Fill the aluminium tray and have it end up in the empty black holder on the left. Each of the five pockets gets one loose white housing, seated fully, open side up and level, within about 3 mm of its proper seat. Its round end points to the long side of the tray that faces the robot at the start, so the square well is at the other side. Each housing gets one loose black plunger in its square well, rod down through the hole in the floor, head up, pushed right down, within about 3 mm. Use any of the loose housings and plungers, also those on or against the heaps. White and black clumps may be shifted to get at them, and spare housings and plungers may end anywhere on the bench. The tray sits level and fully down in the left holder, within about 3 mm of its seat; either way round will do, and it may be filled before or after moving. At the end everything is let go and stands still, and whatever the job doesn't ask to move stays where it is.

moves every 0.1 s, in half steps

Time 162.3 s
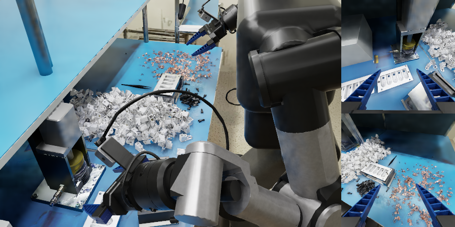C538 R521627518419558488485499599102e628582485 L459630344428558539546498589102e565621325

R493504491510492497460
R485506483520486495460
R483504479518484495460
R483504479518484495460
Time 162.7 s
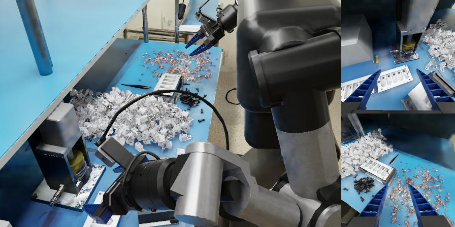C538 R518628516422562488476489597050e627582487 L459630344428558539546498589102e565621325

R481506479522482496471
R481504479518484495487
R481504479518482495500
R479504479522480496500
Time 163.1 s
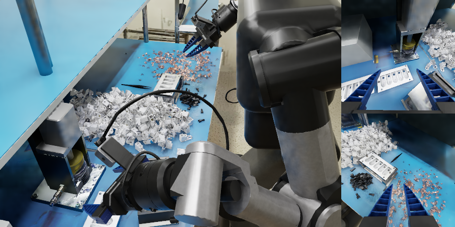C538 R515630512426567489465476590030e626580491 L459630344428558539546498589102e565621325

R483504479518484495500
R484504477516482495500
R480504477520480495500
R481504481518482495500
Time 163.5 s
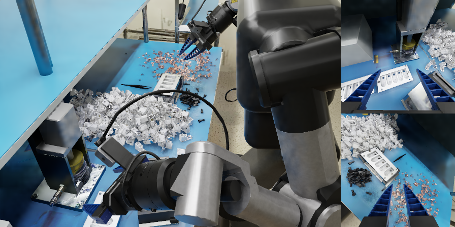C538 R512631509430571490453466581030e623579495 L459630344428558539546498589102e565621325

R482504477516482495500
R482506477519478493500
R484504477514480495500
R483504479516482495500
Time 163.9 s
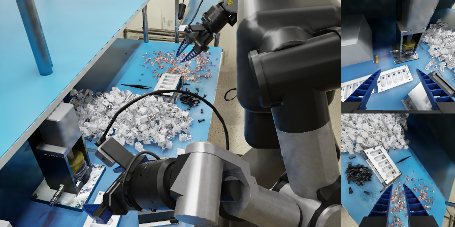C538 R509632505434575490442458570030e619577501 L459630344428558539546498589102e565621325

R483506479519478493500
R484504477514480495500
R483506481516480495500
R482506477519478493500
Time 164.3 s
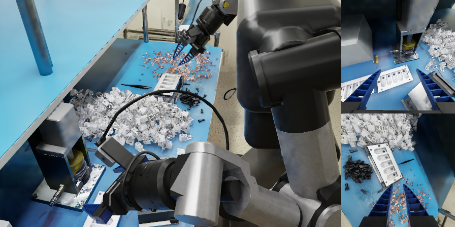C538 R506633502439579491431453555030e614576506 L459630344428558539546498589102e565621325

R483504479515480493500
R483504479515478493500
R481506479517476493500
R483504479514480495500
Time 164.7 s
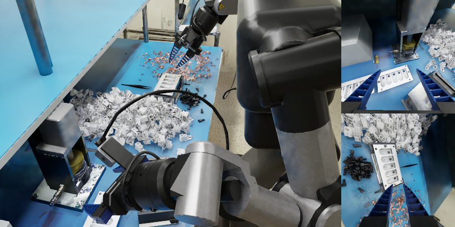C538 R502634498444583491422452539030e606573513 L459630344428558539546498589102e565621325

R485506479512480495500
R484506477515476493500
R483504483515478493500
R483504483514478495500
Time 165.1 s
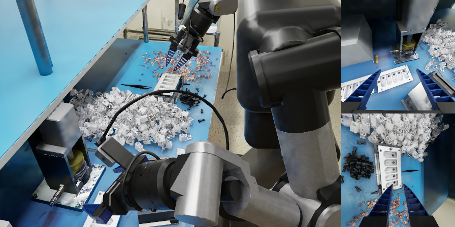C538 R499635494449586491415452522030e597569519 L459630344428558539546498589102e565621325

R481508481515476493500
R485506483513480493500
R483504485512478495500
R481506483515474493500
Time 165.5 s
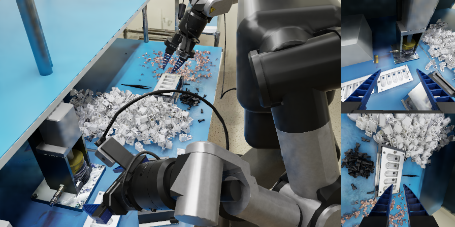C538 R496637490455589491411455504030e587566523 L459630344428558539546498589102e565621325

R483504485512478495500
R483504483510478495500
R483506481513476493500
R483504485511480493500
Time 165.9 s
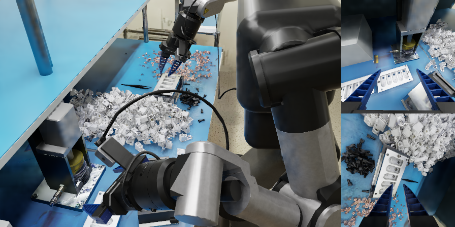C538 R493638487461592492409460486030e577565524 L459630344428558539546498589102e565621325

R479502483510478495500
R479504479511474493500
R481504479508478495500
R479504481508478495500e454498499
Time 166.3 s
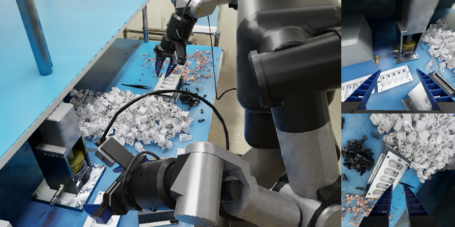C538 R490639484467594493411466468030e568569524 L459630344428558539546498589102e565621325

R479506479509474493500e448494496
R481502485508478495500
R481504483508478495500
R481506479509474493500
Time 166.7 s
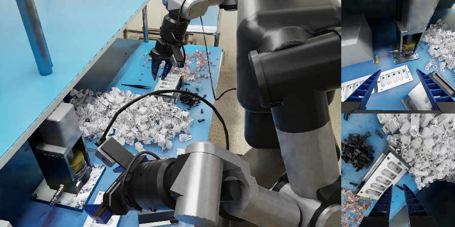C538 R487640481472596494417473451030e559569523 L459630344428558539546498589102e565621325

R483504479506478494500e456486493
R481504479504478494500e456478493
R483504487509474493500
R483504485506478494500
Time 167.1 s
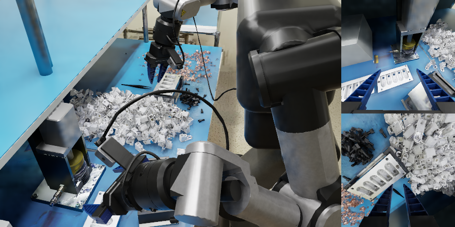C538 R484641477478597495426480436030e550568521 L459630344428558539546498589102e565621325

R483504481504480494500
R485506483504480494500e461480489
R485504483504480494500e463472489
R488502493506484494500
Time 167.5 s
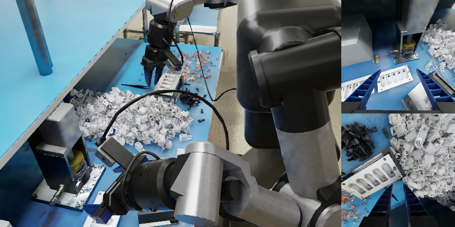C538 R481642474483598495434485426030e543566519 L459630344428558539546498589102e565621325

R489502491504486496500
R491504487502486496500
R491504489500488496500e476476492
R493504489500488496500e476470492
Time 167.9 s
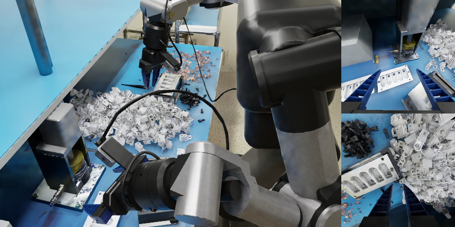C538 R479643471486599494441487420030e539565517 L459630344428558539546498589102e565621325

R492502499504488498500
R492502495502490498500
R494502494502494498500
R496502494502494496500e482480493
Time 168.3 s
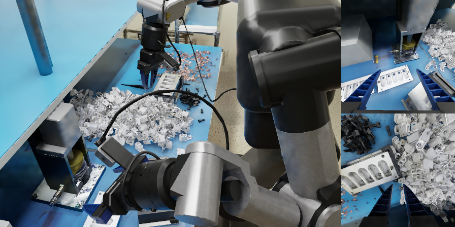C538 R478644471488599495446490416030e536563516 L459630344428558539546498589102e565621325

R494504494500492496500e482476493
R492502497502492498500
R494502498502494500500
R496502494500494498500
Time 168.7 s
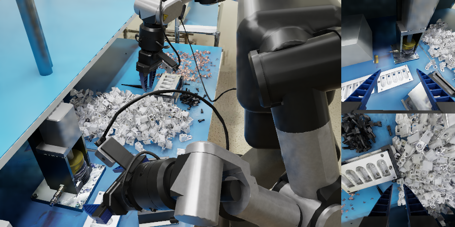C538 R477644470490599496451491414030e533560514 L459630344428558539546498589102e565621325

R494502494500492498500e486486493
R494502494502492498500e485482491
R494502496502492498500
R494502496500492498500
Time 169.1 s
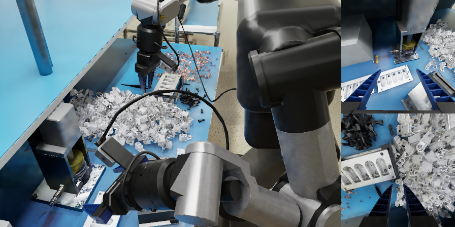C538 R476644469491600496455492411030e531558513 L459630344428558539546498589102e565621325

R494504494500494498500
R496502496
Re490486495
Re494484496
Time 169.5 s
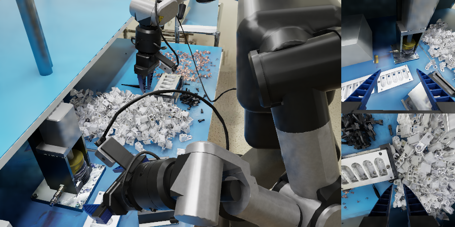C538 R476645468492600495457493410030e530558512 L459630344428558539546498589102e565621325

hold
hold
hold
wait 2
R502504500
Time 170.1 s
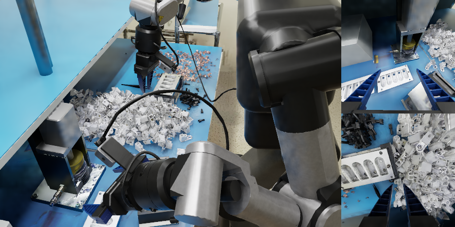C538 R476645468492600496457493410030e530557512 L459630344428558539546498589102e565621325

R500506500500498498500
R500508502
R502510500498498500500
R502510500
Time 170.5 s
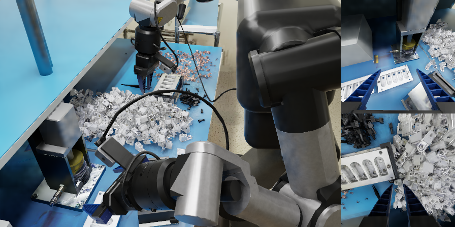C538 R475646468493600495458492410030e530557512 L459630344428558539546498589102e565621325

R502508502498498498500e500492500
R500508502e498490498
R498506504
R500506500
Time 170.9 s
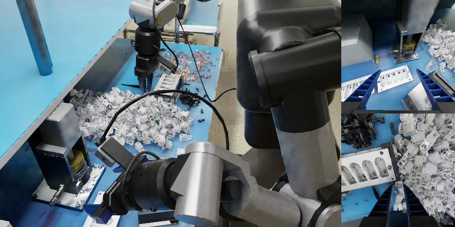C538 R476648469494600494458492410030e530556512 L459630344428558539546498589102e565621325

R498506498
R498508498
R500510498
R500508498
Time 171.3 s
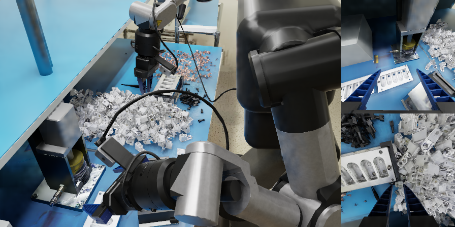C538 R475649469494600494458492410030e529557512 L459630344428558539546498589102e565621325

R500508498
R500508496
R500510498
R500506498
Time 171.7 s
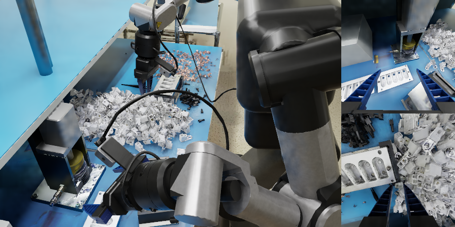C538 R475650469494600494458492410030e529558511 L459630344428558539546498589102e565621325

R500504498500500500470
R500502496498500500470
R500502496498498500478
R500502498500498500478
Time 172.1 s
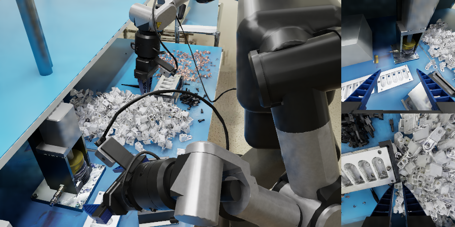C538 R475650469494600494458492410023e529558511 L459630344428558539546498589102e565621325

R500502498500500500478
hold
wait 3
R500492498
R500484498
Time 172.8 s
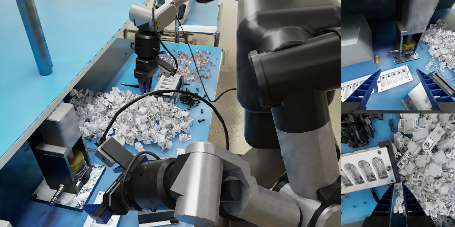C538 R475650469494600494458492410023e529557512 L459630344428558539546498589102e565621325

R500468498
R500458500
R506448502498512502490
R516444503498524500490
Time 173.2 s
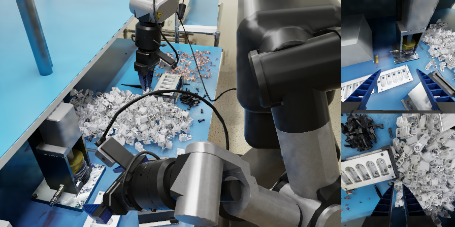C538 R477642469494600493452491413023e531554513 L459630344428558539546498589102e565621325

R522464506498530498490
R520488503496532498490
R516500503498520498490
R516500503498520498490
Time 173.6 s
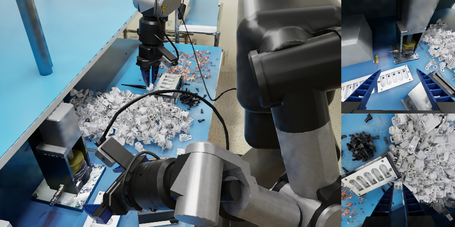C538 R481639469494600493436491424023e534551514 L459630344428558539546498589102e565621325

R518500505496528496490
R514500505498522498490e508484505
R514500503498522498490e508484503
R516498503498526498490
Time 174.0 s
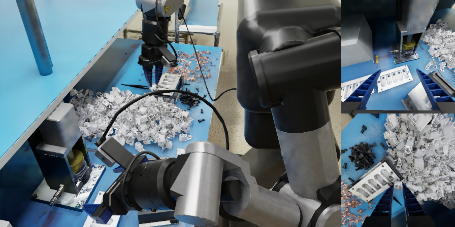C538 R484640470495600492422491437023e535549515 L459630344428558539546498589102e565621325

R514498503498522498490
R512498503498522498490
R512500503498524496490
R514500503498524496490
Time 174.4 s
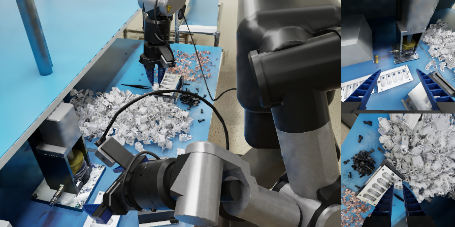C538 R486639470495599491413491452023e537549516 L459630344428558539546498589102e565621325

R510500503498514498490
R510500503498512498490
R508500501498518498490
R508500501498520498490
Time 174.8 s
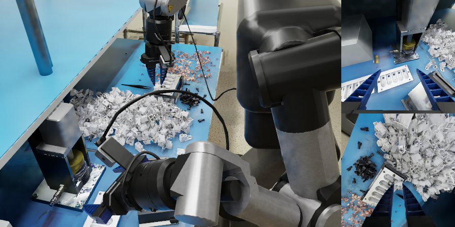C538 R487639471495599491407492463023e538549517 L459630344428558539546498589102e565621325

R508500501498516498490
R508500503498518496490
R508500503498522496490
R508500505498524498490
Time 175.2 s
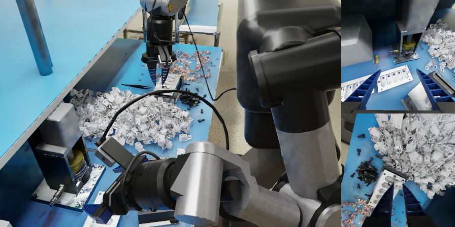C538 R489640471496599490403494477023e538548517 L459630344428558539546498589102e565621325

R508500503498516498490
R508500501498518496490
R508500501498526496490
R506500502498522498490
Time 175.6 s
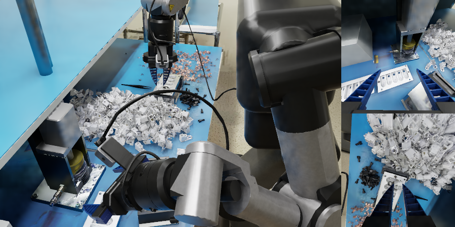C538 R490640471497599489400496493023e539548517 L459630344428558539546498589102e565621325

R506502502498526496490
R506502500498534494490
R506504502498536494490
R504504500496536494490
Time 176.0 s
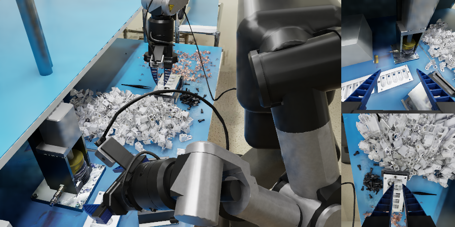C538 R491640471497599488401500517023e539548518 L459630344428558539546498589102e565621325

R502504500498522496490
R500502502500506498490
hold
hold
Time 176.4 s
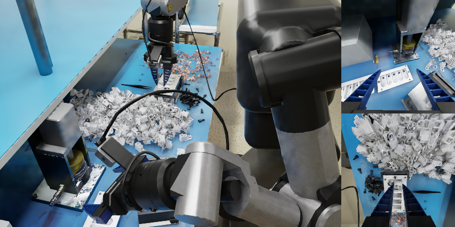C538 R491641472498599488403501523023e539549517 L459630344428558539546498589102e565621325

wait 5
R502500500506502498490
R502502500514504497490
R500504498510500499490
R500506496
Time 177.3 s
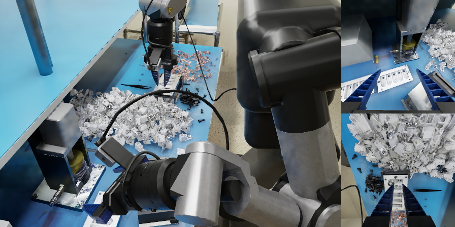C538 R491641472500600494403501525023e536549516 L459630344428558539546498589102e565621325

R500506500
R500506498
R500508500
R500508500e496490498
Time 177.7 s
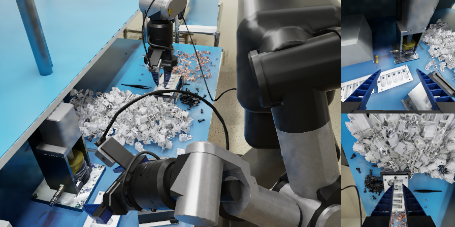C538 R491643472500600494403501524023e536549516 L459630344428558539546498589102e565621325

R500508500e496490496
R500506502
R500506500
R500508500
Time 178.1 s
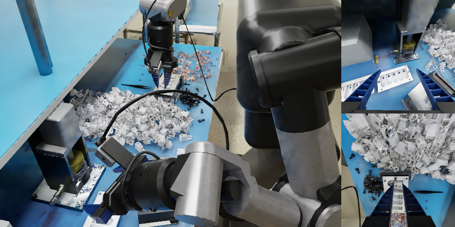C538 R491644472500600494403501524023e535549515 L459630344428558539546498589102e565621325

R500510500
R500506500
R500506500
R500506500
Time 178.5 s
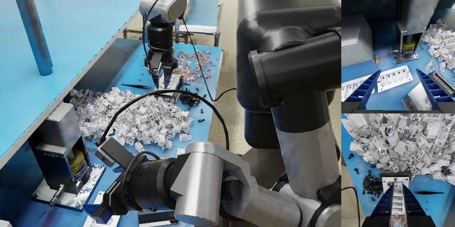C538 R491645472500600494403501524023e535549515 L459630344428558539546498589102e565621325

R500506500
R500506500
R500500500
hold
R500498500
hold
R500500500500500500514
R500500500500500500508
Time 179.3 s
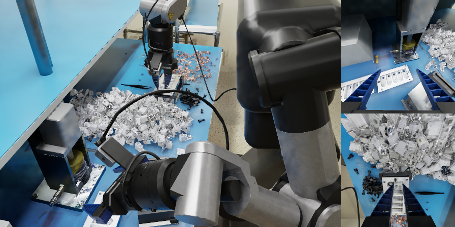C538 R492645472500600494403501524028e535549515 L459630344428558539546498589102e565621325

R500500500500500500506
hold
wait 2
R500490500
R500482500
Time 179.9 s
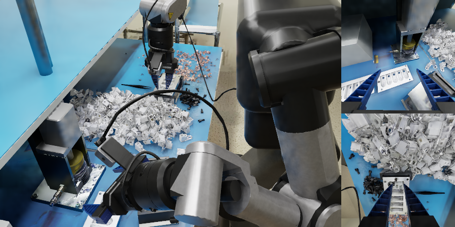C538 R492644472500600494403502524031e535549515 L459630344428558539546498589102e565621325

R498472500
R498468502
R498452498500482502500
R499440492498466502500
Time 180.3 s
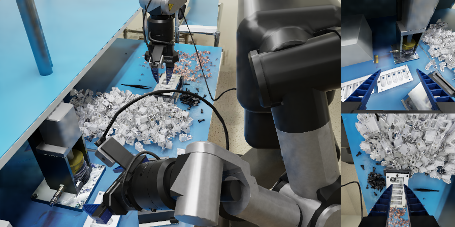C538 R492637471501600494401502516031e537546516 L459630344428558539546498589102e565621325

R497460492498478502500
R496486498
hold
hold
R497498482500496502500e490500495
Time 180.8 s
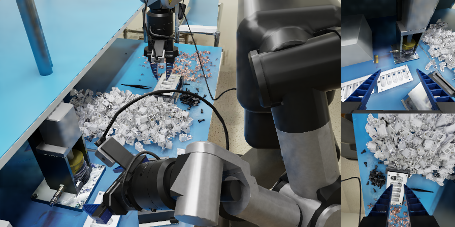C538 R492633470501600493400501510031e536544515 L459630344428558539546498589102e565621325

R497496432498484502500e465500478
R503494370494470504500e431500453
R518490327492458503500e411496428
R541488316496448502500e402490405
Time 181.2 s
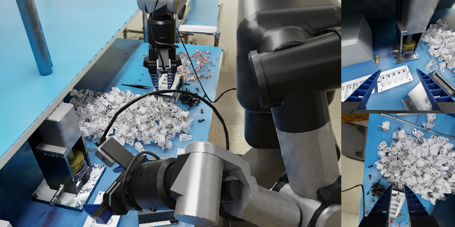C538 R494632444501599490401500489031e524544505 L459630344428558539546498589102e565621325

R564490330500446502500e409482391
R578496361502452502500e427478391
R573500403504460500500e450480406
R548502445504474500500e470488438
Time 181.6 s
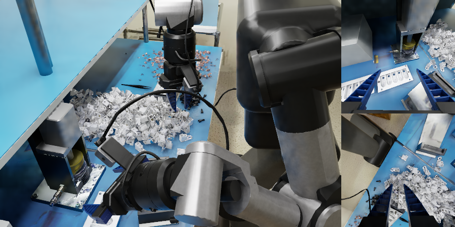C538 R508631419503600492408500460031e510540486 L459630344428558539546498589102e565621325

R522502477502490500500e488494473
R504502494
hold
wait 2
R498524496e494516496
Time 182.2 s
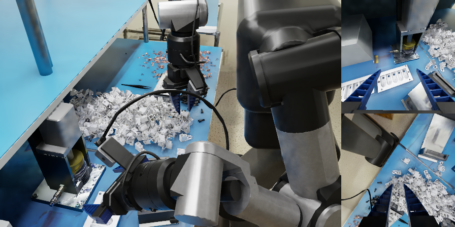C538 R509632418503600492409500458031e509541483 L459630344428558539546498589102e565621325

R496580494e485554485
R507626492500498498500e479586479
R520612495e485578479
R518554497e495540490
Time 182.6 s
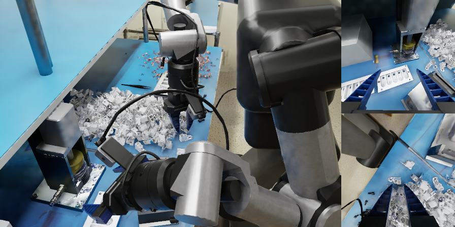C538 R510651416503600492410499456031e506553480 L459630344428558539546498589102e565621325

R508514499
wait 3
R502502498
R502506498
R502508498
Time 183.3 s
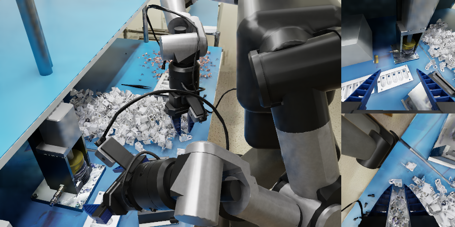C538 R510652416503600492410500456031e506554479 L459630344428558539546498589102e565621325

R504508500500498500500
R504506498
R504508498
R504508498
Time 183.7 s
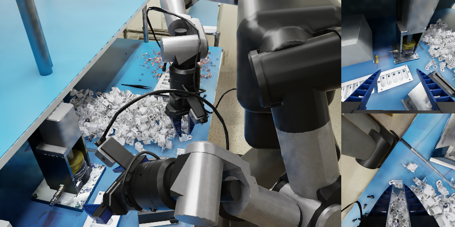C538 R511654416503600492410499456031e506555479 L459630344428558539546498589102e565621325

R504508500
R502508500
R504508500
R502506500
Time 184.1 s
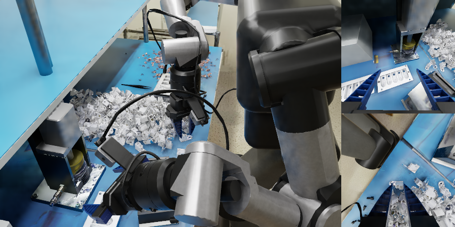C538 R511655416503600492410500456031e505556479 L459630344428558539546498589102e565621325

R504506500
R504508500
R504510500
R504508500
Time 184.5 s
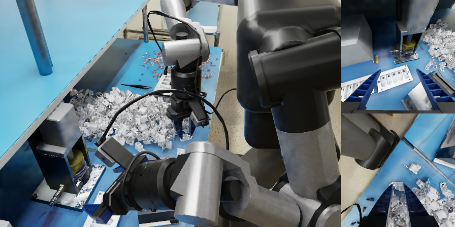C538 R512656416503600492410500456031e505557479 L459630344428558539546498589102e565621325

R502504500500500500469
R500500500500500500469
R500500500500500500478
R500500500500500500478
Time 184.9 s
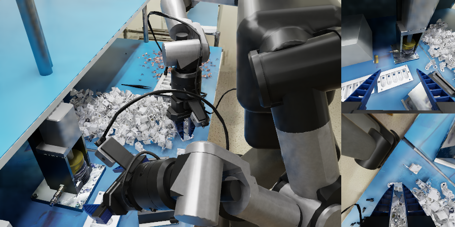C538 R512657416503600492410499456023e505557479 L459630344428558539546498589102e565621325

R500500500500500500478
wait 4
R500492500
R500484500
R498468500
R498458500
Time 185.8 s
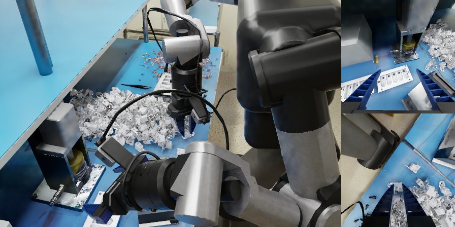C538 R512653416504600492410500456023e506554479 L459630344428558539546498589102e565621325

R494442504500512502490
R493430510500526502490
R489422513498530502490
R489422511498528502490
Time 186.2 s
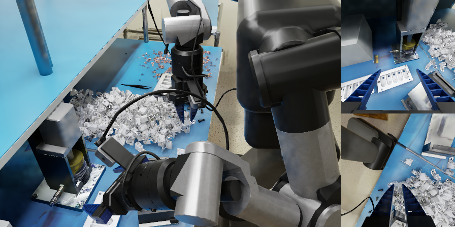C538 R512639418503600492404501472023e508546483 L459630344428558539546498589102e565621325

R489422511498530502490
R491424511500530502490e523434518
R489424513500530502490e527430516
R487422513500528504490
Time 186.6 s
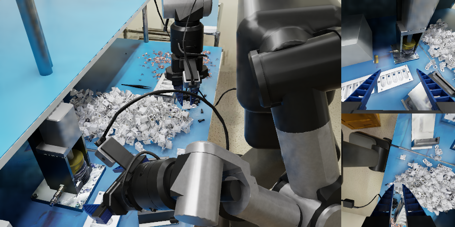C538 R511624420502600491400501494023e512535487 L459630344428558539546498589102e565621325

R489452507500516504490
R494482502
hold
hold
R489502509498502500490e505504512
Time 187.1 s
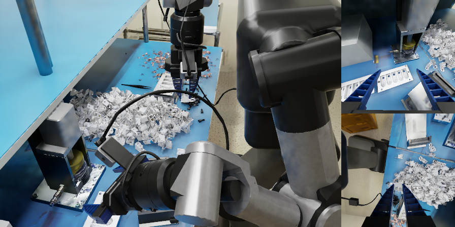C538 R510620421500600491400500498023e515532490 L459630344428558539546498589102e565621325

R464508532494508500490e519514541
R433522570492518499490e541528575
R416536618492526499490e563536597
R423552663496532500490e585538604
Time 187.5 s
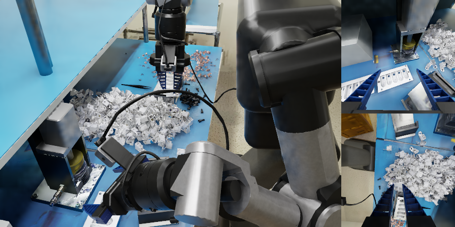C538 R497625438498599486400499509023e524536503 L459630344428558539546498589102e565621325

R444562695500534498490e600534597
R478562701504530496490e599524579
R502552679508524497490e586514556
R512534619508516497490e556508532
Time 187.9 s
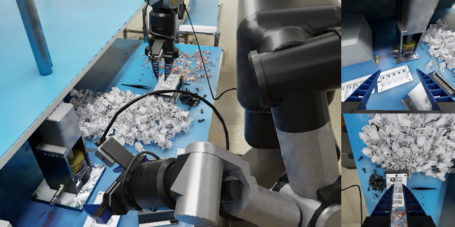C538 R492635473497599490403499525023e540541517 L459630344428558539546498589102e565621325

R509516551502508498490e523504512
R503504512
hold
hold
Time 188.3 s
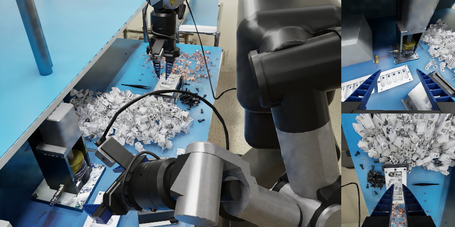C538 R493636477497599490404500527023e543541518 L459630344428558539546498589102e565621325

hold
R500512502e494504498
R500534502502500498490e486512497
R500540502e482516495
R502524498e490510497
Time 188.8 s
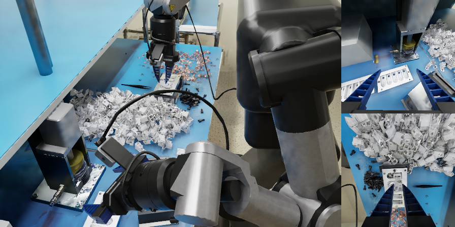C538 R493641477498600491404500527023e541543518 L459630344428558539546498589102e565621325

R502508500
hold
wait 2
R500504498
R500506498498500500490
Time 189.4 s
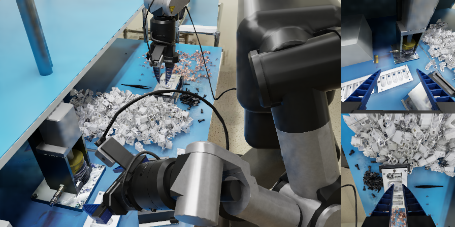C538 R493642477498600491404500527023e541543518 L459630344428558539546498589102e565621325

R500506498
R500506500
R500508500
R500508500
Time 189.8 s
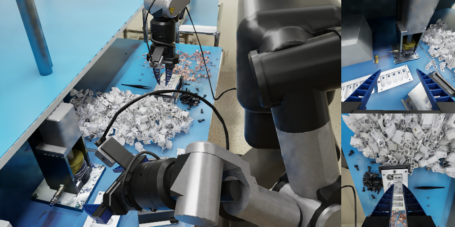C538 R493643477498599490404500527023e541544518 L459630344428558539546498589102e565621325

R500508502
R500508500
R502508500
R502508500
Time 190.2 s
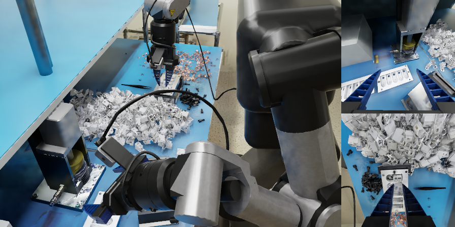C538 R493645477498599490404500528023e540544518 L459630344428558539546498589102e565621325

R502506500
R500506498
R500506498
R500506500
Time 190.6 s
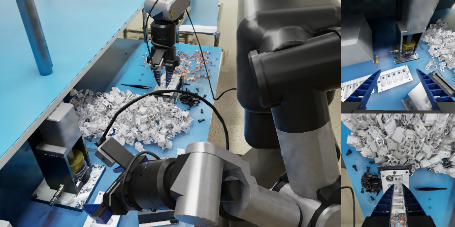C538 R493646477498599490404500527023e540545518 L459630344428558539546498589102e565621325

R500500500
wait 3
R500500500500500500514
R500500500500500500508
R500500500500500500506
hold
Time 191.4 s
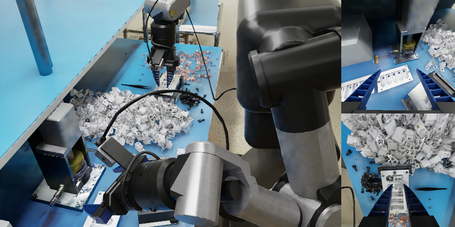C538 R493646477498599490404500528031e540545518 L459630344428558539546498589102e565621325

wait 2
R500492500
R500482500
R498472502
R498466502
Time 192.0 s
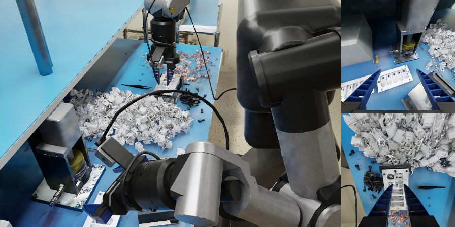C538 R493642477498599490404501528031e540543517 L459630344428558539546498589102e565621325

R502458474510486503500
R504450446518472503500
R503446426522464506500
R503446428522464506500
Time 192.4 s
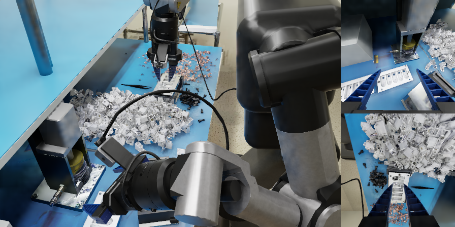C538 R494633468497600503401497511031e534540513 L459630344428558539546498589102e565621325

R501466454512476503500
R497486482504490502500
hold
hold
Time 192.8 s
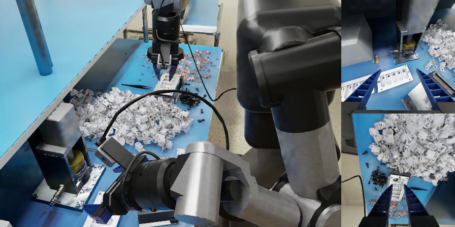C538 R494630464496600506400496504031e529538509 L459630344428558539546498589102e565621325

R499500490e492500493
R497502462502496500500e468500474
R495504425504490500500e440500446
R497506398506484500500e420500416
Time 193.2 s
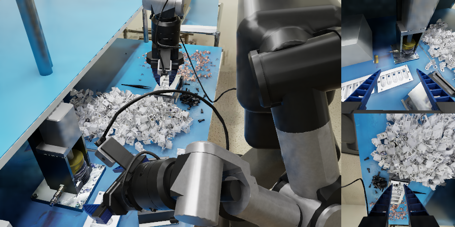C538 R494631454496600507400496500031e522538502 L459630344428558539546498589102e565621325

R504508386510482501500e417498394
R514510389512482503500e424498380
R521512401514482503500e440496384
R521510425512484503500e459498401
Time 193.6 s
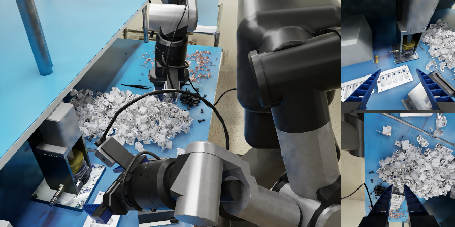C538 R497633433493599515401495488031e509538481 L459630344428558539546498589102e565621325

R515506455508490503500e478498436
R505502484e492498475
hold
hold
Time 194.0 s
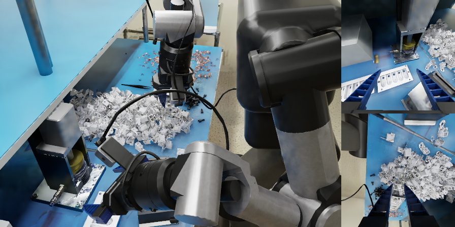C538 R498634429492598517401494485031e506538474 L459630344428558539546498589102e565621325

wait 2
R500502500500504500500
R500506502500506500500
R502508502498508500500e505476490
R502508502498510500500e505470488
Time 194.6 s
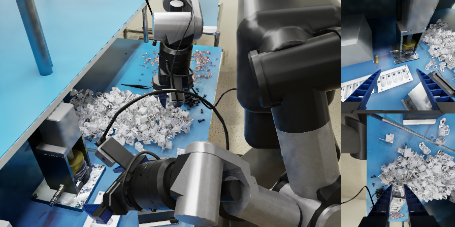C538 R499635429493598516401495490031e506537474 L459630344428558539546498589102e565621325

R496504506502508502500
R498506504500508500500
R500508502498508500500
R500508502498510500500e502492496
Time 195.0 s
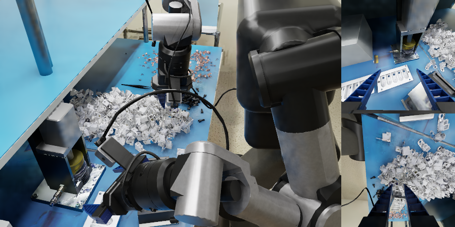C538 R499636430494598517400494495031e507535473 L459630344428558539546498589102e565621325

R500508504500510500500e500492494
R498504504500506500500
R500506500
R500508500
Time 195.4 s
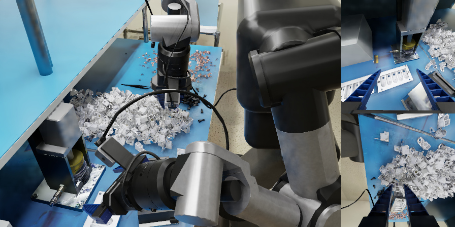C538 R498637430494598517400494499031e507534472 L459630344428558539546498589102e565621325

R500510500
R500510500
R500508500
R500506500
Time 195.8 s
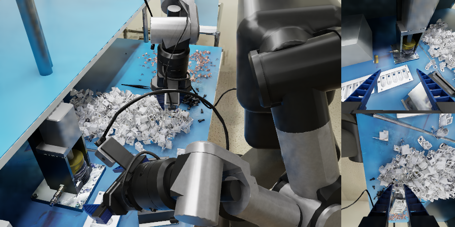C538 R498639431494598517400494498031e507535472 L459630344428558539546498589102e565621325

R500508500
R500508500
R502510500
R500508498
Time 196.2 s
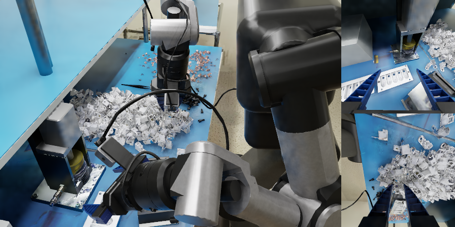C538 R498640431494598517400494499031e506536472 L459630344428558539546498589102e565621325

R502504498500502500469
R500502498500502500469
R500500500500500500477
R500500500500500500478
R500502500500500500478
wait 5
R500492498
R500484498
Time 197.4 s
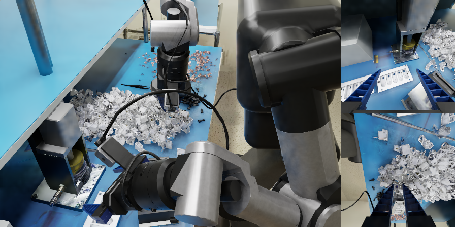C538 R498640431495598517400495499024e507535473 L459630344428558539546498589102e565621325

R500468500
R498456502
R496450526486502503490
R495448550474506502490
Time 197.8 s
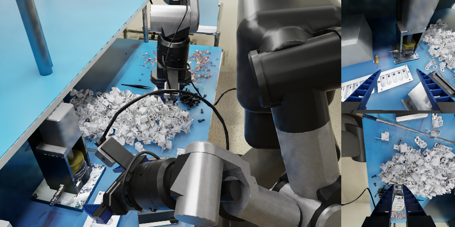C538 R498632434494599511400494500024e511531481 L459630344428558539546498589102e565621325

R495446568472510502490
R498448564470510502490
R498448564470508502490
R495448566470510502490
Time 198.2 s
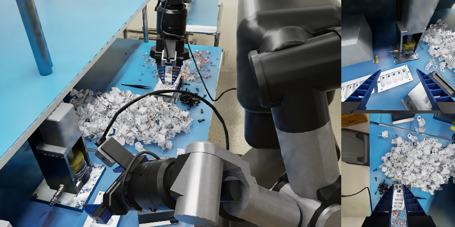C538 R497622447494599490400494506024e530528505 L459630344428558539546498589102e565621325

R493448566470510502490
R493450566472512502490
R491448568472512502490
R491448568470512502490
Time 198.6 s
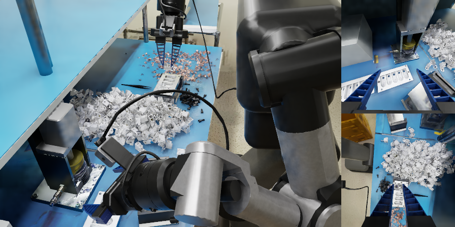C538 R497611459492595470401496512024e551529517 L459630344428558539546498589102e565621325

R493468544482510503490
R497490518496506502490
hold
hold
R500500500498498500490e500502500
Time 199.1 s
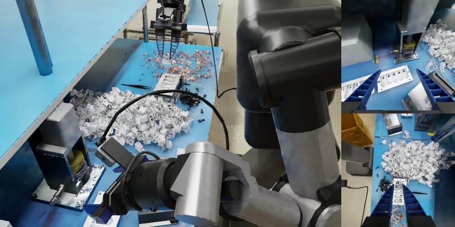C538 R496609463491593465401496515024e557530520 L459630344428558539546498589102e565621325

R500506500494498498490e500506502
R500516504488500493490e498510504
R499526508482498493490e498516506
R499536514480500493490e499522508
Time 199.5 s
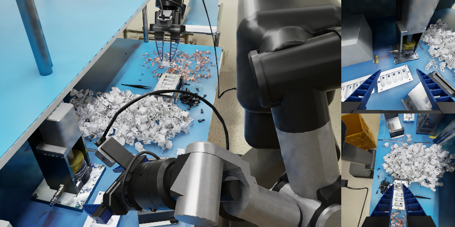C538 R496612464494590457401500513024e557532520 L459630344428558539546498589102e565621325

R496544522478502492490e499526508
R494548530476504494490e499528508
R493552538476508496490e503530508
R495558546480510499490e505530508
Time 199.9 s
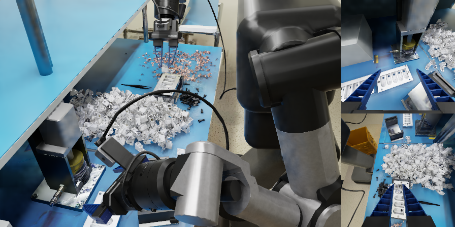C538 R495622469495582443401504515024e557538522 L459630344428558539546498589102e565621325

R494560552484510503490e507528509
R498558556488512505490e510526507
R502556558492512503490e510524507
R504548552494512504490e508520505
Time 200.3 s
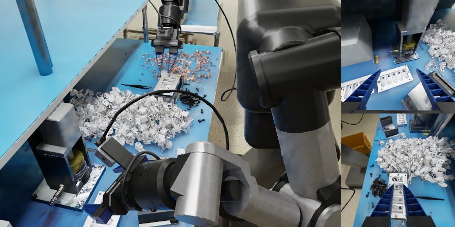C538 R494632480488576437402502521024e558543523 L459630344428558539546498589102e565621325

R503536542498508504490e508516505
R506524526e506510502
R501510510e502504500
hold
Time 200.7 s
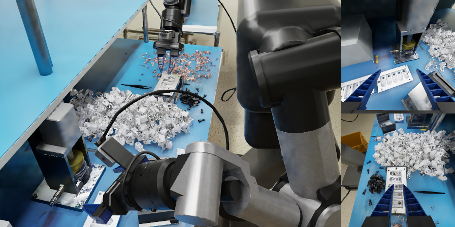C538 R495636484486576437403501524024e559545524 L459630344428558539546498589102e565621325

hold
hold
hold
R498510500498502502490e498508500
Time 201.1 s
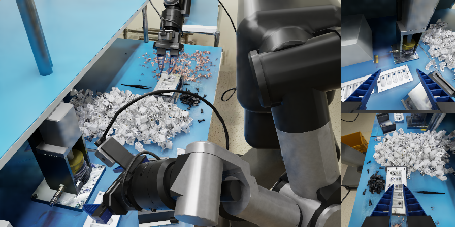C538 R494636484485576436403501524024e559545524 L459630344428558539546498589102e565621325

R500532500496502502490e494524502
R502540502494502500490e492530501
R502524500e494518502
R502508502
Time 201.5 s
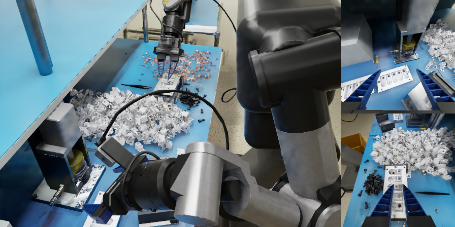C538 R494642484484574435403501525024e558549524 L459630344428558539546498589102e565621325

hold
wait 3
R502502500
R502504498
R502506498
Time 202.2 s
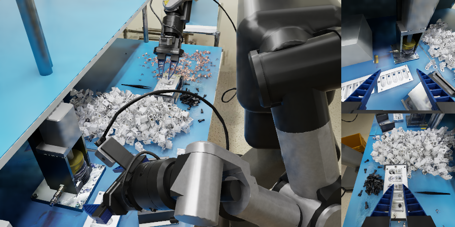C538 R495642484484574434403501525024e558549524 L459630344428558539546498589102e565621325

R500506500
R500508500
R500508500
R500508500
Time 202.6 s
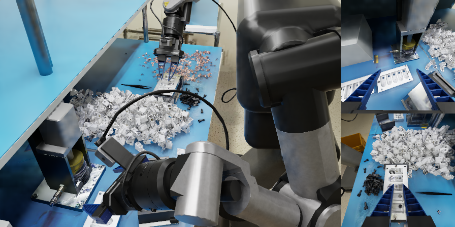C538 R495643484484574434403501524024e557550524 L459630344428558539546498589102e565621325

R500508500
R500508500
R500508500
R500506500
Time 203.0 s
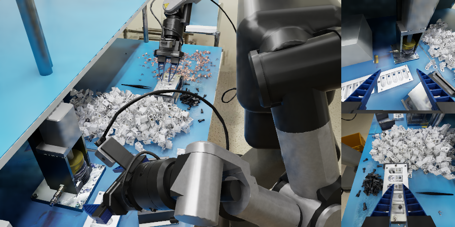C538 R495645484484574434403501524024e557550524 L459630344428558539546498589102e565621325

R500506500
R500506500
R500506500
R500506500
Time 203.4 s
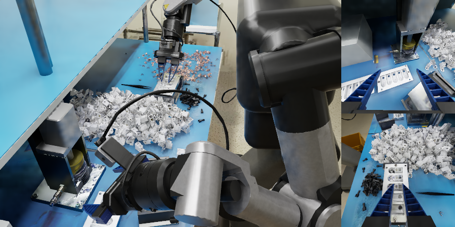C538 R495645484484574434403501525024e557551524 L459630344428558539546498589102e565621325

R500500500
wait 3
R500500500500500500514
R500500500500500500508
R500500500500500500506
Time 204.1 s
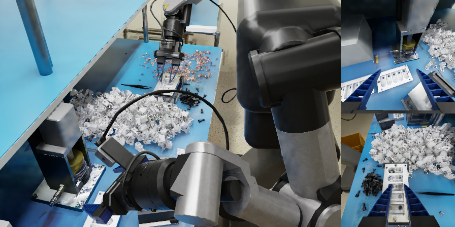C538 R495645484484574434403501525032e557551524 L459630344428558539546498589102e565621325

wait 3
R500492502
R502484504
R502472506500500500489
R499466508500500500489
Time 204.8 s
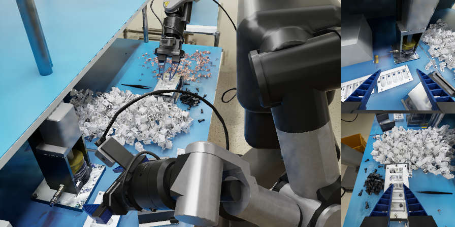C538 R495642485485574434403502525024e558549524 L459630344428558539546498589102e565621325

R490476495502498502494
R485488483506496502500
R482492475506494502500
R482490473506494502500
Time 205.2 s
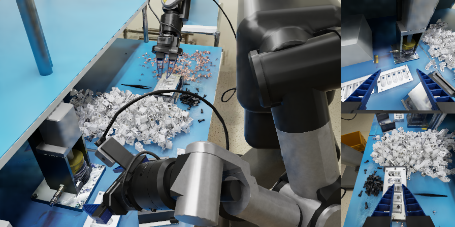C538 R493640482486576437403500523021e557548524 L459630344428558539546498589102e565621325

R482492473506494502500
R482492471504494502500
R482494473504494502500
R484494475504494502500
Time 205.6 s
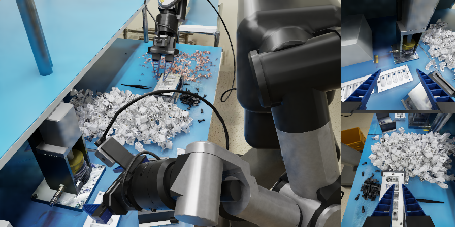C538 R490639477487578439402498519021e554547523 L459630344428558539546498589102e565621325

R486494473506494502500
R486494473506496502500
R486492471504494502500
R486494473504494502500
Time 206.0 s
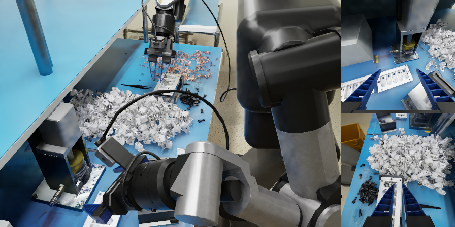C538 R487638472488580442401496516021e551547522 L459630344428558539546498589102e565621325

R484494471506494500500
R484494471506494500500
R484492469504494502500
R488494473504494502500
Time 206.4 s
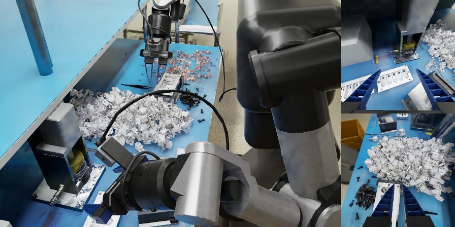C538 R484637467489583445401495512021e547547521 L459630344428558539546498589102e565621325

R488494473506494502500
R488494473506494500500
R488494471504494500500
R488494471504494500500
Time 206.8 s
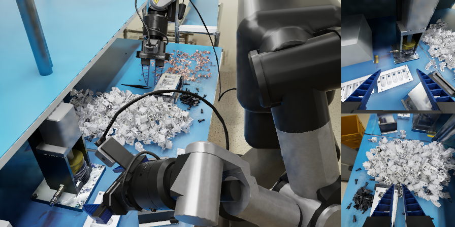C538 R481636462491585448401494509021e543546519 L459630344428558539546498589102e565621325

R488496471506494502500
R488494469506494502500
R490494469504494500500
R490494473504494500500
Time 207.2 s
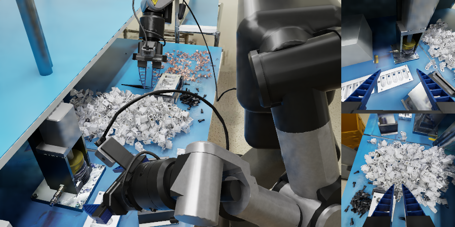C538 R479635456492586450400493505021e539546517 L459630344428558539546498589102e565621325

R490496475506494500500
R488496473506494500500
R490496469504494500500
R490496471504494500500
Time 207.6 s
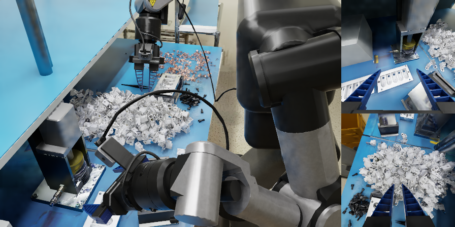C538 R477635451493588453400493501021e534545514 L459630344428558539546498589102e565621325

R490496473506496500500
R488494473506496500500
R490494471506494500500
R490496475504494502500
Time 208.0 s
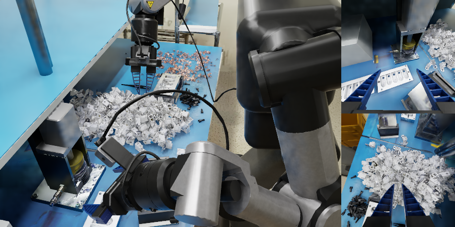C538 R475634446495590456400493498021e529545510 L459630344428558539546498589102e565621325

R490498475504494502500
R490498473506496500500
R490498471506494500500
R490498471504494500500
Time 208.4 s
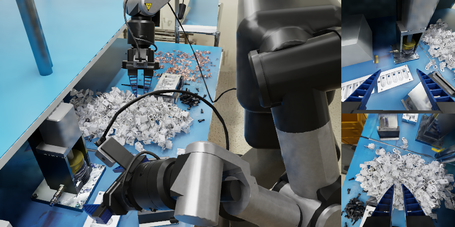C538 R474634440496591459401492494021e524544506 L459630344428558539546498589102e565621325

R490500473504496500500
R490500473506496500500
R492500471506494500500
R492498473504494500500
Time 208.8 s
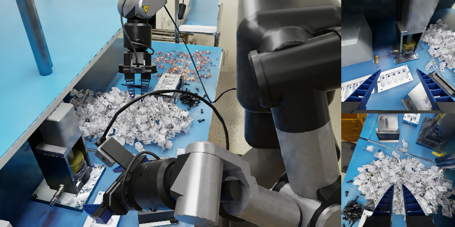C538 R472634435497592462401492490021e520544501 L459630344428558539546498589102e565621325

R492500473504496500500
R492500473506496500500
R492500471506494498500
R492500471504494500500
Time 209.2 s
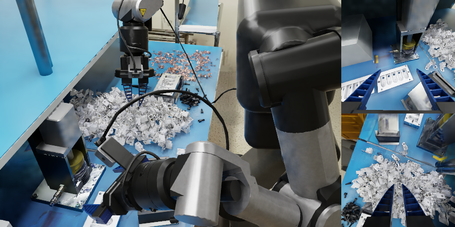C538 R471634429498594465401493486021e515544496 L459630344428558539546498589102e565621325

R492502471504496500500
R492502471504496500500
R490502471506496500500
R492500475504496500500
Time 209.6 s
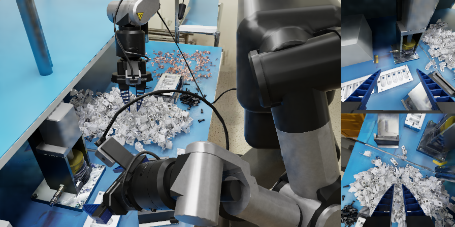C538 R469635423499595468402493483021e511544490 L459630344428558539546498589102e565621325

R494504476504496500500
R494510476504496500500
R494512474504494498500
R496514476504496498500
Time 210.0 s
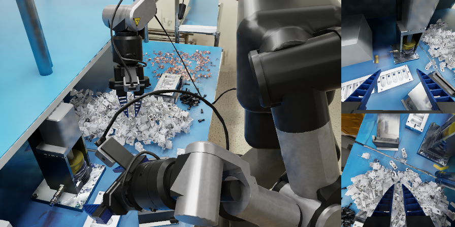C538 R468637418501596471402494480021e508545484 L459630344428558539546498589102e565621325

R494512474504496500500
R494512474504496500500
R494512476504496500500
R496512478504496500500
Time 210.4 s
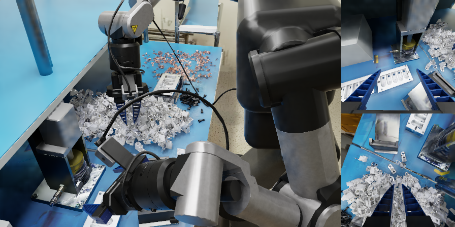C538 R467640413501596473403495477021e506547478 L459630344428558539546498589102e565621325

R496512478504496500500
R494512476504496500500
R494514474504496498500
R496514474504496498500
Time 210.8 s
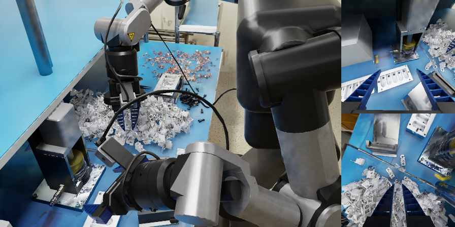C538 R466642408502597476403496474021e504549471 L459630344428558539546498589102e565621325

R496512474504496500500
R496512474504496500500
R496512476504496500500
R496512476504496500500
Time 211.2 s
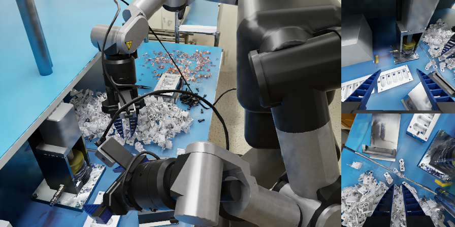C538 R466645403503598478404497472021e502551464 L459630344428558539546498589102e565621325

R496510478504496498500
R497508480
R497508482502498500500
R499506482
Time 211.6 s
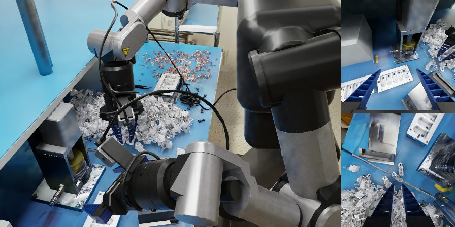C538 R465647399504598480405498470021e502553459 L459630344428558539546498589102e565621325

R499506484502496500500
R497506488
R497506488
R499504490502498498500
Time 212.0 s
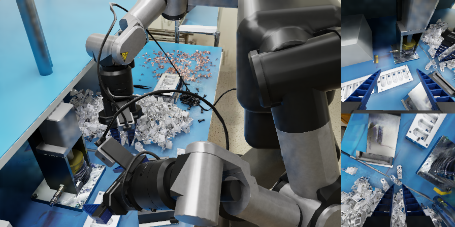C538 R465648397504598481405498468021e502555455 L459630344428558539546498589102e565621325

R501504490
R499504490
R499504492
R501504492502498500500
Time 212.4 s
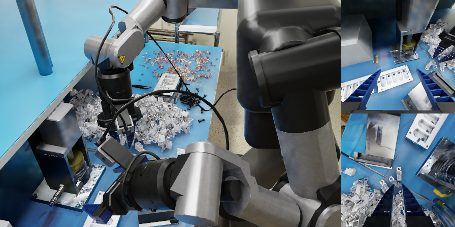C538 R464649395505598482405498467021e502556452 L459630344428558539546498589102e565621325

R503502492
R501502492
R496502494
R498502494
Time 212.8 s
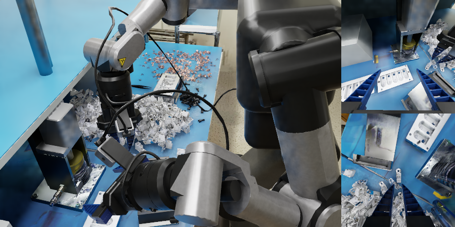C538 R464650393505598483406499467021e502557450 L459630344428558539546498589102e565621325

R500502494
R500504494502498498500
R501504492
R501504492
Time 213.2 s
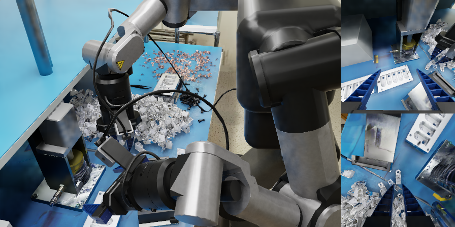C538 R464650392505599484406499466021e502557447 L459630344428558539546498589102e565621325

R500502494
R500500496
hold
hold
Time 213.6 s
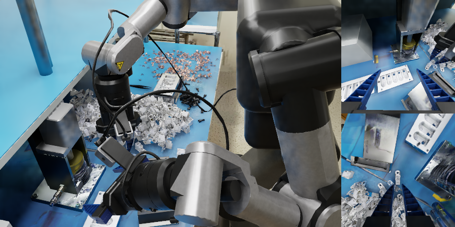C538 R464650392505599484406499466021e502558447 L459630344428558539546498589102e565621325

hold
R502504498
R502506498
R502508498
R500508500
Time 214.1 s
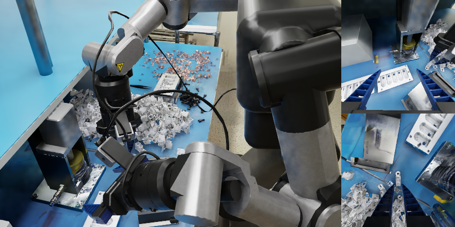C538 R465651391506598484406500466021e503558446 L459630344428558539546498589102e565621325

R500510500
R500508500
R500508500
R500508500
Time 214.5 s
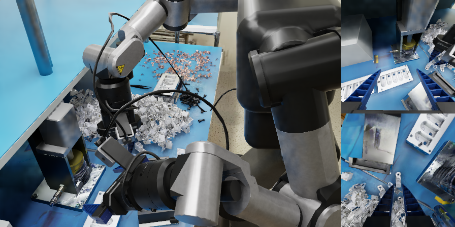C538 R465653391506598483406500466021e503559446 L459630344428558539546498589102e565621325

R500508500
R500508500
R498508500
R500510500
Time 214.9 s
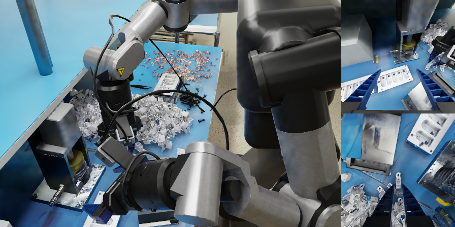C538 R465654391506598483406500466021e503560445 L459630344428558539546498589102e565621325

R500510500
R500506500
R498506500
R498508500
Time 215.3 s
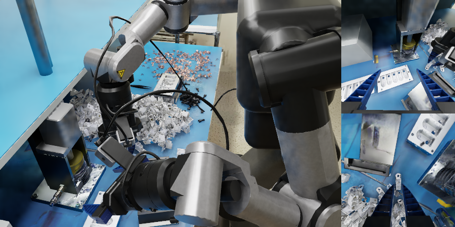C538 R465655391506598483406500466021e503561445 L459630344428558539546498589102e565621325

R500510500
R500506500
R498504502500500500479
R498502502500502500479
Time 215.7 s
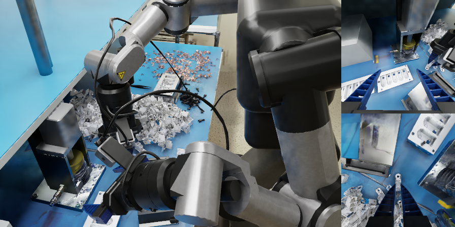C538 R465656391506598483406500466014e503562445 L459630344428558539546498589102e565621325

R500502500500502500487
R500502500500500500488
R500502502500500500488
hold
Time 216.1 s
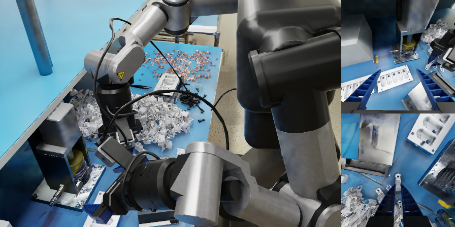C538 R465656391506598483406500466014e503561445 L459630344428558539546498589102e565621325

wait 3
R500492500
R500484500
R500468500
R498456500
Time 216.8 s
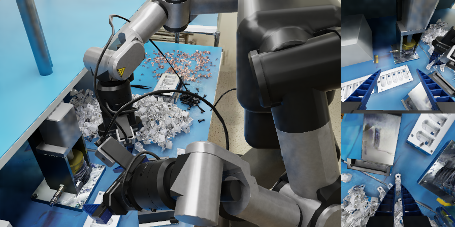C538 R465653391506598484406500466014e503559446 L459630344428558539546498589102e565621325

R503440518500486502490
R509430537500472500490
R511426547500468500490
R511426545498470500490
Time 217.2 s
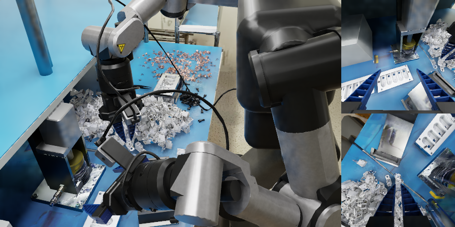C538 R467640398509598485414500449014e502551454 L459630344428558539546498589102e565621325

R513424545498468500490
R511424545498468500490
R511426545498468500490
R511426545498470500490e514444533
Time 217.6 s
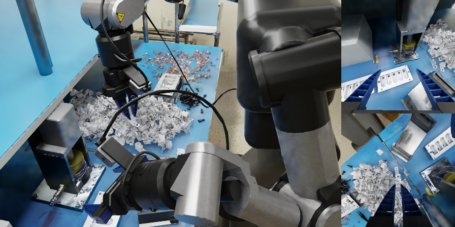C538 R471626407514598486428500430014e503542463 L459630344428558539546498589102e565621325

R511426545500470500490e516440529
R507426551502468502490
R506454528500482502490
R501482508
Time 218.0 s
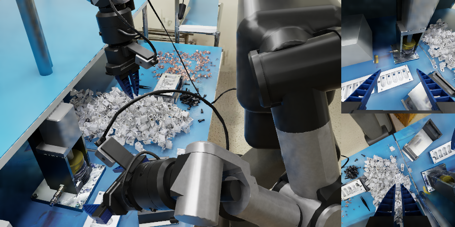C538 R472615415515598489441500420014e506535468 L459630344428558539546498589102e565621325

R500496498
R498496500
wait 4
R499502510e502502506
R495508538498494500490e504508530
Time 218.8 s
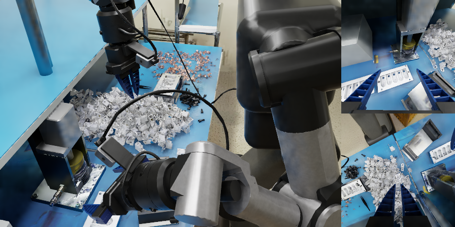C538 R472615416515598489441499419014e506535471 L459630344428558539546498589102e565621325

R492520580496488500490e512514561
R496534618496486500490e522522590
R506544649498484500490e537526609
R525552666498480500490e552530620
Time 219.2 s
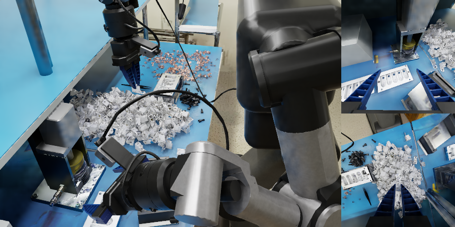C538 R472622441515598489453497412014e512538487 L459630344428558539546498589102e565621325

R542556675498480500490e570528621
R562556675500480498490e582524614
R577552668502480498490e591520601
R584546648502480496490e591514582
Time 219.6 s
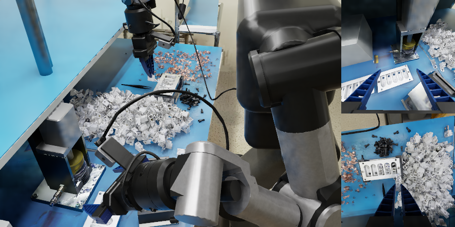C538 R483632475517598492468498405014e527542508 L459630344428558539546498589102e565621325

R584536622502484496490e582506562
R570526589502488496490e565502543
R546516555502494496490e541502523
R521508521e515502509
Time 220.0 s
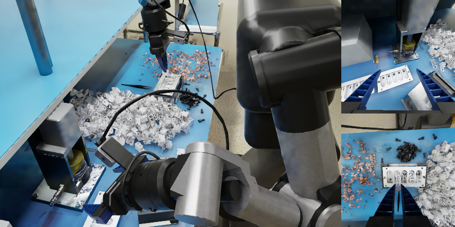C538 R495636491520598495475500403014e539543517 L459630344428558539546498589102e565621325

R506502504
hold
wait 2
R502516504503498508490e512500505
R502536506508498523490e533496516
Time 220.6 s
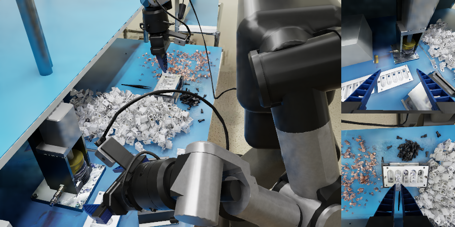C538 R494638492514599497476501403014e541543517 L459630344428558539546498589102e565621325

R510540499504498524490e539496517
R515522493499498510490e523498510
R508506497
hold
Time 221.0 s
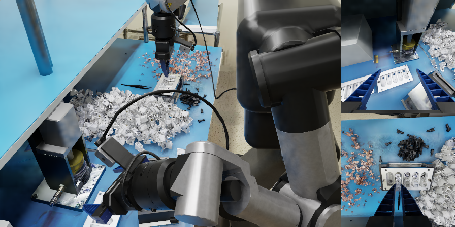C538 R496642492507600498477500403014e545542519 L459630344428558539546498589102e565621325

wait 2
R500502500
R500504500
R498506500
R498506500
R500508500
R500510500
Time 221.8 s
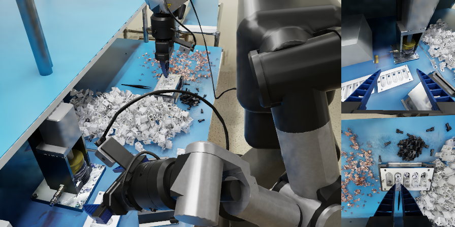C538 R495643491507600498476500403014e545543519 L459630344428558539546498589102e565621325

R500500500
hold
hold
R502498500
R502496500
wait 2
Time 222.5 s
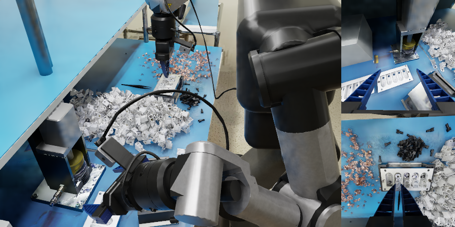C538 R496642491507600498476500403014e545543519 L459630344428558539546498589102e565621325

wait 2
R502496500498502496490
R504494500499504492490
R498498502
hold
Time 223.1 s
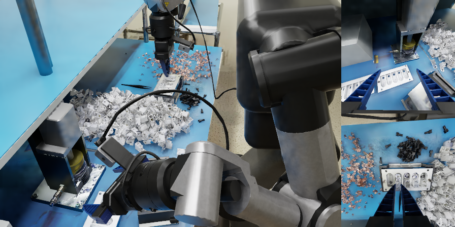C538 R496642491510599498475500403014e544543519 L459630344428558539546498589102e565621325

R500504500
R500508500
R500510498
R502508498
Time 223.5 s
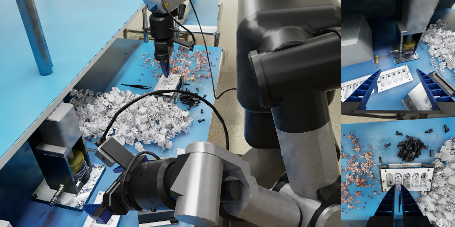C538 R496643491510599498475500403014e543543519 L459630344428558539546498589102e565621325

R502508500
R502510500
R502510500
R502508500
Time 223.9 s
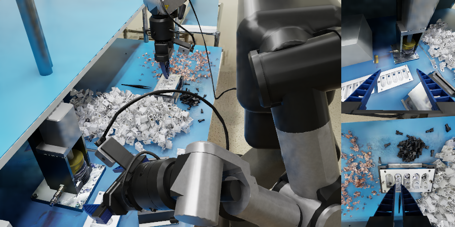C538 R496644491510599498475500403014e543544519 L459630344428558539546498589102e565621325

R502508500
R502508500
R502508500
R502508500
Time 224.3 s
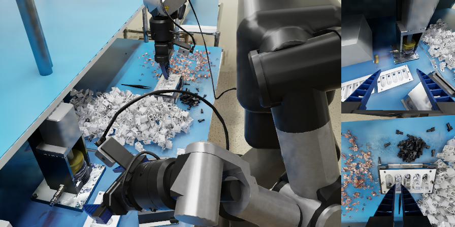C538 R496645491510599498475500403014e543544519 L459630344428558539546498589102e565621325

R502508498
R502508498
R500500500
hold
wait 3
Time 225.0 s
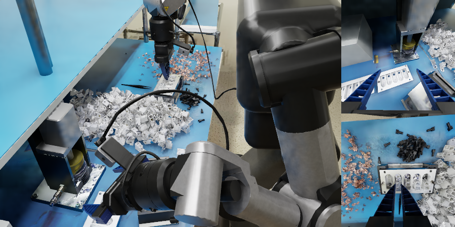C538 R496645491510599497475500403014e543544519 L459630344428558539546498589102e565621325

R502500498
R504500498
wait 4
R502500498500500500514
R500500500500500500508
R500492500500500500505
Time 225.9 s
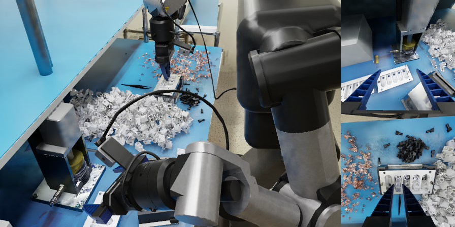C538 R497645491510599497475500403022e543544519 L459630344428558539546498589102e565621325

R498482502
R496472500500500502508
R494468500500500502508
R480466493491510509505
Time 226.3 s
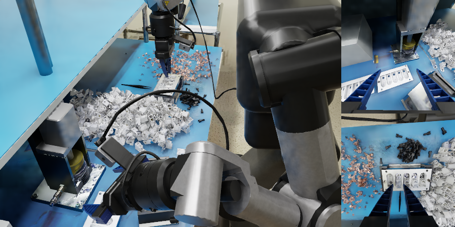C538 R496640491510599496473499404028e545542519 L459630344428558539546498589102e565621325

R463466487483522519500
R472480494489516513500
R492494499498504504500
hold
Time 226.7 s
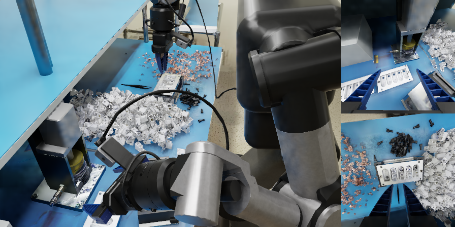C538 R492637490502599490466491406028e548541520 L459630344428558539546498589102e565621325

hold
R492504495498502502500e500502500
R479512487493508508500e498508500
R460522475487516513500e496514502
R444530470481524517500e494520502
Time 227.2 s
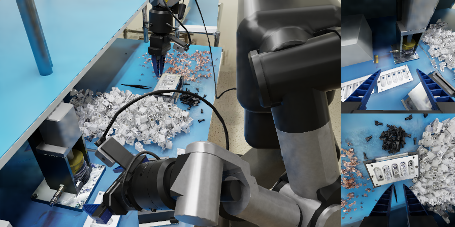C538 R486639486494598483459482410028e548543520 L459630344428558539546498589102e565621325

R432534467477530520500e494526502
R428534469474532522500e496530504
R426532471472534524500e496532502
R427526479474534524500e498532502
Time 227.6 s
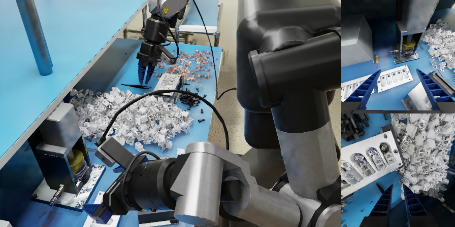C538 R471645480472591469445458428028e547548521 L459630344428558539546498589102e565621325

R437522488477532520500e498532502
R448516492479526517500e500528502
R460512497483520513500e500522500
R476506500489514507500e500512500
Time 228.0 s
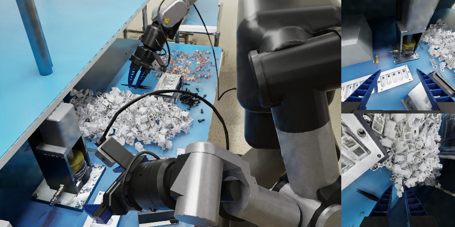C538 R461648478456582463440443444028e547553521 L459630344428558539546498589102e565621325

R490504501496506504500e500506500
hold
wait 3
R498502500
R498506498500502498500
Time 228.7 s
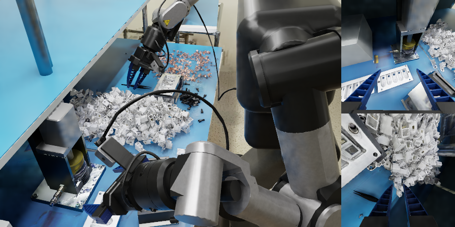C538 R460648478455581463439442446028e546554521 L459630344428558539546498589102e565621325

R498508498
R496506498498502498500
R496504498498504498500
R496506498
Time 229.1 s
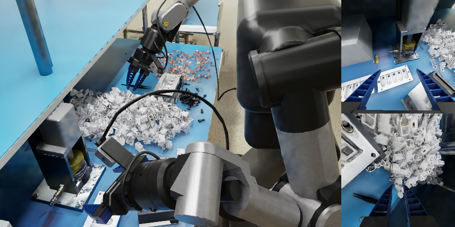C538 R460650478456582464437443448028e545554521 L459630344428558539546498589102e565621325

R496506496500502500500
R494504498500502500500
R496504496
R494504496
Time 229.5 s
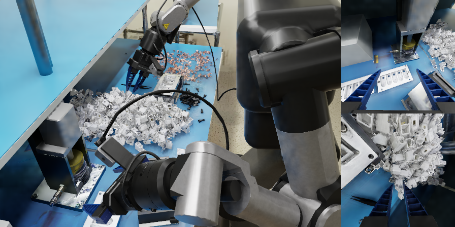C538 R459651477455582464436443449028e544555520 L459630344428558539546498589102e565621325

R496504498
R494504498
R494506498
R496504498
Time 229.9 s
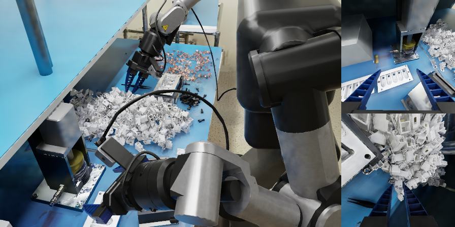C538 R458652477455582464436443448028e543556520 L459630344428558539546498589102e565621325

R498504498
R498506498
R496506498
R496504498
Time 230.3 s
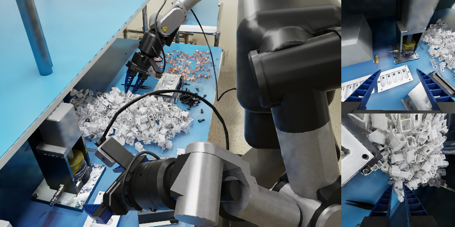C538 R458653476455582464436443448028e543557519 L459630344428558539546498589102e565621325

R498502498500502500472
R500500500500502500472
R500500500500500500478
R500500498500500500478
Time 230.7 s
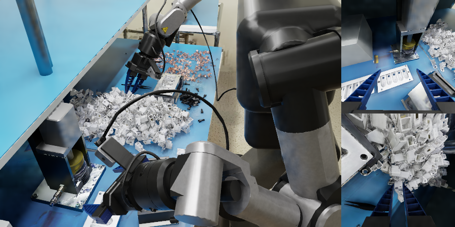C538 R458653476455582465436443449023e542557519 L459630344428558539546498589102e565621325

R500498498500500500478
hold
hold
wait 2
R500492500
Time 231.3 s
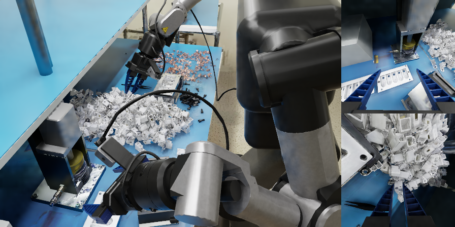C538 R458653476455582464436443449023e543556519 L459630344428558539546498589102e565621325

R500484500
R498468502
R498456502
R511446511506514494490
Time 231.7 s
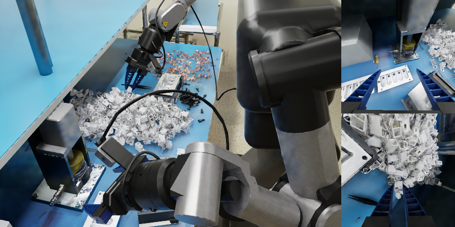C538 R459647476456583466434444450023e544552520 L459630344428558539546498589102e565621325

R527442520513528487490
R533438518515528485490
R531438516515528485490
R531436518517530485490
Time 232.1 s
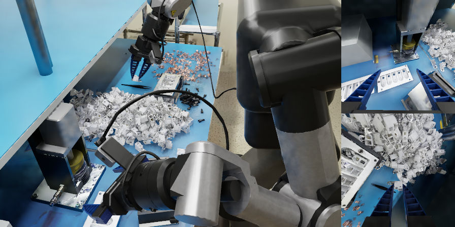C538 R466636481461591485418458462023e546543520 L459630344428558539546498589102e565621325

R529434516517530485490
R513458509511516493490
R498482500
hold
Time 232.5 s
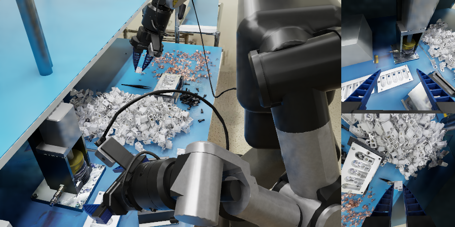C538 R469630482465593494412465468023e545539519 L459630344428558539546498589102e565621325

hold
R506502502500506498490e498500498
R524512506503516488490e488498495
R547524511506528476490e475494488
R567526519512540469490e465492482
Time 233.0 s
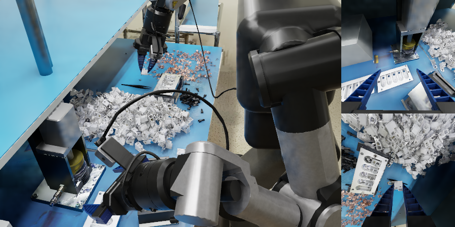C538 R476633484476597502405476482023e542539517 L459630344428558539546498589102e565621325

R578518533520546467490e459488477
R581506540526548470490e458484473
R577492547532548472490e460482471
R565480545534542478490e464482471
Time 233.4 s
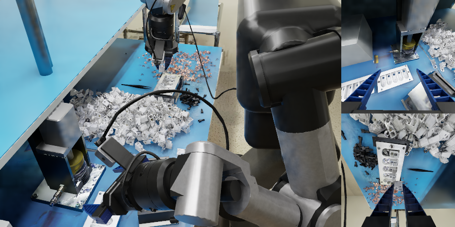C538 R493633493501597525401498515023e535536513 L459630344428558539546498589102e565621325

R548476537529532486490e472484476
R528482526521518493490e485488485
R511492511508508499490e494494494
R502498502
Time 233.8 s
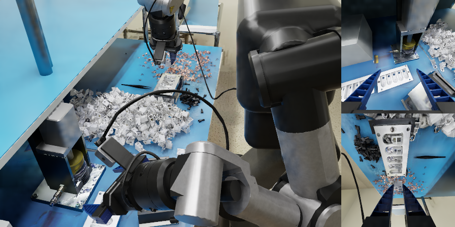C538 R498631497509593535404500527023e532534510 L459630344428558539546498589102e565621325

hold
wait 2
R498524500496500500490e498508502
R498570502490502503490e496524506
R504582504488502501490e495528508
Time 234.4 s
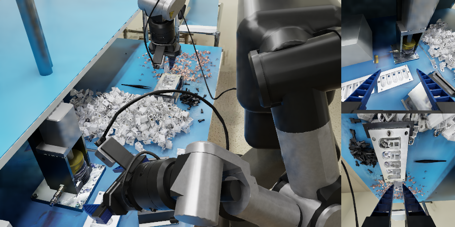C538 R497638497508595530404499527023e532536510 L459630344428558539546498589102e565621325

R510548505494502498490e498518504
R502512502
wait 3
R500502500
R500504500
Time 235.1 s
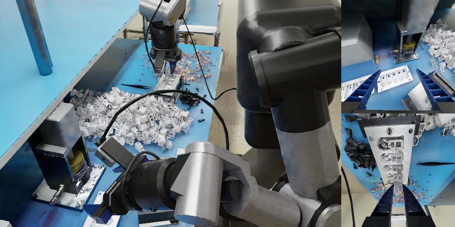C538 R498642497508595529404500527023e531538511 L459630344428558539546498589102e565621325

R498506498
R498508498e502518506
R500508500e503520508
R502508500
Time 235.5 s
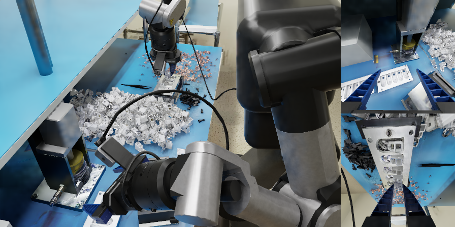C538 R498643497508595529404500527023e531540511 L459630344428558539546498589102e565621325

R502508502
R500500500
hold
R500498500
hold
R502498502
R502496504502500498490
R502496504
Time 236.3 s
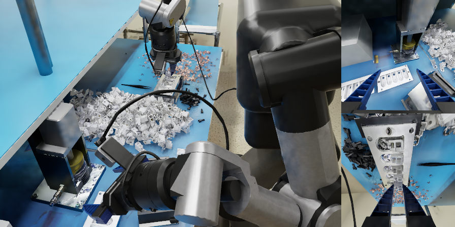C538 R498643497509595530404500528023e531540511 L459630344428558539546498589102e565621325

R500500502
R500502500
R500506500
R500508500
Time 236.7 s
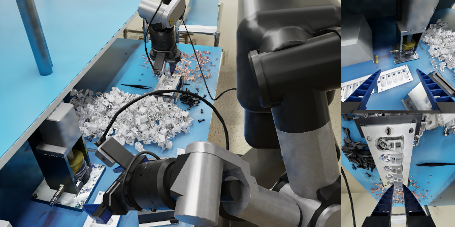C538 R498643497509595530404500527023e531541511 L459630344428558539546498589102e565621325

R502508500
R502510500
R500500500
hold
R500500500
hold
R502496500
R502494500500500498490
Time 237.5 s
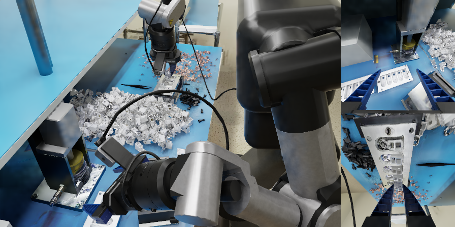C538 R498643497510595530404501527023e531541511 L459630344428558539546498589102e565621325

R502498500
R500502500
R500506500
R500508500
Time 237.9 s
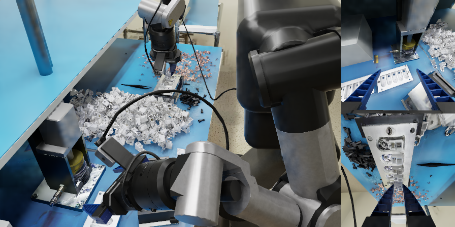C538 R498643497510595530404501527023e531541511 L459630344428558539546498589102e565621325

R500506500
R500508500
R500500500
hold
R500500500
R500498500
hold
R500496500500498500490
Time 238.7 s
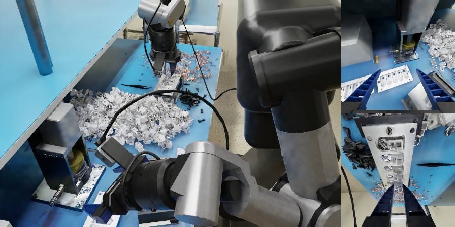C538 R498643497510595530404502527023e530541511 L459630344428558539546498589102e565621325

R500494502500496498490
R500496502
R500500502
R498504502
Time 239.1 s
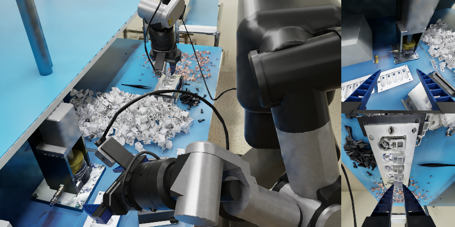C538 R498643497510595530403502526023e530541511 L459630344428558539546498589102e565621325

R498506502
R500506500
R502506500
R502510500
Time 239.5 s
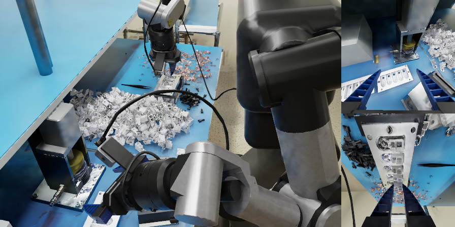C538 R498644497510595530403502526023e530541511 L459630344428558539546498589102e565621325

R500500500
R500500500
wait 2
R502498502
R504496504
R504496504
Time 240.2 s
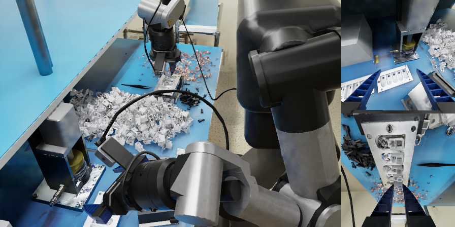C538 R498643498510595530403502526023e531541511 L459630344428558539546498589102e565621325

R502500502
hold
R502504500
R502508500
R502510500
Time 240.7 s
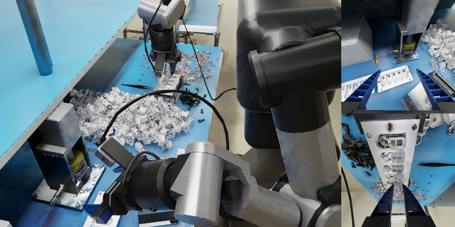C538 R498644498510595530403502526023e531541511 L459630344428558539546498589102e565621325

R502510500
R500508500
R500508500
R500508500
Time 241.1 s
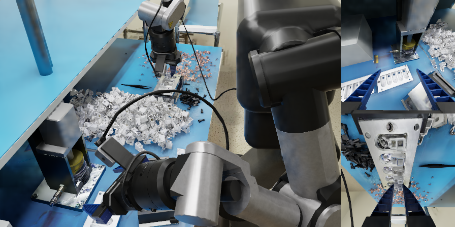C538 R499645498510595530403502525023e530542511 L459630344428558539546498589102e565621325

R500508500
R500508500
R500508500
R500508500
R500500500
hold
R500500500
hold
R500500500500500500514
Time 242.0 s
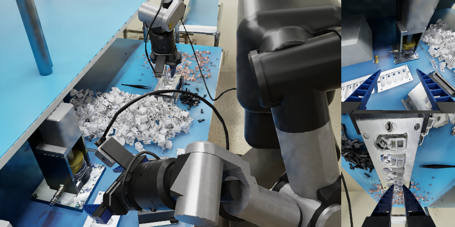C538 R499646498510595530403502526023e530542511 L459630344428558539546498589102e565621325

R500500500500500500508
R500500500500500500506
R496500502
R496500502
R496500502
R496492500
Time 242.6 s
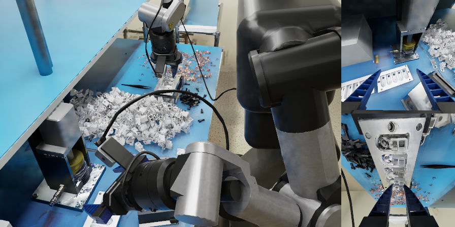C538 R499646498511595530403503526030e530542511 L459630344428558539546498589102e565621325

R496482498
R498472498500500500486
R498468496500500500486
R508458470496484500492
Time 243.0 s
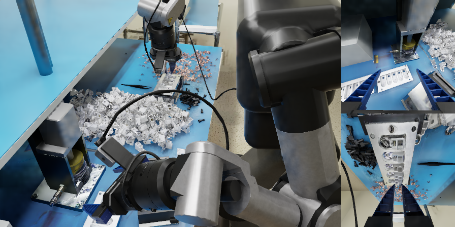C538 R499641497510595530403503524017e531539511 L459630344428558539546498589102e565621325

R518448445494466498500
R521444433492460497500
R521446435492460497500
R521446435492460497500
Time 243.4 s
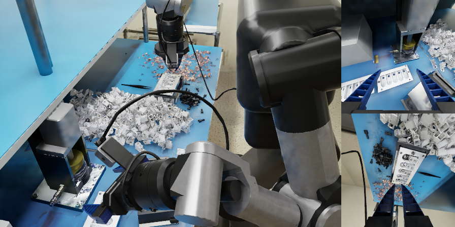C538 R503630484505596527400506497017e533533510 L459630344428558539546498589102e565621325

R521444435494460498500
R521444435494460498500e503452480
R521446435492460497500e504448476
R509466463496476500500
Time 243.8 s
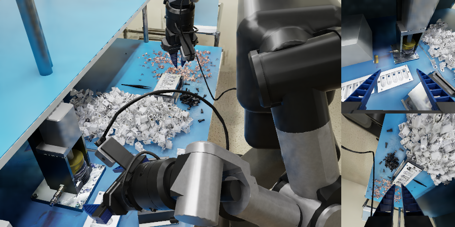C538 R507620472501597523405507471017e534526507 L459630344428558539546498589102e565621325

R501488490500492502500
hold
hold
hold
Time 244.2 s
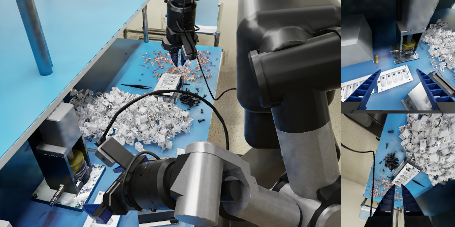C538 R507620471500597523405507469017e534525507 L459630344428558539546498589102e565621325

R500506498500496500500e496504500
R496522496498484498500e490514501
R497546492496468494500e484530503
R501568486495454490500e477546506
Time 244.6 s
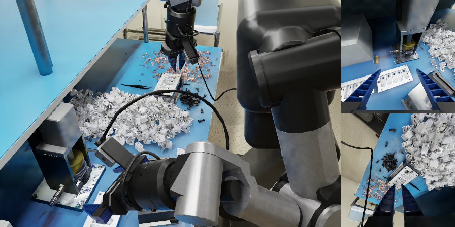C538 R505625470497598521412508453017e532529507 L459630344428558539546498589102e565621325

R508584478493442487500e474560506
R516594467491436487500e477570508
R525596458487434489500e481578509
R534590448485436489500e489578509
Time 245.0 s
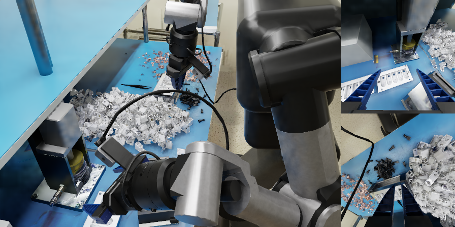C538 R507643464495599513443508418017e528542509 L459630344428558539546498589102e565621325

R540580447485442491500e493574508
R538566446484448493500e500566506
R535550456486460495500e504552506
R524530472490478497500e504532504
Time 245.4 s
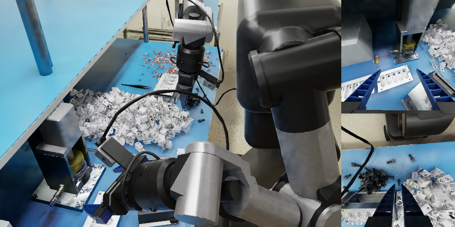C538 R512655455495600502474500404017e527553510 L459630344428558539546498589102e565621325

R515512489496492498500e502514500
R506504496
hold
hold
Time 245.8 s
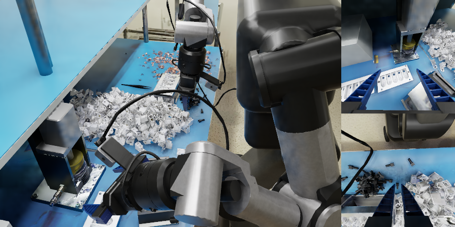C538 R513656453496600500476499403017e527555510 L459630344428558539546498589102e565621325

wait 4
R500502500
R500506502500504500500
R502508502
R502508502
R502508502500504500500
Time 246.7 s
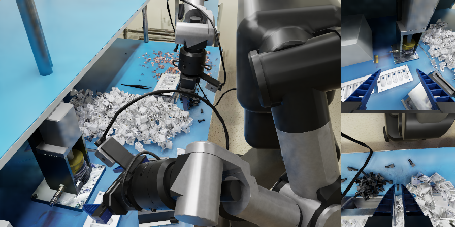C538 R514657454496600501474499403017e527556510 L459630344428558539546498589102e565621325

R500510502
R500510500
R500510500
R500508500
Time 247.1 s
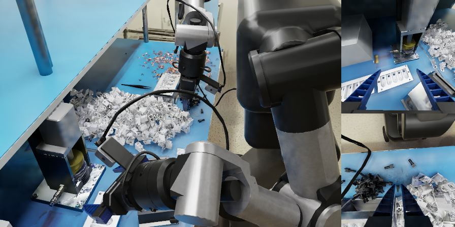C538 R514659454496600501473500404017e527557510 L459630344428558539546498589102e565621325

R500508500
R500506500
R500506500
R500506500
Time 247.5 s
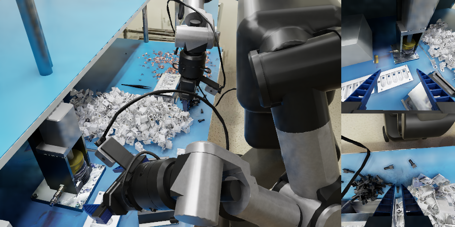C538 R514660454496600501473500404017e527558510 L459630344428558539546498589102e565621325

R500504500
R500504502
R500504502
R500504502
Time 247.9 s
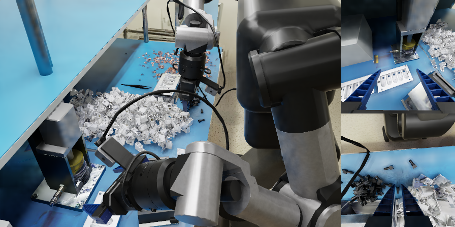C538 R514660454496600501473499404017e527558510 L459630344428558539546498589102e565621325

R500504500500500498483
R500502500500500498483
R500500500500500500493
R500500500500500500494
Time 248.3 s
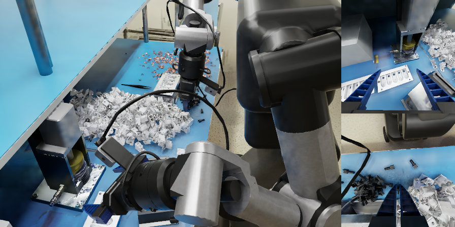C538 R514660454496600501473500404007e527558510 L459630344428558539546498589102e565621325

R500498500500500500494
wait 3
R506488500
R512476499
R501466520491512507494
R487464539481524515494
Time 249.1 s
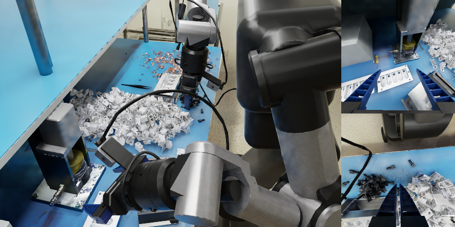C538 R514655456493600497468495405007e533554513 L459630344428558539546498589102e565621325

R486466553479530517494
R489466549479530517494
R489468545479528515494
R489468543477528514494
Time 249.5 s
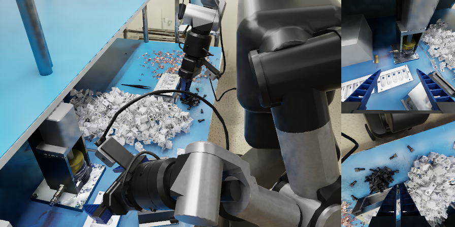C538 R511648464480596483452475416007e555544523 L459630344428558539546498589102e565621325

R487470539477530512494
R489474537477530510494
R486480533477530510494
R486488533477530510494
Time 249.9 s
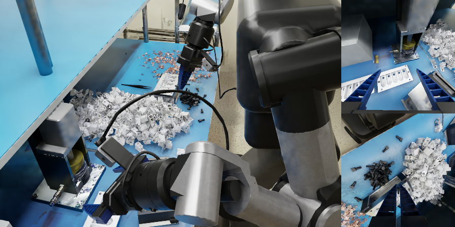C538 R508643469467590471440456433007e571537523 L459630344428558539546498589102e565621325

R494496522486518505494
R495498520486518503494
R487492517477526506494
R486492523475530508494
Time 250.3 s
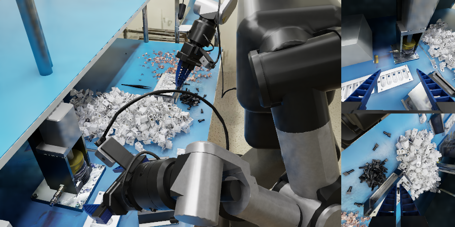C538 R505641472458583464433445451007e577535523 L459630344428558539546498589102e565621325

R489494521476530506494
R489494517476530504494
R487492515476528504494
R479486513474524504494
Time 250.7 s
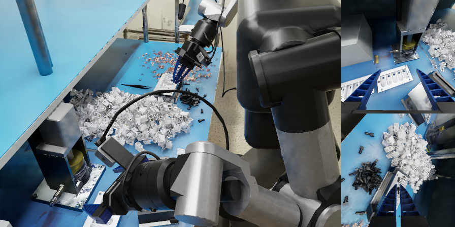C538 R503639474448574458427435476007e579534522 L459630344428558539546498589102e565621325

R489494509486514501494
R499502508496506500494
R502502504
hold
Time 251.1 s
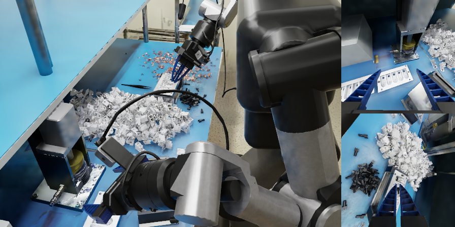C538 R502639475446572457426435483007e580535522 L459630344428558539546498589102e565621325

hold
hold
hold
hold
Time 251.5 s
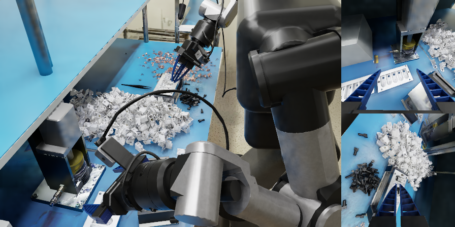C538 R502639475446572458426434483007e580535522 L459630344428558539546498589102e565621325

hold
hold
R492498495486508499494
R486498493472516498494
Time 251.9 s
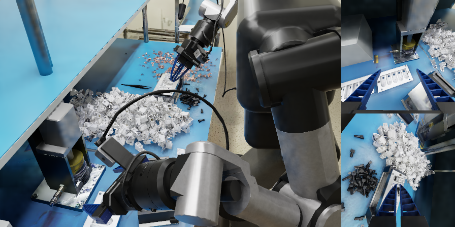C538 R500638475443569455426433490007e579535522 L459630344428558539546498589102e565621325

R488502493468518494494
R488502493468520494494
R486500493468522494494
R488502493470522492494
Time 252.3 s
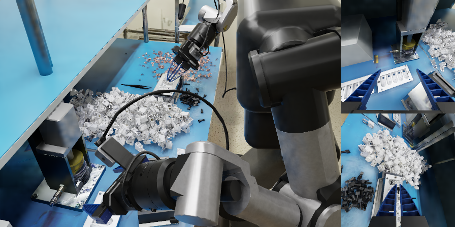C538 R497637473438560449424437517007e576537523 L459630344428558539546498589102e565621325

R490502493470522494494
R491502491472524494494
R498506496484514495494
R497502492484514495494
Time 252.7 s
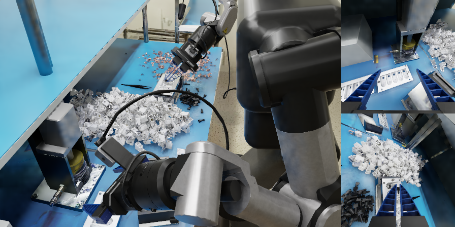C538 R495637473433554449426444538007e573540524 L459630344428558539546498589102e565621325

R492500493478520494494
R499502492482514497494e504518504
R499504492484516497494e506520504
R496504496480522497494
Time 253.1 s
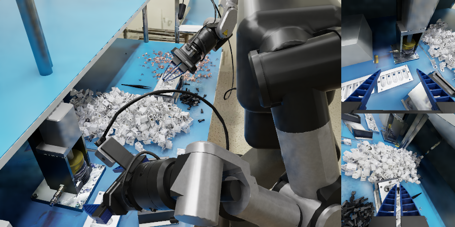C538 R493637472427549452432451554007e573542524 L459630344428558539546498589102e565621325

R501504490482518497494
R499502492484518499494
R497502492480522499494
R501504490484518499494
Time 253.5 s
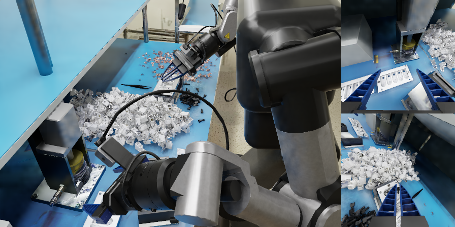C538 R492637472420543458441459569007e572546525 L459630344428558539546498589102e565621325

R501504490484520501494
R499502492480528501494
R501504490476532502494
R501504490476532504494e502556500
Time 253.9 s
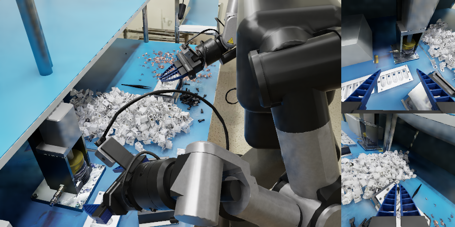C538 R490636472412536470458468585007e570554525 L459630344428558539546498589102e565621325

R501508490478532504494e504564498
R501504492479532507494
R501504490479532509494
R501504492481532509494
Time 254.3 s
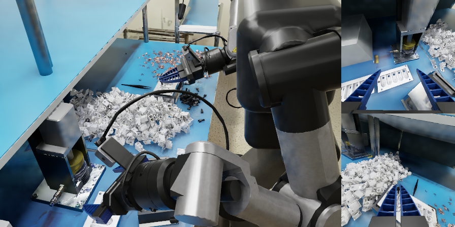C538 R490636472404527488482478596007e570568524 L459630344428558539546498589102e565621325

R501504492481532511494
R501504492481532513494
R500506494481532513494
R500506494483532513494
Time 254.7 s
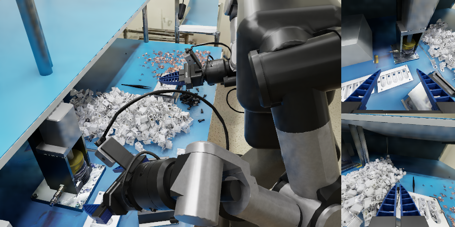C538 R489636472402517508506490599007e570584519 L459630344428558539546498589102e565621325

R500504496483532515494
R502506496483530517494
R502504494489518509494
R500504494
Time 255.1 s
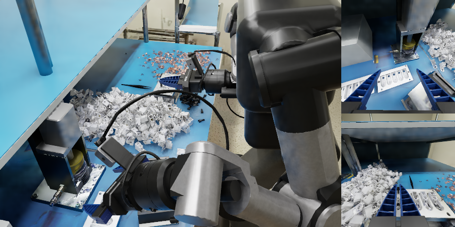C538 R490637472403510523523499597007e570597511 L459630344428558539546498589102e565621325

hold
hold
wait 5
R498504498
R498506500
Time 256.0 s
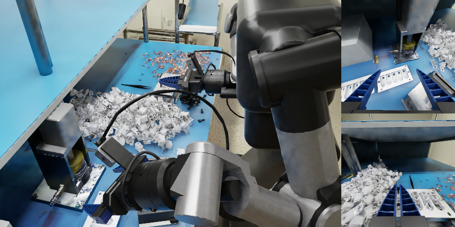C538 R489637472403510523524500597007e570597511 L459630344428558539546498589102e565621325

R498508502
R496508502
R496508502e514502499
R496506502e518502497
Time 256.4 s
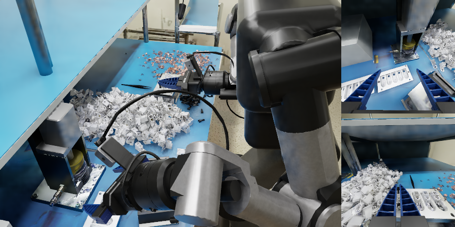C538 R488639472403510523523500597007e571598510 L459630344428558539546498589102e565621325

R500508504
R500508502
R500508500
R500508500
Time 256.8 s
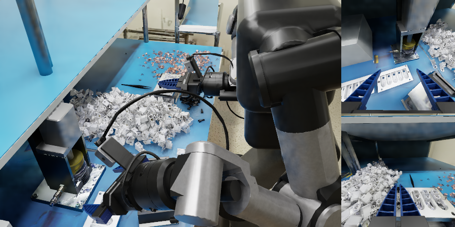C538 R488640472403510523524499597007e572598510 L459630344428558539546498589102e565621325

R500508500
R502508502
R502508500
R502510500
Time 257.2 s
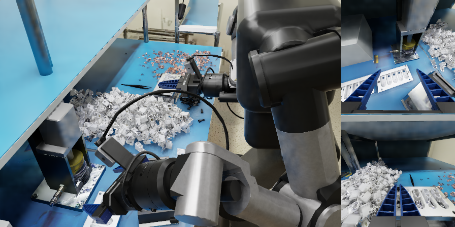C538 R488641472403510524524499597007e572599509 L459630344428558539546498589102e565621325

R502510500e514502497
R502508500e514502499
R502504502
hold
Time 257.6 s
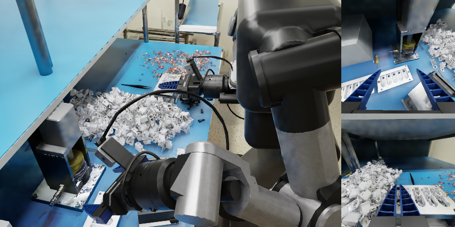C538 R489643472403511523523500597007e573600509 L459630344428558539546498589102e565621325

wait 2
R502502502500498500514
R502502500500498500510
R502500502500500500507
hold
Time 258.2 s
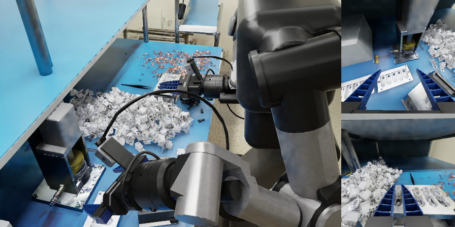C538 R489643472403510523523500597017e573599509 L459630344428558539546498589102e565621325

hold
hold
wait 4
R500494500
R502488500
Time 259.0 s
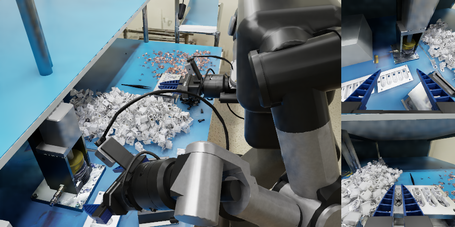C538 R489642472403510523523500597017e574599509 L459630344428558539546498589102e565621325

R508480499
R514476497
R521488491503486492500
R525502486503472486500
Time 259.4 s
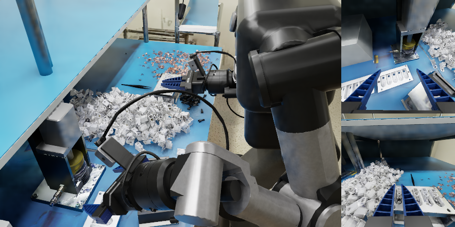C538 R492639470402513516516499599017e575594513 L459630344428558539546498589102e565621325

R525506488505466482500
R523504486507464482500
R523504488507466482500
R525506488507466482500
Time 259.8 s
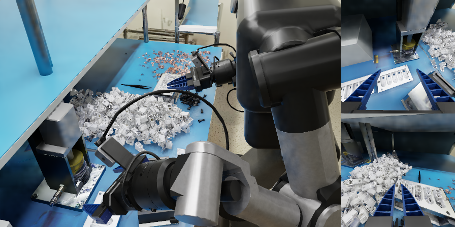C538 R498641467404526493491495599017e575578521 L459630344428558539546498589102e565621325

R523506488507466482500
R523506488507468480500
R523506488509468481500
R523506488509468481500
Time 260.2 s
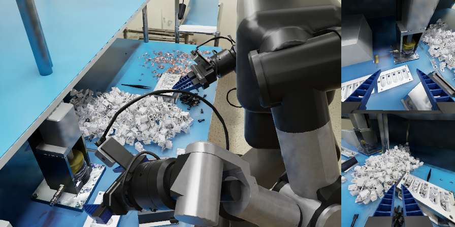C538 R503643463413541472467493594017e575562525 L459630344428558539546498589102e565621325

R519510491511472483500
R517512491511474485500
R513508493509482489500
R508508497509484489500
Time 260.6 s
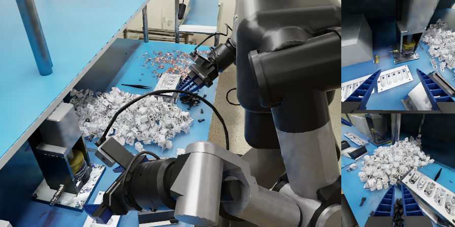C538 R507646461424552462451492587017e575553525 L459630344428558539546498589102e565621325

R511514491511482487500
R509512493511482487500
R509510491511484487500
R506510494513484489500
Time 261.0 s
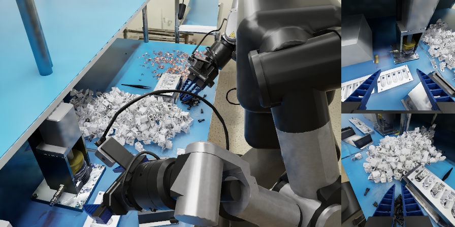C538 R511649460435563458440491580017e574549525 L459630344428558539546498589102e565621325

R505508492511486489500
R500504496507490492500
R502502494507490490500
R506506496511490489500
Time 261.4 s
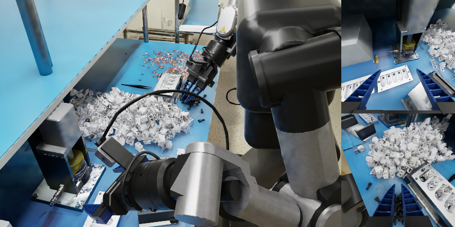C538 R512652459444571458434491574017e572547525 L459630344428558539546498589102e565621325

R503502492511488491500
R503504492509490491500
R498500494504494496500
R498500494506494494500
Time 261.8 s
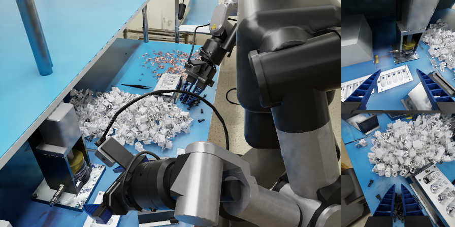C538 R514653459451577460429491570017e570546525 L459630344428558539546498589102e565621325

R502504496511492491500
R499500492511490491500
R499502492511492491500
R496500494506494494500e492508501
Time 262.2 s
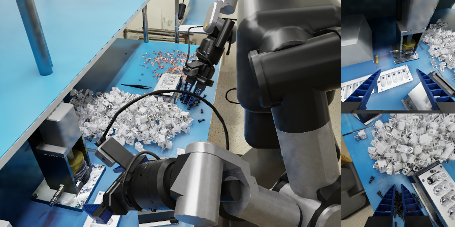C538 R515654458459584464425491565017e565545525 L459630344428558539546498589102e565621325

R498500494509492493500e490510501
R502504498513492487500
R501502492515490487500
R497498492511492493500
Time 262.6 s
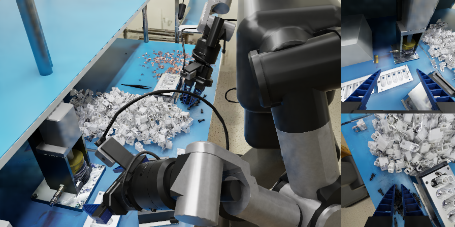C538 R516655458468590470421493561017e560547524 L459630344428558539546498589102e565621325

R499500492513490489500
R502504496519488481500
R494500494515490489500e455518491
R490498495517490489500e447522484
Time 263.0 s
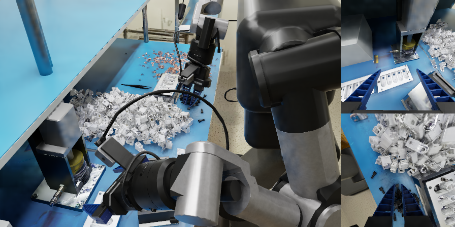C538 R517656458480596479417495555017e550549522 L459630344428558539546498589102e565621325

R500504498523488480500
R492500493528484478500
R488498495527486480500
R488496495515490489500
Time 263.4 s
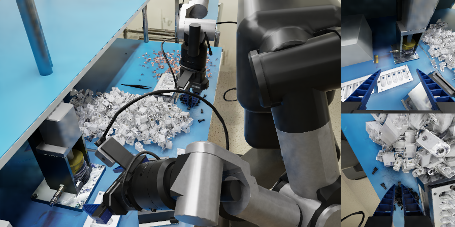C538 R518656458497600495412500548017e535552515 L459630344428558539546498589102e565621325

R488498495
R494500500
R496500498
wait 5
R498502500
R498504500500498500500
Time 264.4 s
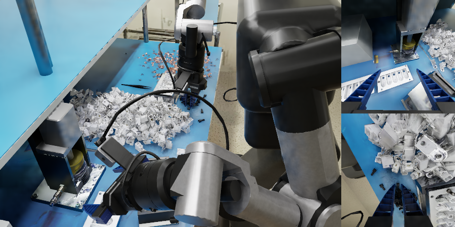C538 R517656458497600496411499547017e533553514 L459630344428558539546498589102e565621325

R498508498500496500500
R498508498
R500510498500496500500
R500506500
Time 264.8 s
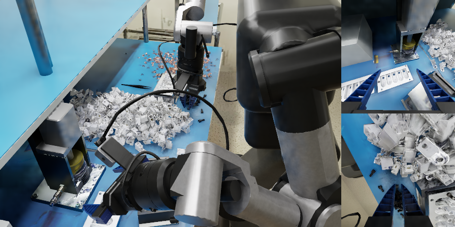C538 R516657457497600496410499544017e532553513 L459630344428558539546498589102e565621325

R504506500
R502508500
R502510500
R502510500
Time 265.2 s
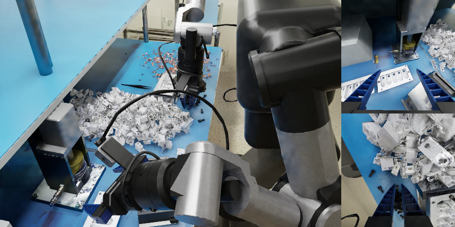C538 R516659457497600496410499544017e532554513 L459630344428558539546498589102e565621325

R502510500
R502508500
R502506500
R502504500
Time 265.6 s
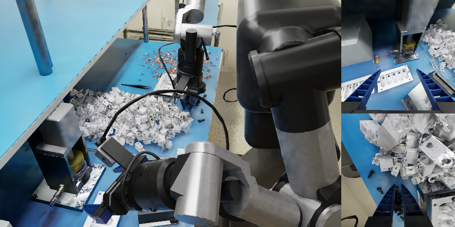C538 R516660457497600496410499544017e531555513 L459630344428558539546498589102e565621325

R502504500
R502506500
R504506500
R502506500
R502504500500500500483
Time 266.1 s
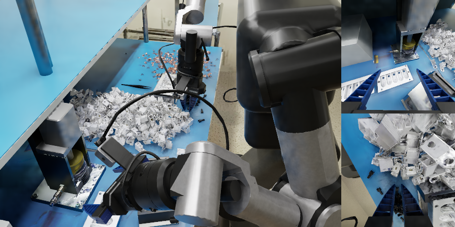C538 R516660457497600496410499544012e531555513 L459630344428558539546498589102e565621325

R500500500500500500483
R500500500500500500493
R502500500500500500494
R502500500500500500494
R500478500
R500456500
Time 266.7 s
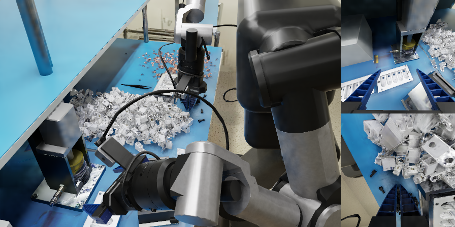C538 R517658457498600496410500544007e534553514 L459630344428558539546498589102e565621325

R481446517486506505494
R468448534471514510494
R458454551467522514494
R460460551469524512494
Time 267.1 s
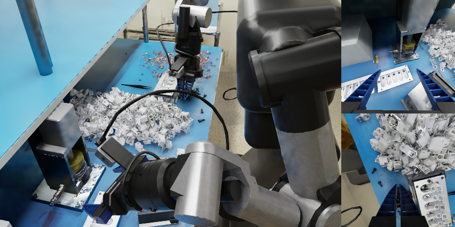C538 R511648462491597476414505550007e550544521 L459630344428558539546498589102e565621325

R460462553471526512494
R460464553473528514494
R469474546479524513494
R477484537487520511494
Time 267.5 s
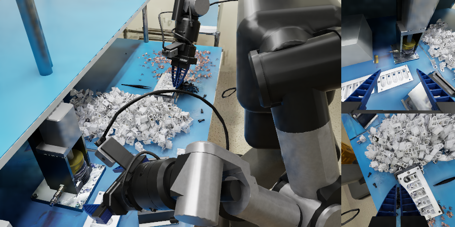C538 R504641470478590462422507562007e566538523 L459630344428558539546498589102e565621325

R482490529489518509494
R488492523489514507494
R488492523489516509494
R486492523489518511494
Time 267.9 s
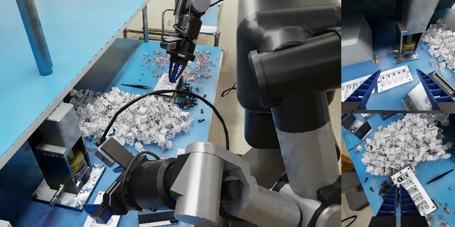C538 R501639473467584457428507570007e571536523 L459630344428558539546498589102e565621325

R488496523491518509494
R493498518493514508494
R495498516493516510494
R493500518493520514494
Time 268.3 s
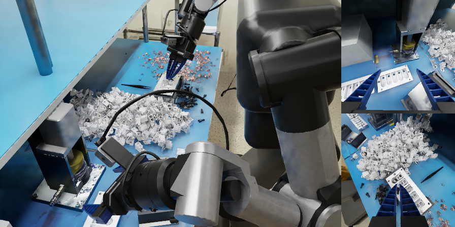C538 R498637477455578457436506577007e575535523 L459630344428558539546498589102e565621325

R497502514493518512494
R501502508496512506494
R499500510497514510494
R495498510495518516494
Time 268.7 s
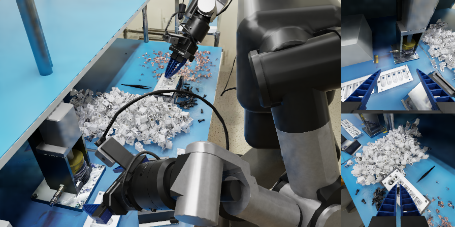C538 R496637479444573461445503583007e578535522 L459630344428558539546498589102e565621325

R499500508497520512494
R500500502495510510494
R500500500496502506494
R496498506495508514494
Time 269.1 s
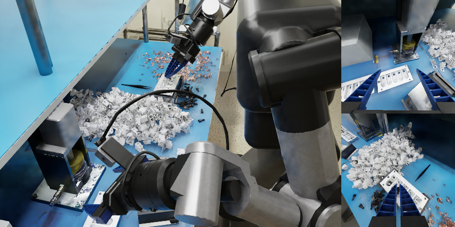C538 R495637480437570465452501588007e579535522 L459630344428558539546498589102e565621325

R495498508493516520494
R498498502490518521494
R506504496493512512494
R506506498495514510494
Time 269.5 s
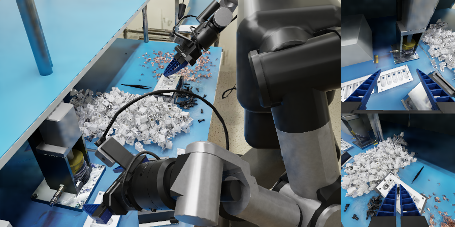C538 R494636482426560470461498592007e578537523 L459630344428558539546498589102e565621325

R500500504497520518494
R504504500497518514494
R506506498497520516494
R502502502496526524494
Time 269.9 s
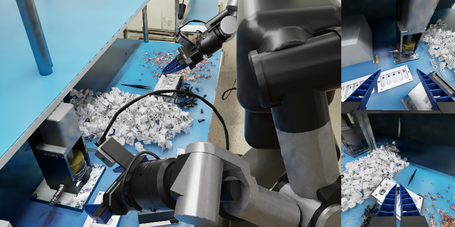C538 R492635483414547482477494597007e573543524 L459630344428558539546498589102e565621325

R506508498494528524494
R506510498494528524494
R506512498496528524494e482606499
R504512498496526524494e499612490
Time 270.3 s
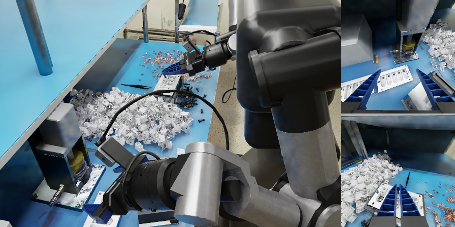C538 R492635484404529499498494600007e566561525 L459630344428558539546498589102e565621325

R504510500496528526494
R504508500496528528494
R504508498496528528494
R504508500496528528494
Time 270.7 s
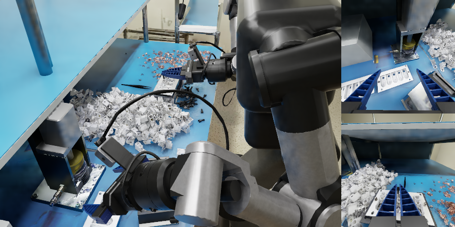C538 R492635484402509517517498598007e569582520 L459630344428558539546498589102e565621325

R507508509497520514494
R506508506498508502494
hold
hold
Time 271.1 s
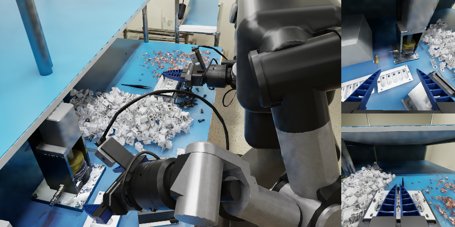C538 R492636484403505523523500597007e575589516 L459630344428558539546498589102e565621325

hold
R502504502
R500506502
R500508502
R500508500e533508492
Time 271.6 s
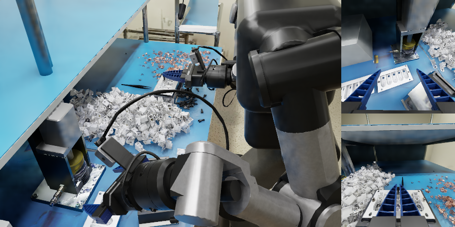C538 R492637484403505523523500597007e575589516 L459630344428558539546498589102e565621325

R500508500e539508491
R502510506
R500508504
R500504500
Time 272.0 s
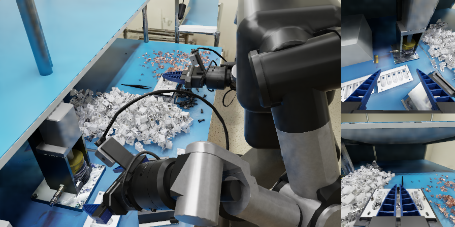C538 R492639485403506523523500597007e580591515 L459630344428558539546498589102e565621325

R500504500e533506490
R500506498e539508489
R504510506
R502510502
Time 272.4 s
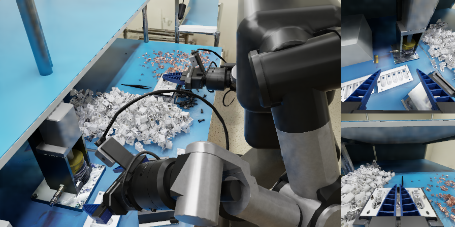C538 R492640485403506523523500597007e585592513 L459630344428558539546498589102e565621325

R500508500
R500508498e525506490
R500508498e529506488
R504508502
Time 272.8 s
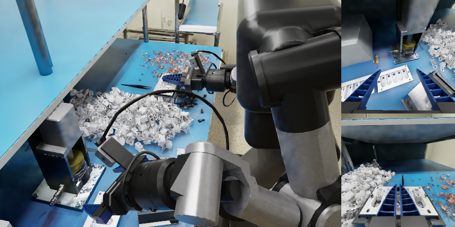C538 R492642485403506523523500597007e587593511 L459630344428558539546498589102e565621325

R504508500
R502506500
R500504500e515502493
Re514502495
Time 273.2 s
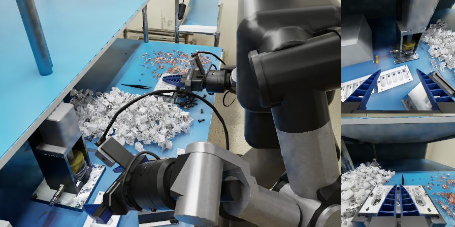C538 R492642485403506523523500597007e589594511 L459630344428558539546498589102e565621325

hold
hold
hold
R500500500500500500514
R500500500500500500510
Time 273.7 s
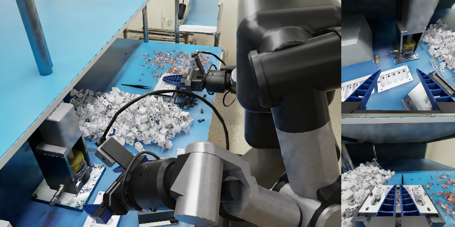C538 R492643485403506523523500597013e589594510 L459630344428558539546498589102e565621325

R500500500500500500507
hold
hold
hold
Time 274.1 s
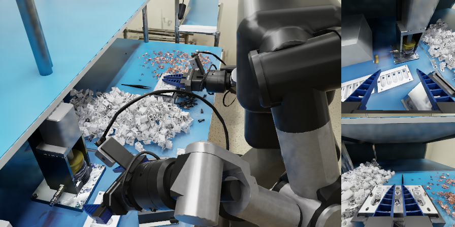C538 R492643485403506523523500597017e589594510 L459630344428558539546498589102e565621325

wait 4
R502494498
R504486498
R508478499
R514474499
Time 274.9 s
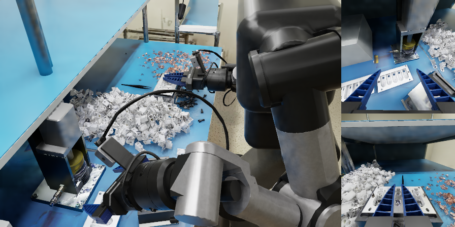C538 R493640484403506523523500597017e591592511 L459630344428558539546498589102e565621325

R522486504490498493500e527468510
R528498508479498487500e529454518
R529504514477500486500
R527502510477498486500
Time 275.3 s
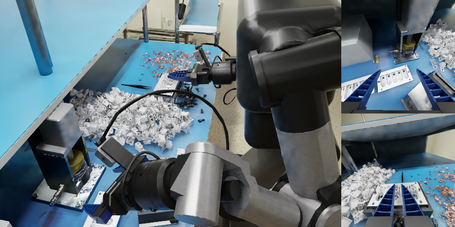C538 R499639486403516520522511597017e594584514 L459630344428558539546498589102e565621325

R527504510477498482500
R523502510481498485500
R524502508479500485500
R526504508475502482500
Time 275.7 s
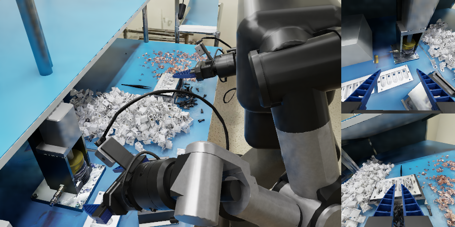C538 R504641488406531516524524594017e593573519 L459630344428558539546498589102e565621325

R520500505479500487500
R522500508479500485500
R525504510475502480500
R518500507483502485500
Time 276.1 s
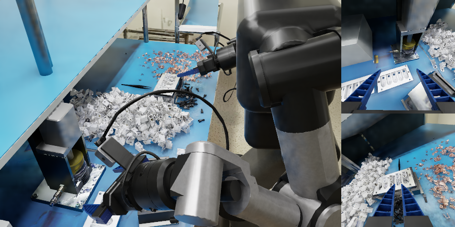C538 R508642489411544511529536589017e590560523 L459630344428558539546498589102e565621325

R518506505483502485500
R522512506477504480500
R518508507485502485500
R516508507483504485500
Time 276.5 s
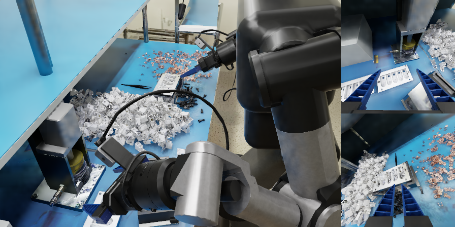C538 R512644490417555507536544582017e586551524 L459630344428558539546498589102e565621325

R520516507477506478500
R514508507485504483500
R512506505485504483500
R518514503477508478500
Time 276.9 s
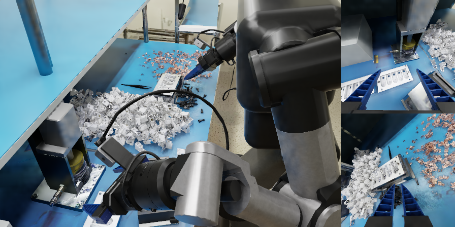C538 R516647491426567501547550573017e582542524 L459630344428558539546498589102e565621325

R510506507487504485500
R509506509487506485500
R514510507481510479500
R507506509489506483500
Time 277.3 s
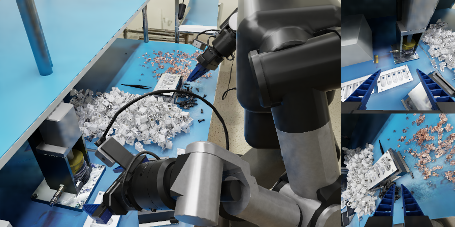C538 R519649492436576497557551565017e578534522 L459630344428558539546498589102e565621325

R505504508489506485500
R510508507485508481500
R507506509489508481500
R505504508489508483500
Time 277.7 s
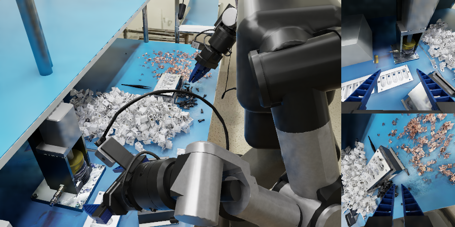C538 R522651493446584492567548556017e575529521 L459630344428558539546498589102e565621325

R506506506487508483500
R505506508489508483500
R502502506495506490500
R502502506495506490500
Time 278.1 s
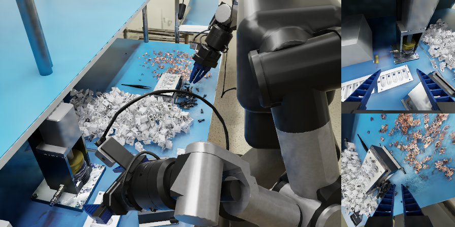C538 R523653493455588489575545549017e573527520 L459630344428558539546498589102e565621325

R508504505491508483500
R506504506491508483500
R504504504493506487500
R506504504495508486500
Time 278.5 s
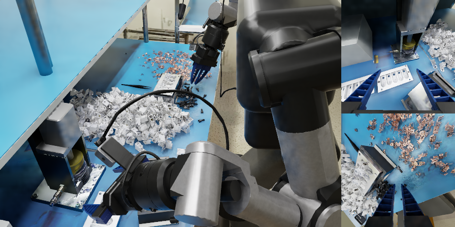C538 R524653494464592485582539541017e570525519 L459630344428558539546498589102e565621325

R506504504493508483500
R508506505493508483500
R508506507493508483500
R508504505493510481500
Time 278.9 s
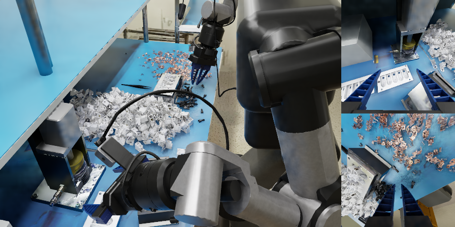C538 R525654494474595482589531534017e563523517 L459630344428558539546498589102e565621325

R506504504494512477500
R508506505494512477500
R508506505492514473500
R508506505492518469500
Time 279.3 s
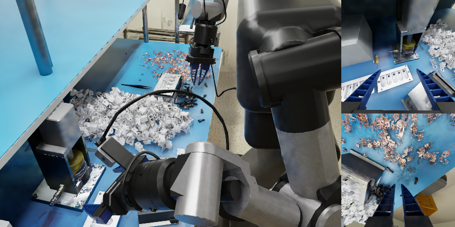C538 R527655494489597477596516522017e552522514 L459630344428558539546498589102e565621325

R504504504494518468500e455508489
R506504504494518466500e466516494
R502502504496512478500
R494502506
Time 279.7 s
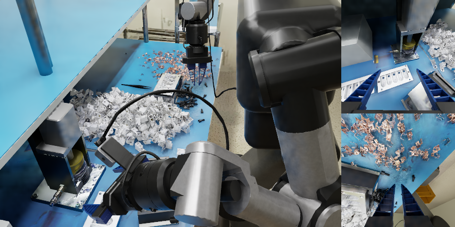C538 R528656495503597474599500512017e545523512 L459630344428558539546498589102e565621325

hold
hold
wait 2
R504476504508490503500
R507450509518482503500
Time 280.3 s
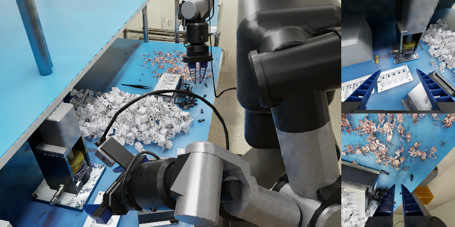C538 R528653495504597478599500516017e545521511 L459630344428558539546498589102e565621325

R502460502512488503500
R500484500504496500500
hold
hold
R517514517504496500500e505508508
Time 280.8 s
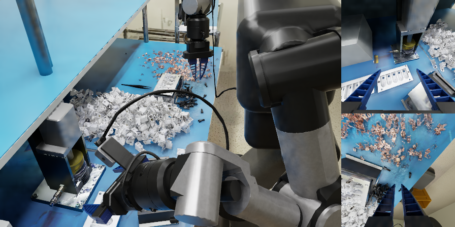C538 R529650496504598482598500521017e545516508 L459630344428558539546498589102e565621325

R553538548508490503500e514524523
R567544551508492501500e518528527
R546524529e511516515
R510506507
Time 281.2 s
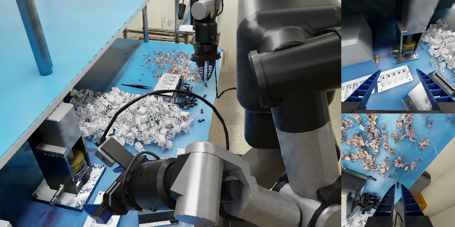C538 R538656503504599486597499525017e547520511 L459630344428558539546498589102e565621325

hold
hold
hold
R500504502498502500500
R500506500494502500500
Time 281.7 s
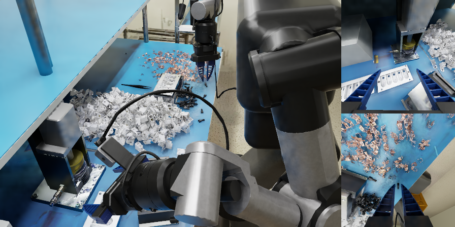C538 R537656503504599485597499525017e547520512 L459630344428558539546498589102e565621325

R500508500492504499500
R500508500492504499500
R500508498492504497500
R500504498
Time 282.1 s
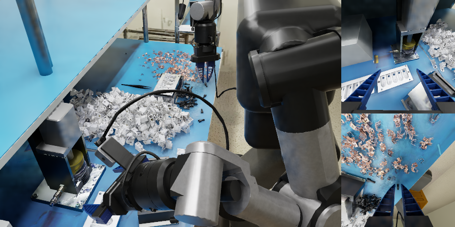C538 R538658503505598480597499523017e550523514 L459630344428558539546498589102e565621325

R500504500
R502506498
R500508498
R500508498
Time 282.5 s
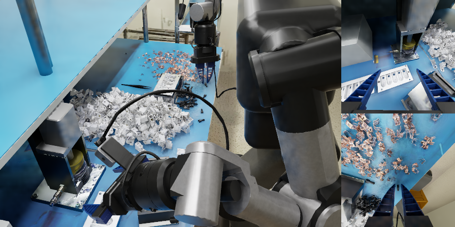C538 R538659503505598480597499522017e550524515 L459630344428558539546498589102e565621325

R500508498
R500506498
R500504500
R500504502
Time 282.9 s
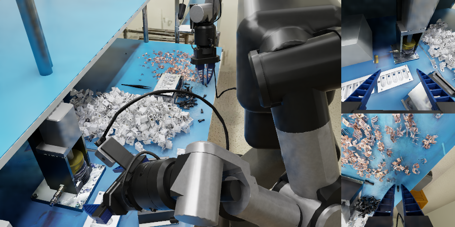C538 R538660503505598480597499522017e549525515 L459630344428558539546498589102e565621325

R500504502
R500504500
R500500500
hold
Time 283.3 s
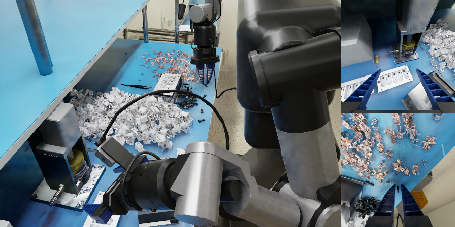C538 R538660503505598480597499522016e549525515 L459630344428558539546498589102e565621325

hold
hold
R500500500500500500484
R500500500500500500484
R500500500500500500495
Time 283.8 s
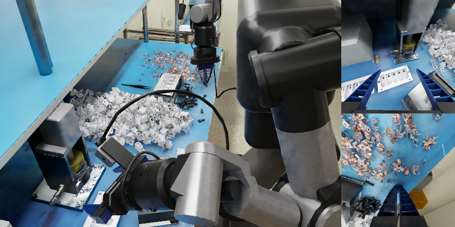C538 R538660503505598480598499522005e549525515 L459630344428558539546498589102e565621325

hold
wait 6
R500488500
R500476500
R487470491492514495497
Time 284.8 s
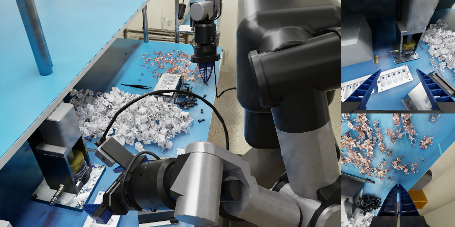C538 R538657502506597479598499520005e550524515 L459630344428558539546498589102e565621325

R471470484485528491497
R459474487483534491497
R461476487483532489497
R465476488483532487497
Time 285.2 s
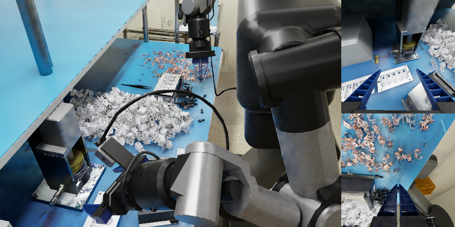C538 R531652499507593465600491498005e551525516 L459630344428558539546498589102e565621325

R465476488485532485497e507520513
R467478488485532485497e509522513
R465478486483532485497
R469478486485532483497
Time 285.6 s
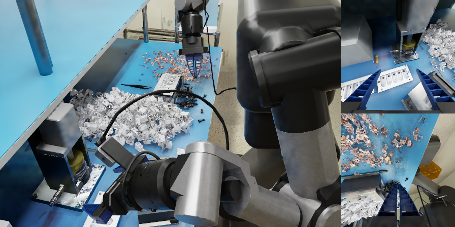C538 R525647495508587452595478476005e551528517 L459630344428558539546498589102e565621325

R471480488487532481497e492518505
R471480488485530479497e493522508
R469480488485530481497
R471480488487530479497
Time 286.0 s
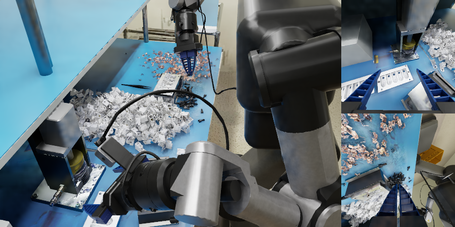C538 R519642492508580441583461459005e549532518 L459630344428558539546498589102e565621325

R475480486488530477497
R473482488488528477497e488520503
R475482488488528475497e496524506
R473484488490528477497
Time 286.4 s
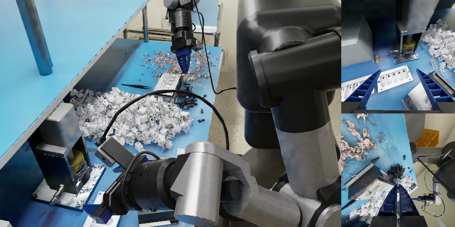C538 R514638489508573432564444447005e546536518 L459630344428558539546498589102e565621325

R475488488490528477497
R484494493493516485497
R484498493493516483497
R479498490492522475497
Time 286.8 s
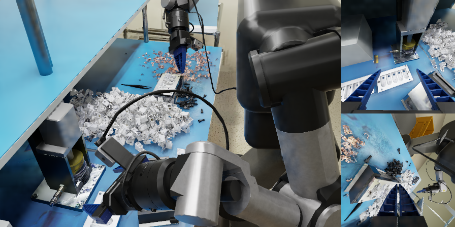C538 R510637487508568427546433442005e545540519 L459630344428558539546498589102e565621325

R475500486490526473497
R477502486490526473497
R479502489490526473497
R479502489490526473497
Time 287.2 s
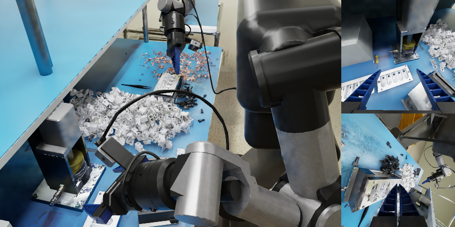C538 R505636485506561421520422441005e544546519 L459630344428558539546498589102e565621325

R481500489490524471497
R481500489490524471497
R479500489492524471497
R481502489492524469497
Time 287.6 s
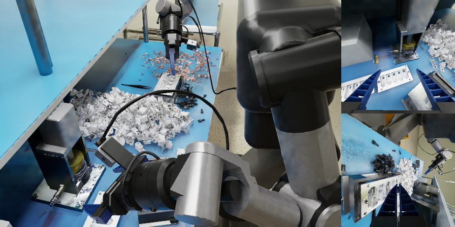C538 R502636483504555417492417444005e543552519 L459630344428558539546498589102e565621325

R483500489492522469497
R485500491492522469497
R485500491492524469497
R485500491492522469497
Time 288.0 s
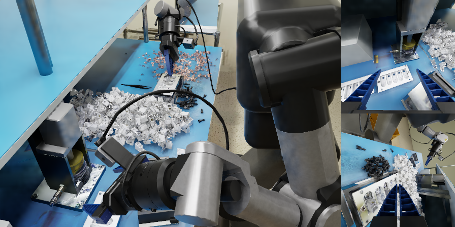C538 R499636481502550414464420453005e542557519 L459630344428558539546498589102e565621325

R490500493495512484497
R490500495495512484497
R488500495494518476497
R490500495495512482497
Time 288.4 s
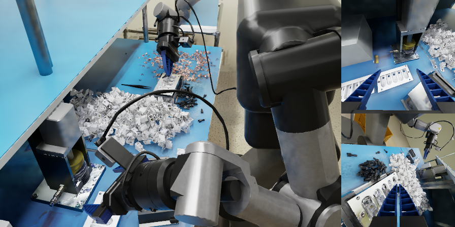C538 R497636480500547412448425460005e542560519 L459630344428558539546498589102e565621325

R492500493495512482497
R492500493494516476497e506518500
R492500493495514480497
R492500495495514482497
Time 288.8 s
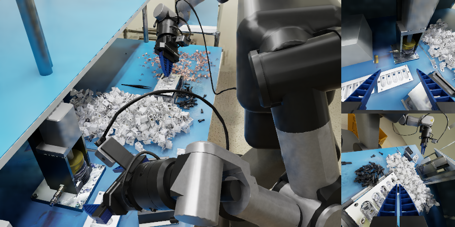C538 R495636479497544410433432468005e542562519 L459630344428558539546498589102e565621325

R492500495495514480497
R494502496495512480497
R494500496494514477497e508520501
R494500496494516474497e512520503
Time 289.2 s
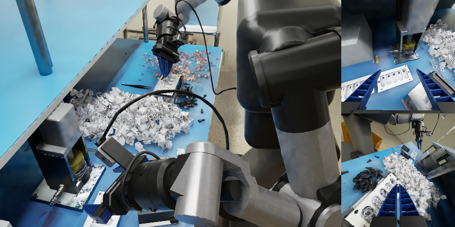C538 R494636479495542409420444478005e543564519 L459630344428558539546498589102e565621325

R492498495493514481497
R494500496494514477497
R494500496492518469497
R494500496492520467497
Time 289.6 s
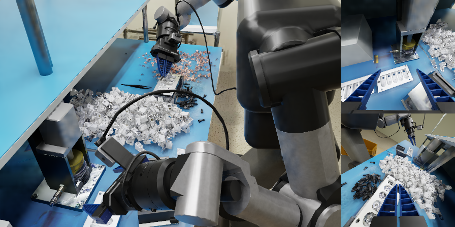C538 R492635478492539408409459491005e543566519 L459630344428558539546498589102e565621325

R496500496492520467497e516510505
R498502496492522467497e520512505
R494498498490522469497
R498500498490520469497
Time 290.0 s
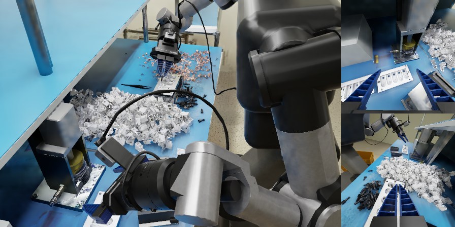C538 R492635477486536408402482507005e546567520 L459630344428558539546498589102e565621325

R498502498490520469497
R500504498490522467497
R500504500492522467497
R500500500495512482497
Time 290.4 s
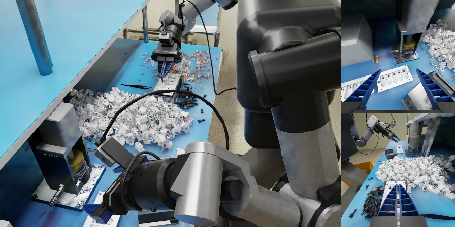C538 R491636477481534408403505522005e548567520 L459630344428558539546498589102e565621325

hold
hold
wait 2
R500502500
R498506500496500500497
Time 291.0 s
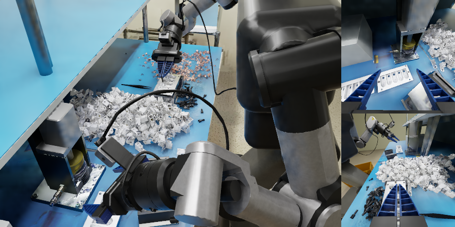C538 R491636477481534408403506522005e548568520 L459630344428558539546498589102e565621325

R498508498
R498510498498500502497
R500508500498500502497
R500508500496500502497
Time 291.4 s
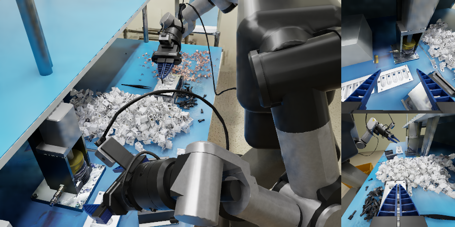C538 R491637477481532407403506522005e547571519 L459630344428558539546498589102e565621325

R498508498
R498508498498502502497
R500508500
R500510500
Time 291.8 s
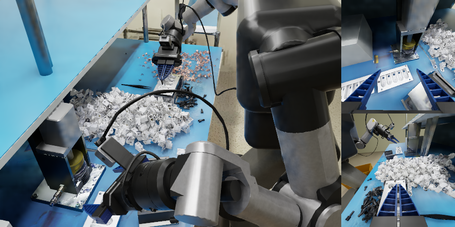C538 R491639477480530407403505523005e547573518 L459630344428558539546498589102e565621325

R500508498
R500508498
R500506500
R500508500
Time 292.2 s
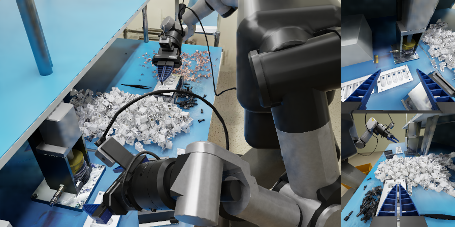C538 R491640477479530407403505523005e546575518 L459630344428558539546498589102e565621325

R502508500
R502508498
R502508498
R502506498
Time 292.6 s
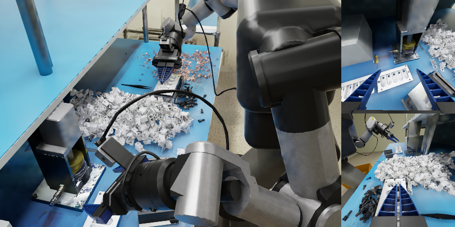C538 R491642477479530407403505523005e546576517 L459630344428558539546498589102e565621325

R502504500
hold
hold
hold
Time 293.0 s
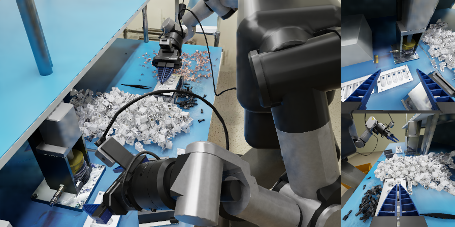C538 R491642477479530407403505523005e546576517 L459630344428558539546498589102e565621325

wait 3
R500502498
hold
R500502498500500500514
R500502498500500500513
R500500498500500500509
hold
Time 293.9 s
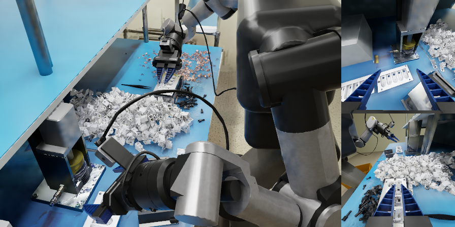C538 R492642477480530407403505523016e546576517 L459630344428558539546498589102e565621325

hold
hold
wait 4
R500494500
R500486500
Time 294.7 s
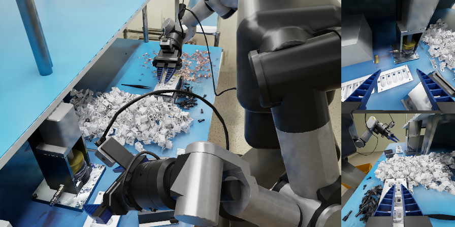C538 R492642477480530407403505523016e546575518 L459630344428558539546498589102e565621325

R499478508
R501472514
R511484511505494508500
R524498504513486517500
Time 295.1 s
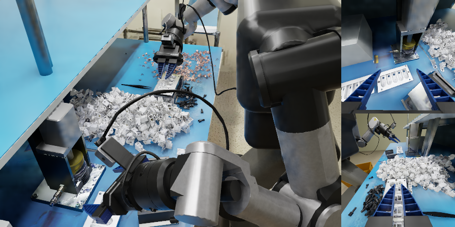C538 R494639479481532407402501520016e548572519 L459630344428558539546498589102e565621325

R524504500513486517500
R522502500513488519500
R526506500515486521500
R526504502511486517500
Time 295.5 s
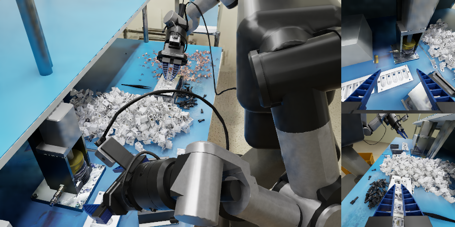C538 R498640479485539409402486510016e552567522 L459630344428558539546498589102e565621325

R524504502511486517500
R526506500515484521500
R524504500511488517500
R524504500511486517500
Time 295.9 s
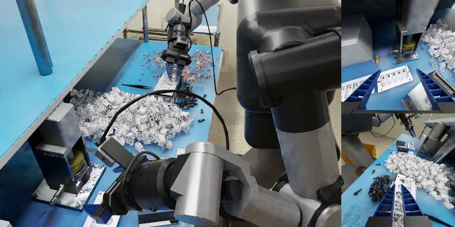C538 R503641479489545412404472498016e555563523 L459630344428558539546498589102e565621325

R528508502513482521500
R520504499509486517500
R522506500511486517500e502472502
R526510502512482523500e504466502
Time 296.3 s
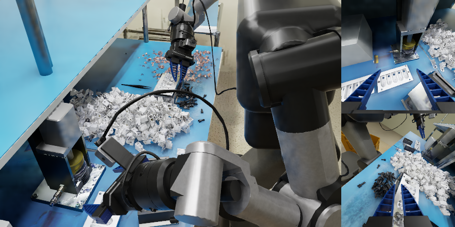C538 R508643479492551414410459485016e557558524 L459630344428558539546498589102e565621325

R522506502509486517500
R520506499509486517500
R524508502512480523500
R518504501509486515500
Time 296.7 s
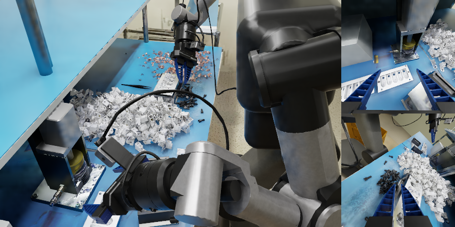C538 R512644480494556418419449471016e559554525 L459630344428558539546498589102e565621325

R520504499509486515500
R524508500512480523500
R518506499507486517500e500478500
R518504499507484517500e498478498
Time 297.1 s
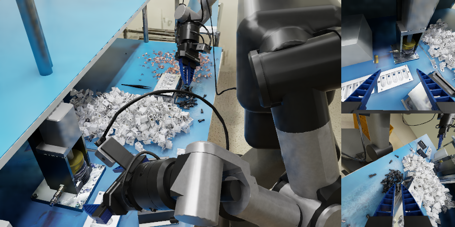C538 R516646480495561421430442459016e562551525 L459630344428558539546498589102e565621325

R524508504512476523500
R526508502514474525500
R526508500512476525500
R524506500512474525500
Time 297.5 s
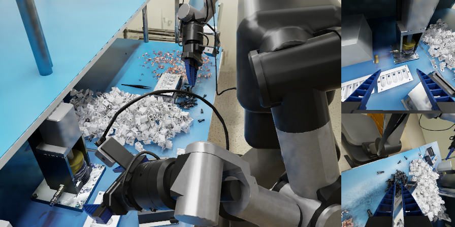C538 R521648481498568426450435442016e564547525 L459630344428558539546498589102e565621325

R524508500512474525500
R522506500512472525500
R524508500512472525500
R520506499512472525500
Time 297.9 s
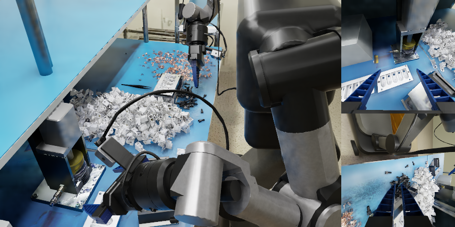C538 R526650481499574433476435428016e568543525 L459630344428558539546498589102e565621325

R522506500512472525500
R518506499512472525500
R518508499511474521500
R512504499507484513500
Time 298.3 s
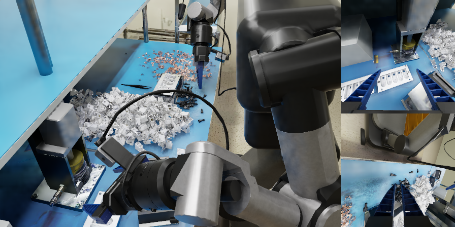C538 R529651481498579439500439421016e571541524 L459630344428558539546498589102e565621325

R510504501507484513500
R512506501509478517500
R510506499507482513500
R510506499507484513500
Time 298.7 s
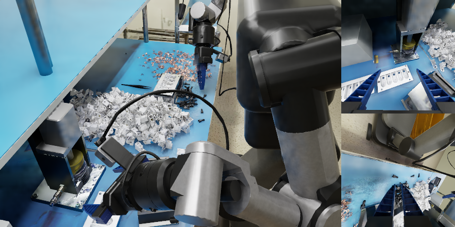C538 R531652481498582443516444419016e573539524 L459630344428558539546498589102e565621325

R512506501509480515500
R512506501509482513500
R510504501509482513500
R510504499509482513500
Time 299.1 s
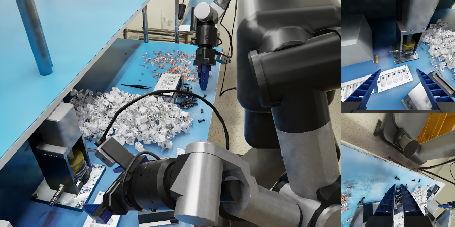C538 R532653482497586449533452418016e575538523 L459630344428558539546498589102e565621325

R510504499509482513500
R506502498505488508500
R506502500505488508500
R508504501509482511500
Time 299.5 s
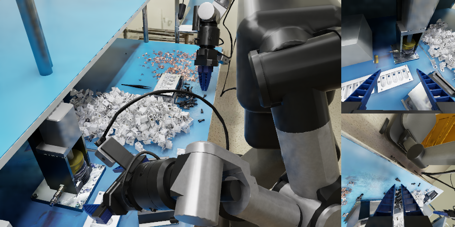C538 R533654482495588453545460420016e576536523 L459630344428558539546498589102e565621325

R510506499511480513500
R508504499511478513500
R508504499513474515500
R504502498509482511500
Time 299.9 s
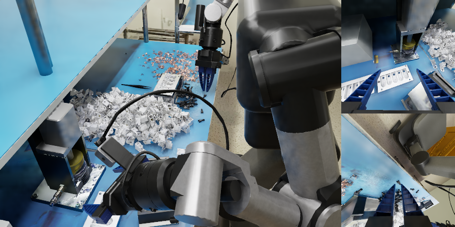C538 R535655482493591460561472426016e578535522 L459630344428558539546498589102e565621325

R506502498511480511500
R506504502515474515500
R504500496517470517500
R504500498519470515500
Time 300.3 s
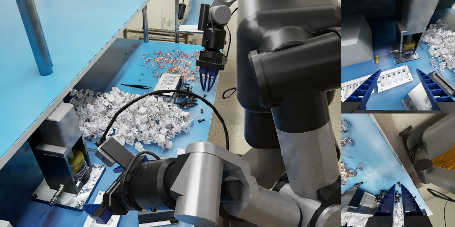C538 R535656483490595470576488437016e579534522 L459630344428558539546498589102e565621325

R502500494519470515500
R502500496519470515500
R504500494509482509500
R504500496
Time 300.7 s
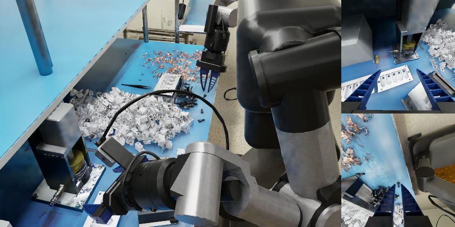C538 R536656482486596477586500449016e580533522 L459630344428558539546498589102e565621325

hold
hold
hold
R500504500
R500506500500498500500
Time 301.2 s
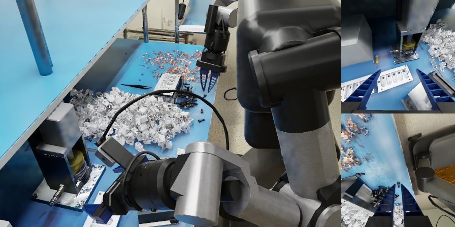C538 R536656482486596478586500449016e580533522 L459630344428558539546498589102e565621325

R502508498500496498500
R502508498
R502508498500496500500
R500508498
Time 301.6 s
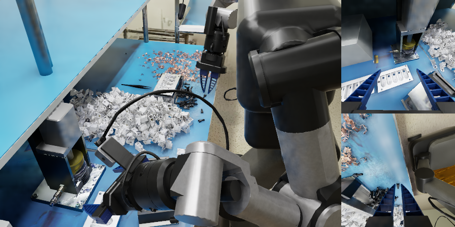C538 R536657482487597477587500451016e579535522 L459630344428558539546498589102e565621325

R500508498
R500508498
R500508498
R500510498
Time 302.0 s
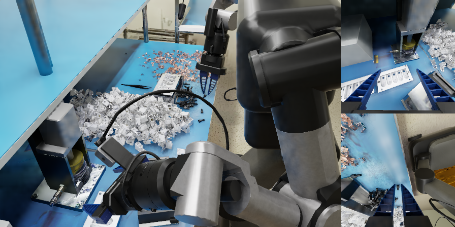C538 R536659482487597477588500452016e578536523 L459630344428558539546498589102e565621325

R500510498
R502506498
R502504498
R500504500
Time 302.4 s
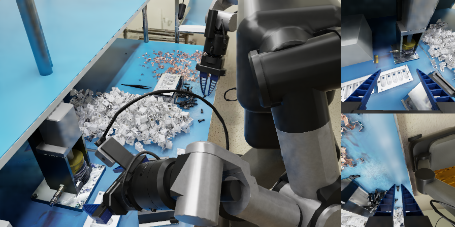C538 R536659481487597477588500452016e577536523 L459630344428558539546498589102e565621325

R500506498
R500506500
R502504500
R502504500
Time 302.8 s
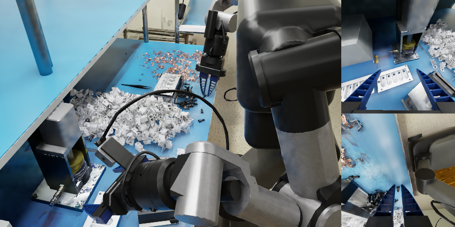C538 R535660481487597477588500452016e577537523 L459630344428558539546498589102e565621325

R500500500
hold
hold
hold
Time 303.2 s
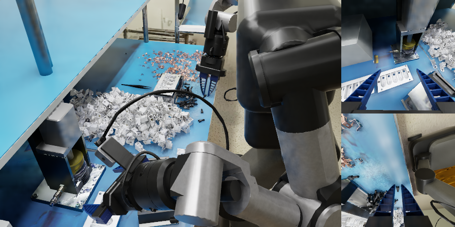C538 R536660481487596477587500452016e577537523 L459630344428558539546498589102e565621325

R500500500500500500484
R500500502500500500484
R500500502500500500494
R498500500500500500494
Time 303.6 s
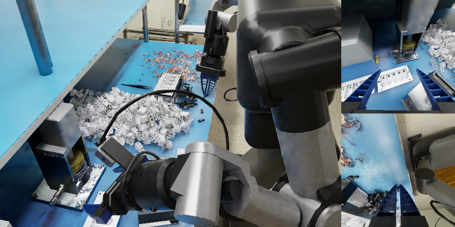C538 R536660481487596477588500452007e577537523 L459630344428558539546498589102e565621325

R498500500500500500494
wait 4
R500488500
R500476500
R471458520505488512494
R441446538510476523494
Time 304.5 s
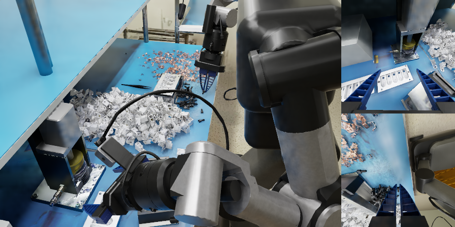C538 R532654483484596478590505458007e580533522 L459630344428558539546498589102e565621325

R429446545514474527494
R433452543514474527494
R441456536516474525494
R445458534516474525494e529494492
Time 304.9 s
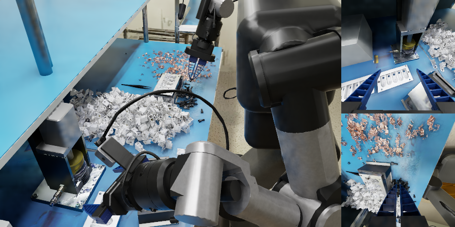C538 R520645491471594483594525478007e584529519 L459630344428558539546498589102e565621325

R452462525518472525494e528498494
R454466523518474525494
R463474511517478521494
R471482512515482519494
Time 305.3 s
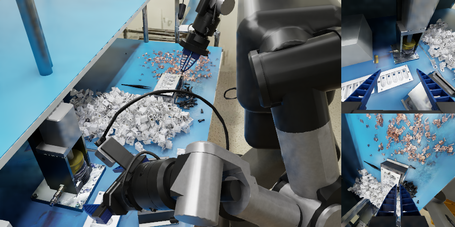C538 R511639496458590489591542499007e588529518 L459630344428558539546498589102e565621325

R480488505511484515494
R481494507515482515494
R480496505517480517494
R486500499513484513494
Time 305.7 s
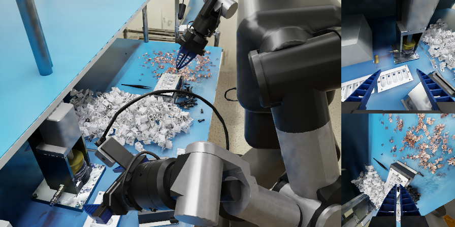C538 R506637498449586493584552516007e589529518 L459630344428558539546498589102e565621325

R488500499513486513494
R486500499517482513494
R488500497513486511494
R488500495515486513494
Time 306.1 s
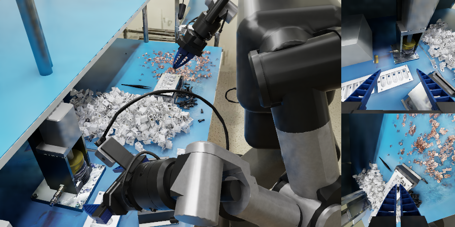C538 R503637498441581497576556531007e590532519 L459630344428558539546498589102e565621325

R488500497517484513494
R492500495513486511494
R490500497517486511494
R492500495519486513494
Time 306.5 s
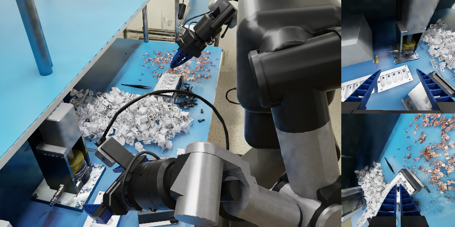C538 R501637499434575501567558547007e590535520 L459630344428558539546498589102e565621325

R493500491515486511494
R496502494517488509494
R494500496519488511494
R497502492517488511494
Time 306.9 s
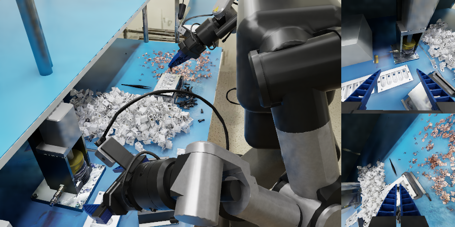C538 R499636499427568505557556561007e588537521 L459630344428558539546498589102e565621325

R496502496521486511494
R496502494525486512494e463508509
R498504494518490507494e463506507
R497502492519488509494
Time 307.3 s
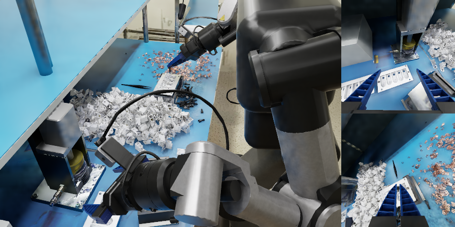C538 R497635498421561509546550573007e579538523 L459630344428558539546498589102e565621325

R494500496529484514494
R505510492533484510494
R507514490534486508494
R505512490535486508494
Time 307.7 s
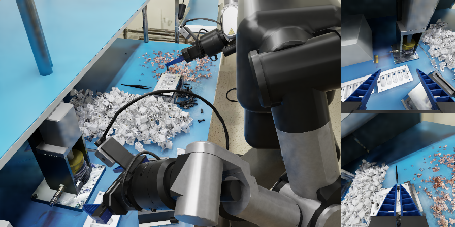C538 R496635498414549515534533588007e556542523 L459630344428558539546498589102e565621325

R505510492535486508494
R504510494533488510494
R504510494533490510494
R504510494535492508494
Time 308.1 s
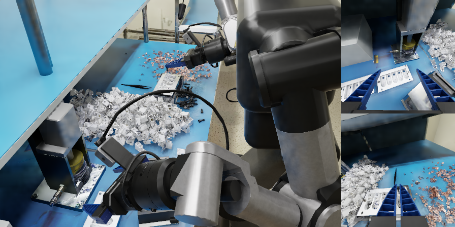C538 R495635498409537519525511596007e546555521 L459630344428558539546498589102e565621325

R504510494535492508494
R504510496520496505494e510542501
R504508496e522514508
R504500504
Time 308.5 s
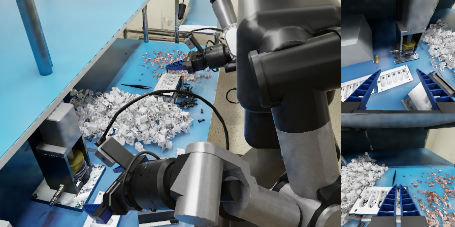C538 R496636497407531521522500598007e545562520 L459630344428558539546498589102e565621325

hold
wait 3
R502504500
R500508500
R500508502
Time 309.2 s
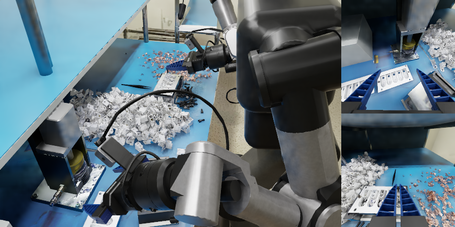C538 R496637497407531521522500598007e546563520 L459630344428558539546498589102e565621325

R500508502e527506510
R500508500500502500494e531506510
R500508506
R500508502
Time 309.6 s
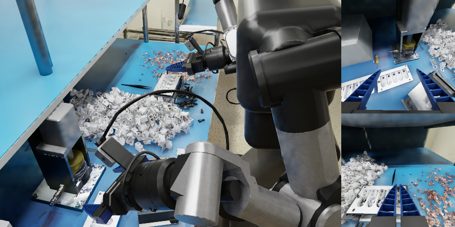C538 R496638497408531522523500597007e549564521 L459630344428558539546498589102e565621325

R500508502
R500508500
R500508500
R500508500e510506503
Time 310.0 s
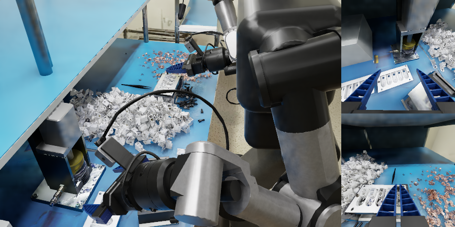C538 R496640497408531522523500597007e549565521 L459630344428558539546498589102e565621325

R500508502e510506503
R500508502
R500508502
R500510500
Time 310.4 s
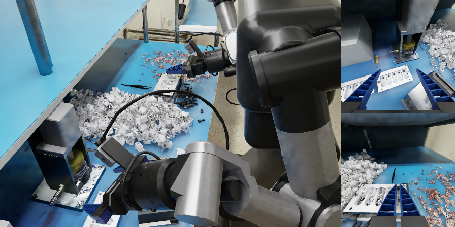C538 R496641497408531522523500597007e550567521 L459630344428558539546498589102e565621325

R502510500
R502508500
hold
hold
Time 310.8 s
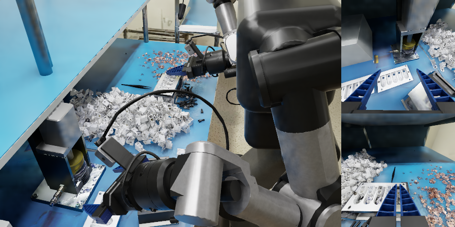C538 R496642497408531522523500597007e549568521 L459630344428558539546498589102e565621325

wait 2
R500500500500500500514
R500500500500500498510
R500500500500500498507
hold
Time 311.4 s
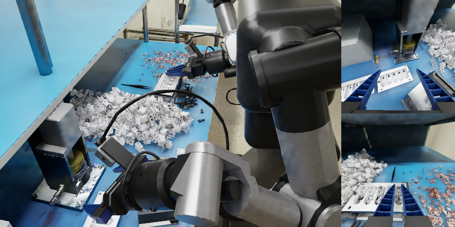C538 R496643497408532522523500597017e549568521 L459630344428558539546498589102e565621325

hold
hold
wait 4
R500494500
R502486500
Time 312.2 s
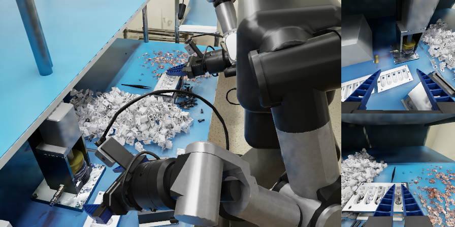C538 R496642497408532522523499597017e550567521 L459630344428558539546498589102e565621325

R506478498
R512474497
R515486487500492500500
R515500479498482498500
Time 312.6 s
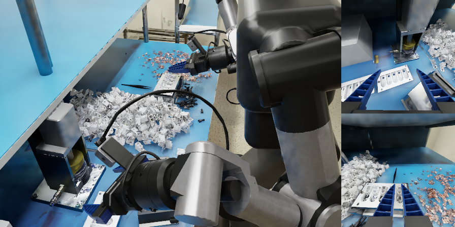C538 R499638495407533517518500598017e552563522 L459630344428558539546498589102e565621325

R516508477498478496500
R513504487500484496500
R513504483500482496500
R514504477498476496500
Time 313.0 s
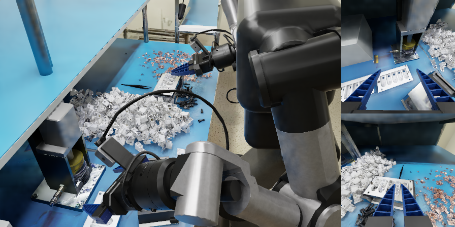C538 R502640490407536503504501600017e554559523 L459630344428558539546498589102e565621325

R513508481498474496500
R513506483498474496500
R515506481498472494500
R511504485498476494500
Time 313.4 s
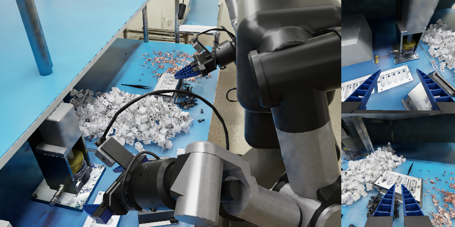C538 R505641485409539484484504599017e557553524 L459630344428558539546498589102e565621325

R511504485498476496500
R511504479496470496500
R511506489498476496500
R509504491500476496500
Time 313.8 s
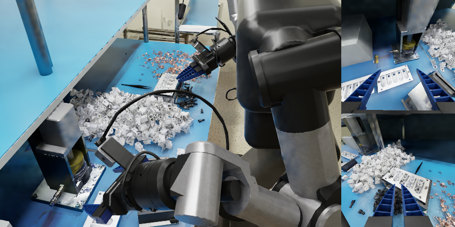C538 R508642481416542466466507594017e558548524 L459630344428558539546498589102e565621325

R513506479496470494500
R507504488498478496500
R507504490500476496500
R511506479496468494500
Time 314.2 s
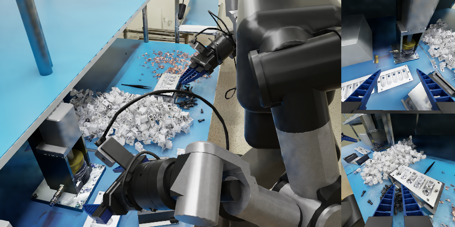C538 R510643477425544450450512586017e556545523 L459630344428558539546498589102e565621325

R507506486498476496500e466496492
R509508487500476496500e461498489
R515508479499470492500
R509506485498476494500
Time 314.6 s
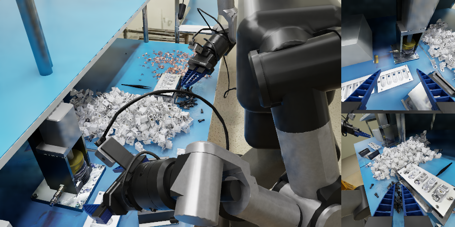C538 R513644473438546437436516575017e549544521 L459630344428558539546498589102e565621325

R507508484500476496500
R514508477500472494500
R511506481500474496500
R511508481500476494500
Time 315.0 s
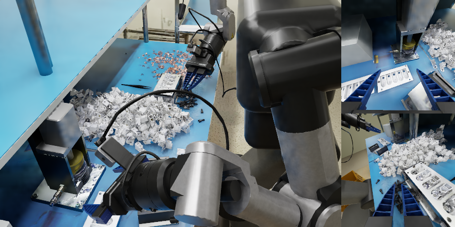C538 R515645469451548427424518563017e543544519 L459630344428558539546498589102e565621325

R513510479502474494500
R513508479502474494500
R513508479504474494500e454496473
R516510477506474494500e452492471
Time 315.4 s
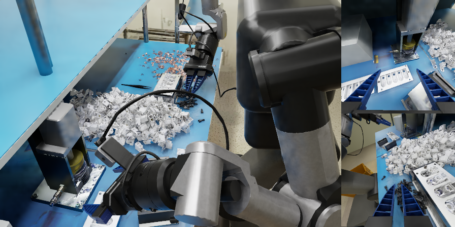C538 R518647465467552421415521549017e535544515 L459630344428558539546498589102e565621325

R516508475508474495500
R511506485504484496500
R509504485506486496500
R513510481512480497500
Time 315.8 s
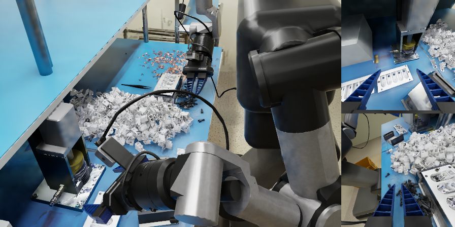C538 R521649462479557421410521539017e530542510 L459630344428558539546498589102e565621325

R516510475512476497500
R509504483508486499500
R509506485510488499500
R511508483516486497500
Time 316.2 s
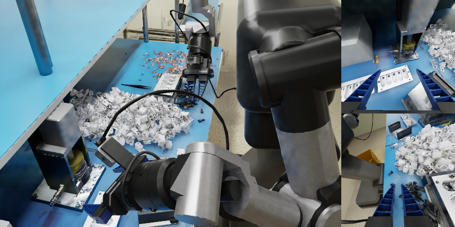C538 R523651458488564424407519531017e526538506 L459630344428558539546498589102e565621325

R511506479516484497500
R509502485512488499500
R507504488514488499500
R509506489518488499500
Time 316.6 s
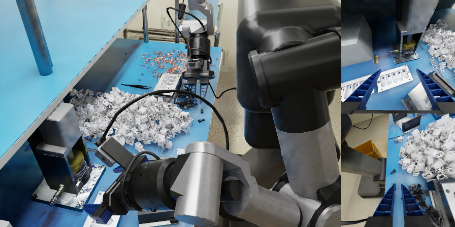C538 R525652456496573431405517524017e523533501 L459630344428558539546498589102e565621325

R507504484518488501500e503472488
R505502484514492501500e508478497
R503500486514492501500
R505502488518492501500
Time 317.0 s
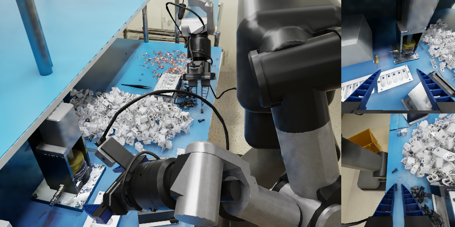C538 R527654454499581441403514521017e523528499 L459630344428558539546498589102e565621325

R505502486518490501500
R503500486514492501500
R503500490516492501500
R503500490518492501500
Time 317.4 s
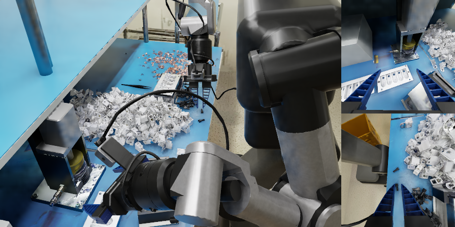C538 R528655453502588453402511517017e525526500 L459630344428558539546498589102e565621325

R501500486518492503500e547510551
R501500486514494503500e556528566
R497498486516496503500
R503500488520494501500
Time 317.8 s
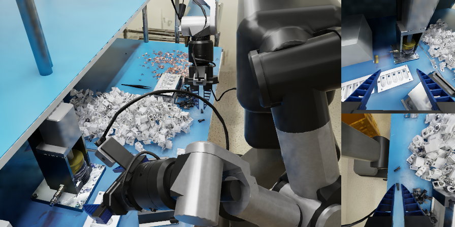C538 R528655453503594466401508514017e532530508 L459630344428558539546498589102e565621325

R501500484522492504500
R503502486526490504500
R505502486532486504500
R505500488520490501500
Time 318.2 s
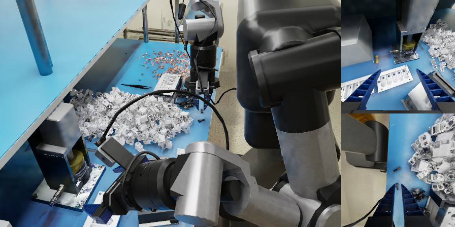C538 R528656452502599486400503509017e524534502 L459630344428558539546498589102e565621325

R505500486520488501500
R502502496532490502500
R505500490536484504500e426536409
R501500492536484504500e436548409
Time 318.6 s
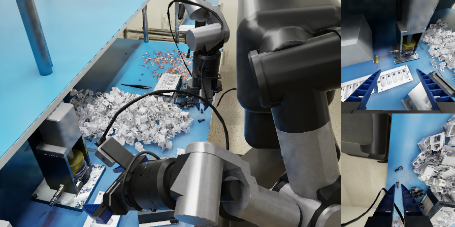C538 R529656452500600510400500503017e512537489 L459630344428558539546498589102e565621325

R503502488518490501500
R499504488
hold
hold
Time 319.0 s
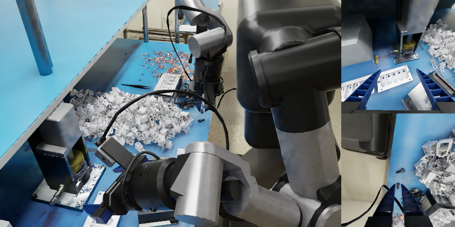C538 R529656451499599514400499499017e509541483 L459630344428558539546498589102e565621325

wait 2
R500504500500502500500
R500506500
R502506502500504500500e506532524
R502508502e508540533
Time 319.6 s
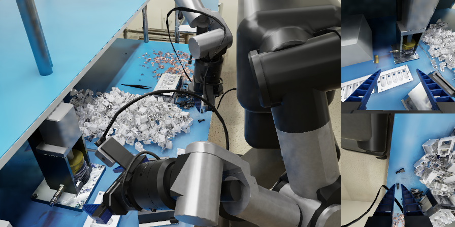C538 R529657452499599515400499501017e509544485 L459630344428558539546498589102e565621325

R504508498498506498500
R502508500
R498506500
R500508500e507530519
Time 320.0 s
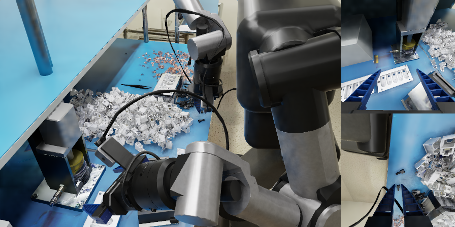C538 R529658452500599514400499502017e510547488 L459630344428558539546498589102e565621325

R500508500e508534523
R502508500
R500506500
R500504500
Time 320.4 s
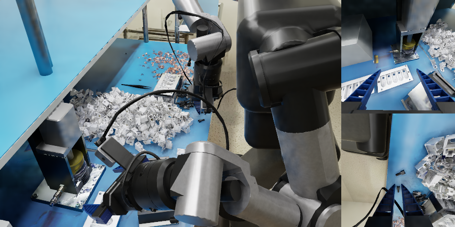C538 R529660452500599514400500502017e511552490 L459630344428558539546498589102e565621325

R500504500
Re503516508
R500504500e505518508
R500504498
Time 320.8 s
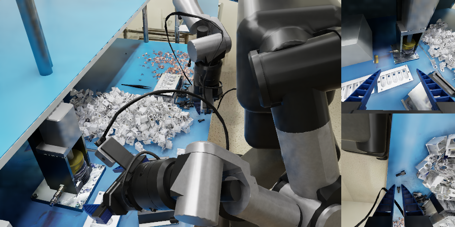C538 R530660452500599514400500503017e511553491 L459630344428558539546498589102e565621325

R500504500
R500500500
hold
R500498500
hold
R500498500500500500483
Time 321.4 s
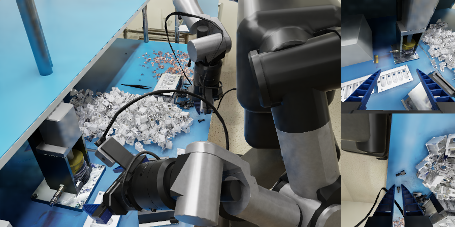C538 R530660452500599514400500503012e511554491 L459630344428558539546498589102e565621325

R500500500500500500483
R500500500500500500494
R500500500500500500494
R500500500500500500494
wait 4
R500488500
R500476500
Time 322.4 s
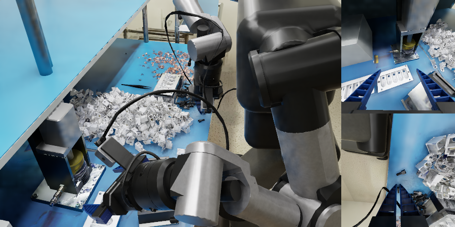C538 R530659452501599514400500503007e514551494 L459630344428558539546498589102e565621325

R481458521486508501494
R461448541472518500494
R450444557470528500494
R448448557470528502494
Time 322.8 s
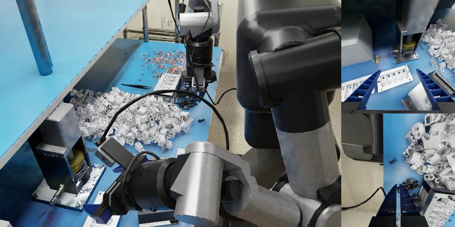C538 R524649459503600496401504512007e531539511 L459630344428558539546498589102e565621325

R455466543478524502494
R468480532488518503494
R478486523490512501494
R480486523488512499494
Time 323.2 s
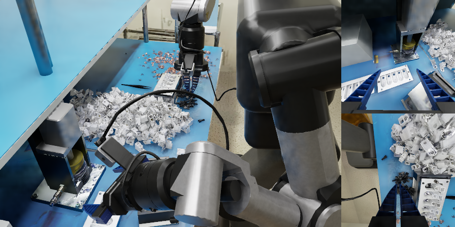C538 R519644464502599484403505522007e547535518 L459630344428558539546498589102e565621325

R478486523490514499494
R485490517494510502494
R474480526486516503494
R463468540478526500494
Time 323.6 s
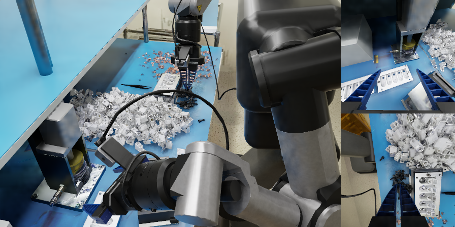C538 R515641468500597475405508531007e554534520 L459630344428558539546498589102e565621325

R459476545482528503494
R472490534488522503494
R480496527490518501494
R480496527490516501494
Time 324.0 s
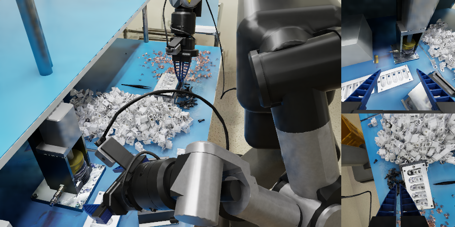C538 R509638474495594465410511543007e562534522 L459630344428558539546498589102e565621325

R480498527490520503494
R480500527490522505494
R482502527490522505494
R487502519492516501494
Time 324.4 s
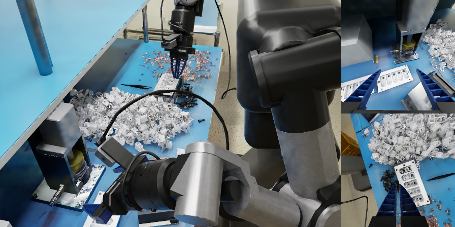C538 R505637478487591460417512554007e566535523 L459630344428558539546498589102e565621325

R489500519494518504494
R485500521493524508494
R487500521491524507494
R491500517491524509494
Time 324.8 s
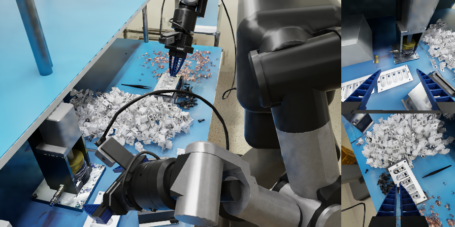C538 R502637482475587458425510565007e571535523 L459630344428558539546498589102e565621325

R489502519493526512494
R495502514495522510494
R495502512495522512494
R493500512495526514494
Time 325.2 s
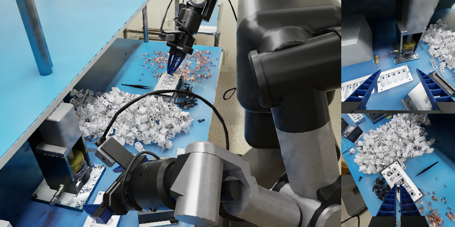C538 R499636485460582460436506577007e577535522 L459630344428558539546498589102e565621325

R499502510495522510494
R499502508497520514494
R495500510497524516494
R502502506497520512494
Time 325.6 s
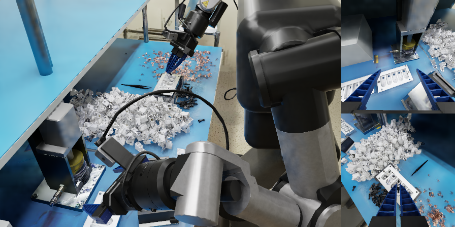C538 R497636487446577466449502586007e582534522 L459630344428558539546498589102e565621325

R502502504497520514494
R500502506497524518494
R504504502499518512494
R504506504499520512494
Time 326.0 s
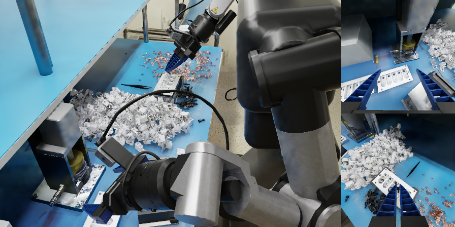C538 R496635489432568473461498592007e583533521 L459630344428558539546498589102e565621325

R500504502499526518494
R508506499499518512494
R508508497497518512494
R500502504499524520494
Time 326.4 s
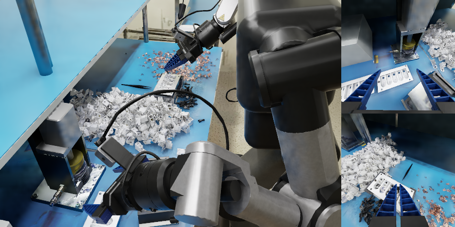C538 R495635490420558485477493597007e580536522 L459630344428558539546498589102e565621325

R504508498496526524494
R504510498496528524494
R506514496494528522494
R506514494494526522494
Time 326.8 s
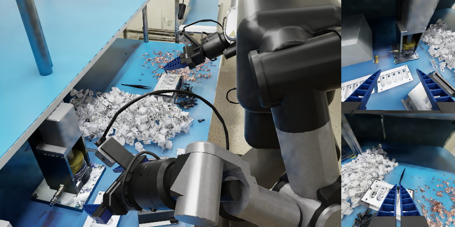C538 R494634491409542502499493600007e569549525 L459630344428558539546498589102e565621325

R506514498496526524494e408600496
R506514498496526526494e407608482
R501512492496522526494
R502512494494524526494
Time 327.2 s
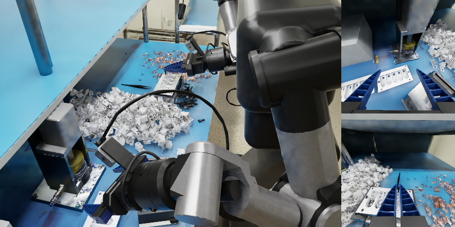C538 R494635492405523519519497598007e554568522 L459630344428558539546498589102e565621325

R502510496495514514494
R502508496e485520491
Re488502497
hold
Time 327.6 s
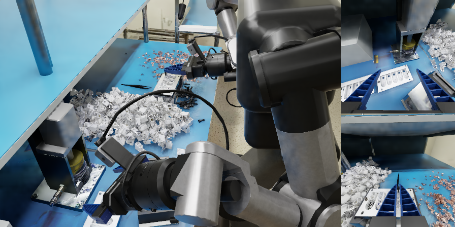C538 R494636491405520522523500597007e552574520 L459630344428558539546498589102e565621325

hold
hold
R500504500
R500508500
R500508500
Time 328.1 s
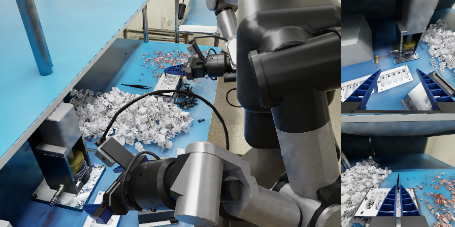C538 R494637491405520522523500597007e551575520 L459630344428558539546498589102e565621325

R500508500
R500508500
R500508500e486510493
R498508500e487510491
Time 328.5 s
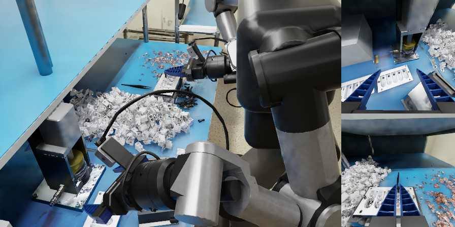C538 R494638491405520523523500597007e550576519 L459630344428558539546498589102e565621325

R498504498
R500504500
R500506500
R500508500
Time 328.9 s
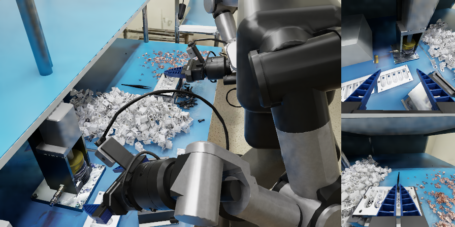C538 R494639491405520522523500597007e549577518 L459630344428558539546498589102e565621325

R500510502
R500508502
R502508500
R502508498
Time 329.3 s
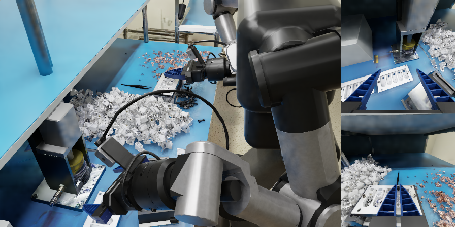C538 R494641491405520522523500597007e549578518 L459630344428558539546498589102e565621325

R502508500
R500508500
R500508500
R500504500
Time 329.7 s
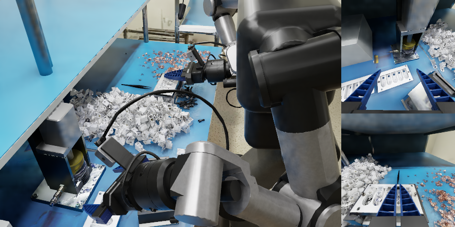C538 R494642491405520522523500597007e549579517 L459630344428558539546498589102e565621325

hold
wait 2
R502500500500502500514
R502500500500502500510
R500500500500500500507
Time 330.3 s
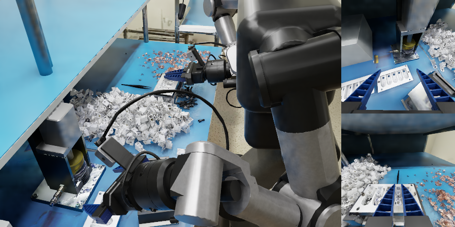C538 R494643491405520523523500597017e549579517 L459630344428558539546498589102e565621325

hold
hold
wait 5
R500494498
R502486498
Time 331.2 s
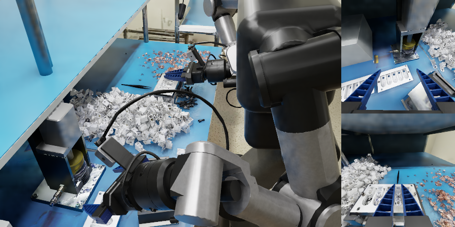C538 R494642491405520523523500597017e549579517 L459630344428558539546498589102e565621325

R502474500500500500540
R502466500500500500540
R502462500500500500540
R504460500500500500540
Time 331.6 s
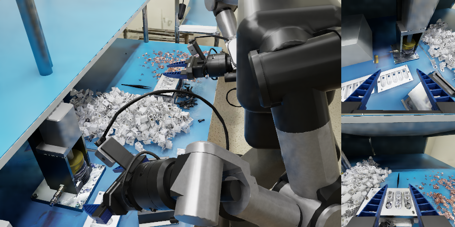C538 R495635491405520523523500597068e550574519 L459630344428558539546498589102e565621325

R502464500500500500529
R502468498500500500514
R502482498
R500494500
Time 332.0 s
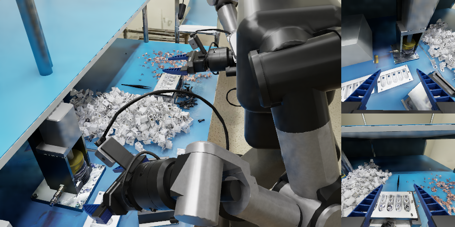C538 R495630491405520523523499597090e551570521 L459630344428558539546498589102e565621325

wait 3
R500502500e498502498
R498504504500502498500e496498500
R491508509502502496500e492492499
R485508513502502494500e486486499
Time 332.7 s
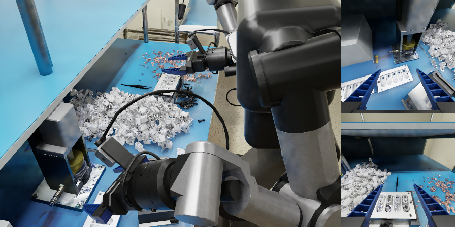C538 R494631492405522524524498597090e550569521 L459630344428558539546498589102e565621325

R481510519503502492500e484478499
R478510525505504490500e482472499
R478508531505506488500e480468499
R475506536505508488500e480460499
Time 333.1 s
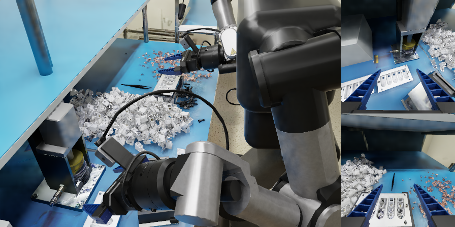C538 R490634498409529528528493596090e547563520 L459630344428558539546498589102e565621325

R475504542505510486500e480456497
R475502548503512486500e480452497
R476496552503516488500e482448495
R480492557503518488500e486446493
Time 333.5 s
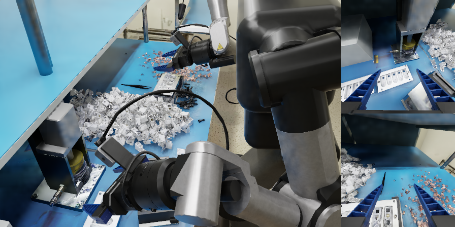C538 R487636509416539539537487592090e543554520 L459630344428558539546498589102e565621325

R484488557499520488500e490442493
R490482561497526490500e495438492
R494476560495528492500e499438492
R498474554490530493500e505438490
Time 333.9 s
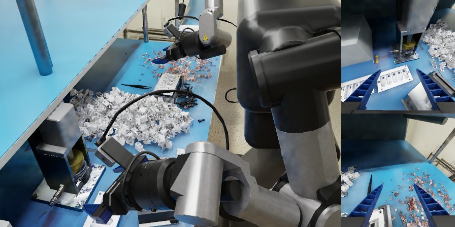C538 R487634521429548552553486584090e542542518 L459630344428558539546498589102e565621325

R505472550486532495500e509438491
R509472541484534497500e513440489
R516470533482536499500e519444489
R517472519478536500500e523448490
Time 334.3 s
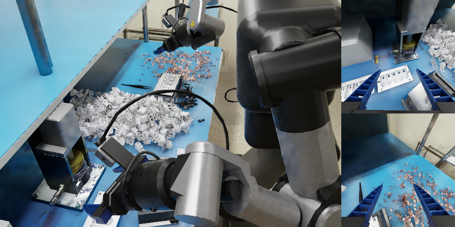C538 R491630530447558562573493568090e545531516 L459630344428558539546498589102e565621325

R519474509474536504500e527450490
R518478495472536506500e529456490
R519480485470536506500e531462492
R514482471467534510500e533466492
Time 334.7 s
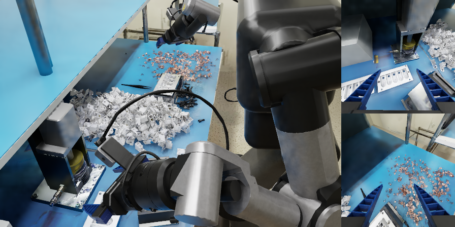C538 R497627528462570560588508546090e551523514 L459630344428558539546498589102e565621325

R511482461465534512500e532470494
R507486450465530510500e532474494
R502484444465528512500e532478496
R500484440463526511500e532482496
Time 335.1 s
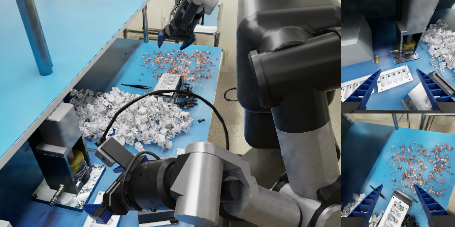C538 R499625518470583548595522521090e557518513 L459630344428558539546498589102e565621325

R496484436465524510500e532486498
R492482435467522510500e526490498
R488482435469518510500e524492500
R490480441471516510500e524494500
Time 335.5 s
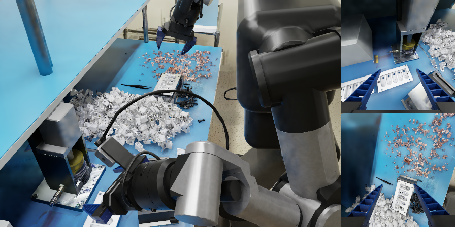C538 R499622504471590531595530500090e562516513 L459630344428558539546498589102e565621325

R492482447475514508500e522496500
R491484455479512507500e516498499
R493486463484508505500e512498501
R494490474488506505500e510498501
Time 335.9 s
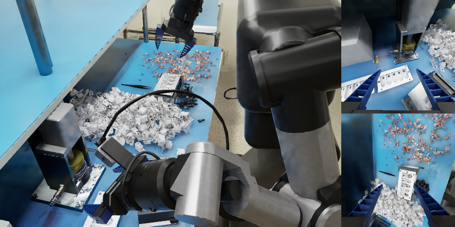C538 R498620496469593521593534488090e565515513 L459630344428558539546498589102e565621325

R497494484492504503500e506498500
R500498494e502500500
hold
hold
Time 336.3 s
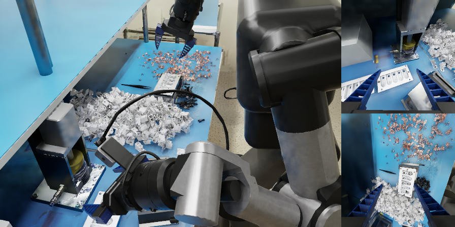C538 R498619494469593519593534486090e567515513 L459630344428558539546498589102e565621325

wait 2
R498500506500502500500e500502500
R494500522496508500500e513516511
R493504540488516497500e526538526
R491514545478520496500e536562537
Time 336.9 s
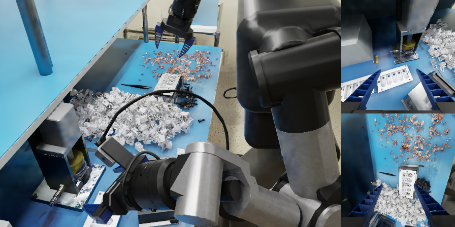C538 R497620499472595515592531478090e569521516 L459630344428558539546498589102e565621325

R492530534470520494500e531584542
R495548510463514489500e517600541
R497562482457506487500e504608534
R492566447455496487500e482606525
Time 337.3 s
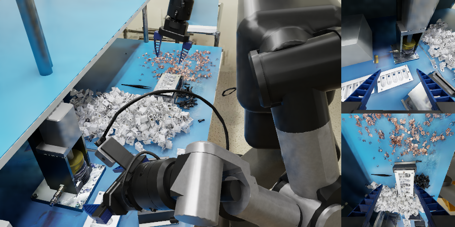C538 R497631498480598490593515466090e572540524 L459630344428558539546498589102e565621325

R489560429457488487500e467598516
R491552423461484489500e459584507
R491536433470486492500e462560501
R495522458482490495500e472536498
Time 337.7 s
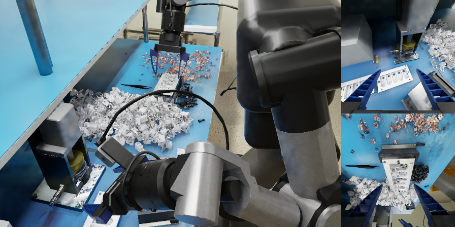C538 R496640484490593465597501474090e566554525 L459630344428558539546498589102e565621325

R497508484494496498500e486514499
hold
hold
hold
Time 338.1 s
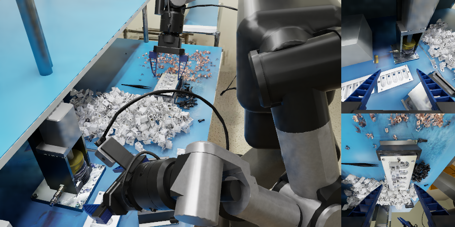C538 R495640483491593464597500475090e564556525 L459630344428558539546498589102e565621325

hold
R502508502
R502516500
R502520500
R502520500
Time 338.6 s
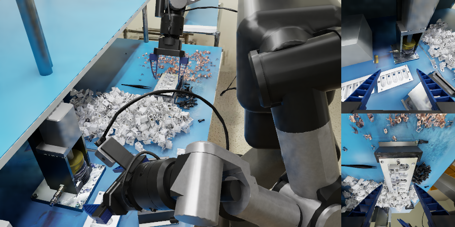C538 R496643483491593464597500475090e564557525 L459630344428558539546498589102e565621325

R502516500
R502514500
R502512500
R500512500
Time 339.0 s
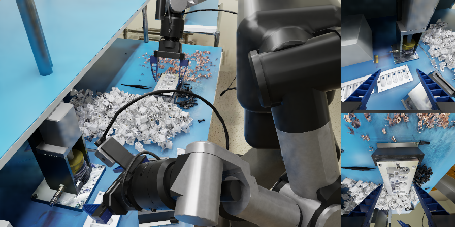C538 R496646483491593464597500475090e564559525 L459630344428558539546498589102e565621325

R500512500
R500512500
R500510502
R500510502
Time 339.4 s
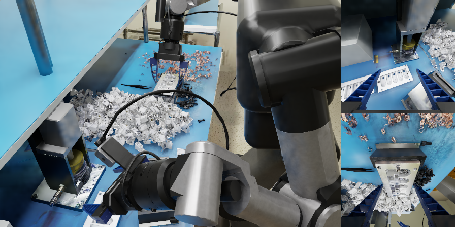C538 R496647483491593464597500475090e564560525 L459630344428558539546498589102e565621325

R500510502
R502510500
R502510500
R500510500
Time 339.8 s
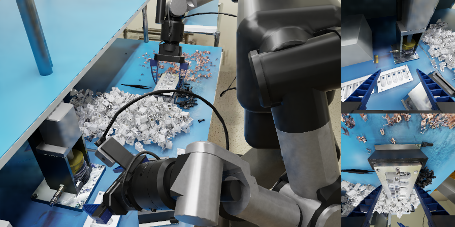C538 R496649483491593464597500475090e564561525 L459630344428558539546498589102e565621325

R500508500
R500508500
R500508502
R500510502
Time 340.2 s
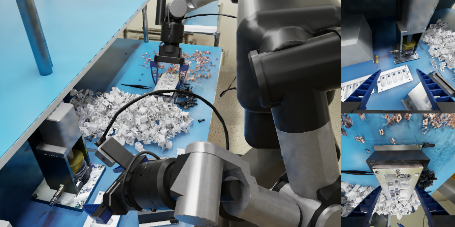C538 R496650483491593464597500475090e564562525 L459630344428558539546498589102e565621325

R500508502
R500504500500500500460
R500502500500500500460
R500502500500500500460
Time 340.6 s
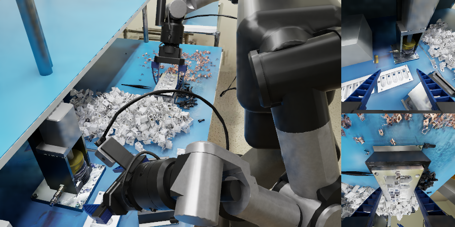C538 R496651483491593464597500475079e563562525 L459630344428558539546498589102e565621325

R500502500500500500460
R500502500500500500460
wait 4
L497488486e491496483
L491456453e469486450
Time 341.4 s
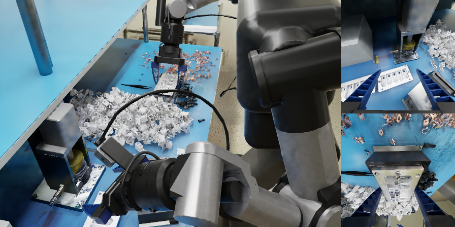C538 R496651483491593464597500475079e563562525 L459628342429558539546497589102e564620322

L485424429e451474424
L484426437e454474435
L490460469e476486468
L497490492
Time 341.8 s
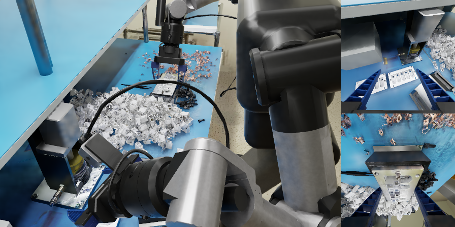C538 R496651483491593464597500475079e563562525 L457618333428558539546498589102e558617313

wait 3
R500498500
R502494500
R502484500
R500476500
R498462500
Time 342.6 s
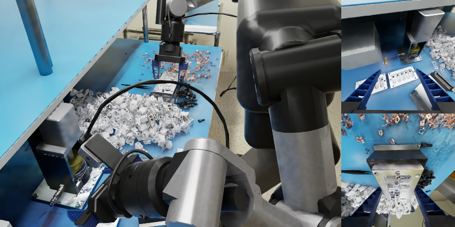C538 R497649483491593464597499475079e564560525 L457618333428558539546498589102e558617313

R498452500
R494446472500492502490
R490442443500486502490
R487440423500484502490
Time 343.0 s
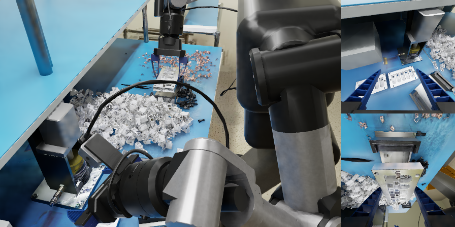C538 R497639476494593464598498480079e562558525 L457618333428558539546498589102e558617313

R487440423500482502490
R487440423500482504490
R487440425500482504490
R489440423500482502490
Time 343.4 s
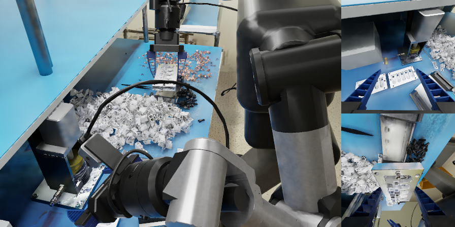C538 R495628462499593464600498491079e553559523 L457618333428558539546498589102e558617313

R489442423500482502490
R493462451498488502490
R495484482
hold
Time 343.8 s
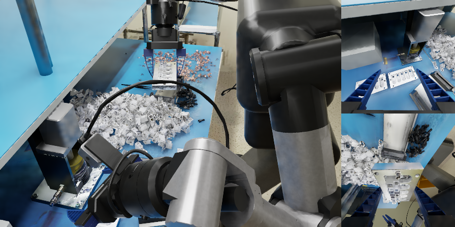C538 R494623454501593463600498498079e547560521 L457618333428558539546498589102e558617313

R498496498
R498496498
R498496498
R498496498
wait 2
R496500494e498502500
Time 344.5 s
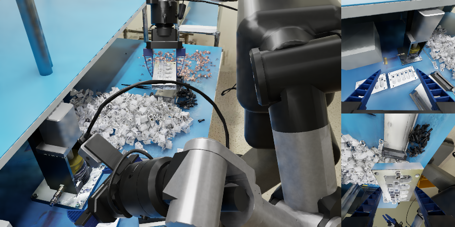C538 R494622454500593463600499498079e546560520 L457618333428558539546498589102e558617313

R486500473496502502490e484508493
R472502446490502499490e465518484
R460502417484502499490e444526470
R451502390482500497490e427528455
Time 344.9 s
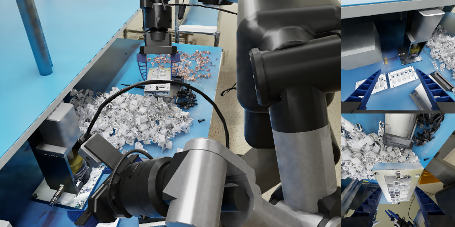C538 R488623441501590456600498496079e538564516 L457618333428558539546498589102e558617313

R453504368484498495490e412524440
R458504351486496495490e403518423
R469506339490492495490e402510407
R482512332494490496490e403500391
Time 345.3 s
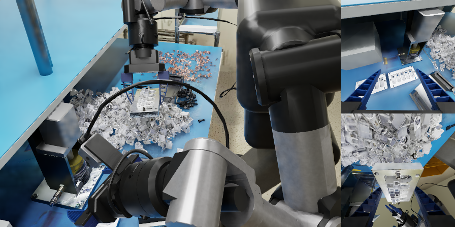C538 R481624411505585448600493499079e520567500 L457618333428558539546498589102e558617313

R496518333500490496490e412490378
R509524342508488499490e423480370
R518530355512488501490e439474365
R523534371514488505490e455470369
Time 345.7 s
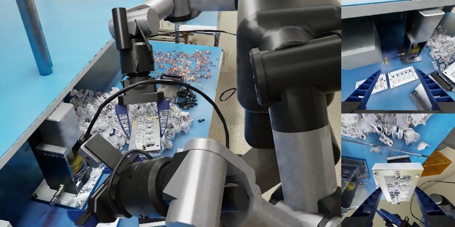C538 R483629380510587453599492506079e505564475 L457618333428558539546498589102e558617313

R523538393515488509490e470470380
R522538413515490511490e483474393
R517534435515494511490e494478411
R511528457511494509490e499484434
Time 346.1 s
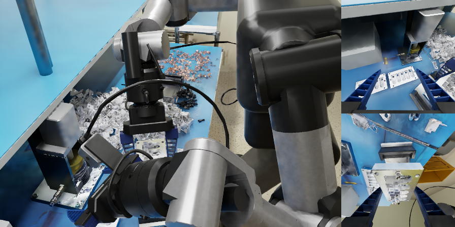C538 R487636364507592462599497511079e502559456 L457618333428558539546498589102e558617313

R506516476508496507490e501490460
R499506492e501496486
R496502498
R496502502
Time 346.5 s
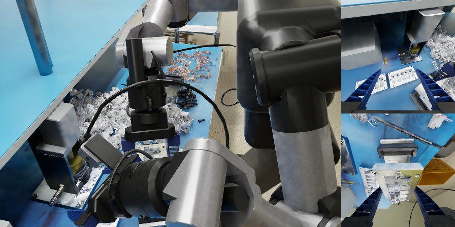C538 R488637362506593464599498512079e502558451 L457618333428558539546498589102e558617313

hold
hold
R496514502498500504490e499508508
R494540504493500514490e500522522
R504558504489498517490e502532532
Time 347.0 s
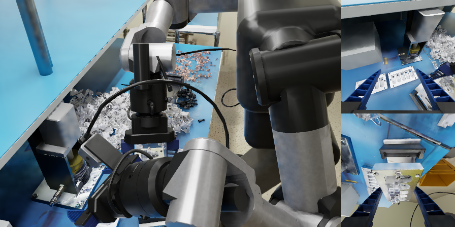C538 R486642361499592461599506512079e502560453 L457618333428558539546498589102e558617313

R516548503491496511490e502528526
R514524503e501516512
R504504500
hold
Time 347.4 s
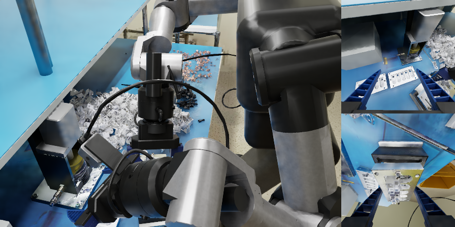C538 R488646362497591459599510514079e502564456 L457618333428558539546498589102e558617313

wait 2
R498502500
R498504500
R498506500
R498508500
R500508500498500500490
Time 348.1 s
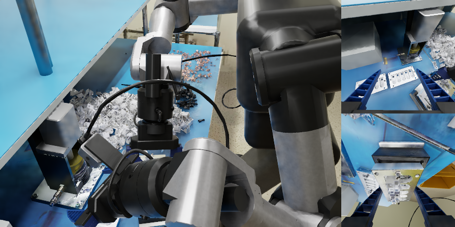C538 R487647362497591458599510513079e502564456 L457618333428558539546498589102e558617313

R502508500
R502506502
R500504502498502500490
R502502504
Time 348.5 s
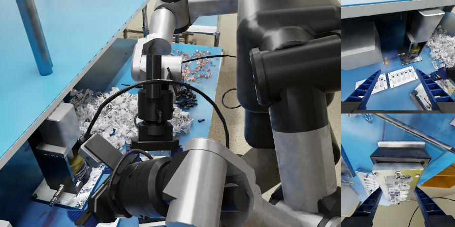C538 R487648362496590457599510512079e503565457 L457618333428558539546498589102e558617313

R504504506500502498490
R502504504
R500506502
R500510502504502500490
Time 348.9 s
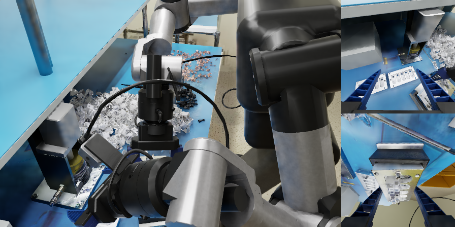C538 R488649362496590457599509511079e503565457 L457618333428558539546498589102e558617313

R502510500508502501490
R504508500506498500490
R504504500502494500490
R504504502
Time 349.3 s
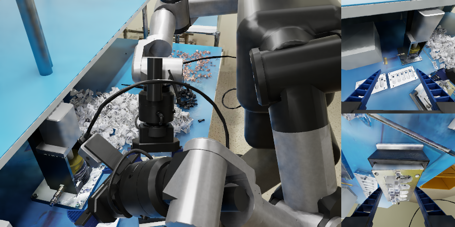C538 R488649362497591460599509513079e503565455 L457618333428558539546498589102e558617313

R502506500502500500490
R502508500504500496490e499494486
R502510500505500490490e501498482
R500510500505500490490
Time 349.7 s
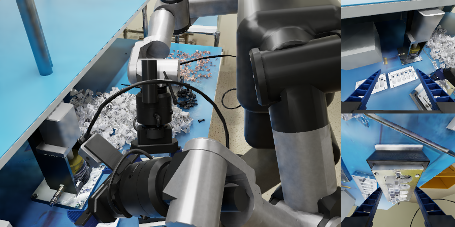C538 R488651362500592461599505513079e503565453 L457618333428558539546498589102e558617313

R500510500505500490490
R500510500503500488490
R500508500503500490490
R500506500
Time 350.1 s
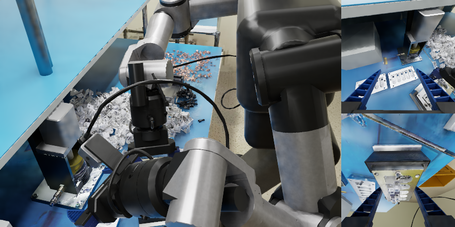C538 R488651362506593463599499514080e503566451 L457618333428558539546498589102e558617313

R500506500
R500500500
hold
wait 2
R500502500500500500518
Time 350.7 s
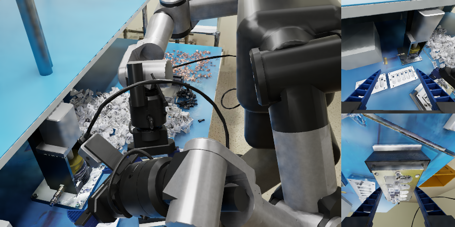C538 R488651362507593463599498514080e503566450 L457618333428558539546498589102e558617313

R500502500500500500518
R500500500500500500515
hold
hold
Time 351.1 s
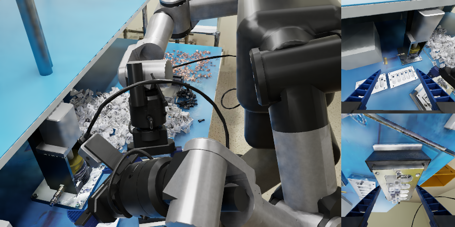C538 R488651362507593463599498513095e503566450 L457618333428558539546498589102e558617313

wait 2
R502488502
R502474502
R498446500
R496428500
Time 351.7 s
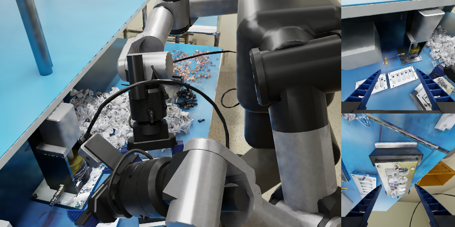C538 R488644362507593464599498514095e502563451 L457618333428558539546498589102e558617313

R496426498
R496432500
R498460500
R496486500
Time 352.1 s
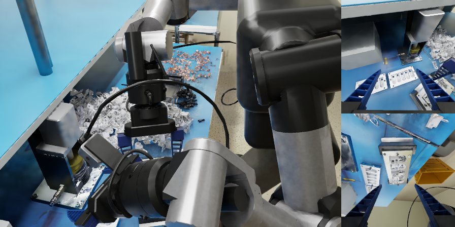C538 R488634362507593463599498514095e502557452 L457618333428558539546498589102e558617313

hold
hold
hold
hold
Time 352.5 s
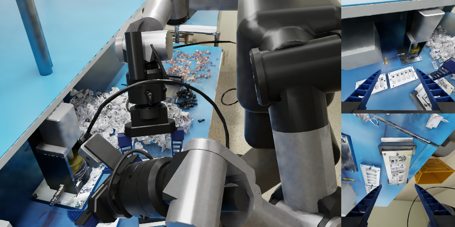C538 R488634362507593463599498514095e502557452 L457618333428558539546498589102e558617313

hold
hold
hold
hold
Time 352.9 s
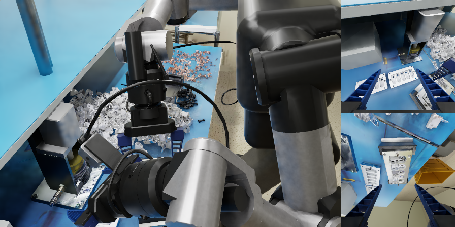C538 R488634362507593463599498514095e502557452 L457618333428558539546498589102e558617313

hold
hold
hold
hold
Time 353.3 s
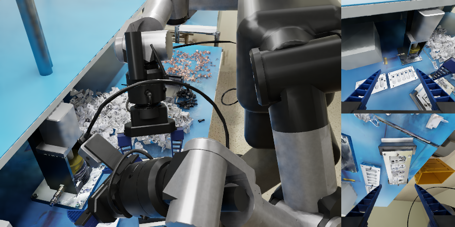C538 R488634362507593463599498514095e502557452 L457618333428558539546498589102e558617313

done
